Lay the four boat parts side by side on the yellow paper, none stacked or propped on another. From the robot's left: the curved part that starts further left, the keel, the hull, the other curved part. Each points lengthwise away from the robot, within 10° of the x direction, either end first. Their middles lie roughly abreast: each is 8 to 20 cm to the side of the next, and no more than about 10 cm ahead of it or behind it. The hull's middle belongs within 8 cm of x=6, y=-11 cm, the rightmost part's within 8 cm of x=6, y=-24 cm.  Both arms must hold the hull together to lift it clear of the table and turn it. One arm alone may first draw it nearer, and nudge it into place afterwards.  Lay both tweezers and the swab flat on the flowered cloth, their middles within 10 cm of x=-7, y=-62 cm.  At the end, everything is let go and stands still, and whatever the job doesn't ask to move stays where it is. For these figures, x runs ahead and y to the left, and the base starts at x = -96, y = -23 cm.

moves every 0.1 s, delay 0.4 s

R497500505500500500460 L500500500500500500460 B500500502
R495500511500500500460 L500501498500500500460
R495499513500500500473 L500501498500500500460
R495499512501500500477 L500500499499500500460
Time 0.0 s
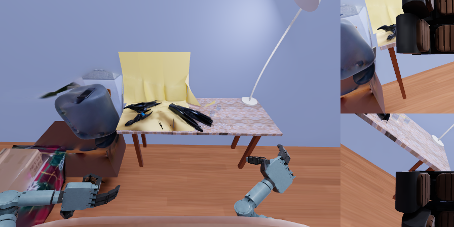C540 R611658351478571567403491477144e602627255 L409677326467546583594507533147e393632244 E500539

R494499512 L501500499499500500489
R495499512
R494499512
R495499511
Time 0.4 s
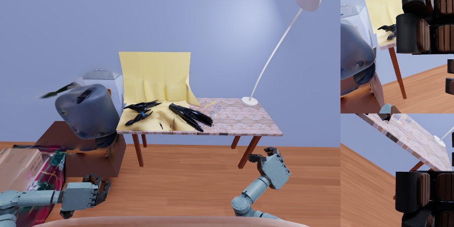C540 R609659355478572566403491477078e599626258 L409677326467546583594507533067e393632244 E500539

R495499511
R494499512
R494499513
R494499512
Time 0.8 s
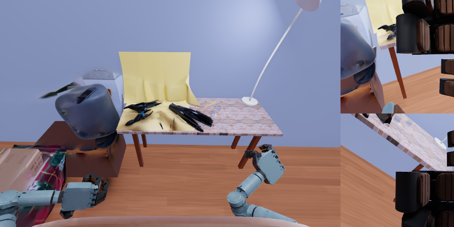C540 R607659360478571566403491477075e593624263 L410677326467546582594508533061e393632244 E500539

R494499512
R494499512
R494499512
R493498512
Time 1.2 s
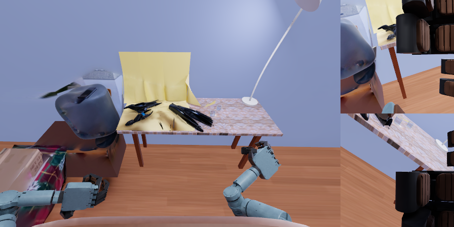C540 R604659365478571567403491477075e586620268 L410677326467546582594507533061e393632244 E500539

R494500512 L500502501
R494501512
R494501512
R495500512 L500502500
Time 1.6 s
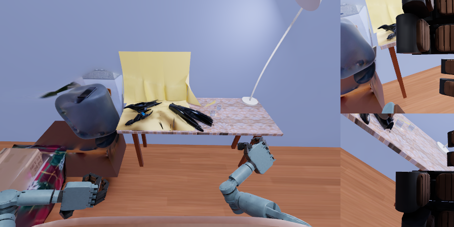C540 R601658371478571566403491477075e577615273 L410676326467546582594508533061e393632244 E500539

R495500512
R494501513
R495501512
R495501511 L499502501
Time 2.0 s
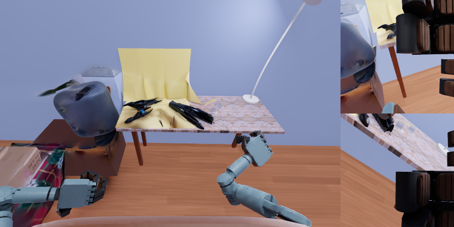C539 R594650376477571566403492476075e572611276 L406669325466547582594508534061e390631243 E500539

R495501510
R496501510
R497500509
R497500507
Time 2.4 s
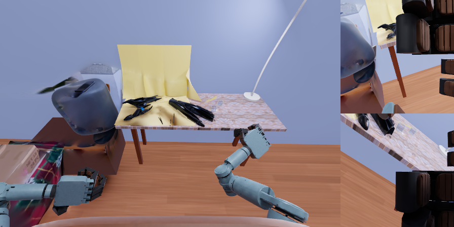C540 R594643382478571566403492477075e572607279 L408662326467547582594508534061e391631245 E500539

R497500506e497504507
R497501507
R498501506
R498501505e499498507
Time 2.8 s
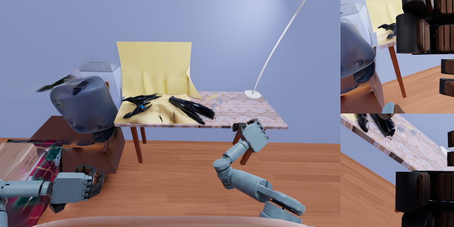C539 R594641389477571566403491476075e571606285 L409660329467547582594508534061e392633249 E500539

R499500504
R499501504
R499500504e501500505
R499501503
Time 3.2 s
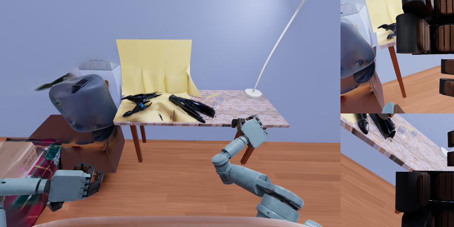C540 R592636387478571567403491478076e568602283 L408655327468547582594508532061e390632249 E500539

R499500503 Le494504498
R499500503e504502505 Le493504498
R499501502
R500501502
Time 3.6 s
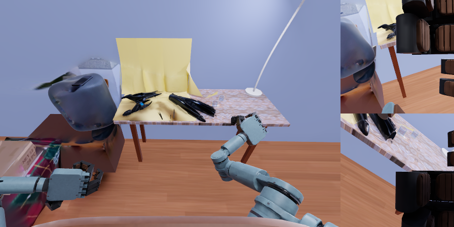C540 R591633392477572566403491477076e569599289 L409652329467547582594508533061e391631251 E500539

R500500502e506503506
R499501502e507501506
R499501502e506496508
R500501502e506502507
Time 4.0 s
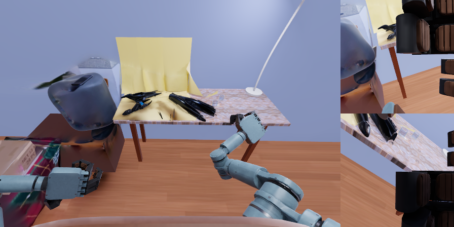C540 R592631393477571566403491476076e571597290 L411650328467547582594508534061e392630250 E500539

R500500502e507502507
R501501502
R500500502
R500500502 Le494504499
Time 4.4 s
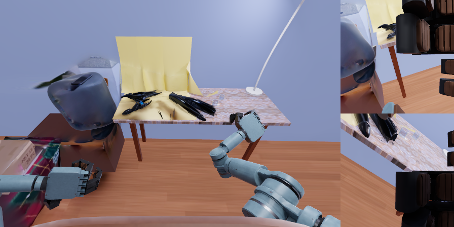C540 R591630394477572566403491476076e572596291 L411649328467547582594508534061e392630250 E500539

R500500502e505505504 Le494504498
hold
hold
hold
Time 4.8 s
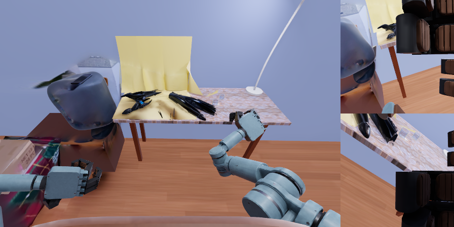C540 R591629395477572566403491476076e573595293 L411648328467547582594508534061e391630251 E500539

hold
hold
Re500501500
R501502501499500499500e501503499
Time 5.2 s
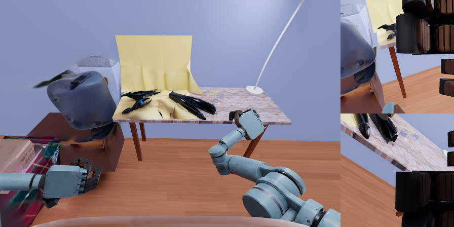C539 R593627392478571566403491477076e574594291 L412646327468546582594508533061e391629250 E500539

R502503503497499499500e503505498
R502504505495498499500e503509495
R501504506494497498500e503511493
R498505506493496497500e503511492
R493505505492493495500e504511492
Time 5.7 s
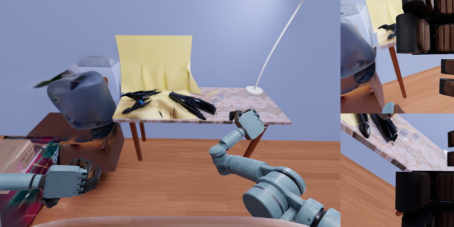C539 R593628392478573565403492477076e575594291 L412646327468546582594508533061e391629250 E500539

R487506505491491495500e506515489
R478506504491489493500e506514491
R472507501490487492500e507515490
R464509497490484491500e509517487
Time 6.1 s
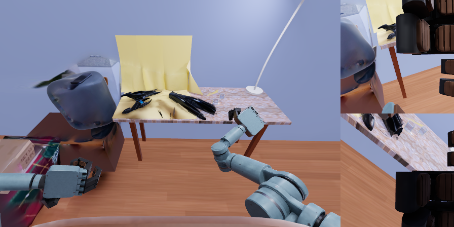C539 R593629395479580556404494473076e577598289 L412646327467546582594508533061e391629250 E500539

R455510492490481490500e511517486
R446513486489478488500e511517485
R438515478490475486500e510517483
R432517469490473486500e509517482
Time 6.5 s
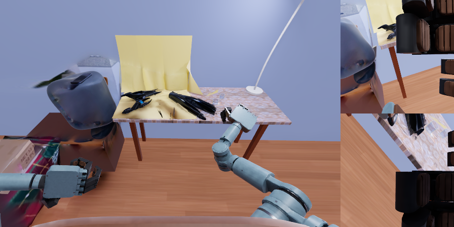C539 R583632396480590538410499456076e580605284 L412646327468546582594508533061e391629250 E500539

R427519459491471485500e508516481
R425520449493470486500e507515480
R425520440494469486500e507514480
R428519432495469487500e507513480
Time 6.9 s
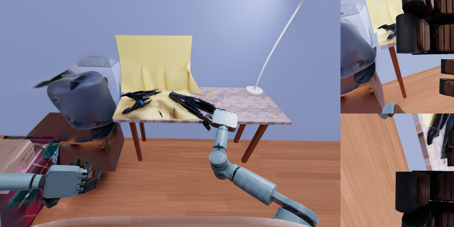C539 R557637389491598516432506427076e584612277 L412646327468546582594508533061e391629250 E500539

R433517426496469489500e506512480
R437514421497469490500e506511481
R446510421499472492500e505509482
R453506424500474495500e505508483
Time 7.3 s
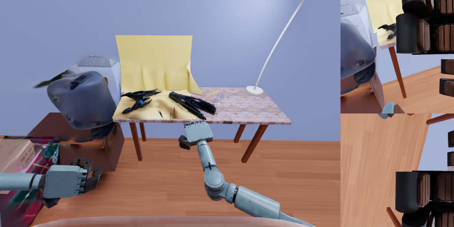C539 R525645365510599506475508404076e587618269 L412646327468546582594508533061e391629250 E500539

R461503428500476497500e504507485
R470501438500480498500e504506487
R477499449500484499500e502504489
R485499463499490500500e501503492
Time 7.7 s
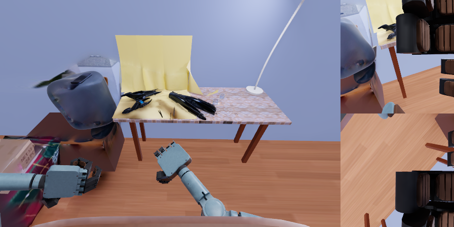C539 R499650332522597511521506402076e590622261 L412646327468546582594508533061e391629250 E500539

R492500479500494500500e501502496
R497500492e501501499
hold
hold
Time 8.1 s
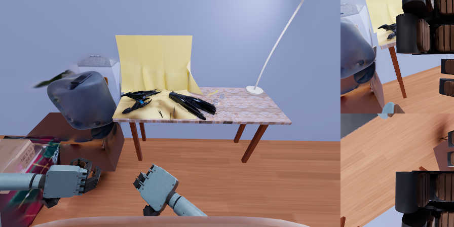C539 R486650307521596518548506412076e591625255 L412646327468546582594508533061e391629250 E500539

hold
hold
L502499500e499500501
L508495502500502499500e498499504
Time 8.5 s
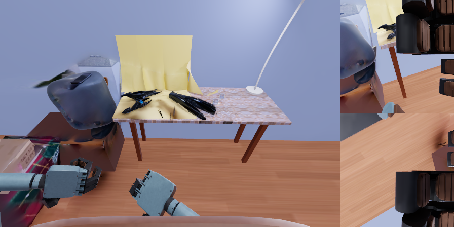C539 R485650303520596519551506414076e592625255 L412646327468546582594508533061e391629250 E500539

L516489504499504498500e496497510
L523484505498506498500e493495514
L528481504498508498500e491493517
L532479501496509498500e489491519
L535477496494510499500e488488522
L533478490493510500500e486486522
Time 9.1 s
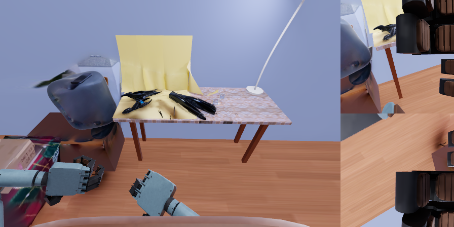C539 R485650303520596519551506414076e592625255 L417643327472549583596506529061e389628252 E500539

L532480483491511501500e484484522
L527484477488510503500e483481522
L521487472487509505500e482479521
L515490467486509507500e481477520
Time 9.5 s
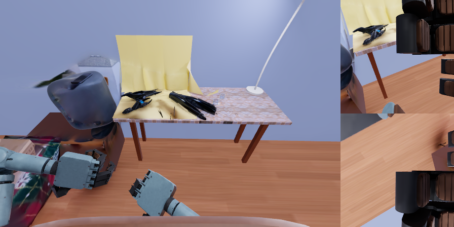C539 R485650303520596519551506414076e592625255 L432633326484557581599505515061e384623261 E500539

L508493464484508509500e481475518
L501495463484506510500e481475516
L495497463484504511500e481475513
L490498464483502512500e482476510
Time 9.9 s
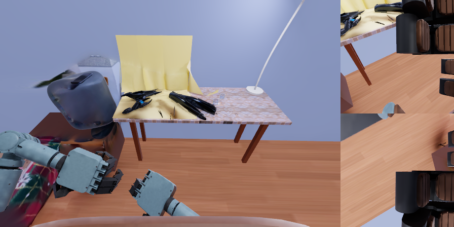C539 R485650303520596519551506414076e592625255 L443627314492572569599512499061e377615269 E500539

L487498466484501512500e484477509
L486498471486500512500e486479506
L487498475488499511500e488481504
L489497480490499508500e490485502
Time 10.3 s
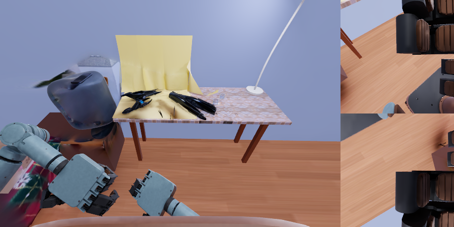C539 R485650303520596519551506414076e592625255 L442625297483586548596526487061e369604276 E500539

L491498486493499506500e492489501
L495499492496499504500e496494500
L498500497e498499500
hold
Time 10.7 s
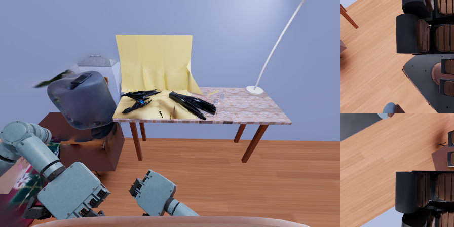C539 R485650303520596519551506414076e592625255 L437624285468590529590538481061e363596278 E500539

hold
hold
hold
B505501500
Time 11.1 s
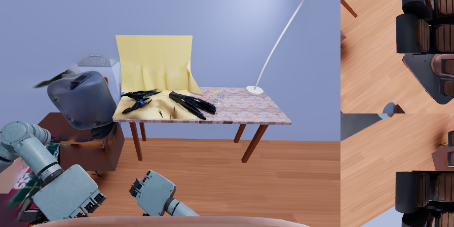C539 R485650303520596519551506414076e592625255 L435623281463590523589542480061e361593279 E500539

B510502500
B514503500
B518504500
B518505499
B519505499
B518506500
B518505500
B518505500
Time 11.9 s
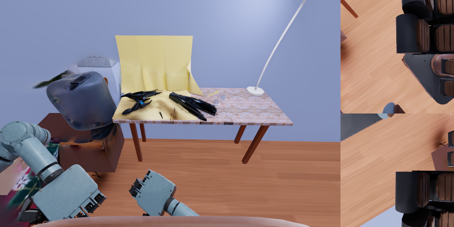C539 R481649308520596519552506415076e588624260 L431622286463590523589542480061e357592282 E500539

B518505500
B519505500
B519505499
B519505499
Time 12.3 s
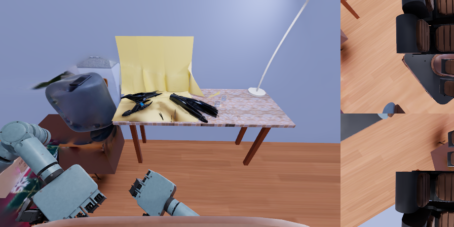C539 R479651309520596519552506415076e586625261 L429624287463590523589542480061e355594283 E500539

B518505500
B518505500
B518505500
B518505499
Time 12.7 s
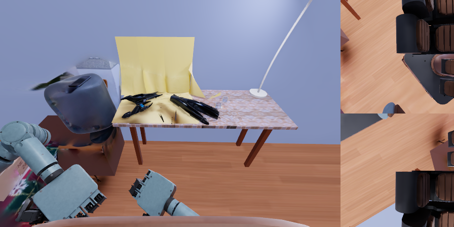C540 R480654303520596519552506415076e588629255 L431627281463590523589542480061e357597277 E500539

B518505499
B518506500
B518506500
B519505500
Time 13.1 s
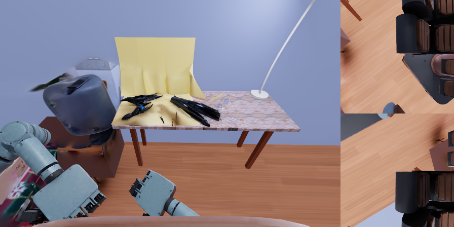C540 R482649301520596519552506415076e589624254 L432622279463590523589542481061e359592275 E500539

B519505499
B519505499
B518505500
B518505500
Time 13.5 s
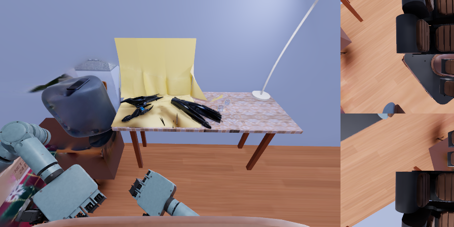C540 R481652306520596518551506414076e588627257 L431625285463590523588542479061e358595282 E500539

B518505500
B518505499
B519505499
B519505500
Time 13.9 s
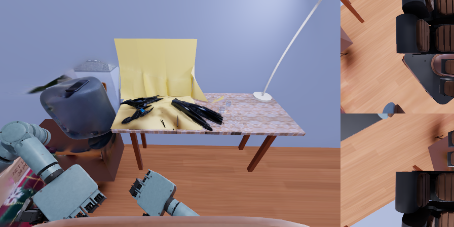C540 R480651305520596519552506415076e588626258 L431624283463590523589542481061e357594278 E500539

B519505500
B518505500
B518505499
B518505499
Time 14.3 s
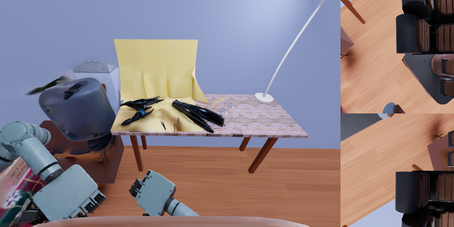C540 R485646303520596519552506415076e592621256 L435619281463590523589542480061e362589277 E500539

B518505500
B518506500
B518506499
B518505500
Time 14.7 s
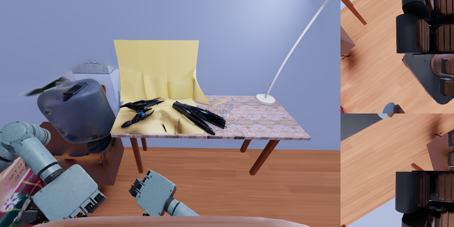C540 R482648307520596519551506414076e589623259 L432621285463590523589542480061e358591282 E500539

B519505500
B519505499
B519505499
B519505500
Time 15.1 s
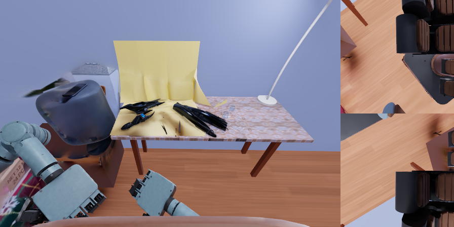C541 R481651305520596519551506414076e588626256 L431624283463590523589542479061e357594280 E500539

B518505500
B518505499
B518505499
B518505500
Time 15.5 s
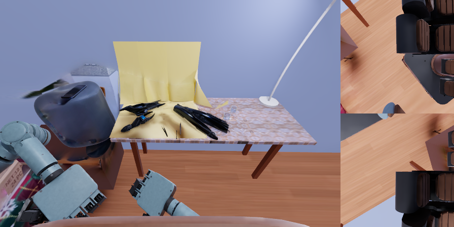C540 R481652307520596519552506415076e588627259 L432625285463590523589542480061e358595282 E500539

B518505500
B518505500
B518505499
B519505499
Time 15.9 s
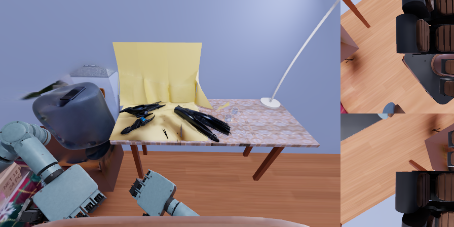C540 R483651305520596519552506415076e590626257 L433625283463590523589542480061e360595280 E500539

B519506500
B519506500
B518506500
B518505500
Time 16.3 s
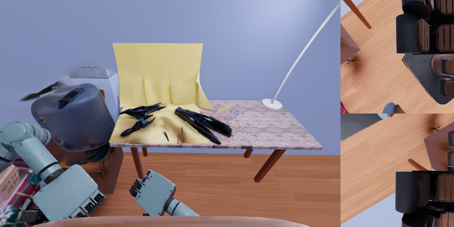C540 R482650302520596519552506415076e589625255 L432624280463590523589542481061e358594276 E500539

B518505499
B518505499
B519505500
B519505500
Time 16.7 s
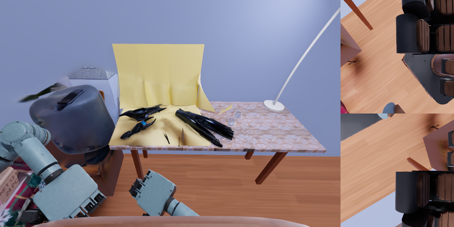C540 R481650305520596519552506415076e589625258 L431623283463590522589542481061e358593279 E500539

B519505499
B518505499
B518505500
B518505500
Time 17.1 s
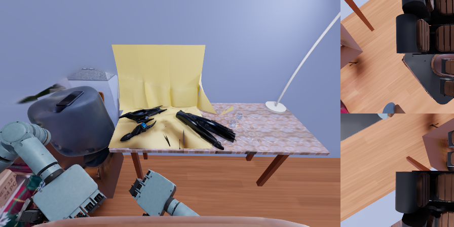C541 R483652304520596519552506415076e590627256 L433626281463590523589542480061e359595277 E500539

B518505500
B518505499
B518505499
B518505500
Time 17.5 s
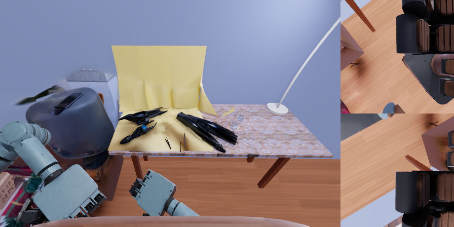C540 R484651304520596519552506415076e591626256 L434625282463590523589542480061e361594278 E500539

B519505500
B519505500
B519505499
B518505499
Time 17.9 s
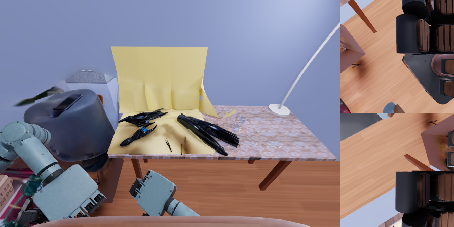C540 R480651306520596518551506414076e587625257 L430624284463590523588542479061e357594282 E500539

B518505500
B518505500
B518505499
B518506500
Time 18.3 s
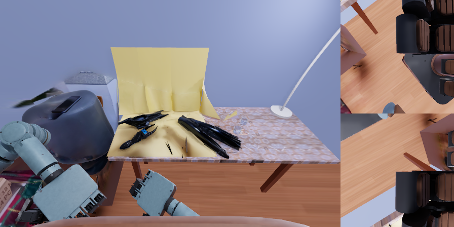C540 R484652305520596519552506415076e591627257 L434625283463590523589542480061e360595279 E500539

B518506500
B518505499
B519505499
B519505500
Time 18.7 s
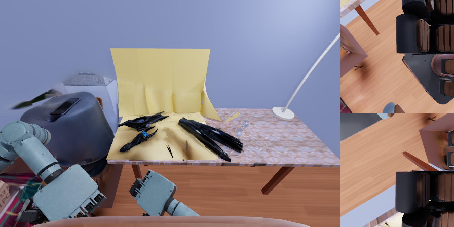C539 R481651305520596519551506414076e588625257 L431624284463590523589542479061e358594281 E500539

B519505500
B518505500
B518505500
B518505499
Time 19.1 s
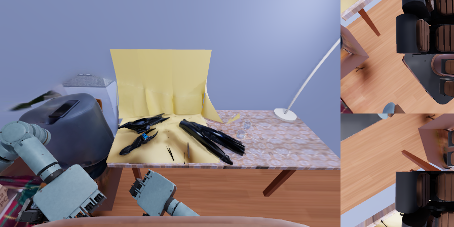C539 R482649306520596519552506415076e589624257 L432623284463590523589542480061e359592280 E500539

B518505499
B519505500
B519505500
B519505499
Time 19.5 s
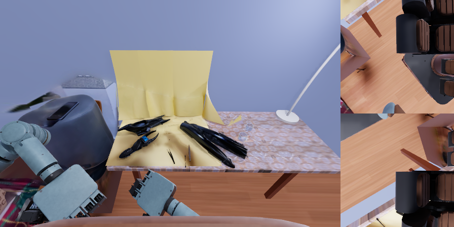C540 R482651304520596519552506415076e589626257 L432624282463590523589542480061e359594278 E500539

B518505500
B518506500
B518506499
B518505499
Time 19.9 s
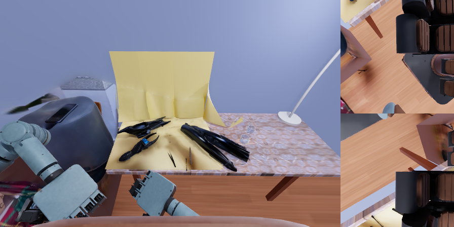C540 R481650305520596519551506414076e588625257 L431624283463590523589542480061e358593280 E500539

B518505500
B518505500
B518505500
B519505500
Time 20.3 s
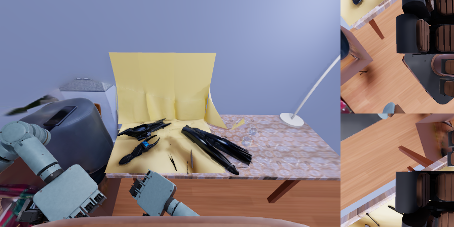C540 R482652305520596519552506415076e589627257 L432625283463590523589542480061e359595280 E500539

B519505500
B519505499
B518505499
B518505499
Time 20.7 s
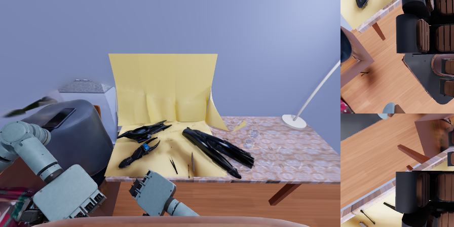C540 R481649306520596519552506415076e588624258 L431623284463590523589542480061e358592281 E500539

B518505500
B518505500
B519506500
B519506500
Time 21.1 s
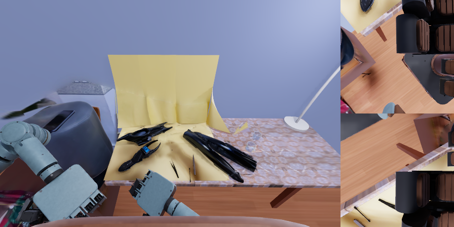C540 R480649306520596519552506415076e587624257 L430623284463590523589542480061e356593280 E500539

B519505499
B518505499
B518505500
B518505500
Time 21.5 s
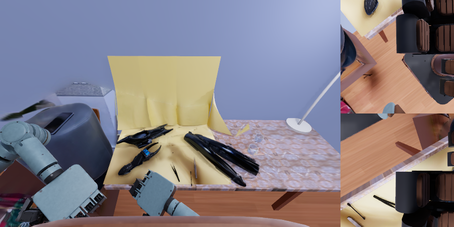C540 R481649304520596519552506415076e588623256 L431622282463590523589542480061e358592278 E500539

B518505500
B518505499
B518505499
B518505500
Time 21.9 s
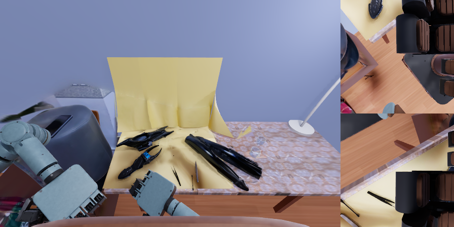C540 R482650306520596519552506415076e590625259 L433623284463590523589542481061e359593280 E500539

B519505500
B519505500
B519505500
B518505499
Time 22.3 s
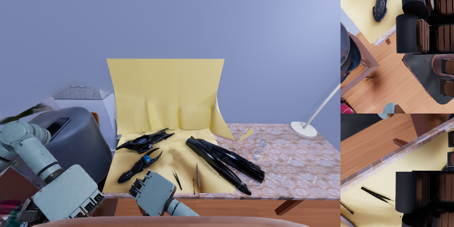C540 R482650307520596519552506415076e589625260 L432623285463590523589542480061e359593281 E500539

B518506499
B518506500
B518506500
B519505499
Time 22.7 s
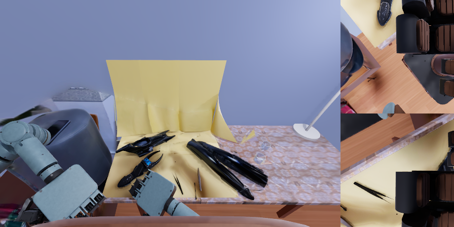C540 R482652306520596519552506415076e589626258 L432625284463590523589542480061e359595280 E500539

B519505499
B518505500
B518505500
B518505500
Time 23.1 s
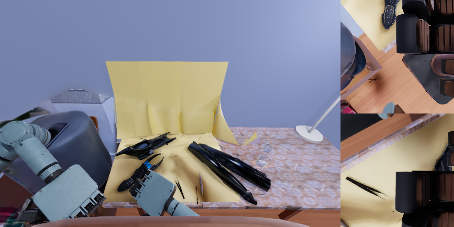C540 R478655302520596519551506414076e585629253 L428628281463590523589542479061e355598278 E500539

B518505499
B519505499
B519505500
B519505500
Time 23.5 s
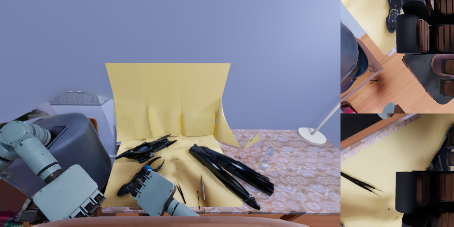C540 R480649302520596518551506414076e586624252 L430622280463590523589542479061e356592277 E500539

B518505499
B518505499
B518505500
B518505500
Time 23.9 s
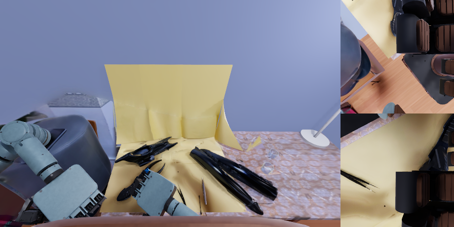C540 R478649304520596519552506415076e585624255 L428623282463590523589542480061e355592278 E500539

B518505500
B518505499
B518505499
B518505500
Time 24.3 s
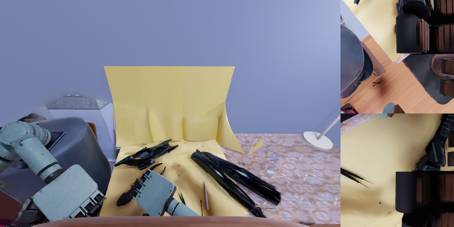C540 R480647309520596519552506415076e587622262 L430620287463590522589542481061e357590283 E500539

B519505500
B519506500
B519506500
B518506499
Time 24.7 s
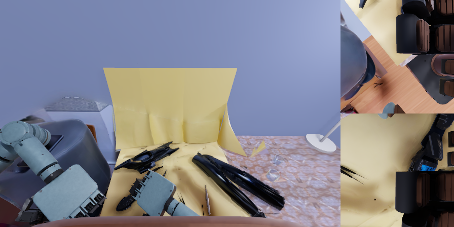C539 R481649305520596519552506415076e589624258 L431622282463590522589542481061e358592278 E500539

B518505499
B518505500
B518505500
B518505500
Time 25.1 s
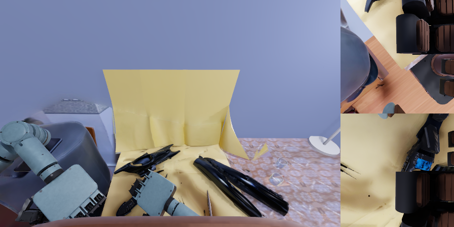C539 R481650306520596519552506415076e589625258 L432624284463590523589542480061e358593280 E500539

B519505500
B519505499
B519505499
B518505500
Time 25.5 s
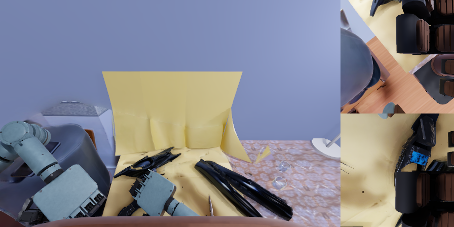C540 R481650305520596519552506415076e589625258 L432623283463590522589542481061e358593278 E500539

B518505500
B513504499
B509503499
hold
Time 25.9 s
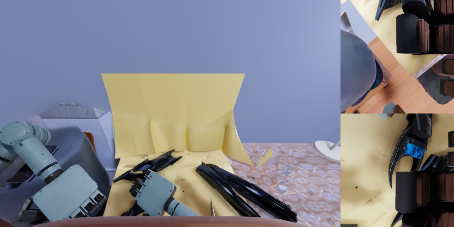C539 R483647307520596519552506415076e590622259 L433620284463590523589542480061e360590280 E500539

hold
hold
hold
hold
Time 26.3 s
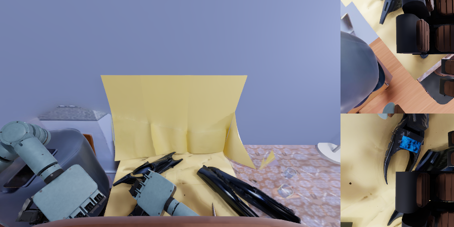C538 R480646307520596519552506415076e587621259 L430620285463590523589542480061e357589281 E500539

R498506502499501500500
R496512503
R496514503499500500500
R497514504498500500500
R497513504
R496512504499500500500
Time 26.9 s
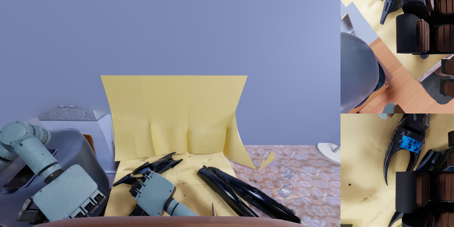C538 R479648307520596518551505414076e586621259 L430620285463590523589542480061e357589281 E500539

R496512504498500500500
R498512502
R500513501
R500514501
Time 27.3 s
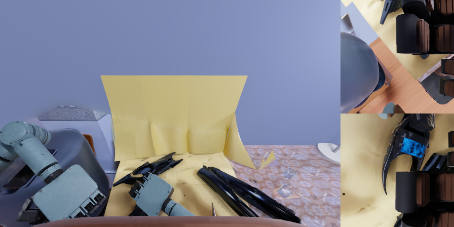C538 R477654308519597515551503414076e585621259 L430620285463590523589542480061e357589281 E500539

R501515501
R501515500
R500514501
R501512501
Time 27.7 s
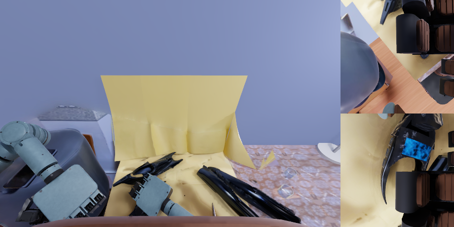C538 R477659309519597513551501414077e584620261 L430620285463590523589542480061e357589281 E500539

R501506501501500500462
R500502500501500500462
R500501500501500499488
R500500500500500500488
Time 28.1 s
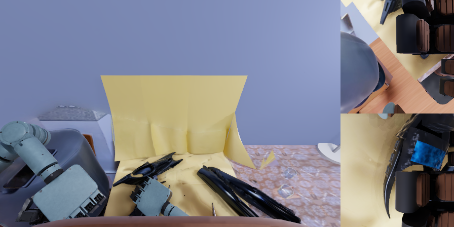C538 R476666309519597513551501414077e583620262 L430620285463590523589542480061e357589281 E500539

R500500500500500500488
R500484500
R499468500
R497463498
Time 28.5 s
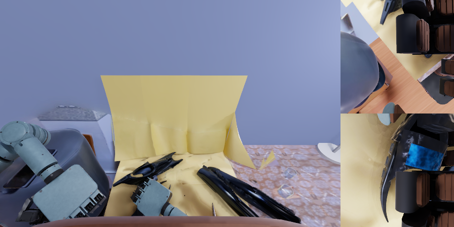C538 R476666309519597514551502414060e583619263 L430620285463590523589542480061e357589281 E500539

R498463498
R498479498
R498496498
hold
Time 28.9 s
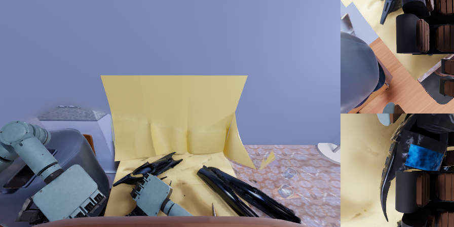C538 R477658310521596516551503414060e583620260 L430620285463590523589542480061e357589281 E500539

hold
hold
R500501500e500500500
R498503500500497500490e500500501
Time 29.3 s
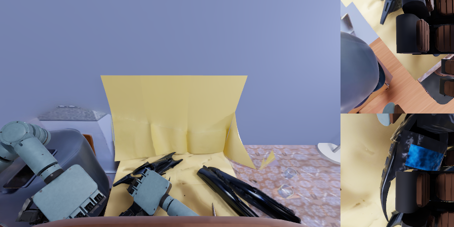C538 R476649309519597515551503414060e583621259 L430620285463590523589542480061e357589281 E500539

R496506500500494499490e501500503
R496508500501492497490e501499505
R496510499501489497490e502499506
R497511498500487498490e503499506
R498512498501486497490e503498507
R499512496500485498490e502498508
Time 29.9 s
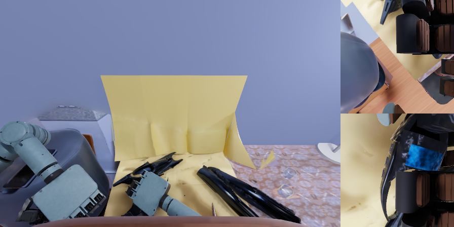C538 R475652309520597516557502418060e583621259 L430620285463590523589542480061e357589281 E500539

R501511494499484499490e503498508
R504510494500484499490e503497510
R505508492499484500490e503497509
R507506492499484500490e502497509
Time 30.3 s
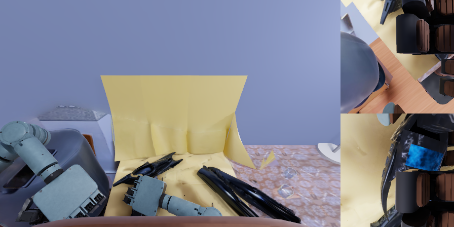C538 R473656307519596521573500432060e584620262 L430620285463590523589542480061e357589281 E500539

R509503493499485501490e502497508
R509501492498487502490e502497507
R509500492498489502490e502498507
R509499493499490502490e502498506
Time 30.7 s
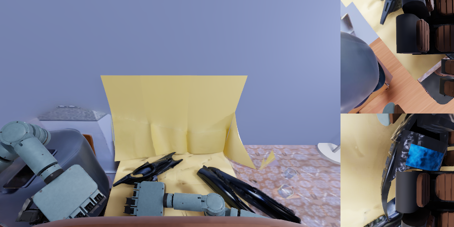C538 R475660303514596524588499453060e585619266 L430620285463590523589542480061e357589281 E500539

R508498495499491502490e501498505
R506498496499494502490e500499503
R503499498499497501490e501500502
Re500500501
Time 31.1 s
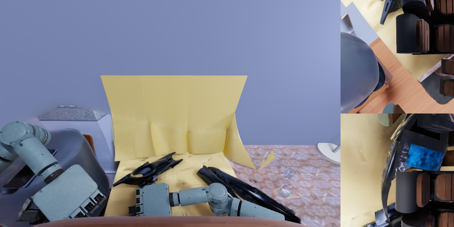C538 R478660299506597524596501472060e586617269 L430620285463590523589542480061e357589281 E500539

hold
hold
hold
hold
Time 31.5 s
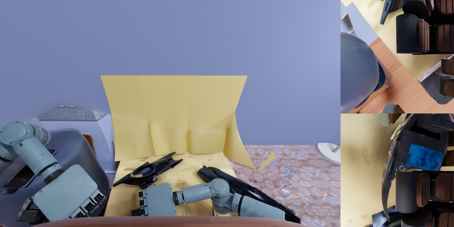C538 R481660297502597523598503480060e586617270 L430620285463590523589542480061e357589281 E500539

R500506500
R500512500
R501514500
R500514500
R500509500
R500503499500500500530
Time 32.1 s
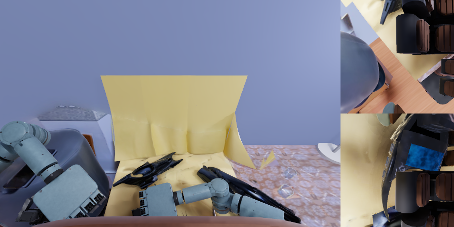C538 R481661298502597524598503480060e586617270 L430620285463590523589542480061e357589281 E500539

R500501500500500500530
R500500500500500500515
hold
hold
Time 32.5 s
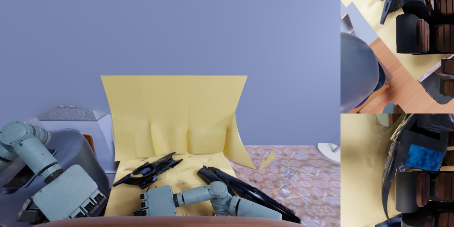C538 R481666298503597524598502480061e584617269 L430620285463590523589542480061e357589281 E500539

hold
hold
R500478500
R500456500
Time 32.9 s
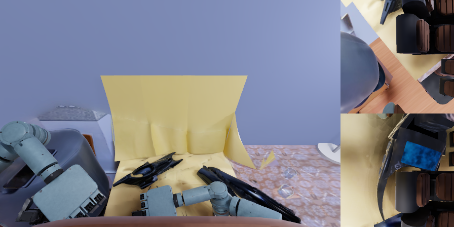C538 R481666298502597524598503480079e584617269 L430620285463590523589542480061e357589281 E500539

R501464502
R501474501
R500475501501500500460
R500472501500500500460
R501485501
R500498502
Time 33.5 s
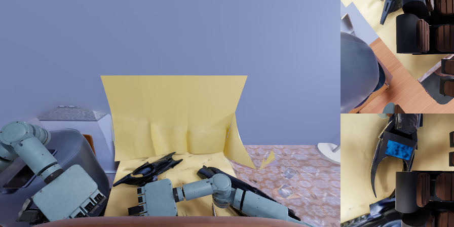C538 R481651297502597523598503480079e589616273 L430620285463590523589542480061e357589281 E500539

hold
hold
hold
hold
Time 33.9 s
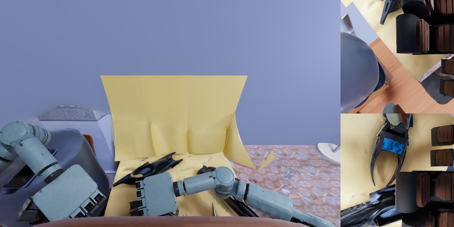C538 R481643297502597523598503480038e591613277 L430620285463590523589542480061e357589281 E500539

R501501500501501500500e502502498
R502505501502503500500e505504495
R502509501504505500500e508507491
R504513501505508500500e511509486
R507515500506509500500e514511482
R511515498507510500500e517511479
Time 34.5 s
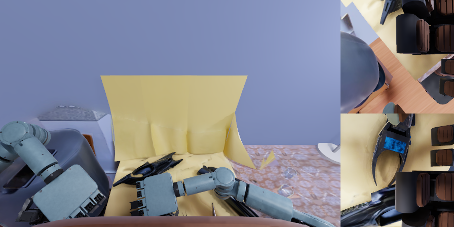C538 R481644298503597524598503479038e592614276 L430620285463590523589542480061e357589281 E500539

R514514496508512500500e519511475
R517512494508513499500e520510472
R520508492508514499500e521509471
R523504490508514500500e521507470
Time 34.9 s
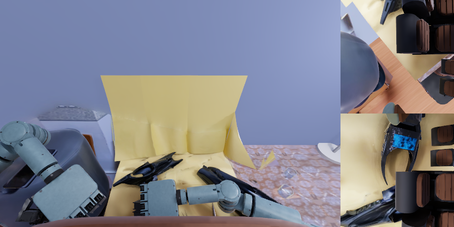C538 R483649299506594533594506467038e597617270 L430620285463590523589542480061e357589281 E500539

R526502489506514500500e521505469
R528499486504514499500e520502472
R529496487504513499500e519500473
R527496486502511499500e517499475
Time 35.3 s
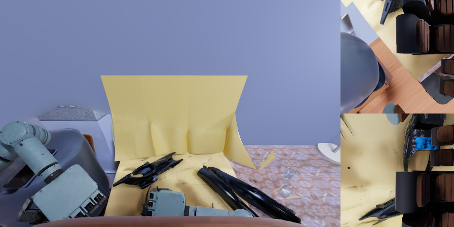C538 R491653298515589544585511449038e605621258 L430620285463590523589542480061e357589281 E500539

R527494490503510499500e515498478
R522495490501509500500e512498482
R517496493501507499500e508498487
R510498495500503499500e505499493
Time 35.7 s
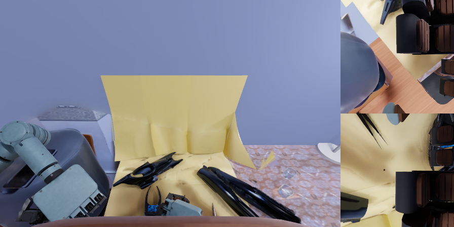C538 R503651293525585547573515433039e614622246 L430620285463590523589542480061e357589281 E500539

R504500498e502500497
hold
hold
hold
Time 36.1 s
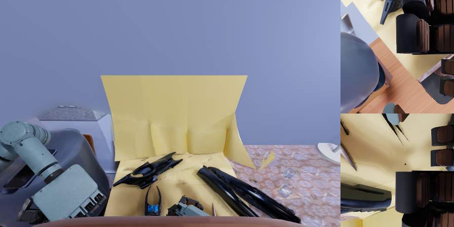C538 R512649290532583546565516425039e618621239 L430620285463590523589542480061e357589281 E500539

hold
R500507500
R500512500
R500514500
R500514500
R501513501
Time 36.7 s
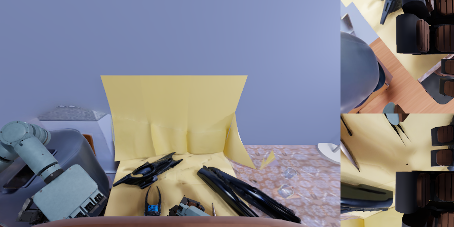C538 R512649289532583545564516425039e619621239 L430620285463590523589542480061e357589281 E500539

R500511501
R500510501
R500509500
R501509500
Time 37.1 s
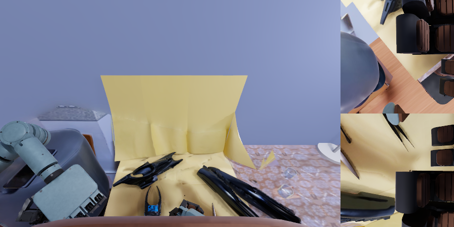C538 R512655289532584544564515425039e619621240 L430620285463590523589542480061e357589281 E500539

R501508501
R500507501
R500507500
R500506500
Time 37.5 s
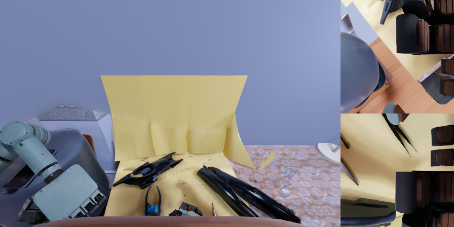C538 R512659289532584545564515425039e619621242 L430620285463590523589542480061e357589281 E500539

R500506500
R500505500
R500504500
R500504500
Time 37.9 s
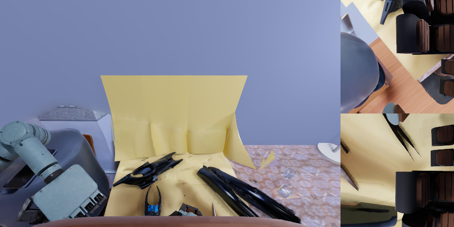C538 R512662289532584545564515425039e619621244 L430620285463590523589542480061e357589281 E500539

R500504500
R500503501
R500503501
R500503500
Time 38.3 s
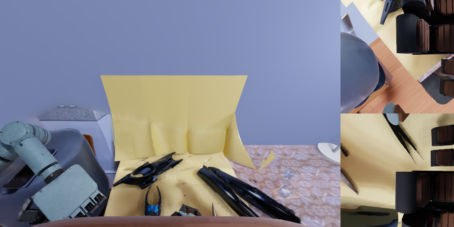C538 R512664289532583545564515425039e619621245 L430620285463590523589542480061e357589281 E500539

R500502500
R500502500
R500503500
R500503500
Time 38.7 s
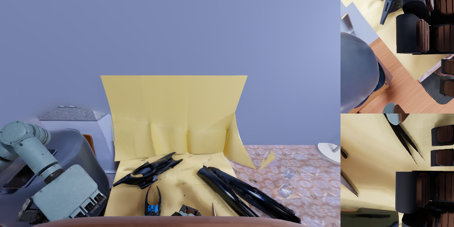C538 R513666289532583545565515425039e618621246 L430620285463590523589542480061e357589281 E500539

R500503500
R500502500
R500502500
R500503500
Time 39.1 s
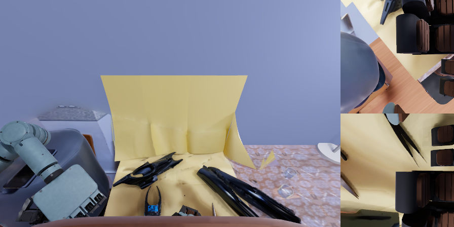C538 R513667289532583545564515425039e618621246 L430620285463590523589542480061e357589281 E500539

R500503500
R500502500
hold
hold
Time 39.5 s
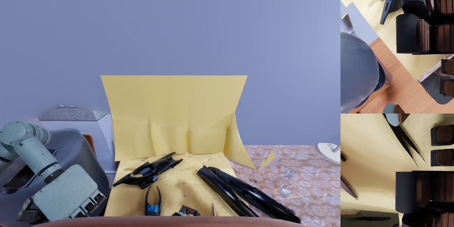C538 R512667289532583545564516425038e618621246 L430620285463590523589542480061e357589281 E500539

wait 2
R501498500
R502495500
R507497500500508500500
R511500501499515500500
R511502497498515501500
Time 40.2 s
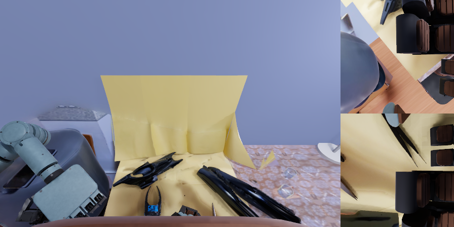C538 R512667289532583545564516425038e618621246 L430620285463590523589542480061e357589281 E500539

R512501498499514501500
R509501499500509500500
R509501498500509500500
R512501499500511500500
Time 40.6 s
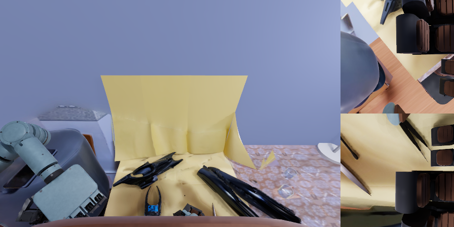C538 R516666290539583540553516417038e616622239 L430620285463590523589542480061e357589281 E500539

R511501499499510501500
R512501499499509500500
R513500499500509500500
R513500498500509500500
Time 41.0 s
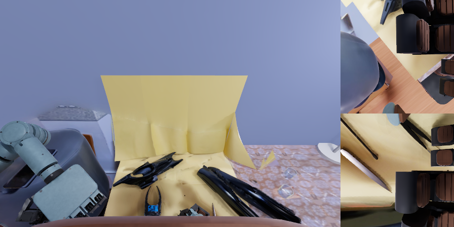C538 R521667290545583533538516409038e613623232 L430620285463590523589542480061e357589281 E500539

R509501498500507500500
R509501499500506501500
R512501499500506500500
R513501499500506500500
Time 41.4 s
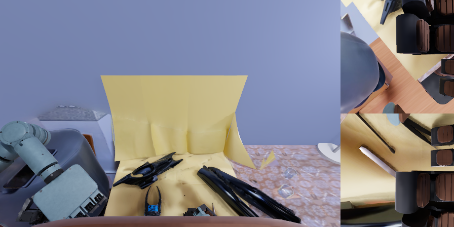C538 R527666290549583526524515404039e610623226 L430620285463590523589542480061e357589281 E500539

R514501499500506500500
R514500499500506499500
R509500499499504500500
R508501499
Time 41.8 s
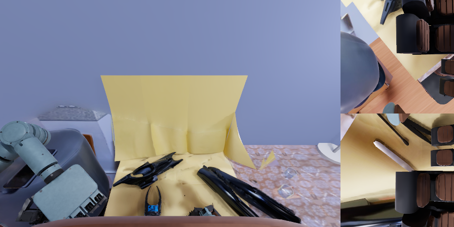C538 R532667290551583521515516402039e609622223 L430620285463590523589542480061e357589281 E500539

R512500499
R514500499500501499500
R514501499
R514501499500501500500
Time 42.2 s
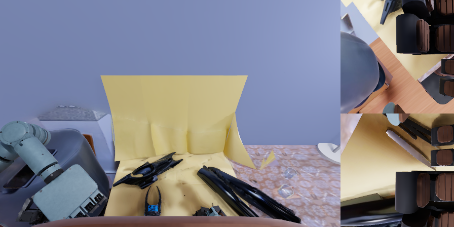C538 R537667289553583517508515401039e610621221 L430620285463590523589542480061e357589281 E500539

R514501499
R513501499
R514500499500498500500
R514500499500496500500
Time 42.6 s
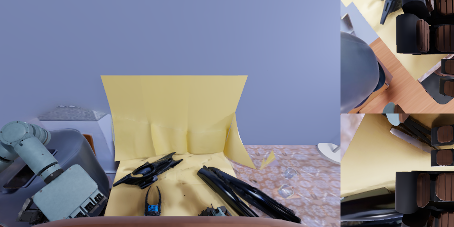C538 R542666289553583516506515401038e614620220 L430620285463590523589542480061e357589281 E500539

R515501500501495500500
R515501500501494500500
R515500500500494499500
R511500500500496499500
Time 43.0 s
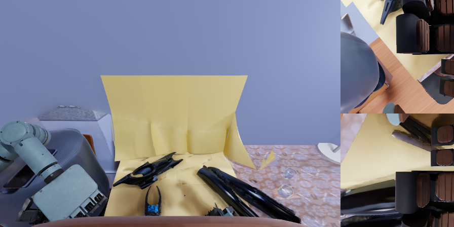C538 R549666288552584516507515401038e621618220 L430620285463590523589542480061e357589281 E500539

R510501501500493499500
R512501501500489500500
R514500501501490499500
R514500502501488499500
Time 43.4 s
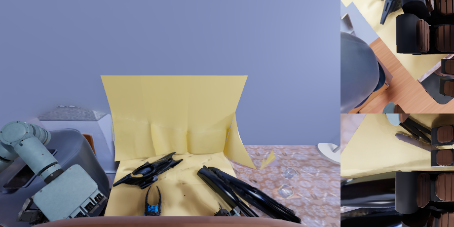C538 R554666288551584521515515402038e631614223 L430620285463590523589542480061e357589281 E500539

R513500502500484500500
R514500504501483498500
R513501504501484498500
R511500504501484499500
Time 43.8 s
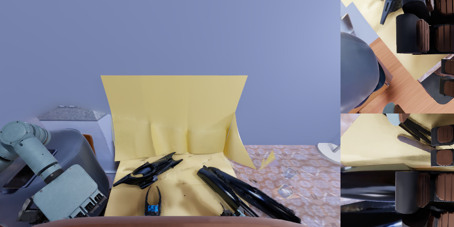C538 R559667288547584528529515406038e641608229 L430620285463590523589542480061e357589281 E500539

R511500505501484499500
R507499505502492499500
R503498503
R495483495
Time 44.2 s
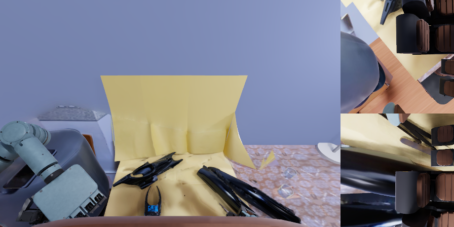C538 R563667289538584538552515416038e651598239 L430620285463590523589542480061e357589281 E500539

R490467491
R489470489
R489476489
R489478489
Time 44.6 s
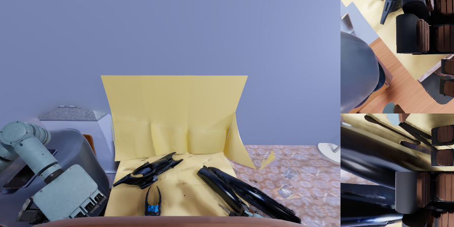C538 R565665290535583544561516423039e655592243 L430620285463590523589542480061e357589281 E500539

R489478489
R493488493
R497498497
R500501500
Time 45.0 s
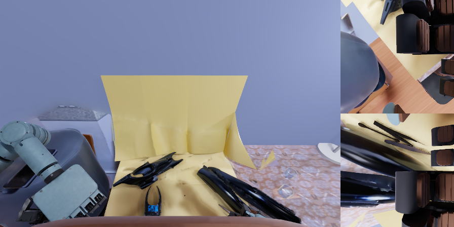C538 R560653285534583544561516423039e657589239 L430620285463590523589542480061e357589281 E500539

hold
hold
L501502503501500500500e501501501
L503506512503501500500e506502504
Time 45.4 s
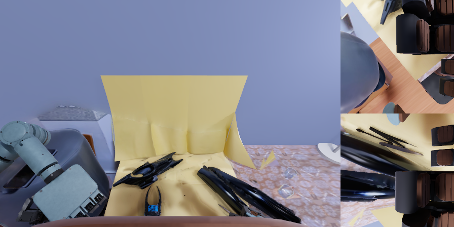C538 R558648283534583544561516423039e657589237 L430620285463590523589542480061e357590281 E500539

L506510523506501500500e513504509
L510515532508502501500e519506513
L513518538508503502500e526505517
L514519541509504504500e531505518
L515521540509506505500e535504519
L516522537507507506500e539502519
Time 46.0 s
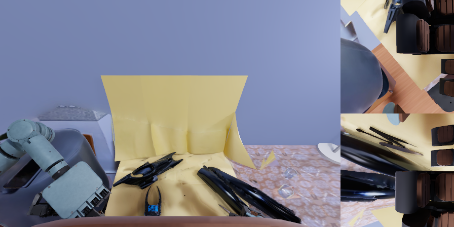C538 R558648283534583544561516423039e657589237 L432623292463588530588543482061e361591284 E500539

L516521532506509507500e542499518
L516519526505511508500e543497516
L515517519503512509500e544494514
L514514511501513509500e543492511
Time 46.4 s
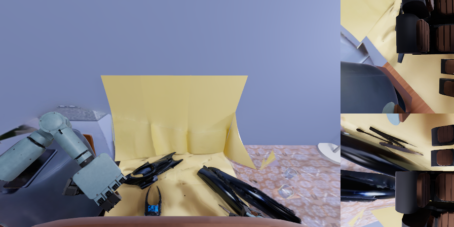C538 R558648283534583544561516422039e657589237 L438632310461580545584551481060e375592292 E500539

L512512505499513510500e541491508
L511509501498513509500e538490506
L509506497498513508500e533491503
L506504495498511507500e526492501
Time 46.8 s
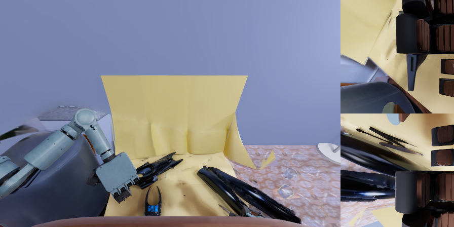C538 R558648283534583544561516422039e657589237 L444641321460572557572563471060e393591298 E500539

L504502496498507505500e518494501
L502501498499504503500e511497500
L501500499e504499500
hold
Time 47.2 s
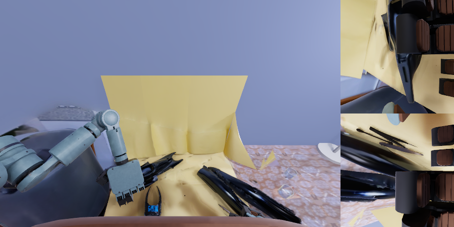C538 R558648283534583544561516422039e657589237 L447645321463568563556571457060e408587301 E500539

hold
hold
hold
R499501502e499501501
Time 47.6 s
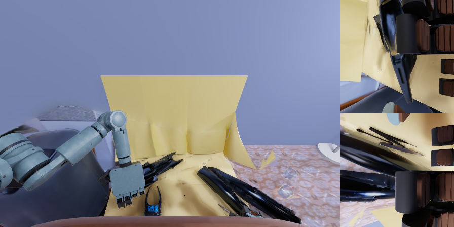C538 R558648283534583544561516422039e657589237 L448645321464567565550573453060e412585301 E500539

R497504510500502500500e496507503
R494507521501504500500e491516506
R490509530502505500500e485523509
R485511538502507500500e479528513
R480511544502508501500e473532517
R475509548502509502500e467533520
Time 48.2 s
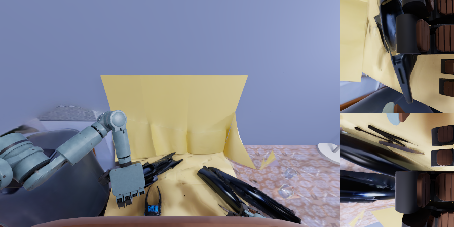C538 R557649286535583543559516421039e655591238 L448645321464567565550573453060e412585301 E500539

R471507552500509502500e461533524
R465505553499508502500e456530527
R461501552499508502500e451526529
R455496548497507503500e446521530
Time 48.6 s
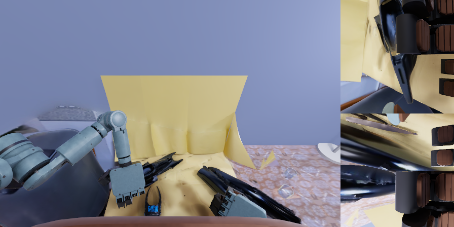C538 R551655303540582541550518416039e645603245 L448645321464567565550573453060e412585301 E500539

R450492544496506504500e444515530
R448489538495504504500e443509528
R446486531494502503500e444503526
R445483523494501503500e446497523
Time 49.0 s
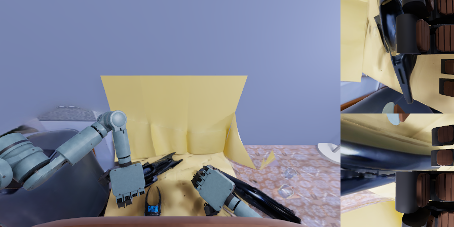C538 R536657326544583535539517409039e626615256 L448645321464567565550573453060e412585301 E500539

R447482516495500504500e450494519
R451482510495498503500e456491515
R457483505495498502500e462490511
R465485502496498502500e469491508
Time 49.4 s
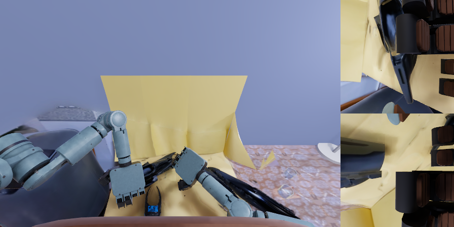C538 R515652342543587525533511406039e603618267 L448645321464567565550573453060e412585301 E500539

R473489499497498502500e478493505
R484492499e488496503
R495497500e496499501
hold
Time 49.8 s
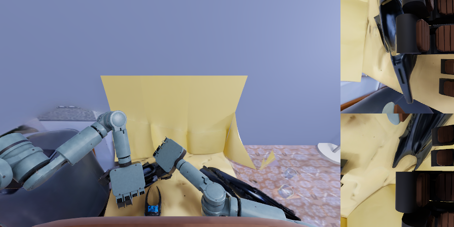C538 R495645346540590520535505406039e585615273 L448645321464567565550573453060e412585301 E500539

hold
hold
hold
R499505502500500500540 L498506502
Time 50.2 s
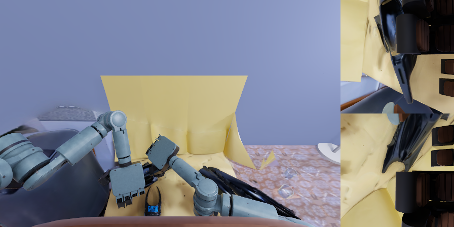C538 R489642346538591518536504407039e579613275 L448645321464567565550573453060e412585301 E500539

R498510504500500500540 L496511504
R498511505500500499530 L496512504
R498511505500499499517 L496512504
R499509504500499500507 L496510503
R499510505 L498504501
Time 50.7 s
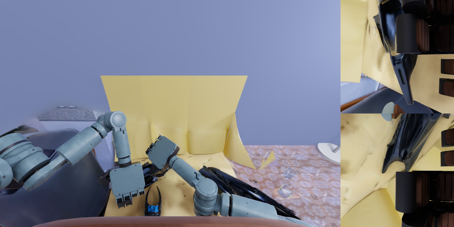C538 R490644347538591518535504407070e579613275 L447647321464567565551572453060e412585301 E500539

R497512506
R498512506
R498512506
R499507504
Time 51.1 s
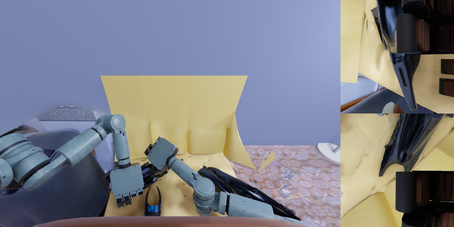C538 R489649348538591518536503407092e577612274 L446651323464567565551572453060e413585301 E500539

R501504501
R500505500
R500510500 Le505503498
R500513500 Le505504498
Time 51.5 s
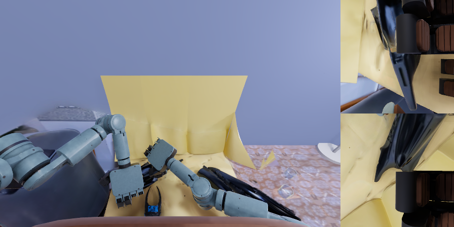C538 R488654351538591518536503407093e575611275 L446651323464567565551572453060e413585301 E500539

R501508501
R501508501 L498505503
R500512500 L496510507
R501513501 L496510508
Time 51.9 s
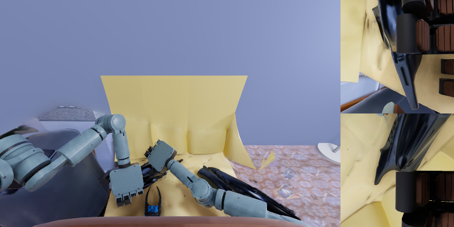C538 R487657351538591518536503407093e575611275 L445651323463567565550573453060e413586301 E500539

R501513501 L496509507
R501513501 L495510506
R501513501 L496509506
R500507501501500499463 L498504503499499501460
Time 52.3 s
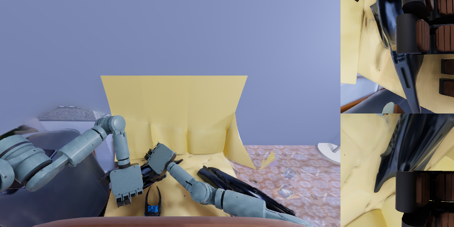C538 R487661350537591517536503407093e574610276 L445654325464567565550572453060e414585301 E500539

R501501500501500499464 L500500501499499501460
R501500500500500500488 L501500500500500500486
R500501500499500500489e501498504 L500500500500500500487e498506499
R500501500500500500490
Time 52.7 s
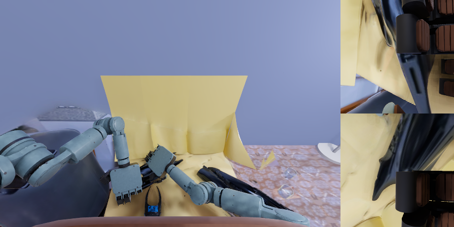C538 R486665351537591519536504407085e572608278 L443658327464567564550572453042e417581302 E500539

R501501500500499500490
hold
L500500500501500500504
R500490499 L500489499
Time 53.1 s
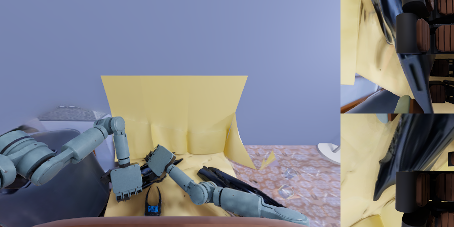C538 R487665351538591519536505407077e572607278 L443658327463567564550573452017e418581302 E500539

R500478498 L500478499e491502501
R499466494499501501491 L500467497
R499458491499501501492 L499458494
R497475491497501503492 L500476497
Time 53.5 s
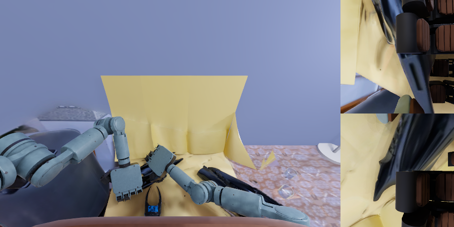C538 R487665351539590520537504407076e573608278 L443657327463567564550573453014e417582302 E500539

R497494495498500503490 L501496500
hold
hold
hold
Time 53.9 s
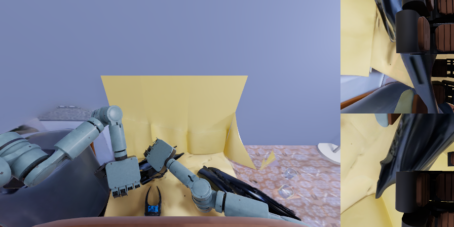C538 R488651350540589520537504407074e576612275 L443642325463567564550573453009e413583302 E500539

hold
R503500499500498500490 L505500497500498500500
R506500498500497500490 L509500493500497500500
R507500498500497500490 L511500492500497500500
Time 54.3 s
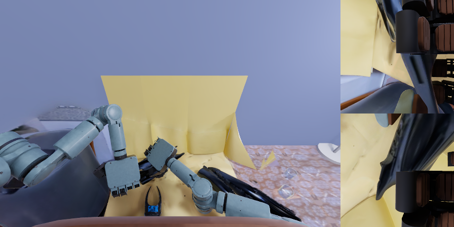C538 R488651349539590519536504407073e577612274 L443642325463567565550573453009e412583302 E500539

R508501497500496500490 L511501492500496500500
R508501497499496500490 L511501491500497499500
R508501498499497500490 L511501491500497499500
R507500499500497500490 L509501493500497500500
R507500498500497500490 L510500493500497500500
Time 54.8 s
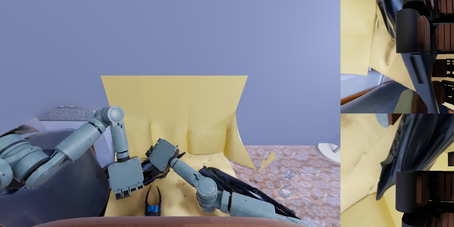C538 R490650349538590521541504409073e580613275 L446642323459566563551573456009e413585301 E500539

R507500498500496500490 L511500493500497500500
R507501498500496500490 L511501492500497500500
R508501498500497500490 L511500491500496499500
R508500498500496500490 L511500492500496499500
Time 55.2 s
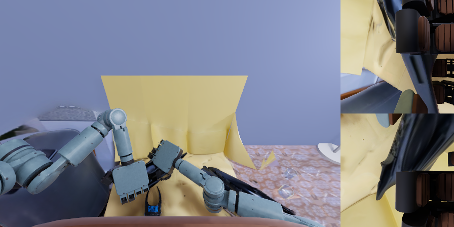C538 R493651347537590522546503411073e586614276 L451642319456566560554573459009e415587299 E500539

R507500498500496500504 L512501492500497500500
R506501498500497500490 L510501493500498500500
R506501498500497500493 L509500494500497500500
R506501498500497500494 L510500493500496500500
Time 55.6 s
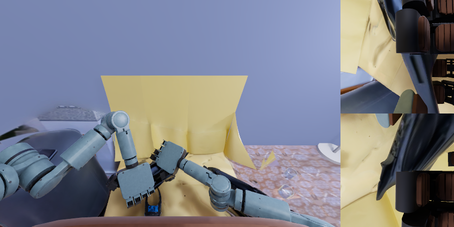C538 R496651346536590524551503414073e591614276 L455642315452567557556573462009e416589298 E500539

R507500497500496500494 L511500492500497499500
R507500497500496500504 L512501492500497499500
R507501498500496500490 L512501492500496500500
R506501498500496500490 L511500492500496500500
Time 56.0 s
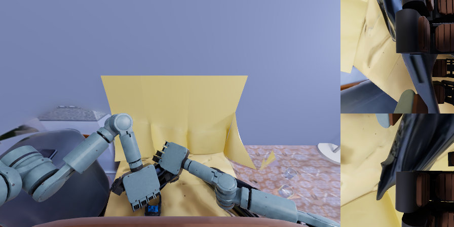C538 R499651345534590526555503417073e596613277 L460642312450567555558573465009e418591296 E500539

R505500499500498500504 L508500494
R505500498500498500500 L508500494500498500500
R505500497500496500500 L511500493500496500500
R506500497500496500500 L512501492500496499500
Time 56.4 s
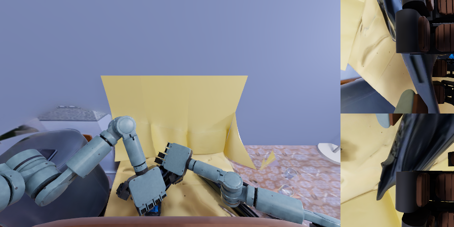C538 R502651344532590528561503421073e600613277 L465642309446567551561573468009e420593295 E500539

R506500498500496500500 L511501492500496499500
R505501497500496500500 L511500492500496500500
R505500497500496500500 L511500492500496500500
R503500499 L507501495
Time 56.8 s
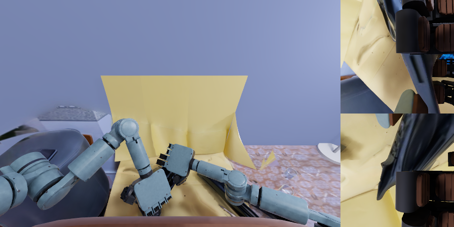C538 R504651343531590530564503424072e603613277 L469642306444567548562573471009e422594293 E500539

R503500499500498500500 L506501495500498500500
R504500497500496500500 L509500492500496500500
R505501497500495500500 L511500492500496500500
R505500497500496500500 L511501492500496500500
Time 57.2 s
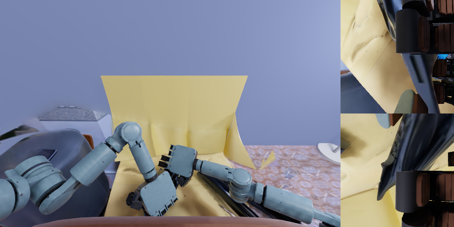C538 R506651341529590532569503428072e606613277 L473642302441567545564573475008e424595291 E500539

R504500497500496500500 L511500492500496500500
R504500498500496500500 L510500493500497500500
R503500497500496500500 L509500493501496499500
R503500496500496500500 L510501492501495499500
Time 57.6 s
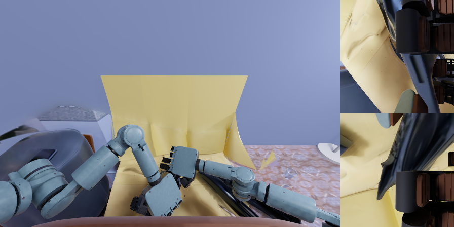C538 R508651340527590534573503432072e608612277 L477642299438567541565573479008e426597289 E500539

R503501496500495500500 L511501491500496500500
R503501497500495500500 L511500491500496500500
R504500497499496500500 L511500492500496500500
R503500498 L507500495
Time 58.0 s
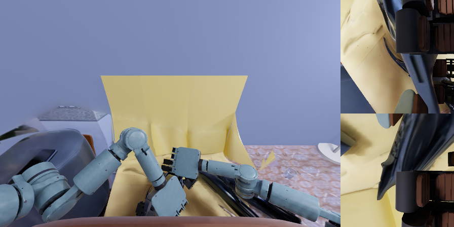C538 R509651339525590536578504437072e610612277 L482642296436567537567573484008e427598287 E500539

R501500498500497500500 L507500494500497499500
R501500496500494500500 L510500492500494500500
R502500496500494500500 L511501492500495500500
R502500496500495500500 L510501491500495500500
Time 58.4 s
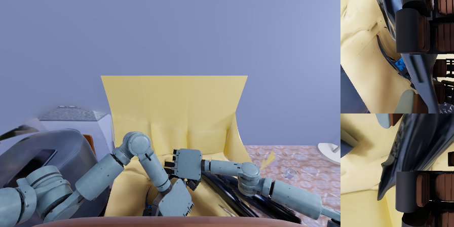C538 R511651337522590537582503442072e611611278 L486642292433567533567573488008e430599285 E500539

R501500496500496500500 L509500492500495500500
R501502496500495500500 L509502493500496499500
R500504495500494500500 L510504492501495500500
R500504495500494500500 L510504491501494500500e499502498
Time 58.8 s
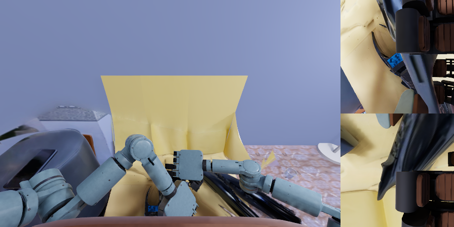C538 R511651335519590539586503449072e612610279 L490642289431567527568573493008e431600283 E500539

R500503495500495500500 L510503491500495499500e499502499
R500503497499496500500 L507503494500497500500
R500505497499496500500 L507505494500496500500
R499506496500495500500 L508507493500495500500
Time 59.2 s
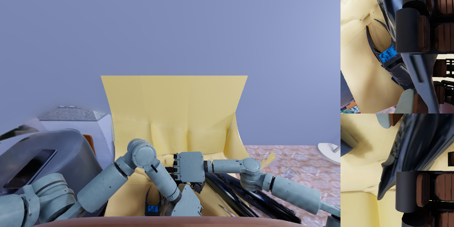C538 R511652333516590540590503457072e612609280 L494643285429567521568573499008e432602281 E500539

R499507495500494500500 L509507492500494500500
R499508495500494500500 L509507492500494500500
R499506496500496500500 L507506494500496500500
R499506496499496500500 L507506494500496500500
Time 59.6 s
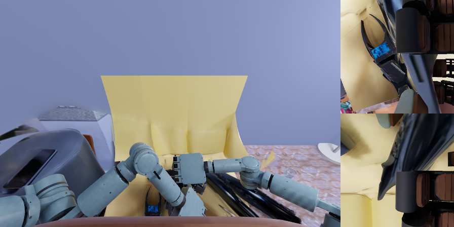C538 R511654332513590541593503463072e610609281 L498645283428567516569573504008e432603279 E500539

R498507494499494500500 L509507493500495500500
R498507494500494500500 L509508493500494500500e499502498
R498507494500494500500 L509508493500494500500e498502499
R499506496500496500500 L506506495501497500500
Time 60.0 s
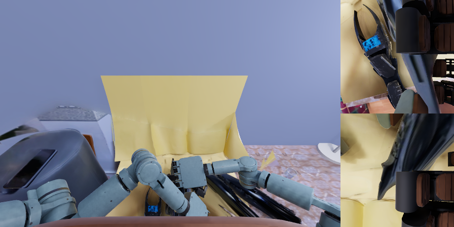C538 R511657329509590542596503471072e608609282 L502647279427567510568573510008e433605276 E500539

R500508499 L502508498
R500512500 L500512500
R499514500 L500514500
R500515500 L499514499
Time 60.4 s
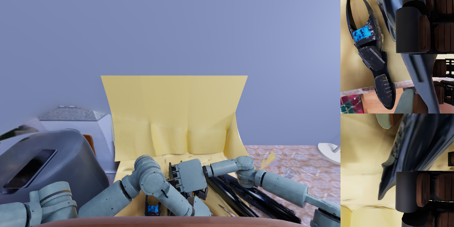C538 R510660327505590543598504480072e604608283 L506650276426567504567573516008e433606275 E500539

R500512499 L499511499
R500506499499500500520 L500506500
R500502499499500500520
R500502499500500499508
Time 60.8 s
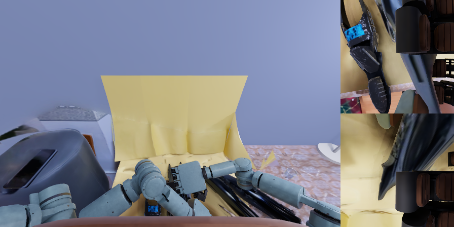C538 R510663327504590544598505481072e602609283 L506655276426567504567572517007e433607273 E500539

hold
hold
hold
hold
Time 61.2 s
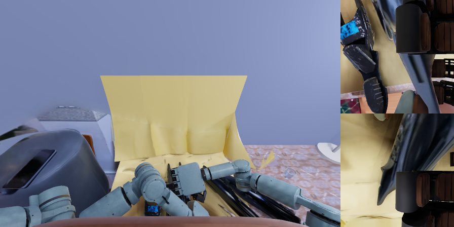C538 R509665326504590543598505481085e600609282 L506658276426567504567572516007e432608273 E500539

hold
L500500500500500500540
L500500500500500500540
L500500500500500500531
L500500500500500500518
L500500499500500500507
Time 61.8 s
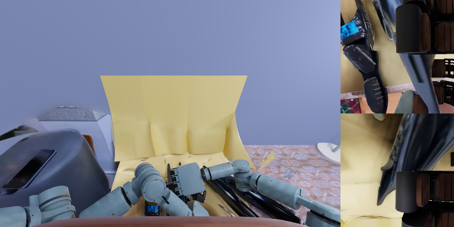C538 R509665326504590543598505481085e600609282 L506658276426567504567572516017e432608273 E500539

hold
hold
hold
R500494500 L503499500500500499500
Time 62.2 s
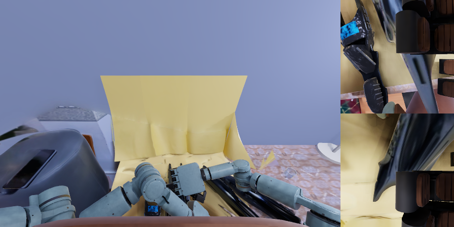C538 R509665326504590543598505482085e600609282 L506658276426567504567572516057e432607273 E500539

R500488500 L505497500500500498500
R501487501 L506496500500500498500
R501487501 L506495500500500498500
R500486501 L506495499500500497500e499498505
R500486500 L506496499e498498505
R500486500 L505497501501501498500
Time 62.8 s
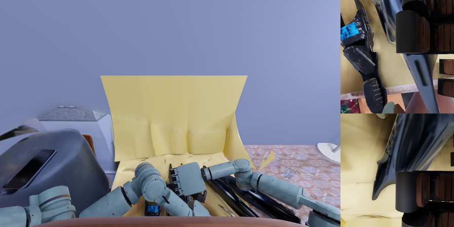C538 R509663325505591542598504481084e602609283 L507657276427568504568572517058e432607273 E500539

R500489501 L505497500
R500489501 L505496500500500498500
R500487501 L507495500500501497500
R500487501 L507495499500501497500
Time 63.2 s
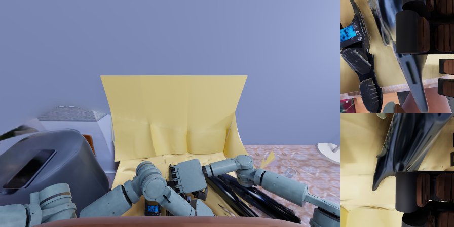C538 R509657325505591542598504481084e605608284 L510655276430571504570569517058e433607274 E500539

R500486500 L507495499
R501486500 L507495500500500498500
R500486501 L507495500500500497500
R500488501 L505496499500500497500
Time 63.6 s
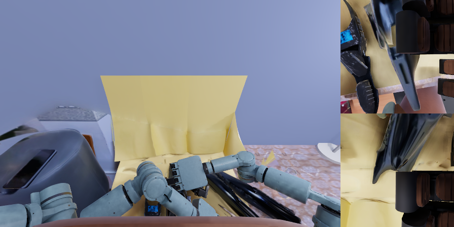C538 R509652325505591542598503481084e607606285 L512653276432573506573566516058e433606274 E500539

R500493501 L506494499e501495506
R500497501 L507491500e504492508
R500498500 L506492501
R500498500 L507492500
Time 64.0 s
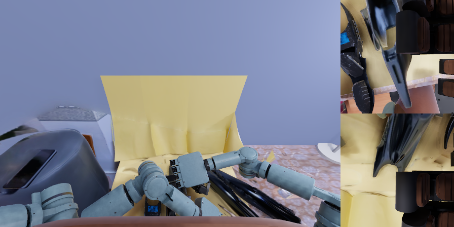C538 R509646325505591542598503481084e609604286 L515651276435576506575564516058e434605274 E500539

R500498500 L506493500
L503496500
L500495500500501499500
L499494500500501498500
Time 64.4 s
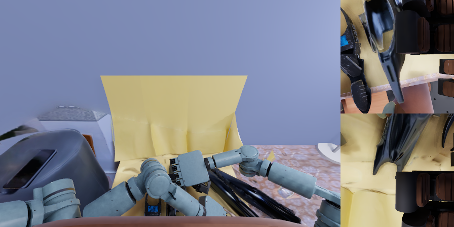C538 R509645326505591542598504482084e610604287 L518647276436577506577562516058e436603275 E500539

L499494500501500497500
L499495500e493500506
L499496500500500498500e494498507
L499496501
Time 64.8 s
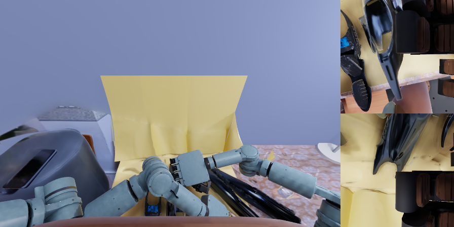C538 R509644325505591542598504482084e610604287 L519645276437577506577562516058e437602276 E500539

L499496501500501499500
L499496500
L499497500500500499500
L500498500
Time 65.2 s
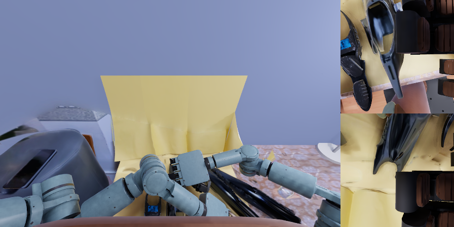C538 R510644326505591542598504482084e610604287 L519642276439579506579559516058e434602278 E500539

L500498500500500499500
L500498500
L499498500500500499500
L499498500e495499506
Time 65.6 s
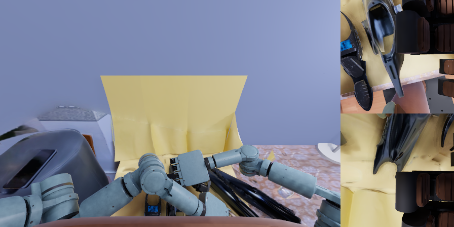C538 R510644326505591542598504482084e610604287 L519641276441580507580558516058e434602278 E500539

L500498500500500499500e495498506
L500498501
L499498501
L499498500500500499500
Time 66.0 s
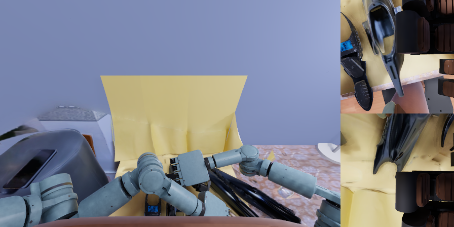C538 R510644326505591542598504482084e610604287 L519639276442581507581557515058e433603278 E500539

L500498500
L500499500500500499500
L500498500
hold
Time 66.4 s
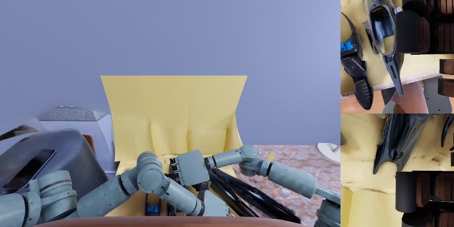C538 R510644326505591542598504482084e610604287 L518638276443582507582556516058e432602280 E500539

hold
hold
hold
hold
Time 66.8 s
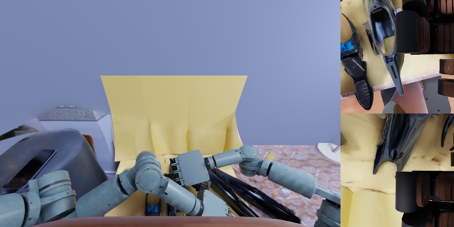C538 R510644326505591542598504482084e610604287 L518638276444582508582555516058e431602280 E500539

L496500501500501500500e497501502
L486499503500503501500e490500507
L472498506500504503500e482498514
L458497509499506505500e474495520
L447494510499509507500e468491524
L437489511500510508500e462486526
L428484511500511509500e457481527
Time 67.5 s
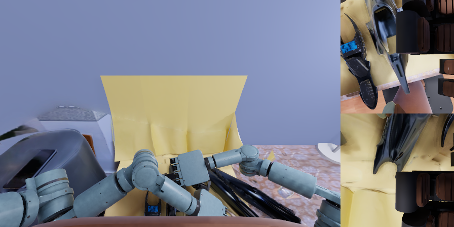C538 R510644326505591542598504482084e610604287 L514637277443582508582556513058e428602282 E500539

L421480510500512510500e453476525
L418476508500512510500e452472522
L417473506500512511500e453470517
L419471503500512511500e456468512
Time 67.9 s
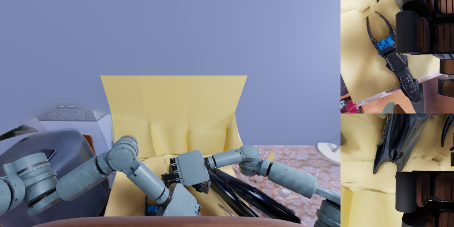C538 R509644326505591542598504482084e610604287 L489632280437576516577564500058e414597292 E500539

L425470501500511511500e459469508
L434472499500509510500e465471504
L446476498500508508500e471477500
L460482498500506506500e479483499
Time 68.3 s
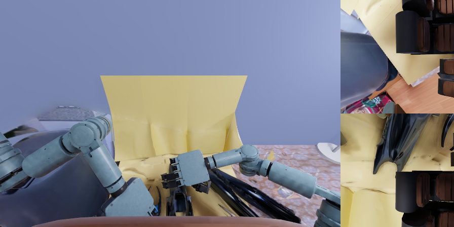C538 R509644326505591542598504482084e610604287 L453621281430565528564575485058e394585301 E500539

L478490499500503503500e488490499
L492497500e495496499
hold
hold
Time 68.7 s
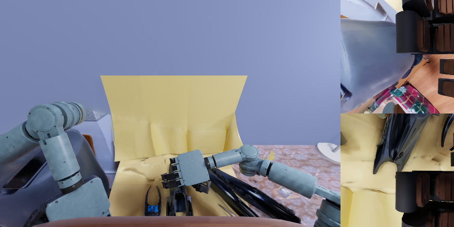C538 R509644326505591542598504482084e610604287 L426609280426556537550583476058e380574302 E500539

hold
hold
R504501500e502500499
R514504498501497499500e507499499
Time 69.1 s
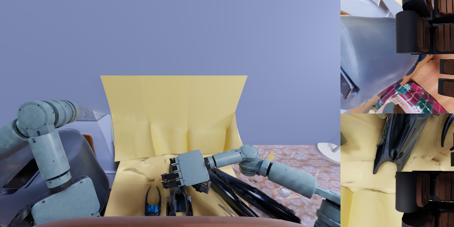C538 R509644326505591542598504482084e610604287 L423608280426554539548584475058e377572302 E500539

R527508495502493497500e513497499
R539510493503490496500e519495498
R549510490503488495500e524494496
R557510487503488494500e526493494
R562508485502487495500e528492492
R563506482500487495500e527491492
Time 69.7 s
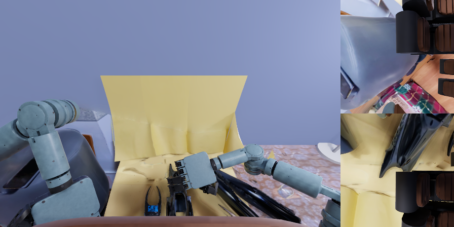C538 R518646324503589545599502489084e614603286 L422608280426554539548584475058e377572302 E500539

R561503481500488495500e525490492
R556500481499489496500e523491492
R548499482498491497500e519492493
R536498487499494497500e514494494
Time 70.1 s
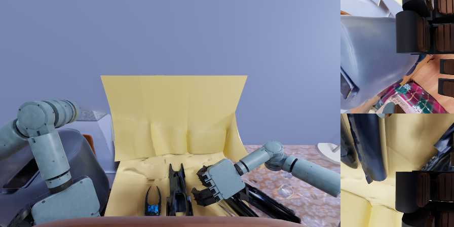C538 R543650317500588548599494510084e625599284 L422608280426554539548584475058e377572302 E500539

R521498493499496498500e508496497
R507500498e502499499
hold
hold
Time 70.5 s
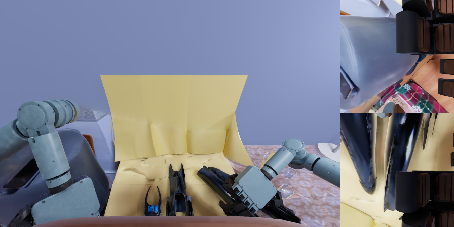C538 R565650309497588547596489526084e634596281 L423608280426554539548584475058e377572302 E500539

hold
hold
R500506500500499500500
R500512499499498500500
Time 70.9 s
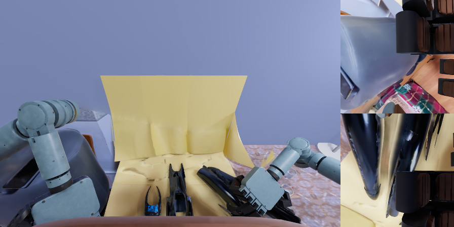C538 R569649308497588546595488528084e636595280 L423608280426554539548584475058e377572302 E500539

R499513498499497500500
R499513499
R500514500
R500514500
R500514499
R500514499
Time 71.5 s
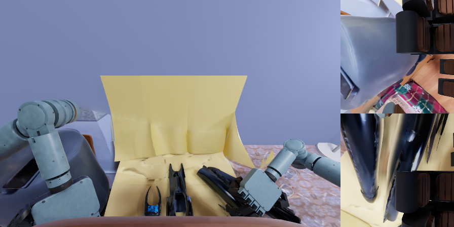C538 R569653308495588546594489531084e633596281 L423608280426554539548584475058e377572302 E500539

R500514500
R500512499e491509499
R500506499499500500460e494507498
R499501500499500501460
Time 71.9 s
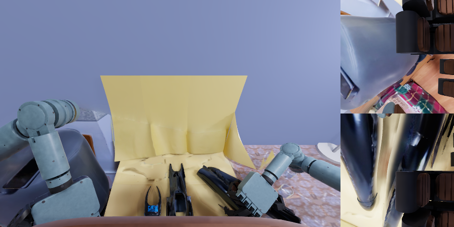C538 R569659308495588546594489531084e631598282 L423608280426554539548584475058e377572302 E500539

R500501500500500500482
R500501500500501499482
R500500500500500500482
R500479500500501500490
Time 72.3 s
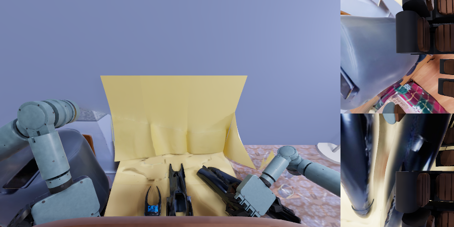C538 R569663308494589545594490532051e628600281 L423608280426554539548584475058e377572302 E500539

R500458500500503500490
R501452502501503501490
R501452501
R500452501502502501490
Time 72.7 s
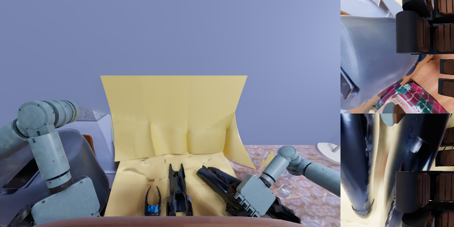C538 R569661307496589545594489531050e629599281 L422608280426554539548584475058e377572302 E500539

R500452501501503500490
R501473501
R500495502
hold
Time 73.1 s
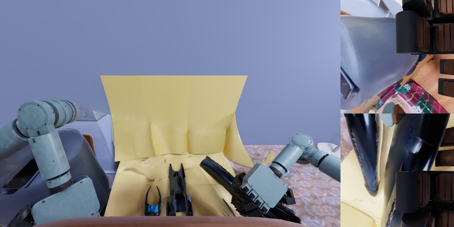C538 R569641307498590544595489528050e636595280 L422608280426554539548584475058e377572302 E500539

hold
hold
hold
R497500500e500501500
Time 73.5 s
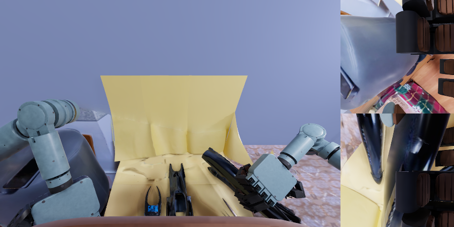C538 R569631308498589546596489526050e639591280 L423608280426554539548584475058e377572302 E500539

R488501503500501502490e496502503
R477502507500503503490e491503506
R466503508499504503490e486504510
R455503510498504504490e480505513
R447504511498505504490e475505515
R440504510498506504490e472505516
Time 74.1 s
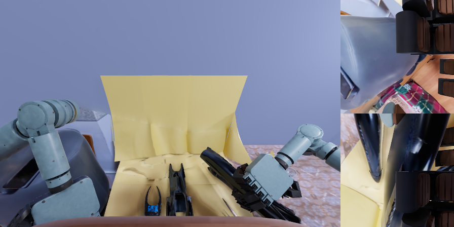C538 R566632309498589546597490524050e637592281 L423608280426554539548584475058e377572302 E500539

R435504509497507503490e468505516
R432504507497508502490e464504516
R429505504497508502490e461503515
R429506501497508501490e459501513
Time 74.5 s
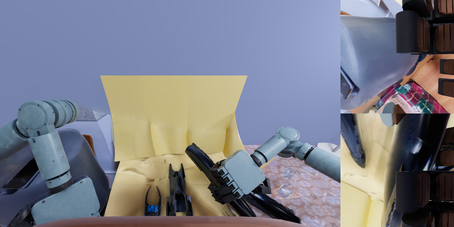C538 R545633314496590543599496516050e628594287 L422608280426554539548584475058e377572302 E500539

R430506499497509500490e457500511
R432506496498509499490e456498509
R436508493499508498490e455497506
R441508490499508497490e456496503
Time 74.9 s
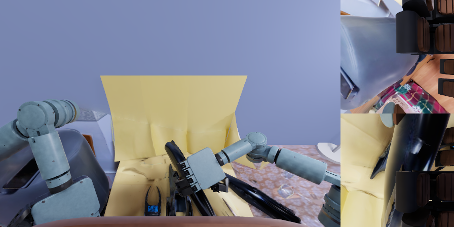C538 R515635317499592539600500502050e613595293 L422608280426554539548584475058e377572302 E500539

R446508489500509496490e458494501
R452507489501508496490e460494498
R458506489502507496490e463494496
R464506489503507496490e467493495
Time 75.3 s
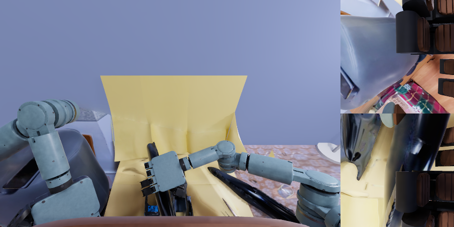C538 R486639316507593536599497487050e594594296 L422608280426554539548584475058e377572302 E500539

R470505489503507497490e472494494
R476503491502506498490e476495494
R482502493502504498490e481495495
R488501495502503498490e486496496
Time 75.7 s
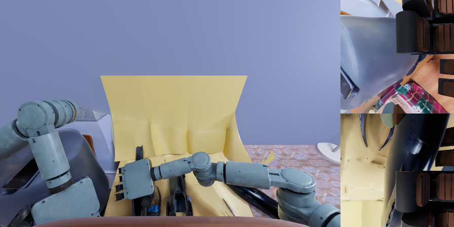C538 R466642312518591536596491474049e577592295 L422608280426554539548584475058e377572302 E500539

R493501496e492498497
R497500499e497500499
hold
hold
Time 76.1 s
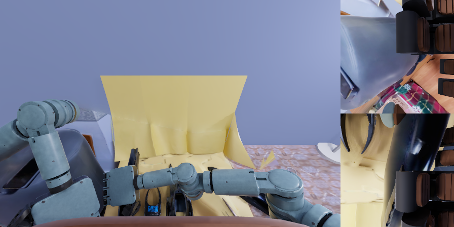C538 R456643309525590537593489465049e568589293 L422608280426554539548584475058e377572302 E500539

hold
hold
R500507500
R500513500
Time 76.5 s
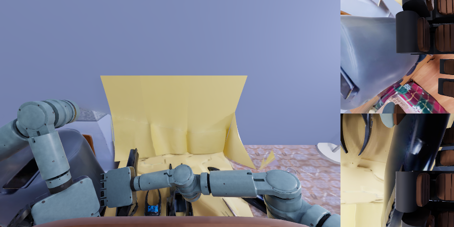C538 R455643308526589537593488464049e566589292 L422608280426554539548584475058e377572302 E500539

R500514499
R500514499
R500514499
R500514499
R500512500
R500512499
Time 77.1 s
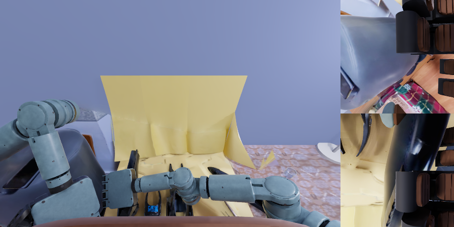C538 R455648309526589538593489464049e565592289 L422608280426554539548584475058e377572302 E500539

R500514500
R500514499
R500514499
R500514499
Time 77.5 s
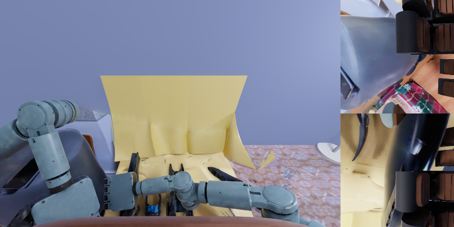C538 R455654309526589538593489464049e564596285 L422608280426554539548584475058e377572302 E500539

R500515500
R500512499
R499506498500500500531
R499502499500500500531
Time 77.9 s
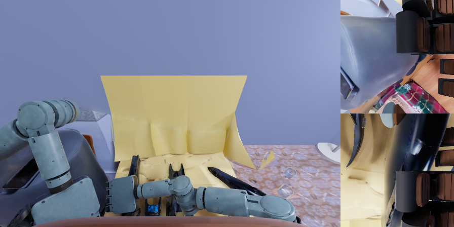C538 R455659309526589539593489464049e561599281 L422608280426554539548584475058e377572302 E500539

R500500500500501500516
hold
hold
hold
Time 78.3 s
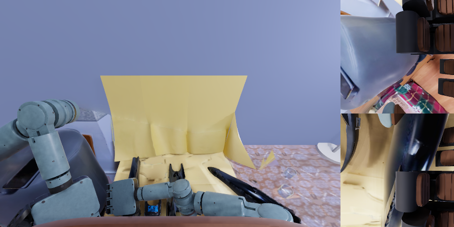C538 R455663309525589539593489464060e559601277 L422608280426554539548584475058e377572302 E500539

R500478500
R500456500
R502462503
R501473503
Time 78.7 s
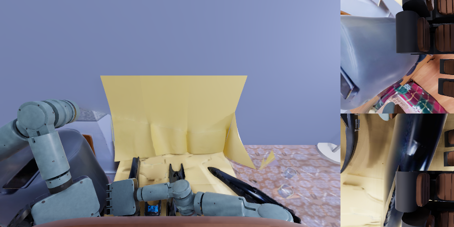C538 R455663309525589539593489464069e560600278 L422608280426554539548584475058e377572302 E500539

R500475502501499500465
R501473502501499500465
R500483501
R500496501
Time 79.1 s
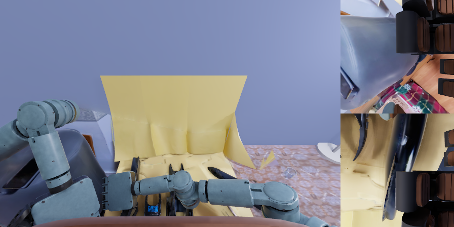C538 R455649308526589537593489464069e565593288 L422608280426554539548584475058e377572302 E500539

hold
hold
R502502500e501500501
R507505501499501499500e506503502
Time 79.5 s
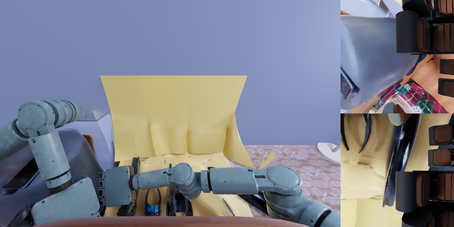C538 R455640308525589539593489465033e566587294 L422608280426554539548584475058e377572302 E500539

R514509500e513507502
R521511502500502500500e521511503
R527514500499503500500e527513503
R532515500499503500500e531514502
R534514499500504501500e535515500
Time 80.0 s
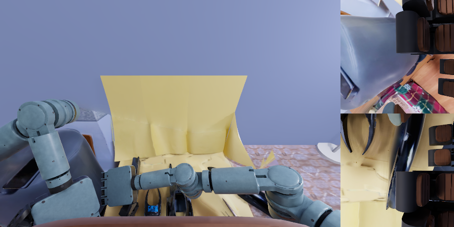C538 R457642309527589538592488463033e569588294 L422608280426554539548584475058e377572302 E500539

R536511498500504502500e538516497
R538508497500504503500e541515495
R538505496501505504500e542513492
R537502495502505504500e542510490
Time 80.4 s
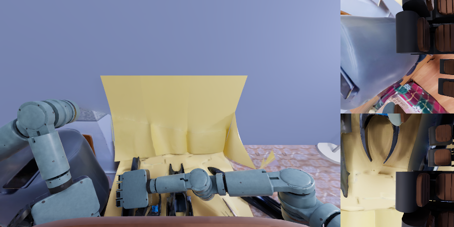C538 R469648309528589536591488460033e581593295 L422608280426554539548584475058e377572302 E500539

R536498495503504505500e541508489
R534494493502504506500e540507486
R532492495504503505500e537505485
R527491493503503505500e532503485
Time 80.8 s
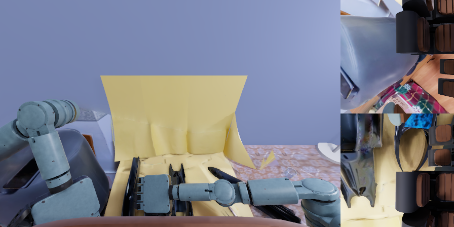C538 R485650307526590534588493454033e598600292 L422608280426554539548584475058e377572302 E500539

R523491493503503505500e528502486
R519492493502502504500e523501488
R514493496502501503500e516500491
R508496498e510500494
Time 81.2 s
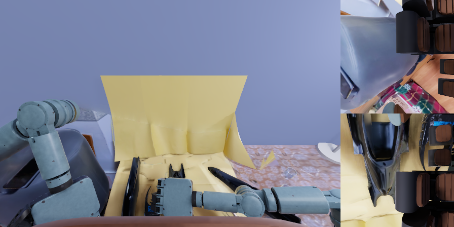C538 R499647304520591537586502449033e614602286 L422608280426554539548584475058e377572302 E500539

R503498500e503501497
hold
hold
hold
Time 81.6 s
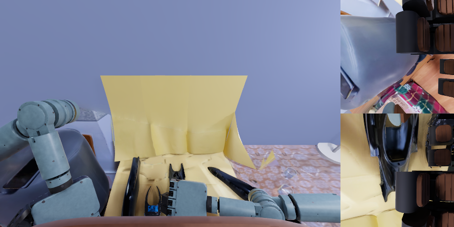C538 R506643301515591538584509446033e623602282 L422608280426554539548584475058e377572302 E500539

hold
R503502501501501500500e502500499
R511506504502502499500e508498497
R522512506503503498500e516495494
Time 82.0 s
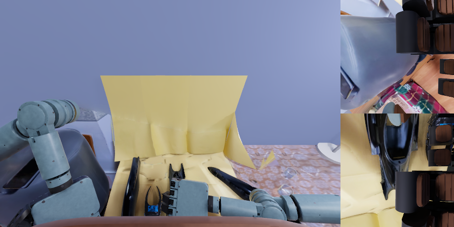C538 R506643301515591539584509446033e624602281 L422608280426554539548584475058e377572302 E500539

R533515507505504498500e523492491
R541516506507504497500e528488488
R546516503507503497500e531486486
R549515497506502498500e533483482
R552513492506501498500e533480479
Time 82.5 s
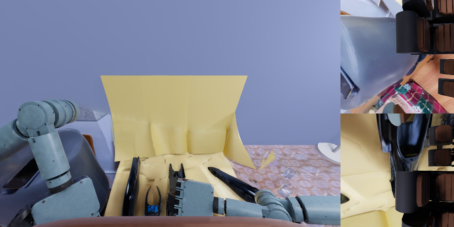C538 R513646303518589542582510444033e629601279 L422608280426554539548584475059e377572302 E500539

R550509484505500499500e532479478
R547507479503498499500e529478476
R543506474501497499500e526478475
R538502472501496500500e522479476
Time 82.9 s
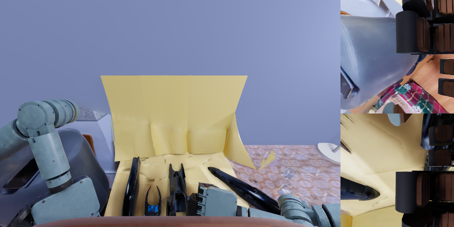C538 R533653303522584549580513442033e642594272 L422608280426554539548584475059e377572302 E500539

R531501471500496500500e518480479
R525500475500496500500e513484482
R518500479498497500500e509488486
R510500488e505493492
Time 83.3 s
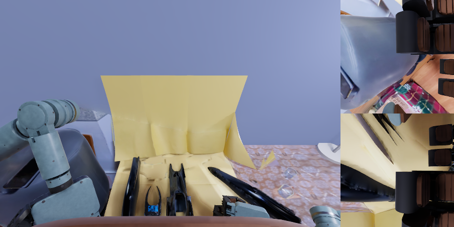C538 R552655292520583553582515445033e654585263 L422608280426554539548584475059e377572302 E500539

R503500496e502498497
hold
hold
hold
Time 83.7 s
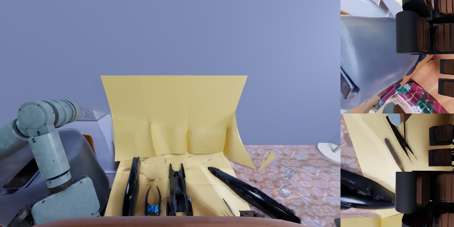C538 R561655282517583553585515449033e660579256 L422608280426554539548584475059e377572302 E500539

hold
R500506500500500500505
R501512500500500500505
R500514500
R500514499
R500514499
R500514500
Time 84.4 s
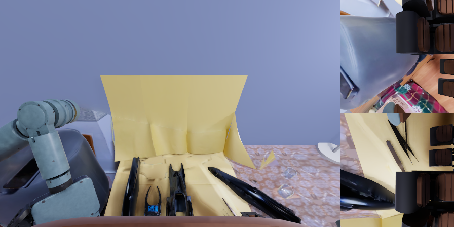C538 R562656282517583553585515449036e659579255 L422608280426554539548584475059e377572302 E500539

R499514499e493508511
R499510499e495505510
R500507500
R500507500
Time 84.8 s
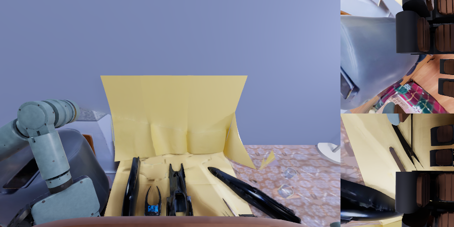C538 R562662282517583553585515449037e657583257 L422608280426554539548584475059e377572302 E500539

R498505505
R495502511
R494500513
R494500512
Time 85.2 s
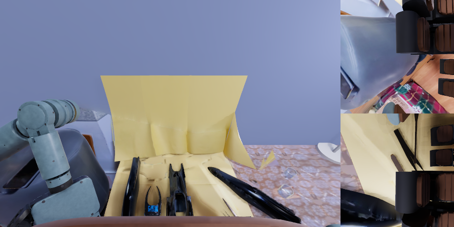C538 R562666282517583553585515449037e655585260 L422608280426554539548584475059e377572302 E500539

R495500511
R495500510
R496500508
R497500507
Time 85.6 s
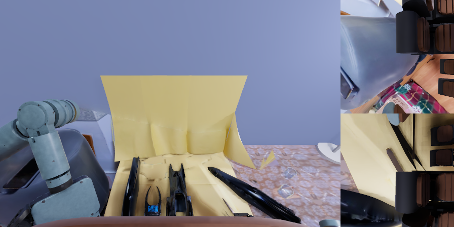C538 R560667285516584552585515449037e654586263 L422608280426554539548584475059e377572302 E500539

R496500507
R496500507
R497500506
R497500506
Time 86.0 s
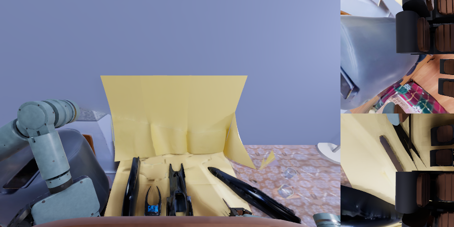C538 R558667289516584553585515450037e652587265 L422608280426554539548584475059e377572302 E500539

R497500505
R498500504
R498500504
R498500504
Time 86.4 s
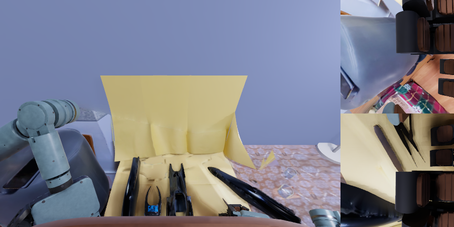C538 R557667292516583553585515450037e651587267 L422608280426554539548584475059e377572302 E500539

R499500503
R498500501
R497501501
R497500501
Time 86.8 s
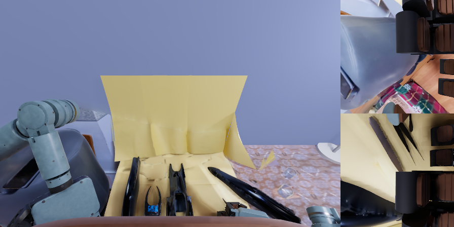C538 R556667293516583553585515450037e650587268 L422608280426554539548584475059e377572302 E500539

R498500500500501500500
R498500500
R497501500
R497500501
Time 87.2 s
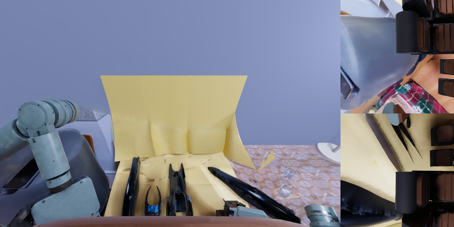C538 R555667294516583553585515449037e650588269 L422608280426554539548584475059e377572302 E500539

R498500501500501500500
R498500501
R498500500
R497500500
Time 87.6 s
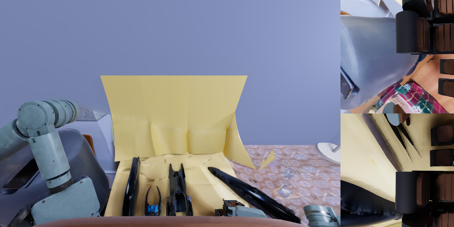C538 R554667295517583553585515449037e650588269 L422608280426554539548584475059e377572302 E500539

R497501500500501500500
R498501500
R499500500
hold
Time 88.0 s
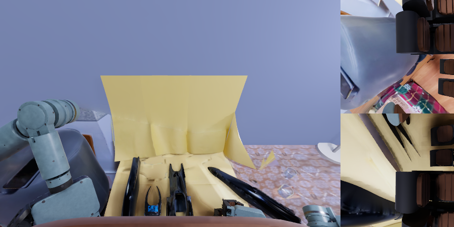C538 R553667295518583553584515448037e649589269 L422608280426554539548584475059e377572302 E500539

hold
hold
hold
R502501499500508500500
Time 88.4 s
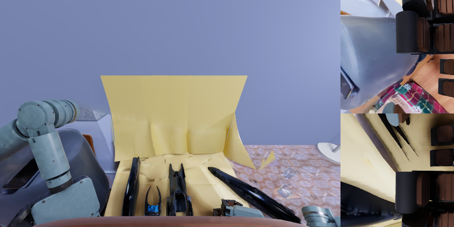C538 R552667295518583553584515447037e649590268 L422608280426554539548584475059e377572302 E500539

R505500499500516500500
R506501496498517501500
R506502496498517501500
R506502496499517500500
R507502496499517500500
R506502496498517501500
R506502496498517501500
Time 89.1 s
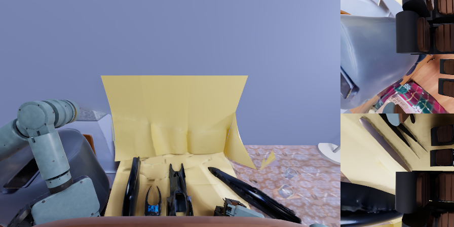C538 R555667296530582548570515431037e650595259 L422608280426554539548584475059e377572302 E500539

R508502495499517501500
R509501496499517501500
R509501498499510501500
R511501500
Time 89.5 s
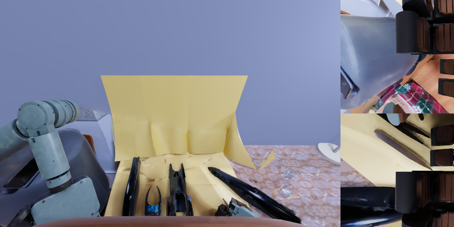C538 R558667295541582539550515415037e647601248 L422608280426554539548584475059e377572302 E500539

R514501502
R514501502500502500500
R509500502
R509500502500494499500
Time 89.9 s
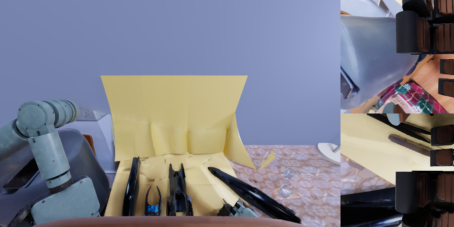C538 R561667294546584530533515407037e644606241 L422608280426554539548584475059e377572302 E500539

R512500503500488500500
R514500506501490499500
R514500506501492498500
R514499505501492499500
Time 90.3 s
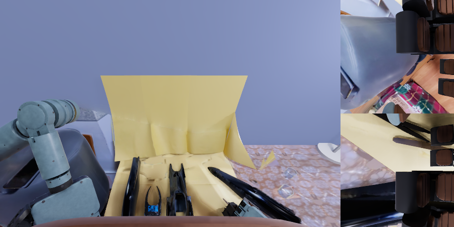C538 R566667295546584530533515407037e647602242 L422608280426554539548584475059e377572302 E500539

R516500505501492499500
R515500505501492499500
R510500505501495499500
R505500502
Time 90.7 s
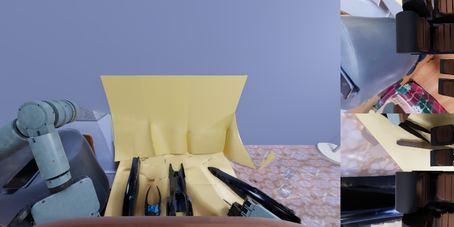C538 R571667297541584536546515412037e653594246 L422608280426554539548584475059e377572302 E500539

R501499500
R494485496
R488471491
R488479491500502501500
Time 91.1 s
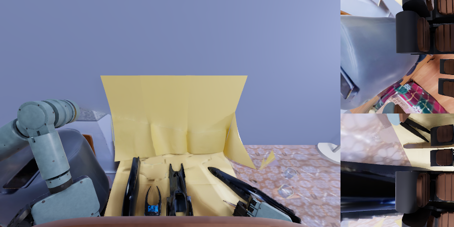C538 R576667298538584540554515417037e657588248 L422608280426554539548584475059e377572302 E500539

R489492492499504501500
R489495492499505500500
R489494493500505500500
R488494492499504501500
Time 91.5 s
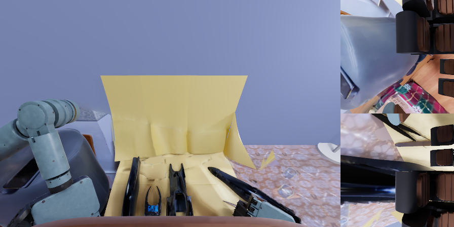C538 R573659296539583541554516417037e658586246 L422608280426554539548584475059e377572302 E500539

R489494493499504501500
R490495494499504501500
R492497494499503501500
R493499495500503501491
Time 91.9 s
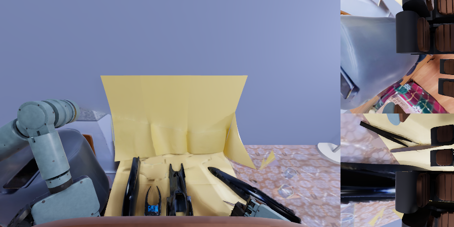C538 R569657293542582538548515414037e656590243 L422608280426554539548584475059e377572302 E500539

R492500495500503500491
R492501494
R493501495499502501500
R494500496
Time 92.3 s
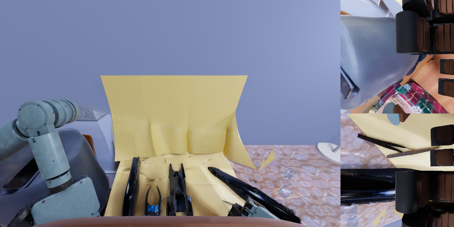C538 R565655291543583535543515411035e654594241 L422608280426554539548584475059e377572302 E500539

R494500496500502501500
R495501497
R495501497499501500500
R496500497500502500500
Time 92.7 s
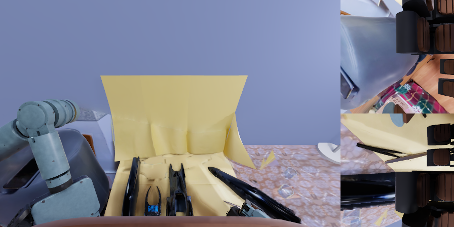C538 R562655289545583534541515410029e651598239 L422608280426554539548584475059e377572302 E500539

R496500497
R496501497
R497500498499501500500
R497500499
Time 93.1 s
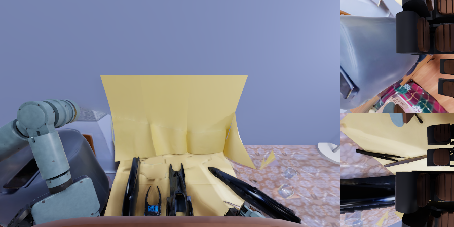C538 R560654288545583533538515409029e649600238 L422608280426554539548584475059e377572302 E500539

R497501499
R498501498500501500500
R498500498
R497500499
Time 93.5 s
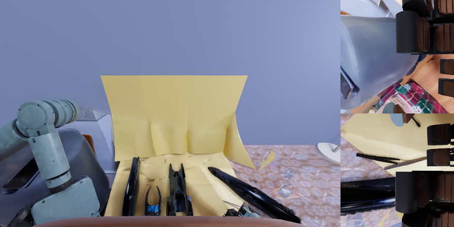C538 R559654287546583532537515408029e648602237 L422608280426554539548584475059e377572302 E500539

R498501499500501500500
R498500499
R498500498
R498500498500501500500
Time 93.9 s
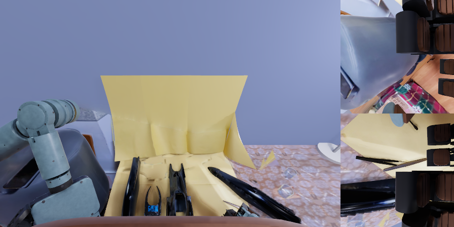C538 R558654287546583531536515408029e646603237 L422608280426554539548584475059e377572302 E500539

R498500499
R498501499
R498501499
hold
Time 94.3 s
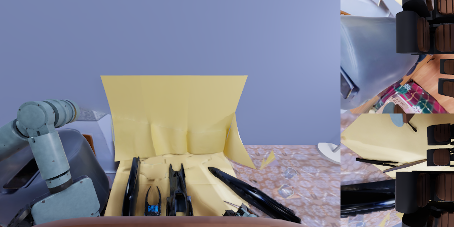C538 R557654286546583531535515407029e645604236 L422608280426554539548584475059e377572302 E500539

hold
hold
hold
R500506500501503500500
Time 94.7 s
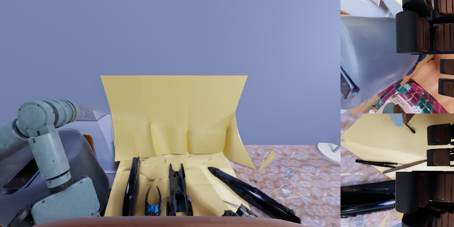C538 R556654286546583531534515407029e644606235 L422608280426554539548584475059e377572302 E500539

R499512501501504500500
R498514500500503500500
R499513501501503500500
R498513501501504500500
R498514501501504500500
R498514500501503501500
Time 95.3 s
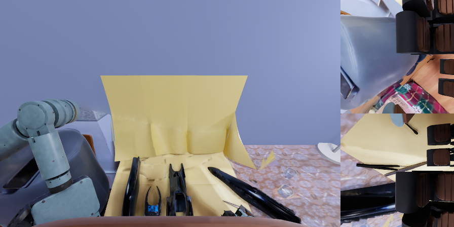C538 R556657286548583529530516406029e642608235 L422608280426554539548584475059e377572302 E500539

R498512500500503500500
R499509500
R499508500
R506505501500501500500
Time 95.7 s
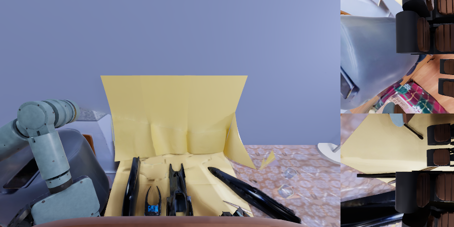C538 R556663287549583528525517405029e637611234 L422608280426554539548584475059e377572302 E500539

R512501502501503500500
R514500503501504500500
R513500502500504500500
R513500502500504500500
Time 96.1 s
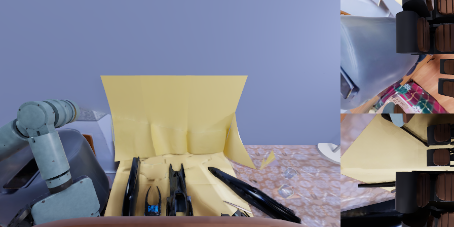C538 R556667286549583526522517404029e635613234 L422608280426554539548584475059e377572302 E500539

R513501502500503500500
R513501501500502500500
R514500501500502499500
R514500501500503499500
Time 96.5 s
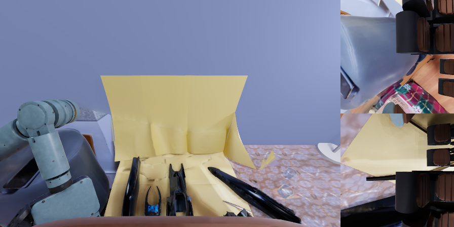C538 R561667287551583524517518403029e636612234 L422608280426554539548584475059e377572302 E500539

R514501500
R508500500
R503499500
R492486501500499500500
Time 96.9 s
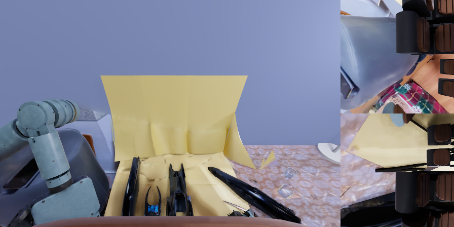C538 R566667288551583522513518402029e639610233 L422608280426554539548584475059e377572302 E500539

R485473503500497500500
R488483507499497501511
R493495511499498501511
R494497513500498500500
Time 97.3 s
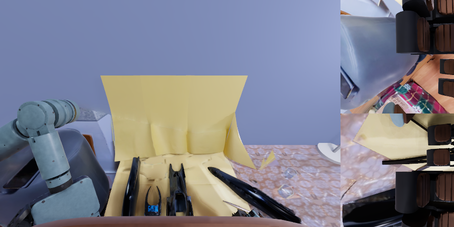C538 R569666288552582522512518402029e640609233 L422608280426554539548584475059e377572302 E500539

R494498513500498500500
R494498513500498500500
R495498510
R495498510500498500500
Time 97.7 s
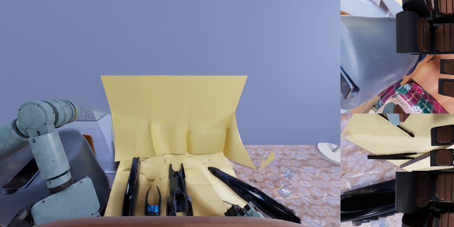C538 R565660291551583523516517403038e641608234 L422608280426554539548584475059e377572302 E500539

R494497512
R495497512500498500500
R495498511
R496498510500499500500
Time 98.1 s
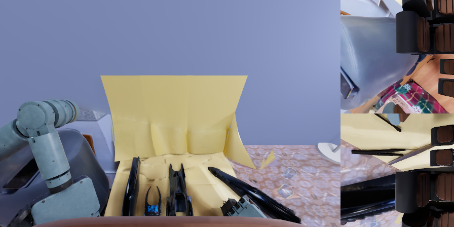C538 R562660296551583524519516403038e641609237 L422608280426554539548584475059e377572302 E500539

R495498509
R496498508500499500500
R497499507
R497499506500499500500
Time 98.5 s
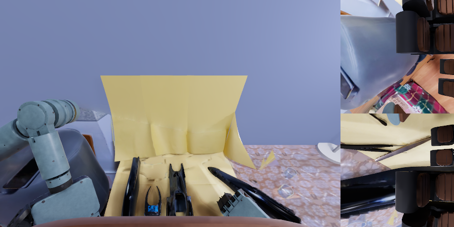C538 R560659301550583525521516404038e640609240 L422608280426554539548584475059e377572302 E500539

R497499506
R498499506500499500500
R498499505
R498499504500499500500
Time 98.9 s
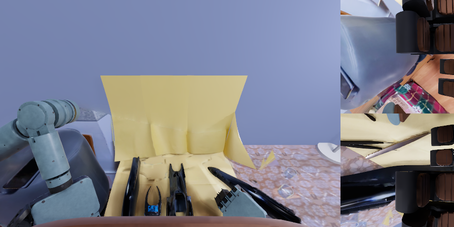C538 R559658304550583525523516404038e640609242 L422608280426554539548584475059e377572302 E500539

R498499504
R498499504
R498500503
R498500503500499500500
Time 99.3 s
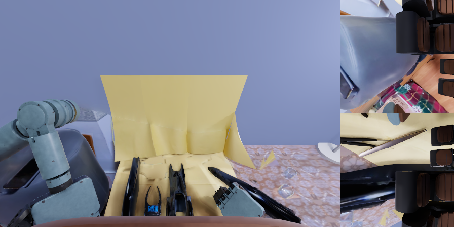C538 R558658306550583526524515404038e640609244 L422608280426554539548584475059e377572302 E500539

R499499503
R500499503
R499500503
R499500502
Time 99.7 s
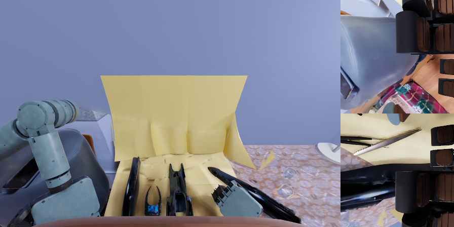C538 R556657308549583526525515404038e639609245 L422608280426554539548584475059e377572302 E500539

R499500502
R499499502500499500500
R499499502
R499500503
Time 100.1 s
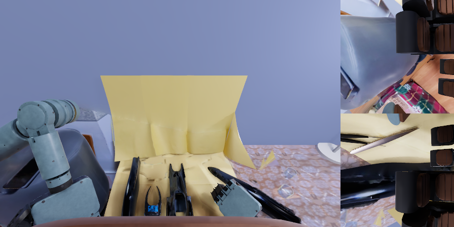C538 R556657309549583526525515404038e639609246 L422608280426554539548584475059e377572302 E500539

R499500503
R499500502
R499499502
hold
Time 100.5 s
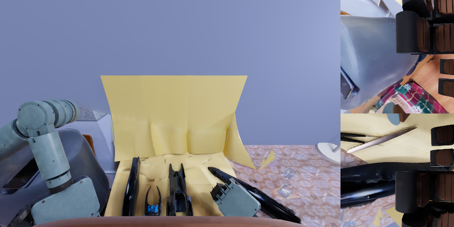C538 R556657310549583527526515405038e639609246 L422608280426554539548584475059e377572302 E500539

hold
hold
hold
hold
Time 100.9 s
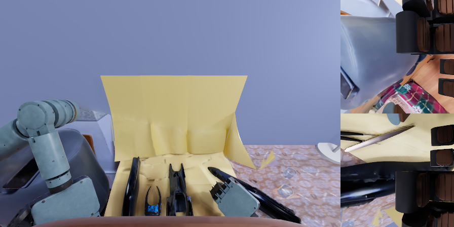C538 R555657310549583527526515405038e639610247 L422608280426554539548584475059e377572302 E500539

R498506501
R497512501
R498514502
R498514502
R498513502
R498510501
R499508501
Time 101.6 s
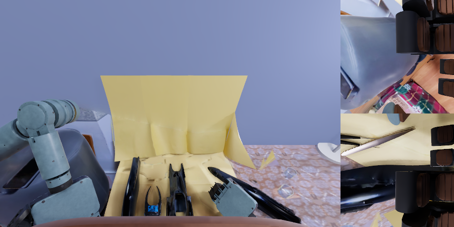C538 R555660311549583526526515405038e638610248 L422608280426554539548584475059e377572302 E500539

R500508500
R506505498
R511501496
R514500495
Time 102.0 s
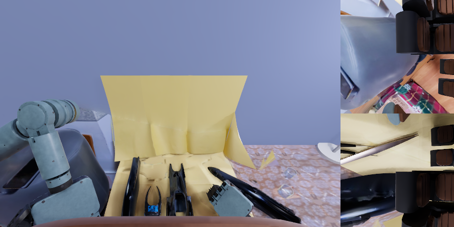C538 R554665311549583526526515405038e636611249 L422608280426554539548584475059e377572302 E500539

R514501495
R513501495
R512500495
R513501496
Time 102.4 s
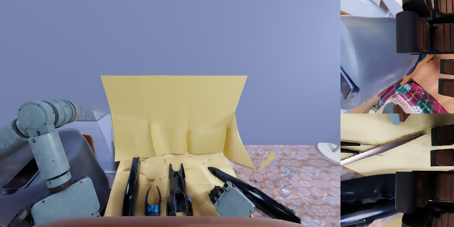C538 R557667311549583527526516405038e637610248 L422608280426554539548584475059e377572302 E500539

R513501497
R514500497
R514500497
R514501497
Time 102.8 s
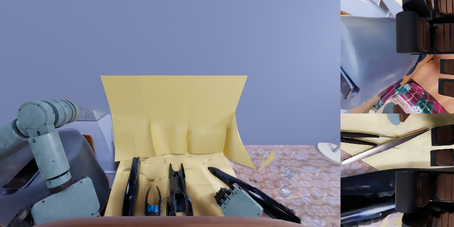C538 R562667309549583527526516405038e641607247 L422608280426554539548584475059e377572302 E500539

R512501497
R502486499
R492472501
R493460495499493501500
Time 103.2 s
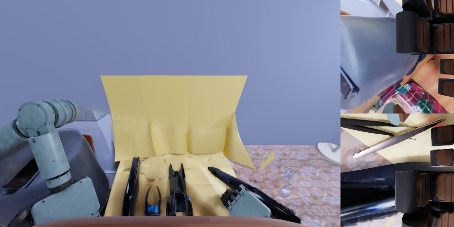C538 R568667308549583527526515405038e645604246 L422608280426554539548584475059e377572302 E500539

R496451488499485501500
R501470495500491500500
R503494501
hold
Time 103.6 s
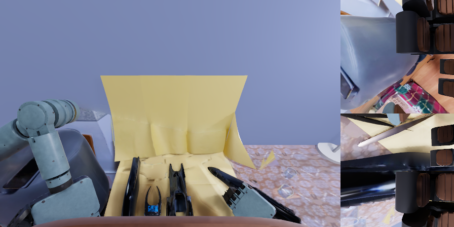C538 R568659306549583528529515405038e648601245 L422608280426554539548584475059e377572302 E500539

hold
hold
R500499502501501501500e499502500
R499494508502505503500e496506501
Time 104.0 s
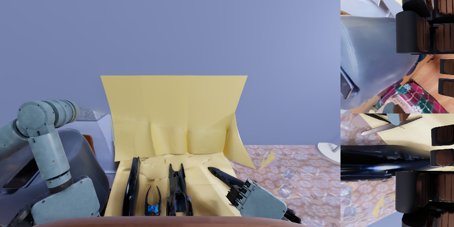C538 R568648304545583532538515409038e655592245 L422608280426554539548584475059e377572302 E500539

R499490516502509506500e493510503
R500486523502512510500e490514505
R503483527504516511500e487517506
R507484529503520511500e482521507
R510485528501522513500e479523507
R514489524500524513500e477523507
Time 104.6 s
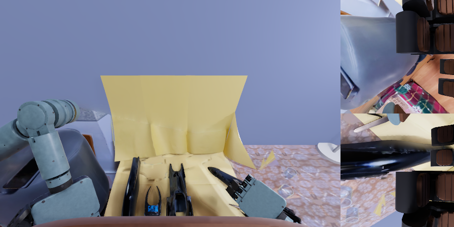C538 R567645309542586530528519406038e652595246 L422608280426554539548584475059e377572302 E500539

R518495519499526513500e474523508
R519500513497526512500e472522508
R520506505494526510500e471521507
R518510497493525510500e470519506
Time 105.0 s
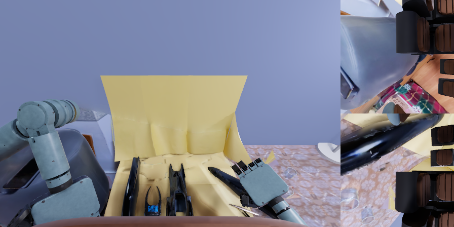C538 R572638322535592520492524403038e645604248 L422608280426554539548584475059e377572302 E500539

R514513490491524509500e470516506
R511515485489521506500e471514506
R507515482490518505500e474511505
R504514481491515504500e478509503
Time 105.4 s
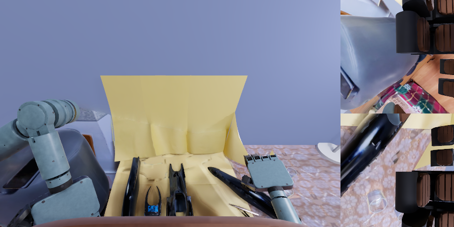C538 R582639326524597502451514414038e633613251 L422608280426554539548584475059e377572302 E500539

R502511482491512503500e481507502
R500507486493509503500e486505502
R499504492496505502500e492502501
R500502497e497501500
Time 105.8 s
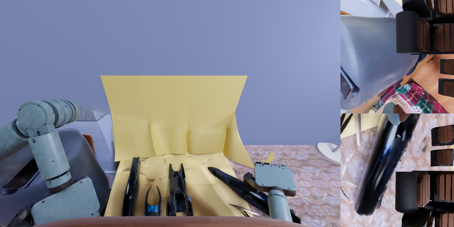C538 R587646320513597481426497433038e622618253 L422608280426554539548584475059e377572302 E500539

hold
hold
hold
hold
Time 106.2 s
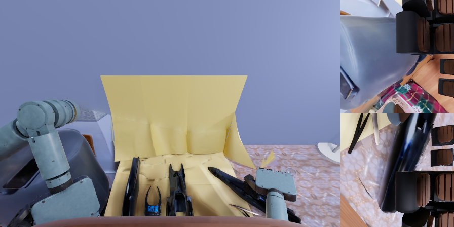C538 R587648315507596472419489443038e616620254 L422608280426554539548584475059e377572302 E500539

R504503497501500498540
R508505495502500496540
R509506494501500496522
R505505497500500498509
R501505499
R500507500
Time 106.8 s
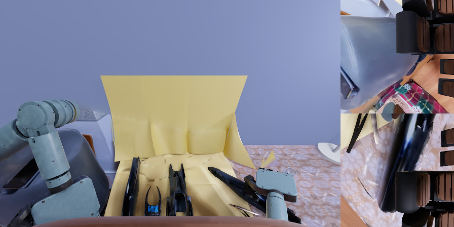C538 R588649314509596473419491443069e617620254 L422608280426554539548584475059e377572302 E500539

R500509500
R500511499
R500513499
R501514499
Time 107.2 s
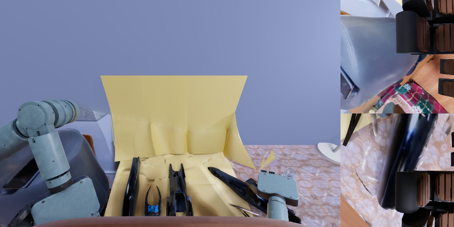C538 R591651313511596474418494443083e618620252 L422608280426554539548584475059e377572302 E500539

R501514500
R500514500
R500514500
R501512499
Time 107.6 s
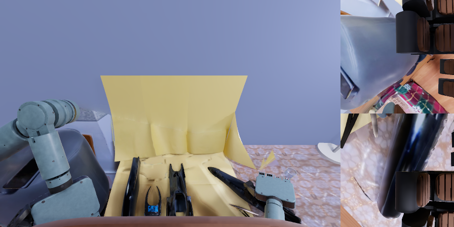C538 R590656313511596474418494443084e618620251 L422608280426554539548584475059e377572302 E500539

R501506499500500499460
R500501500500500499460
R499500500500500500478
R500500500500500501479
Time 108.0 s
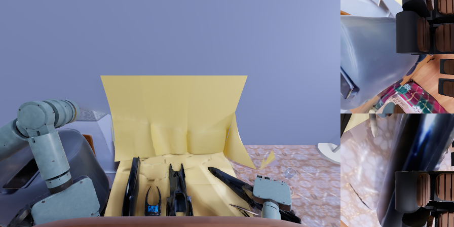C538 R591662313511596474418494443084e618620250 L422608280426554539548584475059e377572302 E500539

R500500500500500500479
R500488494
R499475488
R498473487
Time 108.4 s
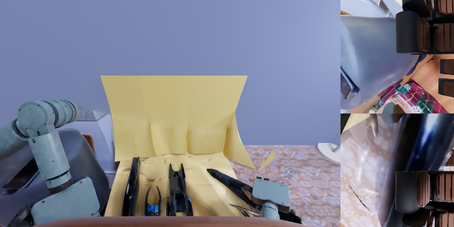C538 R591663313512596473418495443054e618620249 L422608280426554539548584475059e377572302 E500539

R498473487500501501490
R499485493
R498497499
hold
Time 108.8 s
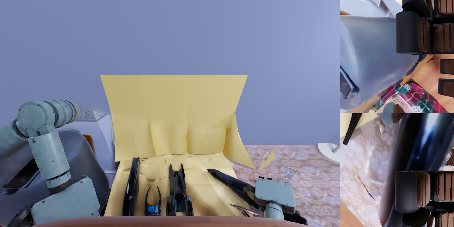C538 R591656310513596473418495443054e618620249 L422608280426554539548584475059e377572302 E500539

hold
hold
hold
R499500502500499500490e501500501
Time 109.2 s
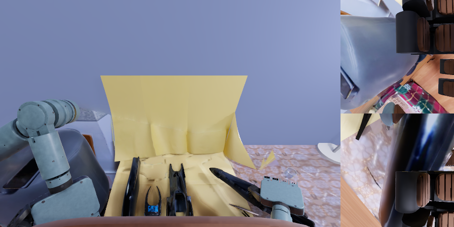C538 R591651307512596473417494444054e618621249 L422608280426554539548584475059e377572302 E500539

R495500506499496500490e503499503
R491499512499491501490e506497505
R486498517499488501490e509495508
R482498519499485500490e509495511
R477496522499481501490e511493512
R473494522498479500490e513491513
R470492520499477500490e513490515
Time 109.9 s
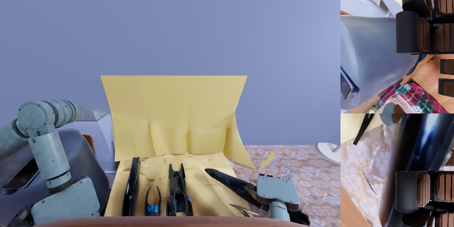C538 R587651311514595473423493436054e619620250 L422608280426554539548584475059e377572302 E500539

R468490517499476501490e515488514
R467489512499475500490e515487514
R465488508500474500490e515486514
R467485504501475500490e515485513
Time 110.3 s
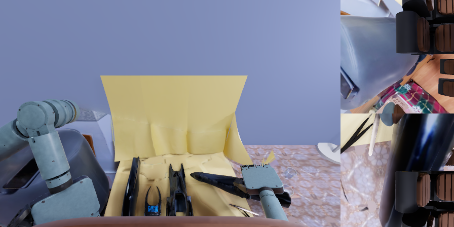C538 R575649320521595476446490416054e624616256 L422608280426554539548584475059e377572302 E500539

R468484499501475501490e515485512
R470484494501476501490e515485510
R474483491502478500490e512486509
R476484489502480501490e511486508
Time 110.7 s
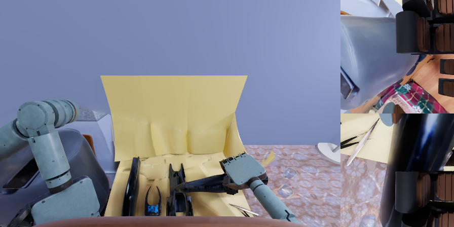C538 R560644324529595485483489402054e630611262 L422608280426554539548584475059e377572302 E500539

R480485488501482501490e511487507
R484486488501484501490e509489505
R487488488501487502490e508491503
R492492491501492501490e505494502
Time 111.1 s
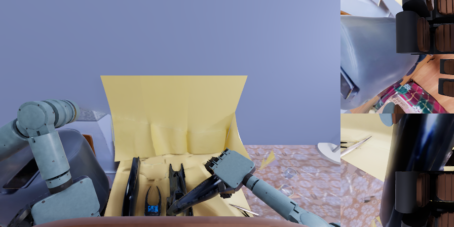C538 R546637321531595498520491402054e636605266 L422608280426554539548584475059e377572302 E500539

R496496496501496500490e502497502
R498499498e501499501
R500500500
hold
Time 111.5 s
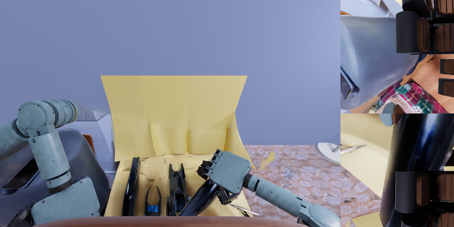C538 R539631315528596506541493409054e640600268 L422608280426554539548584475059e377572302 E500539

hold
hold
R499500500e500500500
R497501501501498500490e500500501
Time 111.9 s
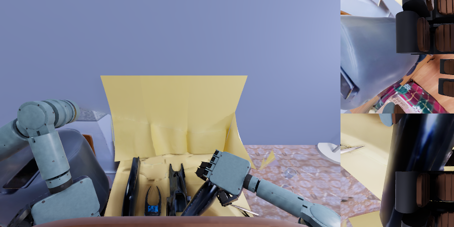C538 R539631314528596507544494410054e640600269 L422608280426554539548584475059e377572302 E500539

R495501504502496500490e500499501
R493502506502495500490e499499502
R491503507502494500490e498499504
R490504508502493500490e498499504
R490504509503491500490e498499505
R490505509503490500490e498498505
R491505510503490499490e497499506
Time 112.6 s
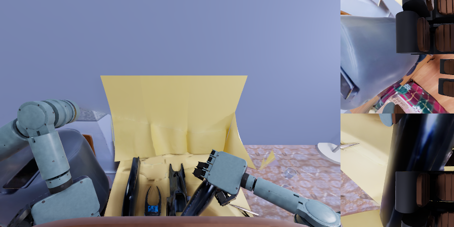C538 R536631316528595512550496413054e640599270 L422608280426554539548584475059e377572302 E500539

R492505510502489499490e496499507
R494506509501489499490e497498507
R496506509502489499490e496498507
R498506509501488499490e496498507
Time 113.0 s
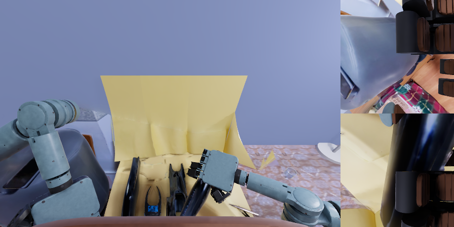C538 R531633319525595519562499422054e639598272 L422608280426554539548584475059e377572302 E500539

R501506508500489498490e496497508
R503504508500489499490e496497508
R505504507500488499490e496497507
R507503505499489499490e496497507
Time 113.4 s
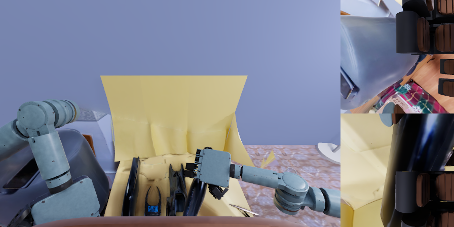C538 R529636322522594526575500434054e637598275 L422608280426554539548584475059e377572302 E500539

R509502504499490499490e496497507
R510501502498491499490e497497506
R511500501498491499490e496498506
R511499501498492499490e496498506
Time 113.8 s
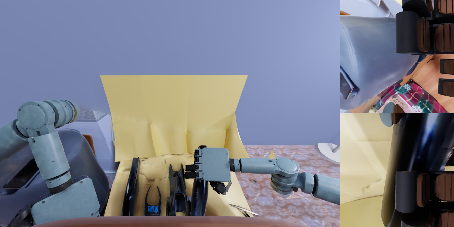C538 R530638325519594529586498449054e636596278 L422608280426554539548584475059e377572302 E500539

R511499501497493500490e497497505
R510498500498493500490e497498505
R510498499498494500490e498498504
R508498499498496500490e499499503
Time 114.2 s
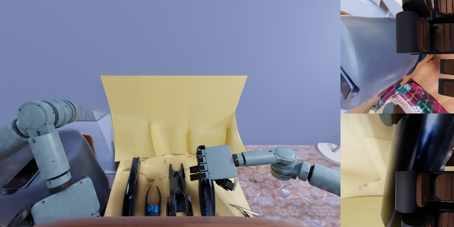C538 R535638325516594528593495463054e634595281 L422608280426554539548584475059e377572302 E500539

R505499500499498500490e499499502
R502499500e499500501
Re499500501
hold
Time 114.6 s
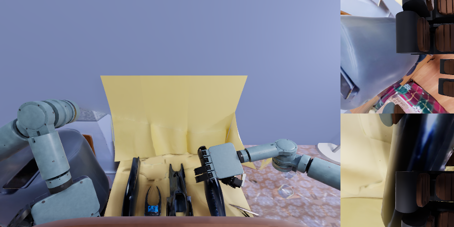C538 R539638325513596526596494472054e633594283 L422608280426554539548584475059e377572302 E500539

hold
hold
hold
R500507500
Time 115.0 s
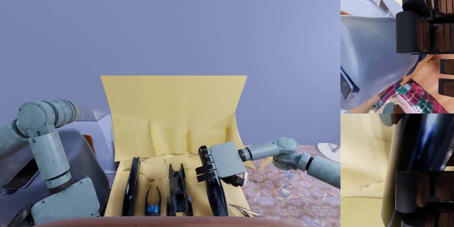C538 R540637325513596526596494474054e633594283 L422608280426554539548584475059e377572302 E500539

R501513500
R500514499
R500514499
R500514499
R500512500
R500512500
R499514499
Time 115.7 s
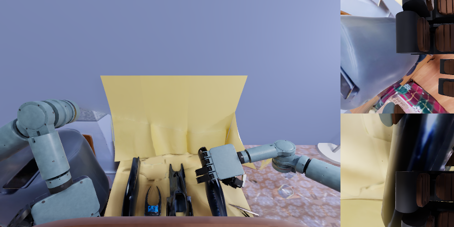C538 R540642325513595527596494474054e632596282 L422608280426554539548584475059e377572302 E500539

R499514499
R500514500
R500514500
R500513499
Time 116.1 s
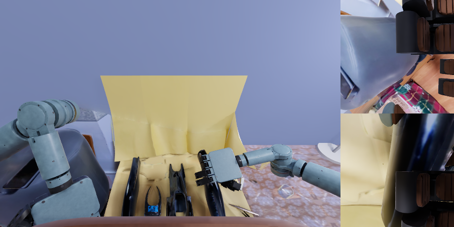C538 R540647325513595527596494474054e630598282 L422608280426554539548584475059e377572302 E500539

R500513499
R500513500
R499514500
R500514500
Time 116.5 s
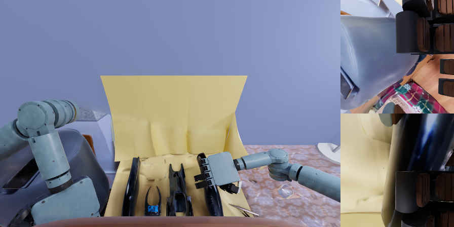C538 R540653326513595527596494474053e628600281 L422608280426554539548584475059e377572302 E500539

R500514499
R499513499
R499506499499499500531
R500501499499499500531
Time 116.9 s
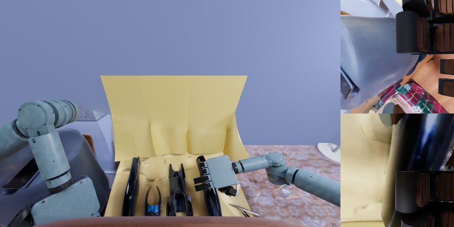C538 R540659326513595527596494474053e625602280 L422608280426554539548584475059e377572302 E500539

R500501500500500500518
hold
hold
hold
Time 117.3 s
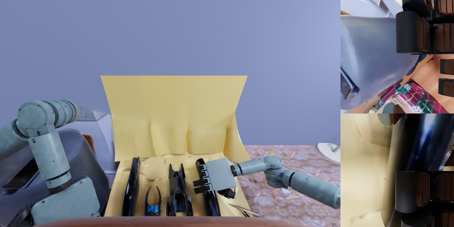C538 R540663325512596526596495474063e623604280 L422608280426554539548584475059e377572302 E500539

hold
R500477500
R500455500
R500461502
R501474502
R500474501501500500465
R500472501501500500465
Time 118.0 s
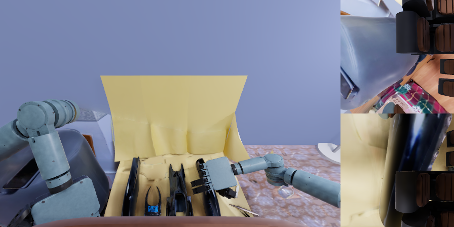C538 R540657324512596525597494475073e625602281 L422608280426554539548584475059e377572302 E500539

R501484501
R500497500
hold
hold
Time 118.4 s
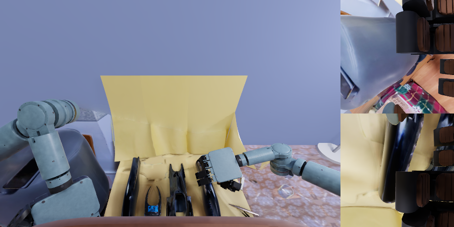C538 R540644324512596525597494475040e631597282 L422608280426554539548584475059e377572302 E500539

hold
Re500500500
R500502501501501499500e501499500
R499505502502503497500e503499499
R498507502503504496500e504499498
R498507503504505496500e505498498
R498508503505506496500e506498497
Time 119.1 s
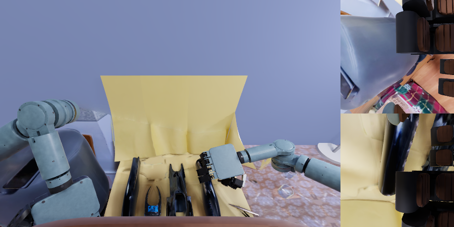C538 R540641325513596527596494474037e632595283 L422608280426554539548584475059e377572302 E500539

R499508503506507495500e506498496
R499507502506508496500e507497496
R499505501507508497500e507497496
R499502500506509497500e507497496
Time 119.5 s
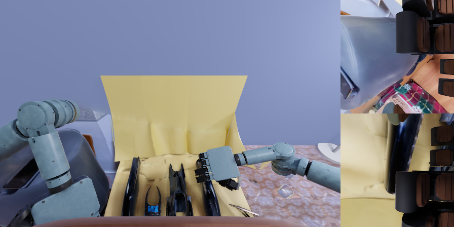C538 R539644327520593531594490467037e634595282 L422608280426554539548584475059e377572302 E500539

R500500499507509497500e507497496
R501497499507509498500e508497495
R501493498507510500500e508497495
R501490496507510501500e508496494
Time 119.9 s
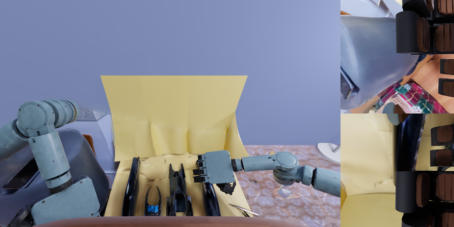C538 R539646328530588536588489454037e637593280 L422608280426554539548584475059e377572302 E500539

R503489494506510502500e508496494
R505487495506510503500e508498493
R505485493504509503500e507497494
R505485493504509503500e506497495
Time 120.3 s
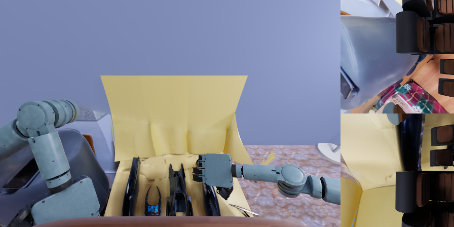C538 R539644328538583540579493439038e640592278 L422608280426554539548584475059e377572302 E500539

R506485494503509504500e506497495
R507485494502507504500e506497495
R507487495502507504500e505498495
R505489496502506503500e503499497
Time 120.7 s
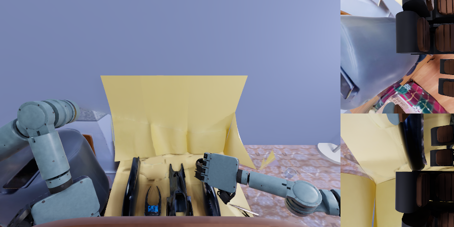C538 R541638326541581541569502428038e643590275 L422608280426554539548584475059e377572302 E500539

R504492497501504502500e503499498
R503496498e502499498
Re501500499
hold
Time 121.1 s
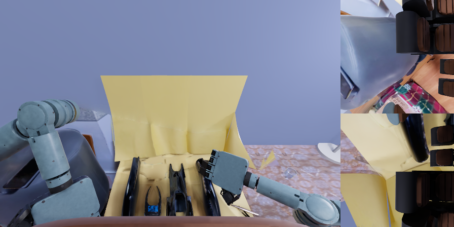C538 R544632324541582540559509420038e645589274 L422608280426554539548584475059e377572302 E500539

hold
hold
hold
R503504497
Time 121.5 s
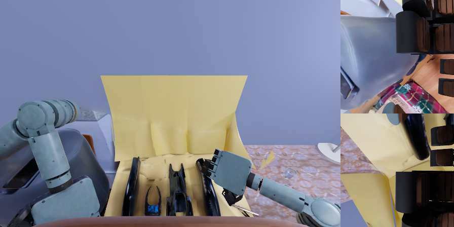C538 R545630323541583539557510419038e646589272 L422608280426554539548584475059e377572302 E500539

R507508494500499501500
R508509494
R509510494501499500500
R509510493
R510510494500499500500
R507507495
R507507496501499499500
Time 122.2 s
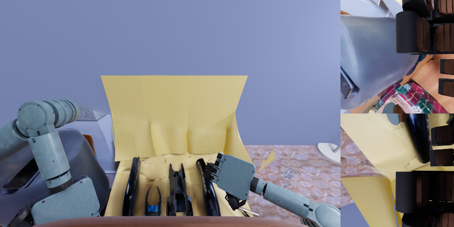C538 R547633321539583539558511419038e649590268 L422608280426554539548584475059e377572302 E500539

R507509494
R509509494501499500500
R509509494501498500500
R510509495
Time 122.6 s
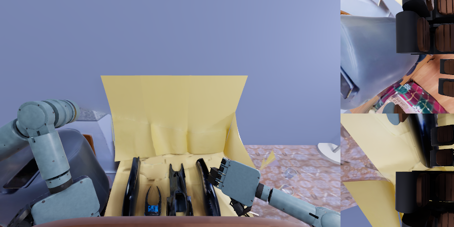C538 R550636318538583540559512420038e652590263 L422608280426554539548584475059e377572302 E500539

R509509495501499500500
R506507496
R507507496501499500500
R508509494500498500500
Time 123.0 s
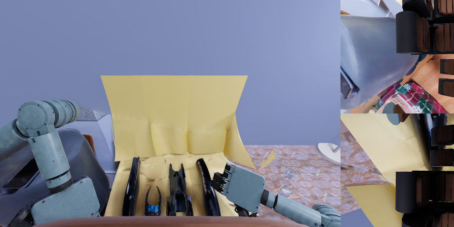C538 R554640315536584541561512422038e654588260 L422608280426554539548584475059e377572302 E500539

R509509494
R509508494501499500500
R509509494
R509510494501498500500
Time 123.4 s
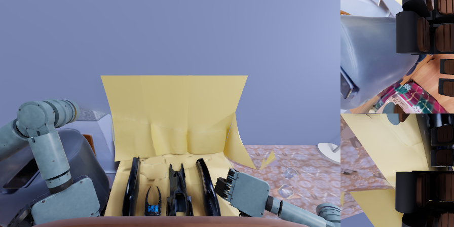C538 R557644312535584542562512423038e655585259 L422608280426554539548584475059e377572302 E500539

R506508495
R507507496
R508508494500499500500
R508509494
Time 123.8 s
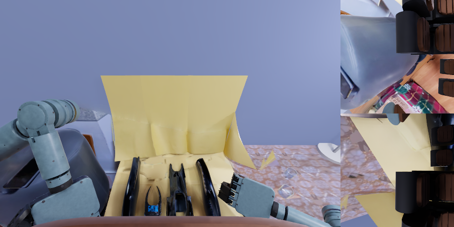C538 R560648309534584543564513424038e657583258 L422608280426554539548584475059e377572302 E500539

R508509494501498500500
R509510493
R509510494
R506507495500499500500
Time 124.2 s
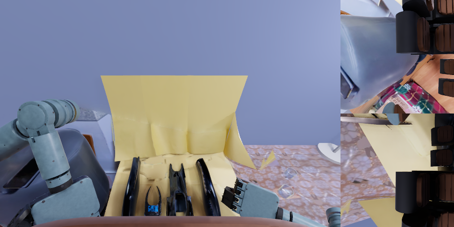C538 R564651307533584544565514425038e658582257 L422608280426554539548584475059e377572302 E500539

R504509496
R503512497
R503514497
R503513497
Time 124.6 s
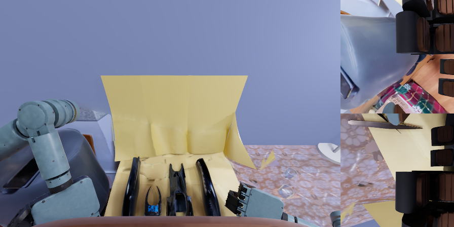C538 R567655304532583545566515426038e658582256 L422608280426554539548584475059e377572302 E500539

R502513496
R502514496
R502512497
R501510498
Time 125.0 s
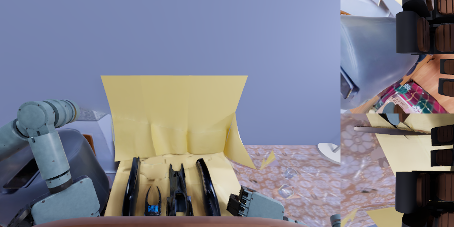C538 R569660303532583546566515427038e657583257 L422608280426554539548584475059e377572302 E500539

R500509499
R504505503500508500500
R508502507500515500500
R507502505499516501500
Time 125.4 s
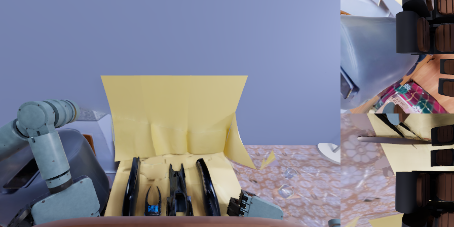C538 R570665302532583545566515427038e656586257 L422608280426554539548584475059e377572302 E500539

R507501505499517501500
R508501504499517501500
R508502503499516501500
R508502503499516501500
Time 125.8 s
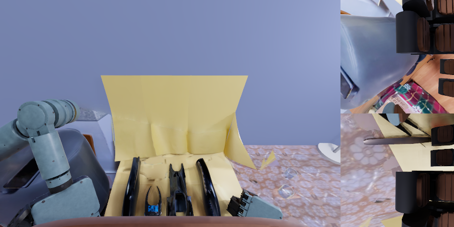C538 R572667304539582541555515418038e654590255 L422608280426554539548584475059e377572302 E500539

R508501504499517501500
R508501503499517501500
R508501503499517501500
R509501502500517501500
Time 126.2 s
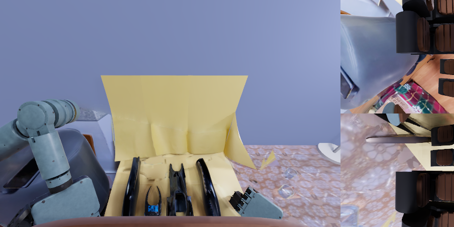C538 R576667307548582530532515407038e651596250 L422608280426554539548584475059e377572302 E500539

R509500502500516501500
R509501501499515501500
R509501500500513501500
R507500500500510500500
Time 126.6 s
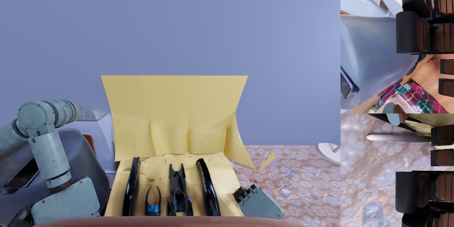C538 R581667309554583517506516401038e646603246 L422608280426554539548584475059e377572302 E500539

R506500499500508500500
R506500499500508501500
R507501499500507500500
R506501499500506500500
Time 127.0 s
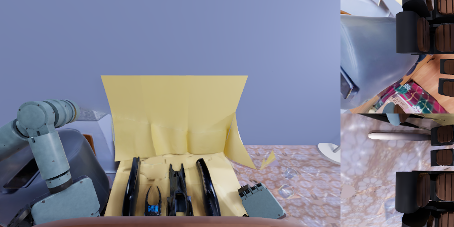C538 R585667310555583505485515402038e641609243 L422608280426554539548584475059e377572302 E500539

R505500499500506500500
R504500498500505500500
R503501498499503500500
R504501499500502500500
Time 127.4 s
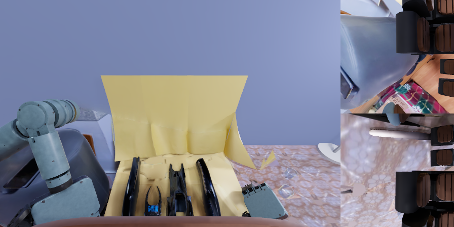C538 R588667310555583498474516405038e638611242 L422608280426554539548584475059e377572302 E500539

R504500499500503501500
R504500498
R503501498500502500500
R503501499
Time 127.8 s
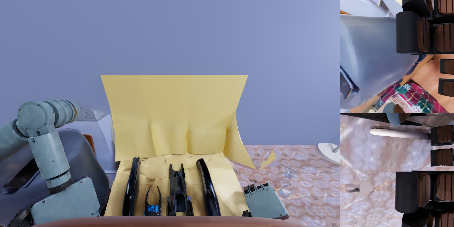C538 R590667309555583495468516407038e636612241 L422608280426554539548584475059e377572302 E500539

R502500499500502500500
R502500499
R501500499500501500500
R502500499500502500500
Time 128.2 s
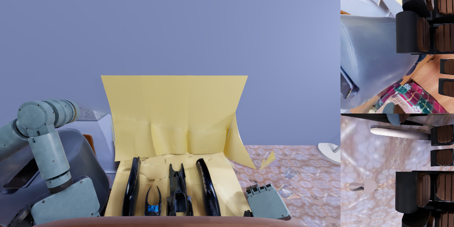C538 R592667308555583493464515408038e636613240 L422608280426554539548584475059e377572302 E500539

R502501499
R502501499500501500500
R503500499
R503500499500502500500
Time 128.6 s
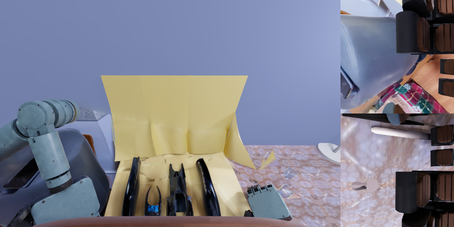C538 R593667308555583491462515409038e635613240 L422608280426554539548584475059e377572302 E500539

R502500500
R501501499500501500500
R502500499500502500500
hold
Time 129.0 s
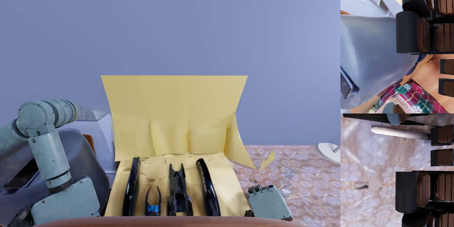C538 R594667308554583490460516410038e635613240 L422608280426554539548584475059e377572302 E500539

hold
hold
hold
R506500498500502500500
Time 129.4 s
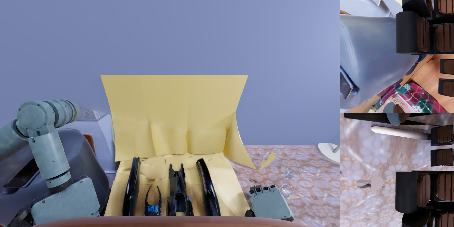C538 R595667307554583489458516411038e634613239 L422608280426554539548584475059e377572302 E500539

R511501495500504500500
R512501495500504500500
R512500495499504500500
R513500495499505500500
R507500497500503500500
R506500495
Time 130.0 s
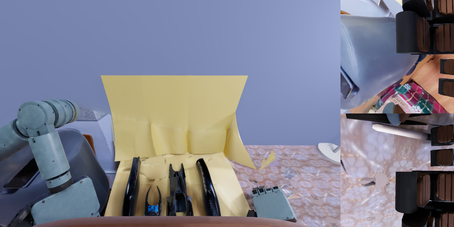C538 R597667306553584487454515412038e635613238 L422608280426554539548584475059e377572302 E500539

R510501493500501500500
R512501492
R511500492500502500500
R511500492
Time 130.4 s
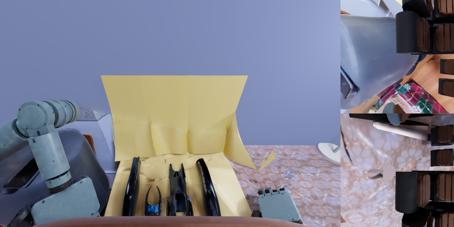C538 R602667304553583483450515415038e636612237 L422608280426554539548584475059e377572302 E500539

R510500492
R511500492500501499500
R512501492
R512501492
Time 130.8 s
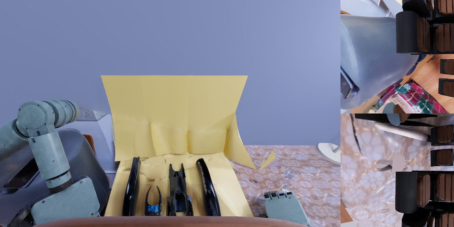C538 R607667301552583482448515416038e638610235 L422608280426554539548584475059e377572302 E500539

R512500492
R512500492500501500500
R511500493
R511500494
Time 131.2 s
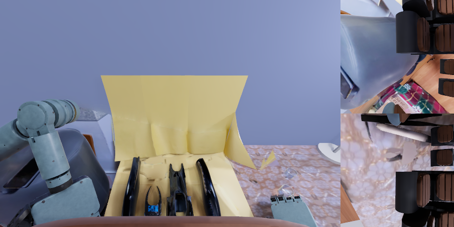C538 R611667298552583482447515417038e641608233 L422608280426554539548584475059e377572302 E500539

R513500495
R513500495500501499500
R513500495
R513500495
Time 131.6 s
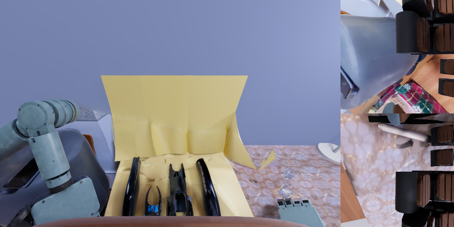C538 R616667295552583482446515417038e644605231 L422608280426554539548584475059e377572302 E500539

R513500496499501500500
R507500498
R502499500
R493484503500498500500
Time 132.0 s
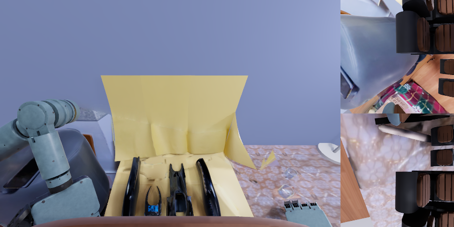C538 R622667292552583481445515418038e647602230 L422608280426554539548584475059e377572302 E500539

R485469507500496500500
R484481504501496501500
R486495500501495501500
R487499498500495500500
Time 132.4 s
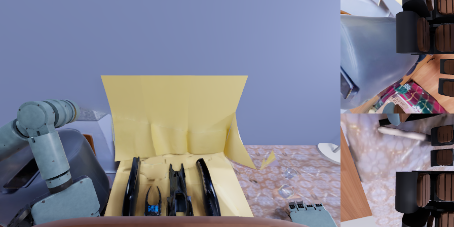C538 R624665292552583480445515418038e649600230 L422608280426554539548584475059e377572302 E500539

R487500498500496500500
R486500499500495500500
R486499499500495500500
R487499498500496500500
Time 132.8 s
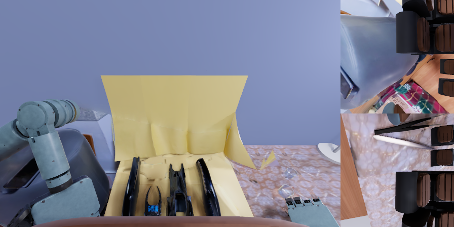C538 R618659293553583484451516414038e650598230 L422608280426554539548584475059e377572302 E500539

R492500499
R491500499500497500500
R487499499500495500500
R486499499500495501500
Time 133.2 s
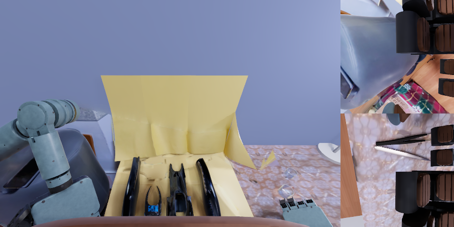C538 R612658292555583488457515411038e649600230 L422608280426554539548584475059e377572302 E500539

R487500498500495501500
R487500498500495500500
R487499499500495500500
R486499499500496500500
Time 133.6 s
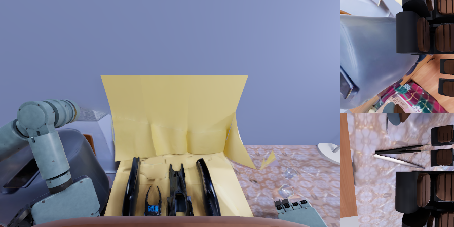C538 R608658291555583491462515409038e648600230 L422608280426554539548584475059e377572302 E500539

R491499499
R491500499500497500500
R488500499500495500500
R487499498500495500500
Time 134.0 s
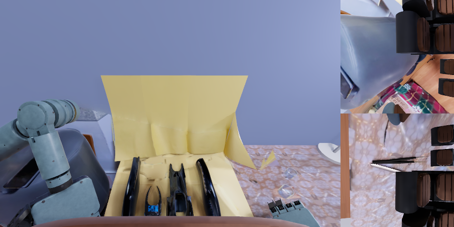C538 R602658291556583495469515406038e648601230 L422608280426554539548584475059e377572302 E500539

R487499498500495500500
R486500499500495500500
R486499499500495500500
R486499498500496501500
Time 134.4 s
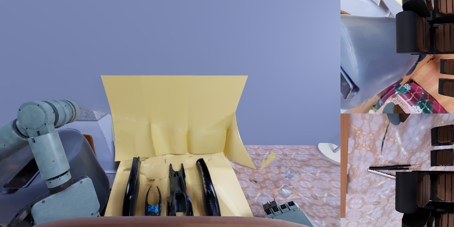C538 R597658290556583498474515405038e647602231 L422608280426554539548584475059e377572302 E500539

R492500499
R491500499500497500491
R487499499500495500491
R487499499500495500500
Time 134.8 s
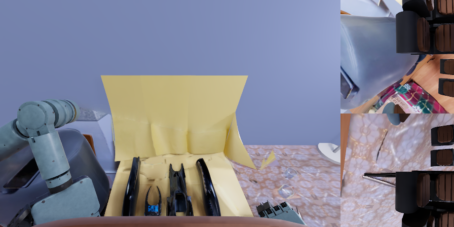C538 R591657289556583502482515403038e646603231 L422608280426554539548584475059e377572302 E500539

R487499499500495500500
R487499498500495500500
R487499498500496500500
R488500499500496500500
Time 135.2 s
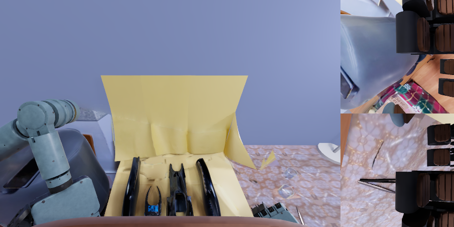C538 R586657289555583505487515402029e645604232 L422608280426554539548584475059e377572302 E500539

R491500500500497500500
R492499499500497500500
R491499499500497501500
R492500499500497500500
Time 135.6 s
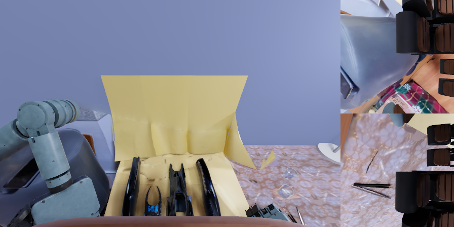C538 R580657288555583509494515401029e644605232 L422608280426554539548584475059e377572302 E500539

R492500499
R493499499500498500500
R493499499500497501500
R494500500
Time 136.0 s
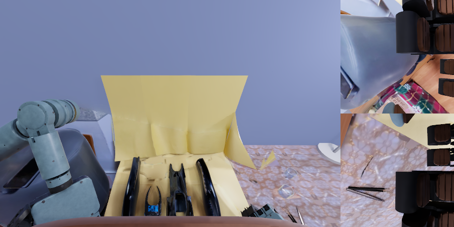C538 R577656288554583512499515401029e643606233 L422608280426554539548584475059e377572302 E500539

R495500500500498500500
R495500499
R497500500
R497500500500499500500
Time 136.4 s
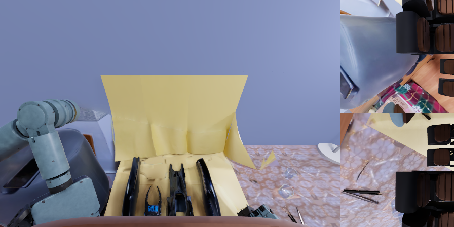C538 R573656287554583514502515401029e643607233 L422608280426554539548584475059e377572302 E500539

R496500500
R497500500500499500500
R497500499500498500500
R498500499
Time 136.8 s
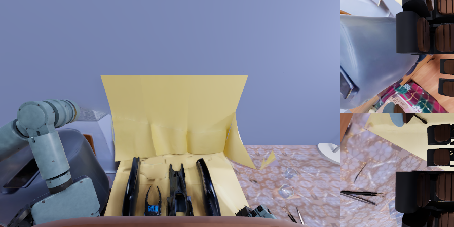C538 R572656287553583515504515401029e642607234 L422608280426554539548584475059e377572302 E500539

R498500500
R497500500
R498500500500499500500
R498500500
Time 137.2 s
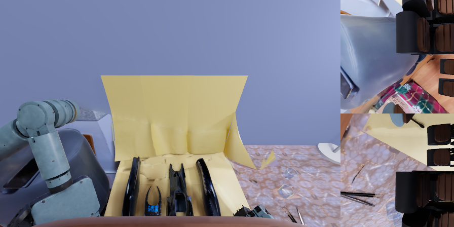C538 R570656287553583516506515401029e642608234 L422608280426554539548584475059e377572302 E500539

R497500500
R497500500500499500500
R498500500
R498500499500499500500
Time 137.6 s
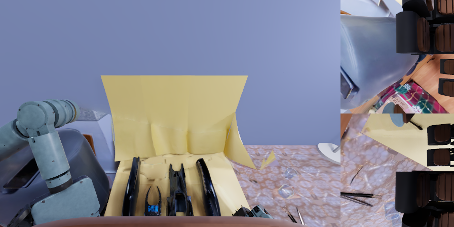C538 R569656287553583516507515401029e642608234 L422608280426554539548584475059e377572302 E500539

R498500499
hold
hold
hold
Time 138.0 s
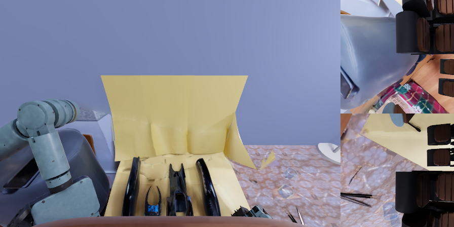C538 R568656287553583517508515401029e641608235 L422608280426554539548584475059e377572302 E500539

hold
R499506501501499500500
R499512502
R500513502
R500513502501499500500
R500514502
R500514502
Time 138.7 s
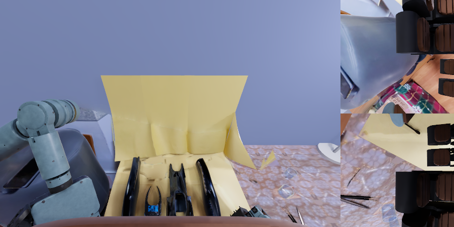C538 R568657287552583518509515402029e641608235 L422608280426554539548584475059e377572302 E500539

R500513503501500499500
R500510502
R500508500
R506504500500501500500
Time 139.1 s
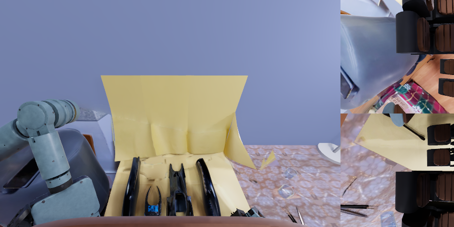C538 R567663287552583519511516402029e640610236 L422608280426554539548584475059e377572302 E500539

R512501501501502500500
R514500501500503500500
R514500501500503500500
R513501500500503500500
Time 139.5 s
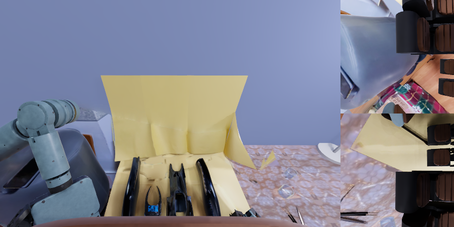C538 R568668288552583520511516402029e638611237 L422608280426554539548584475059e377572302 E500539

R514501500500503500500
R510500500
R510500501500501499500
R513500501
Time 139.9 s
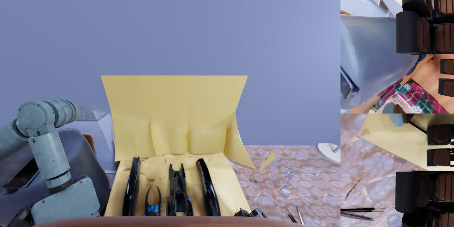C538 R573667289553583518507517402029e640609237 L422608280426554539548584475059e377572302 E500539

R514500500
R515501500
R515501501500501500500
R515500501
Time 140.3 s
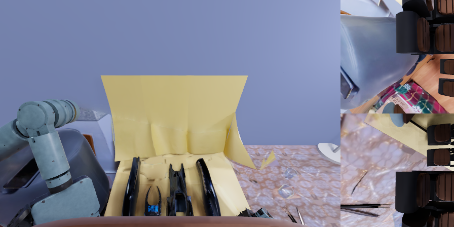C538 R578667289553583517504517402029e643607236 L422608280426554539548584475059e377572302 E500539

R510500501
R510500501
R513501500
R515501500
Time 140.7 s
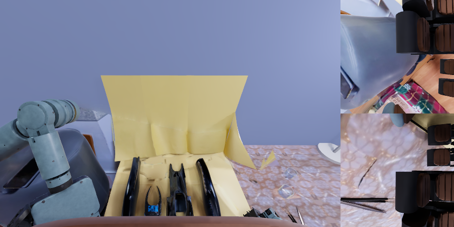C538 R584667289552584516502517402029e646604236 L422608280426554539548584475059e377572302 E500539

R515500500
R515500501
R515501501
R511501500
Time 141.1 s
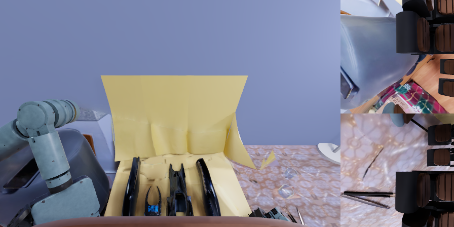C538 R589667289552584516502518402029e649600236 L422608280426554539548584475059e377572302 E500539

R510500500
R513500500
R515501500500499499500
R515501501
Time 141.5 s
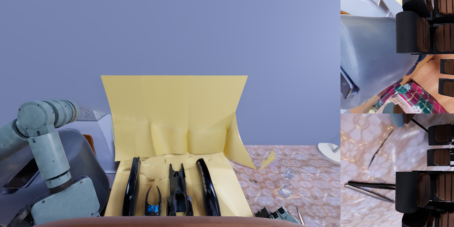C538 R595667290552584516502518402029e652597237 L422608280426554539548584475059e377572302 E500539

R515500501
R515500500
R500500500
R500500500500500500500
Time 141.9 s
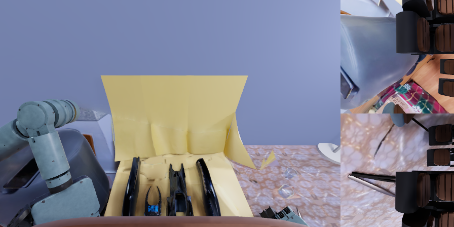C538 R600667290552584517503518402029e654594237 L422608280426554539548584475059e377572302 E500539

R504502499
R504500500
hold
hold
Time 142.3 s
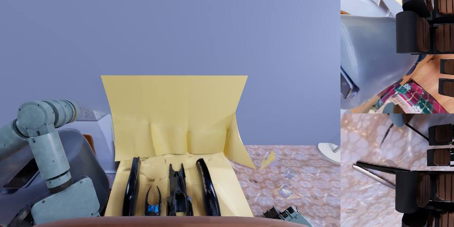C538 R603667290553583516503517402030e656592237 L422608280426554539548584475059e377572302 E500539

hold
R501499500500499499500
R507499500
R512499501
R514500501500499499500
R514500501500498499500
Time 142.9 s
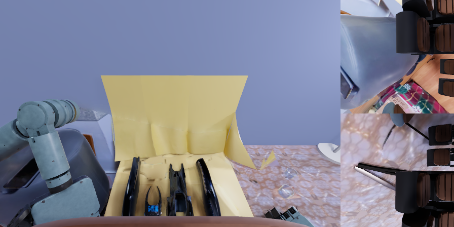C538 R604667290553583516503517402030e656591237 L422608280426554539548584475059e377572302 E500539

R515500501
R515500501500499500500
R514500500
R510500500501499499500
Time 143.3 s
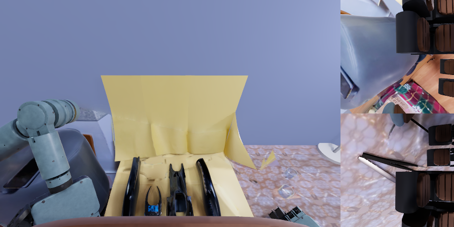C538 R608667290553583517505517402030e658588237 L422608280426554539548584475059e377572302 E500539

R504499500
hold
R493483500
R487466499
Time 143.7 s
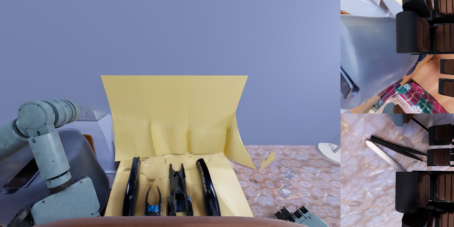C538 R614667290552583518507517402030e660584237 L422608280426554539548584475059e377572302 E500539

R480458497
R475456496
R472458496499500501540
R470461495499500501540
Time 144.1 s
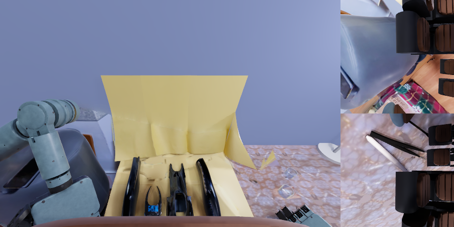C538 R613662290553582519508518402030e661581236 L422608280426554539548584475059e377572302 E500539

R466468495500500501515
R465476495
R479488497
R494499498
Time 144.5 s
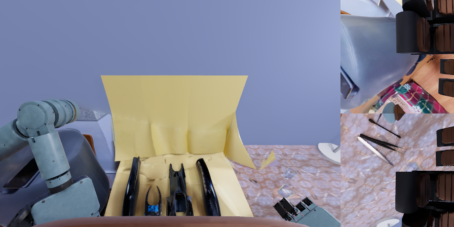C538 R602643289554582520508518402059e663575235 L422608280426554539548584475059e377572302 E500539

hold
hold
hold
hold
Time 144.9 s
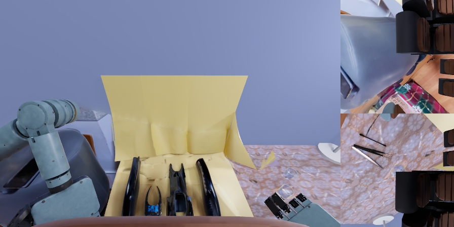C538 R591634288553583520508518402067e661580234 L422608280426554539548584475059e377572302 E500539

hold
hold
hold
hold
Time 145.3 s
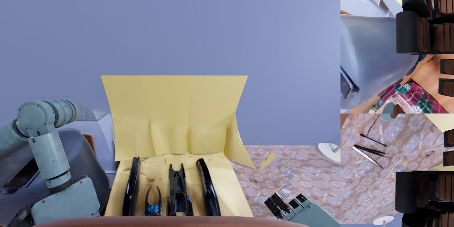C538 R591634288553583519508518402067e661580233 L422608280426554539548584475059e377572302 E500539

hold
hold
hold
hold
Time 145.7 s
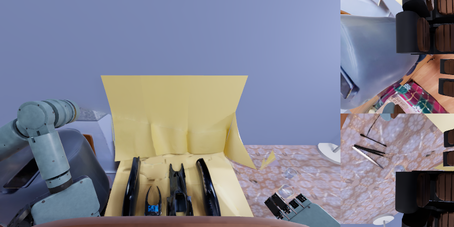C538 R591634288553583519508518402067e661580233 L422608280426554539548584475059e377572302 E500539

hold
hold
hold
hold
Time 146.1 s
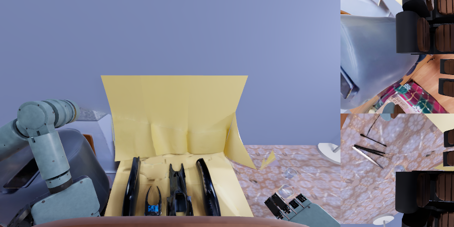C538 R591634288553583519508518402067e661580233 L422608280426554539548584475059e377572302 E500539

done
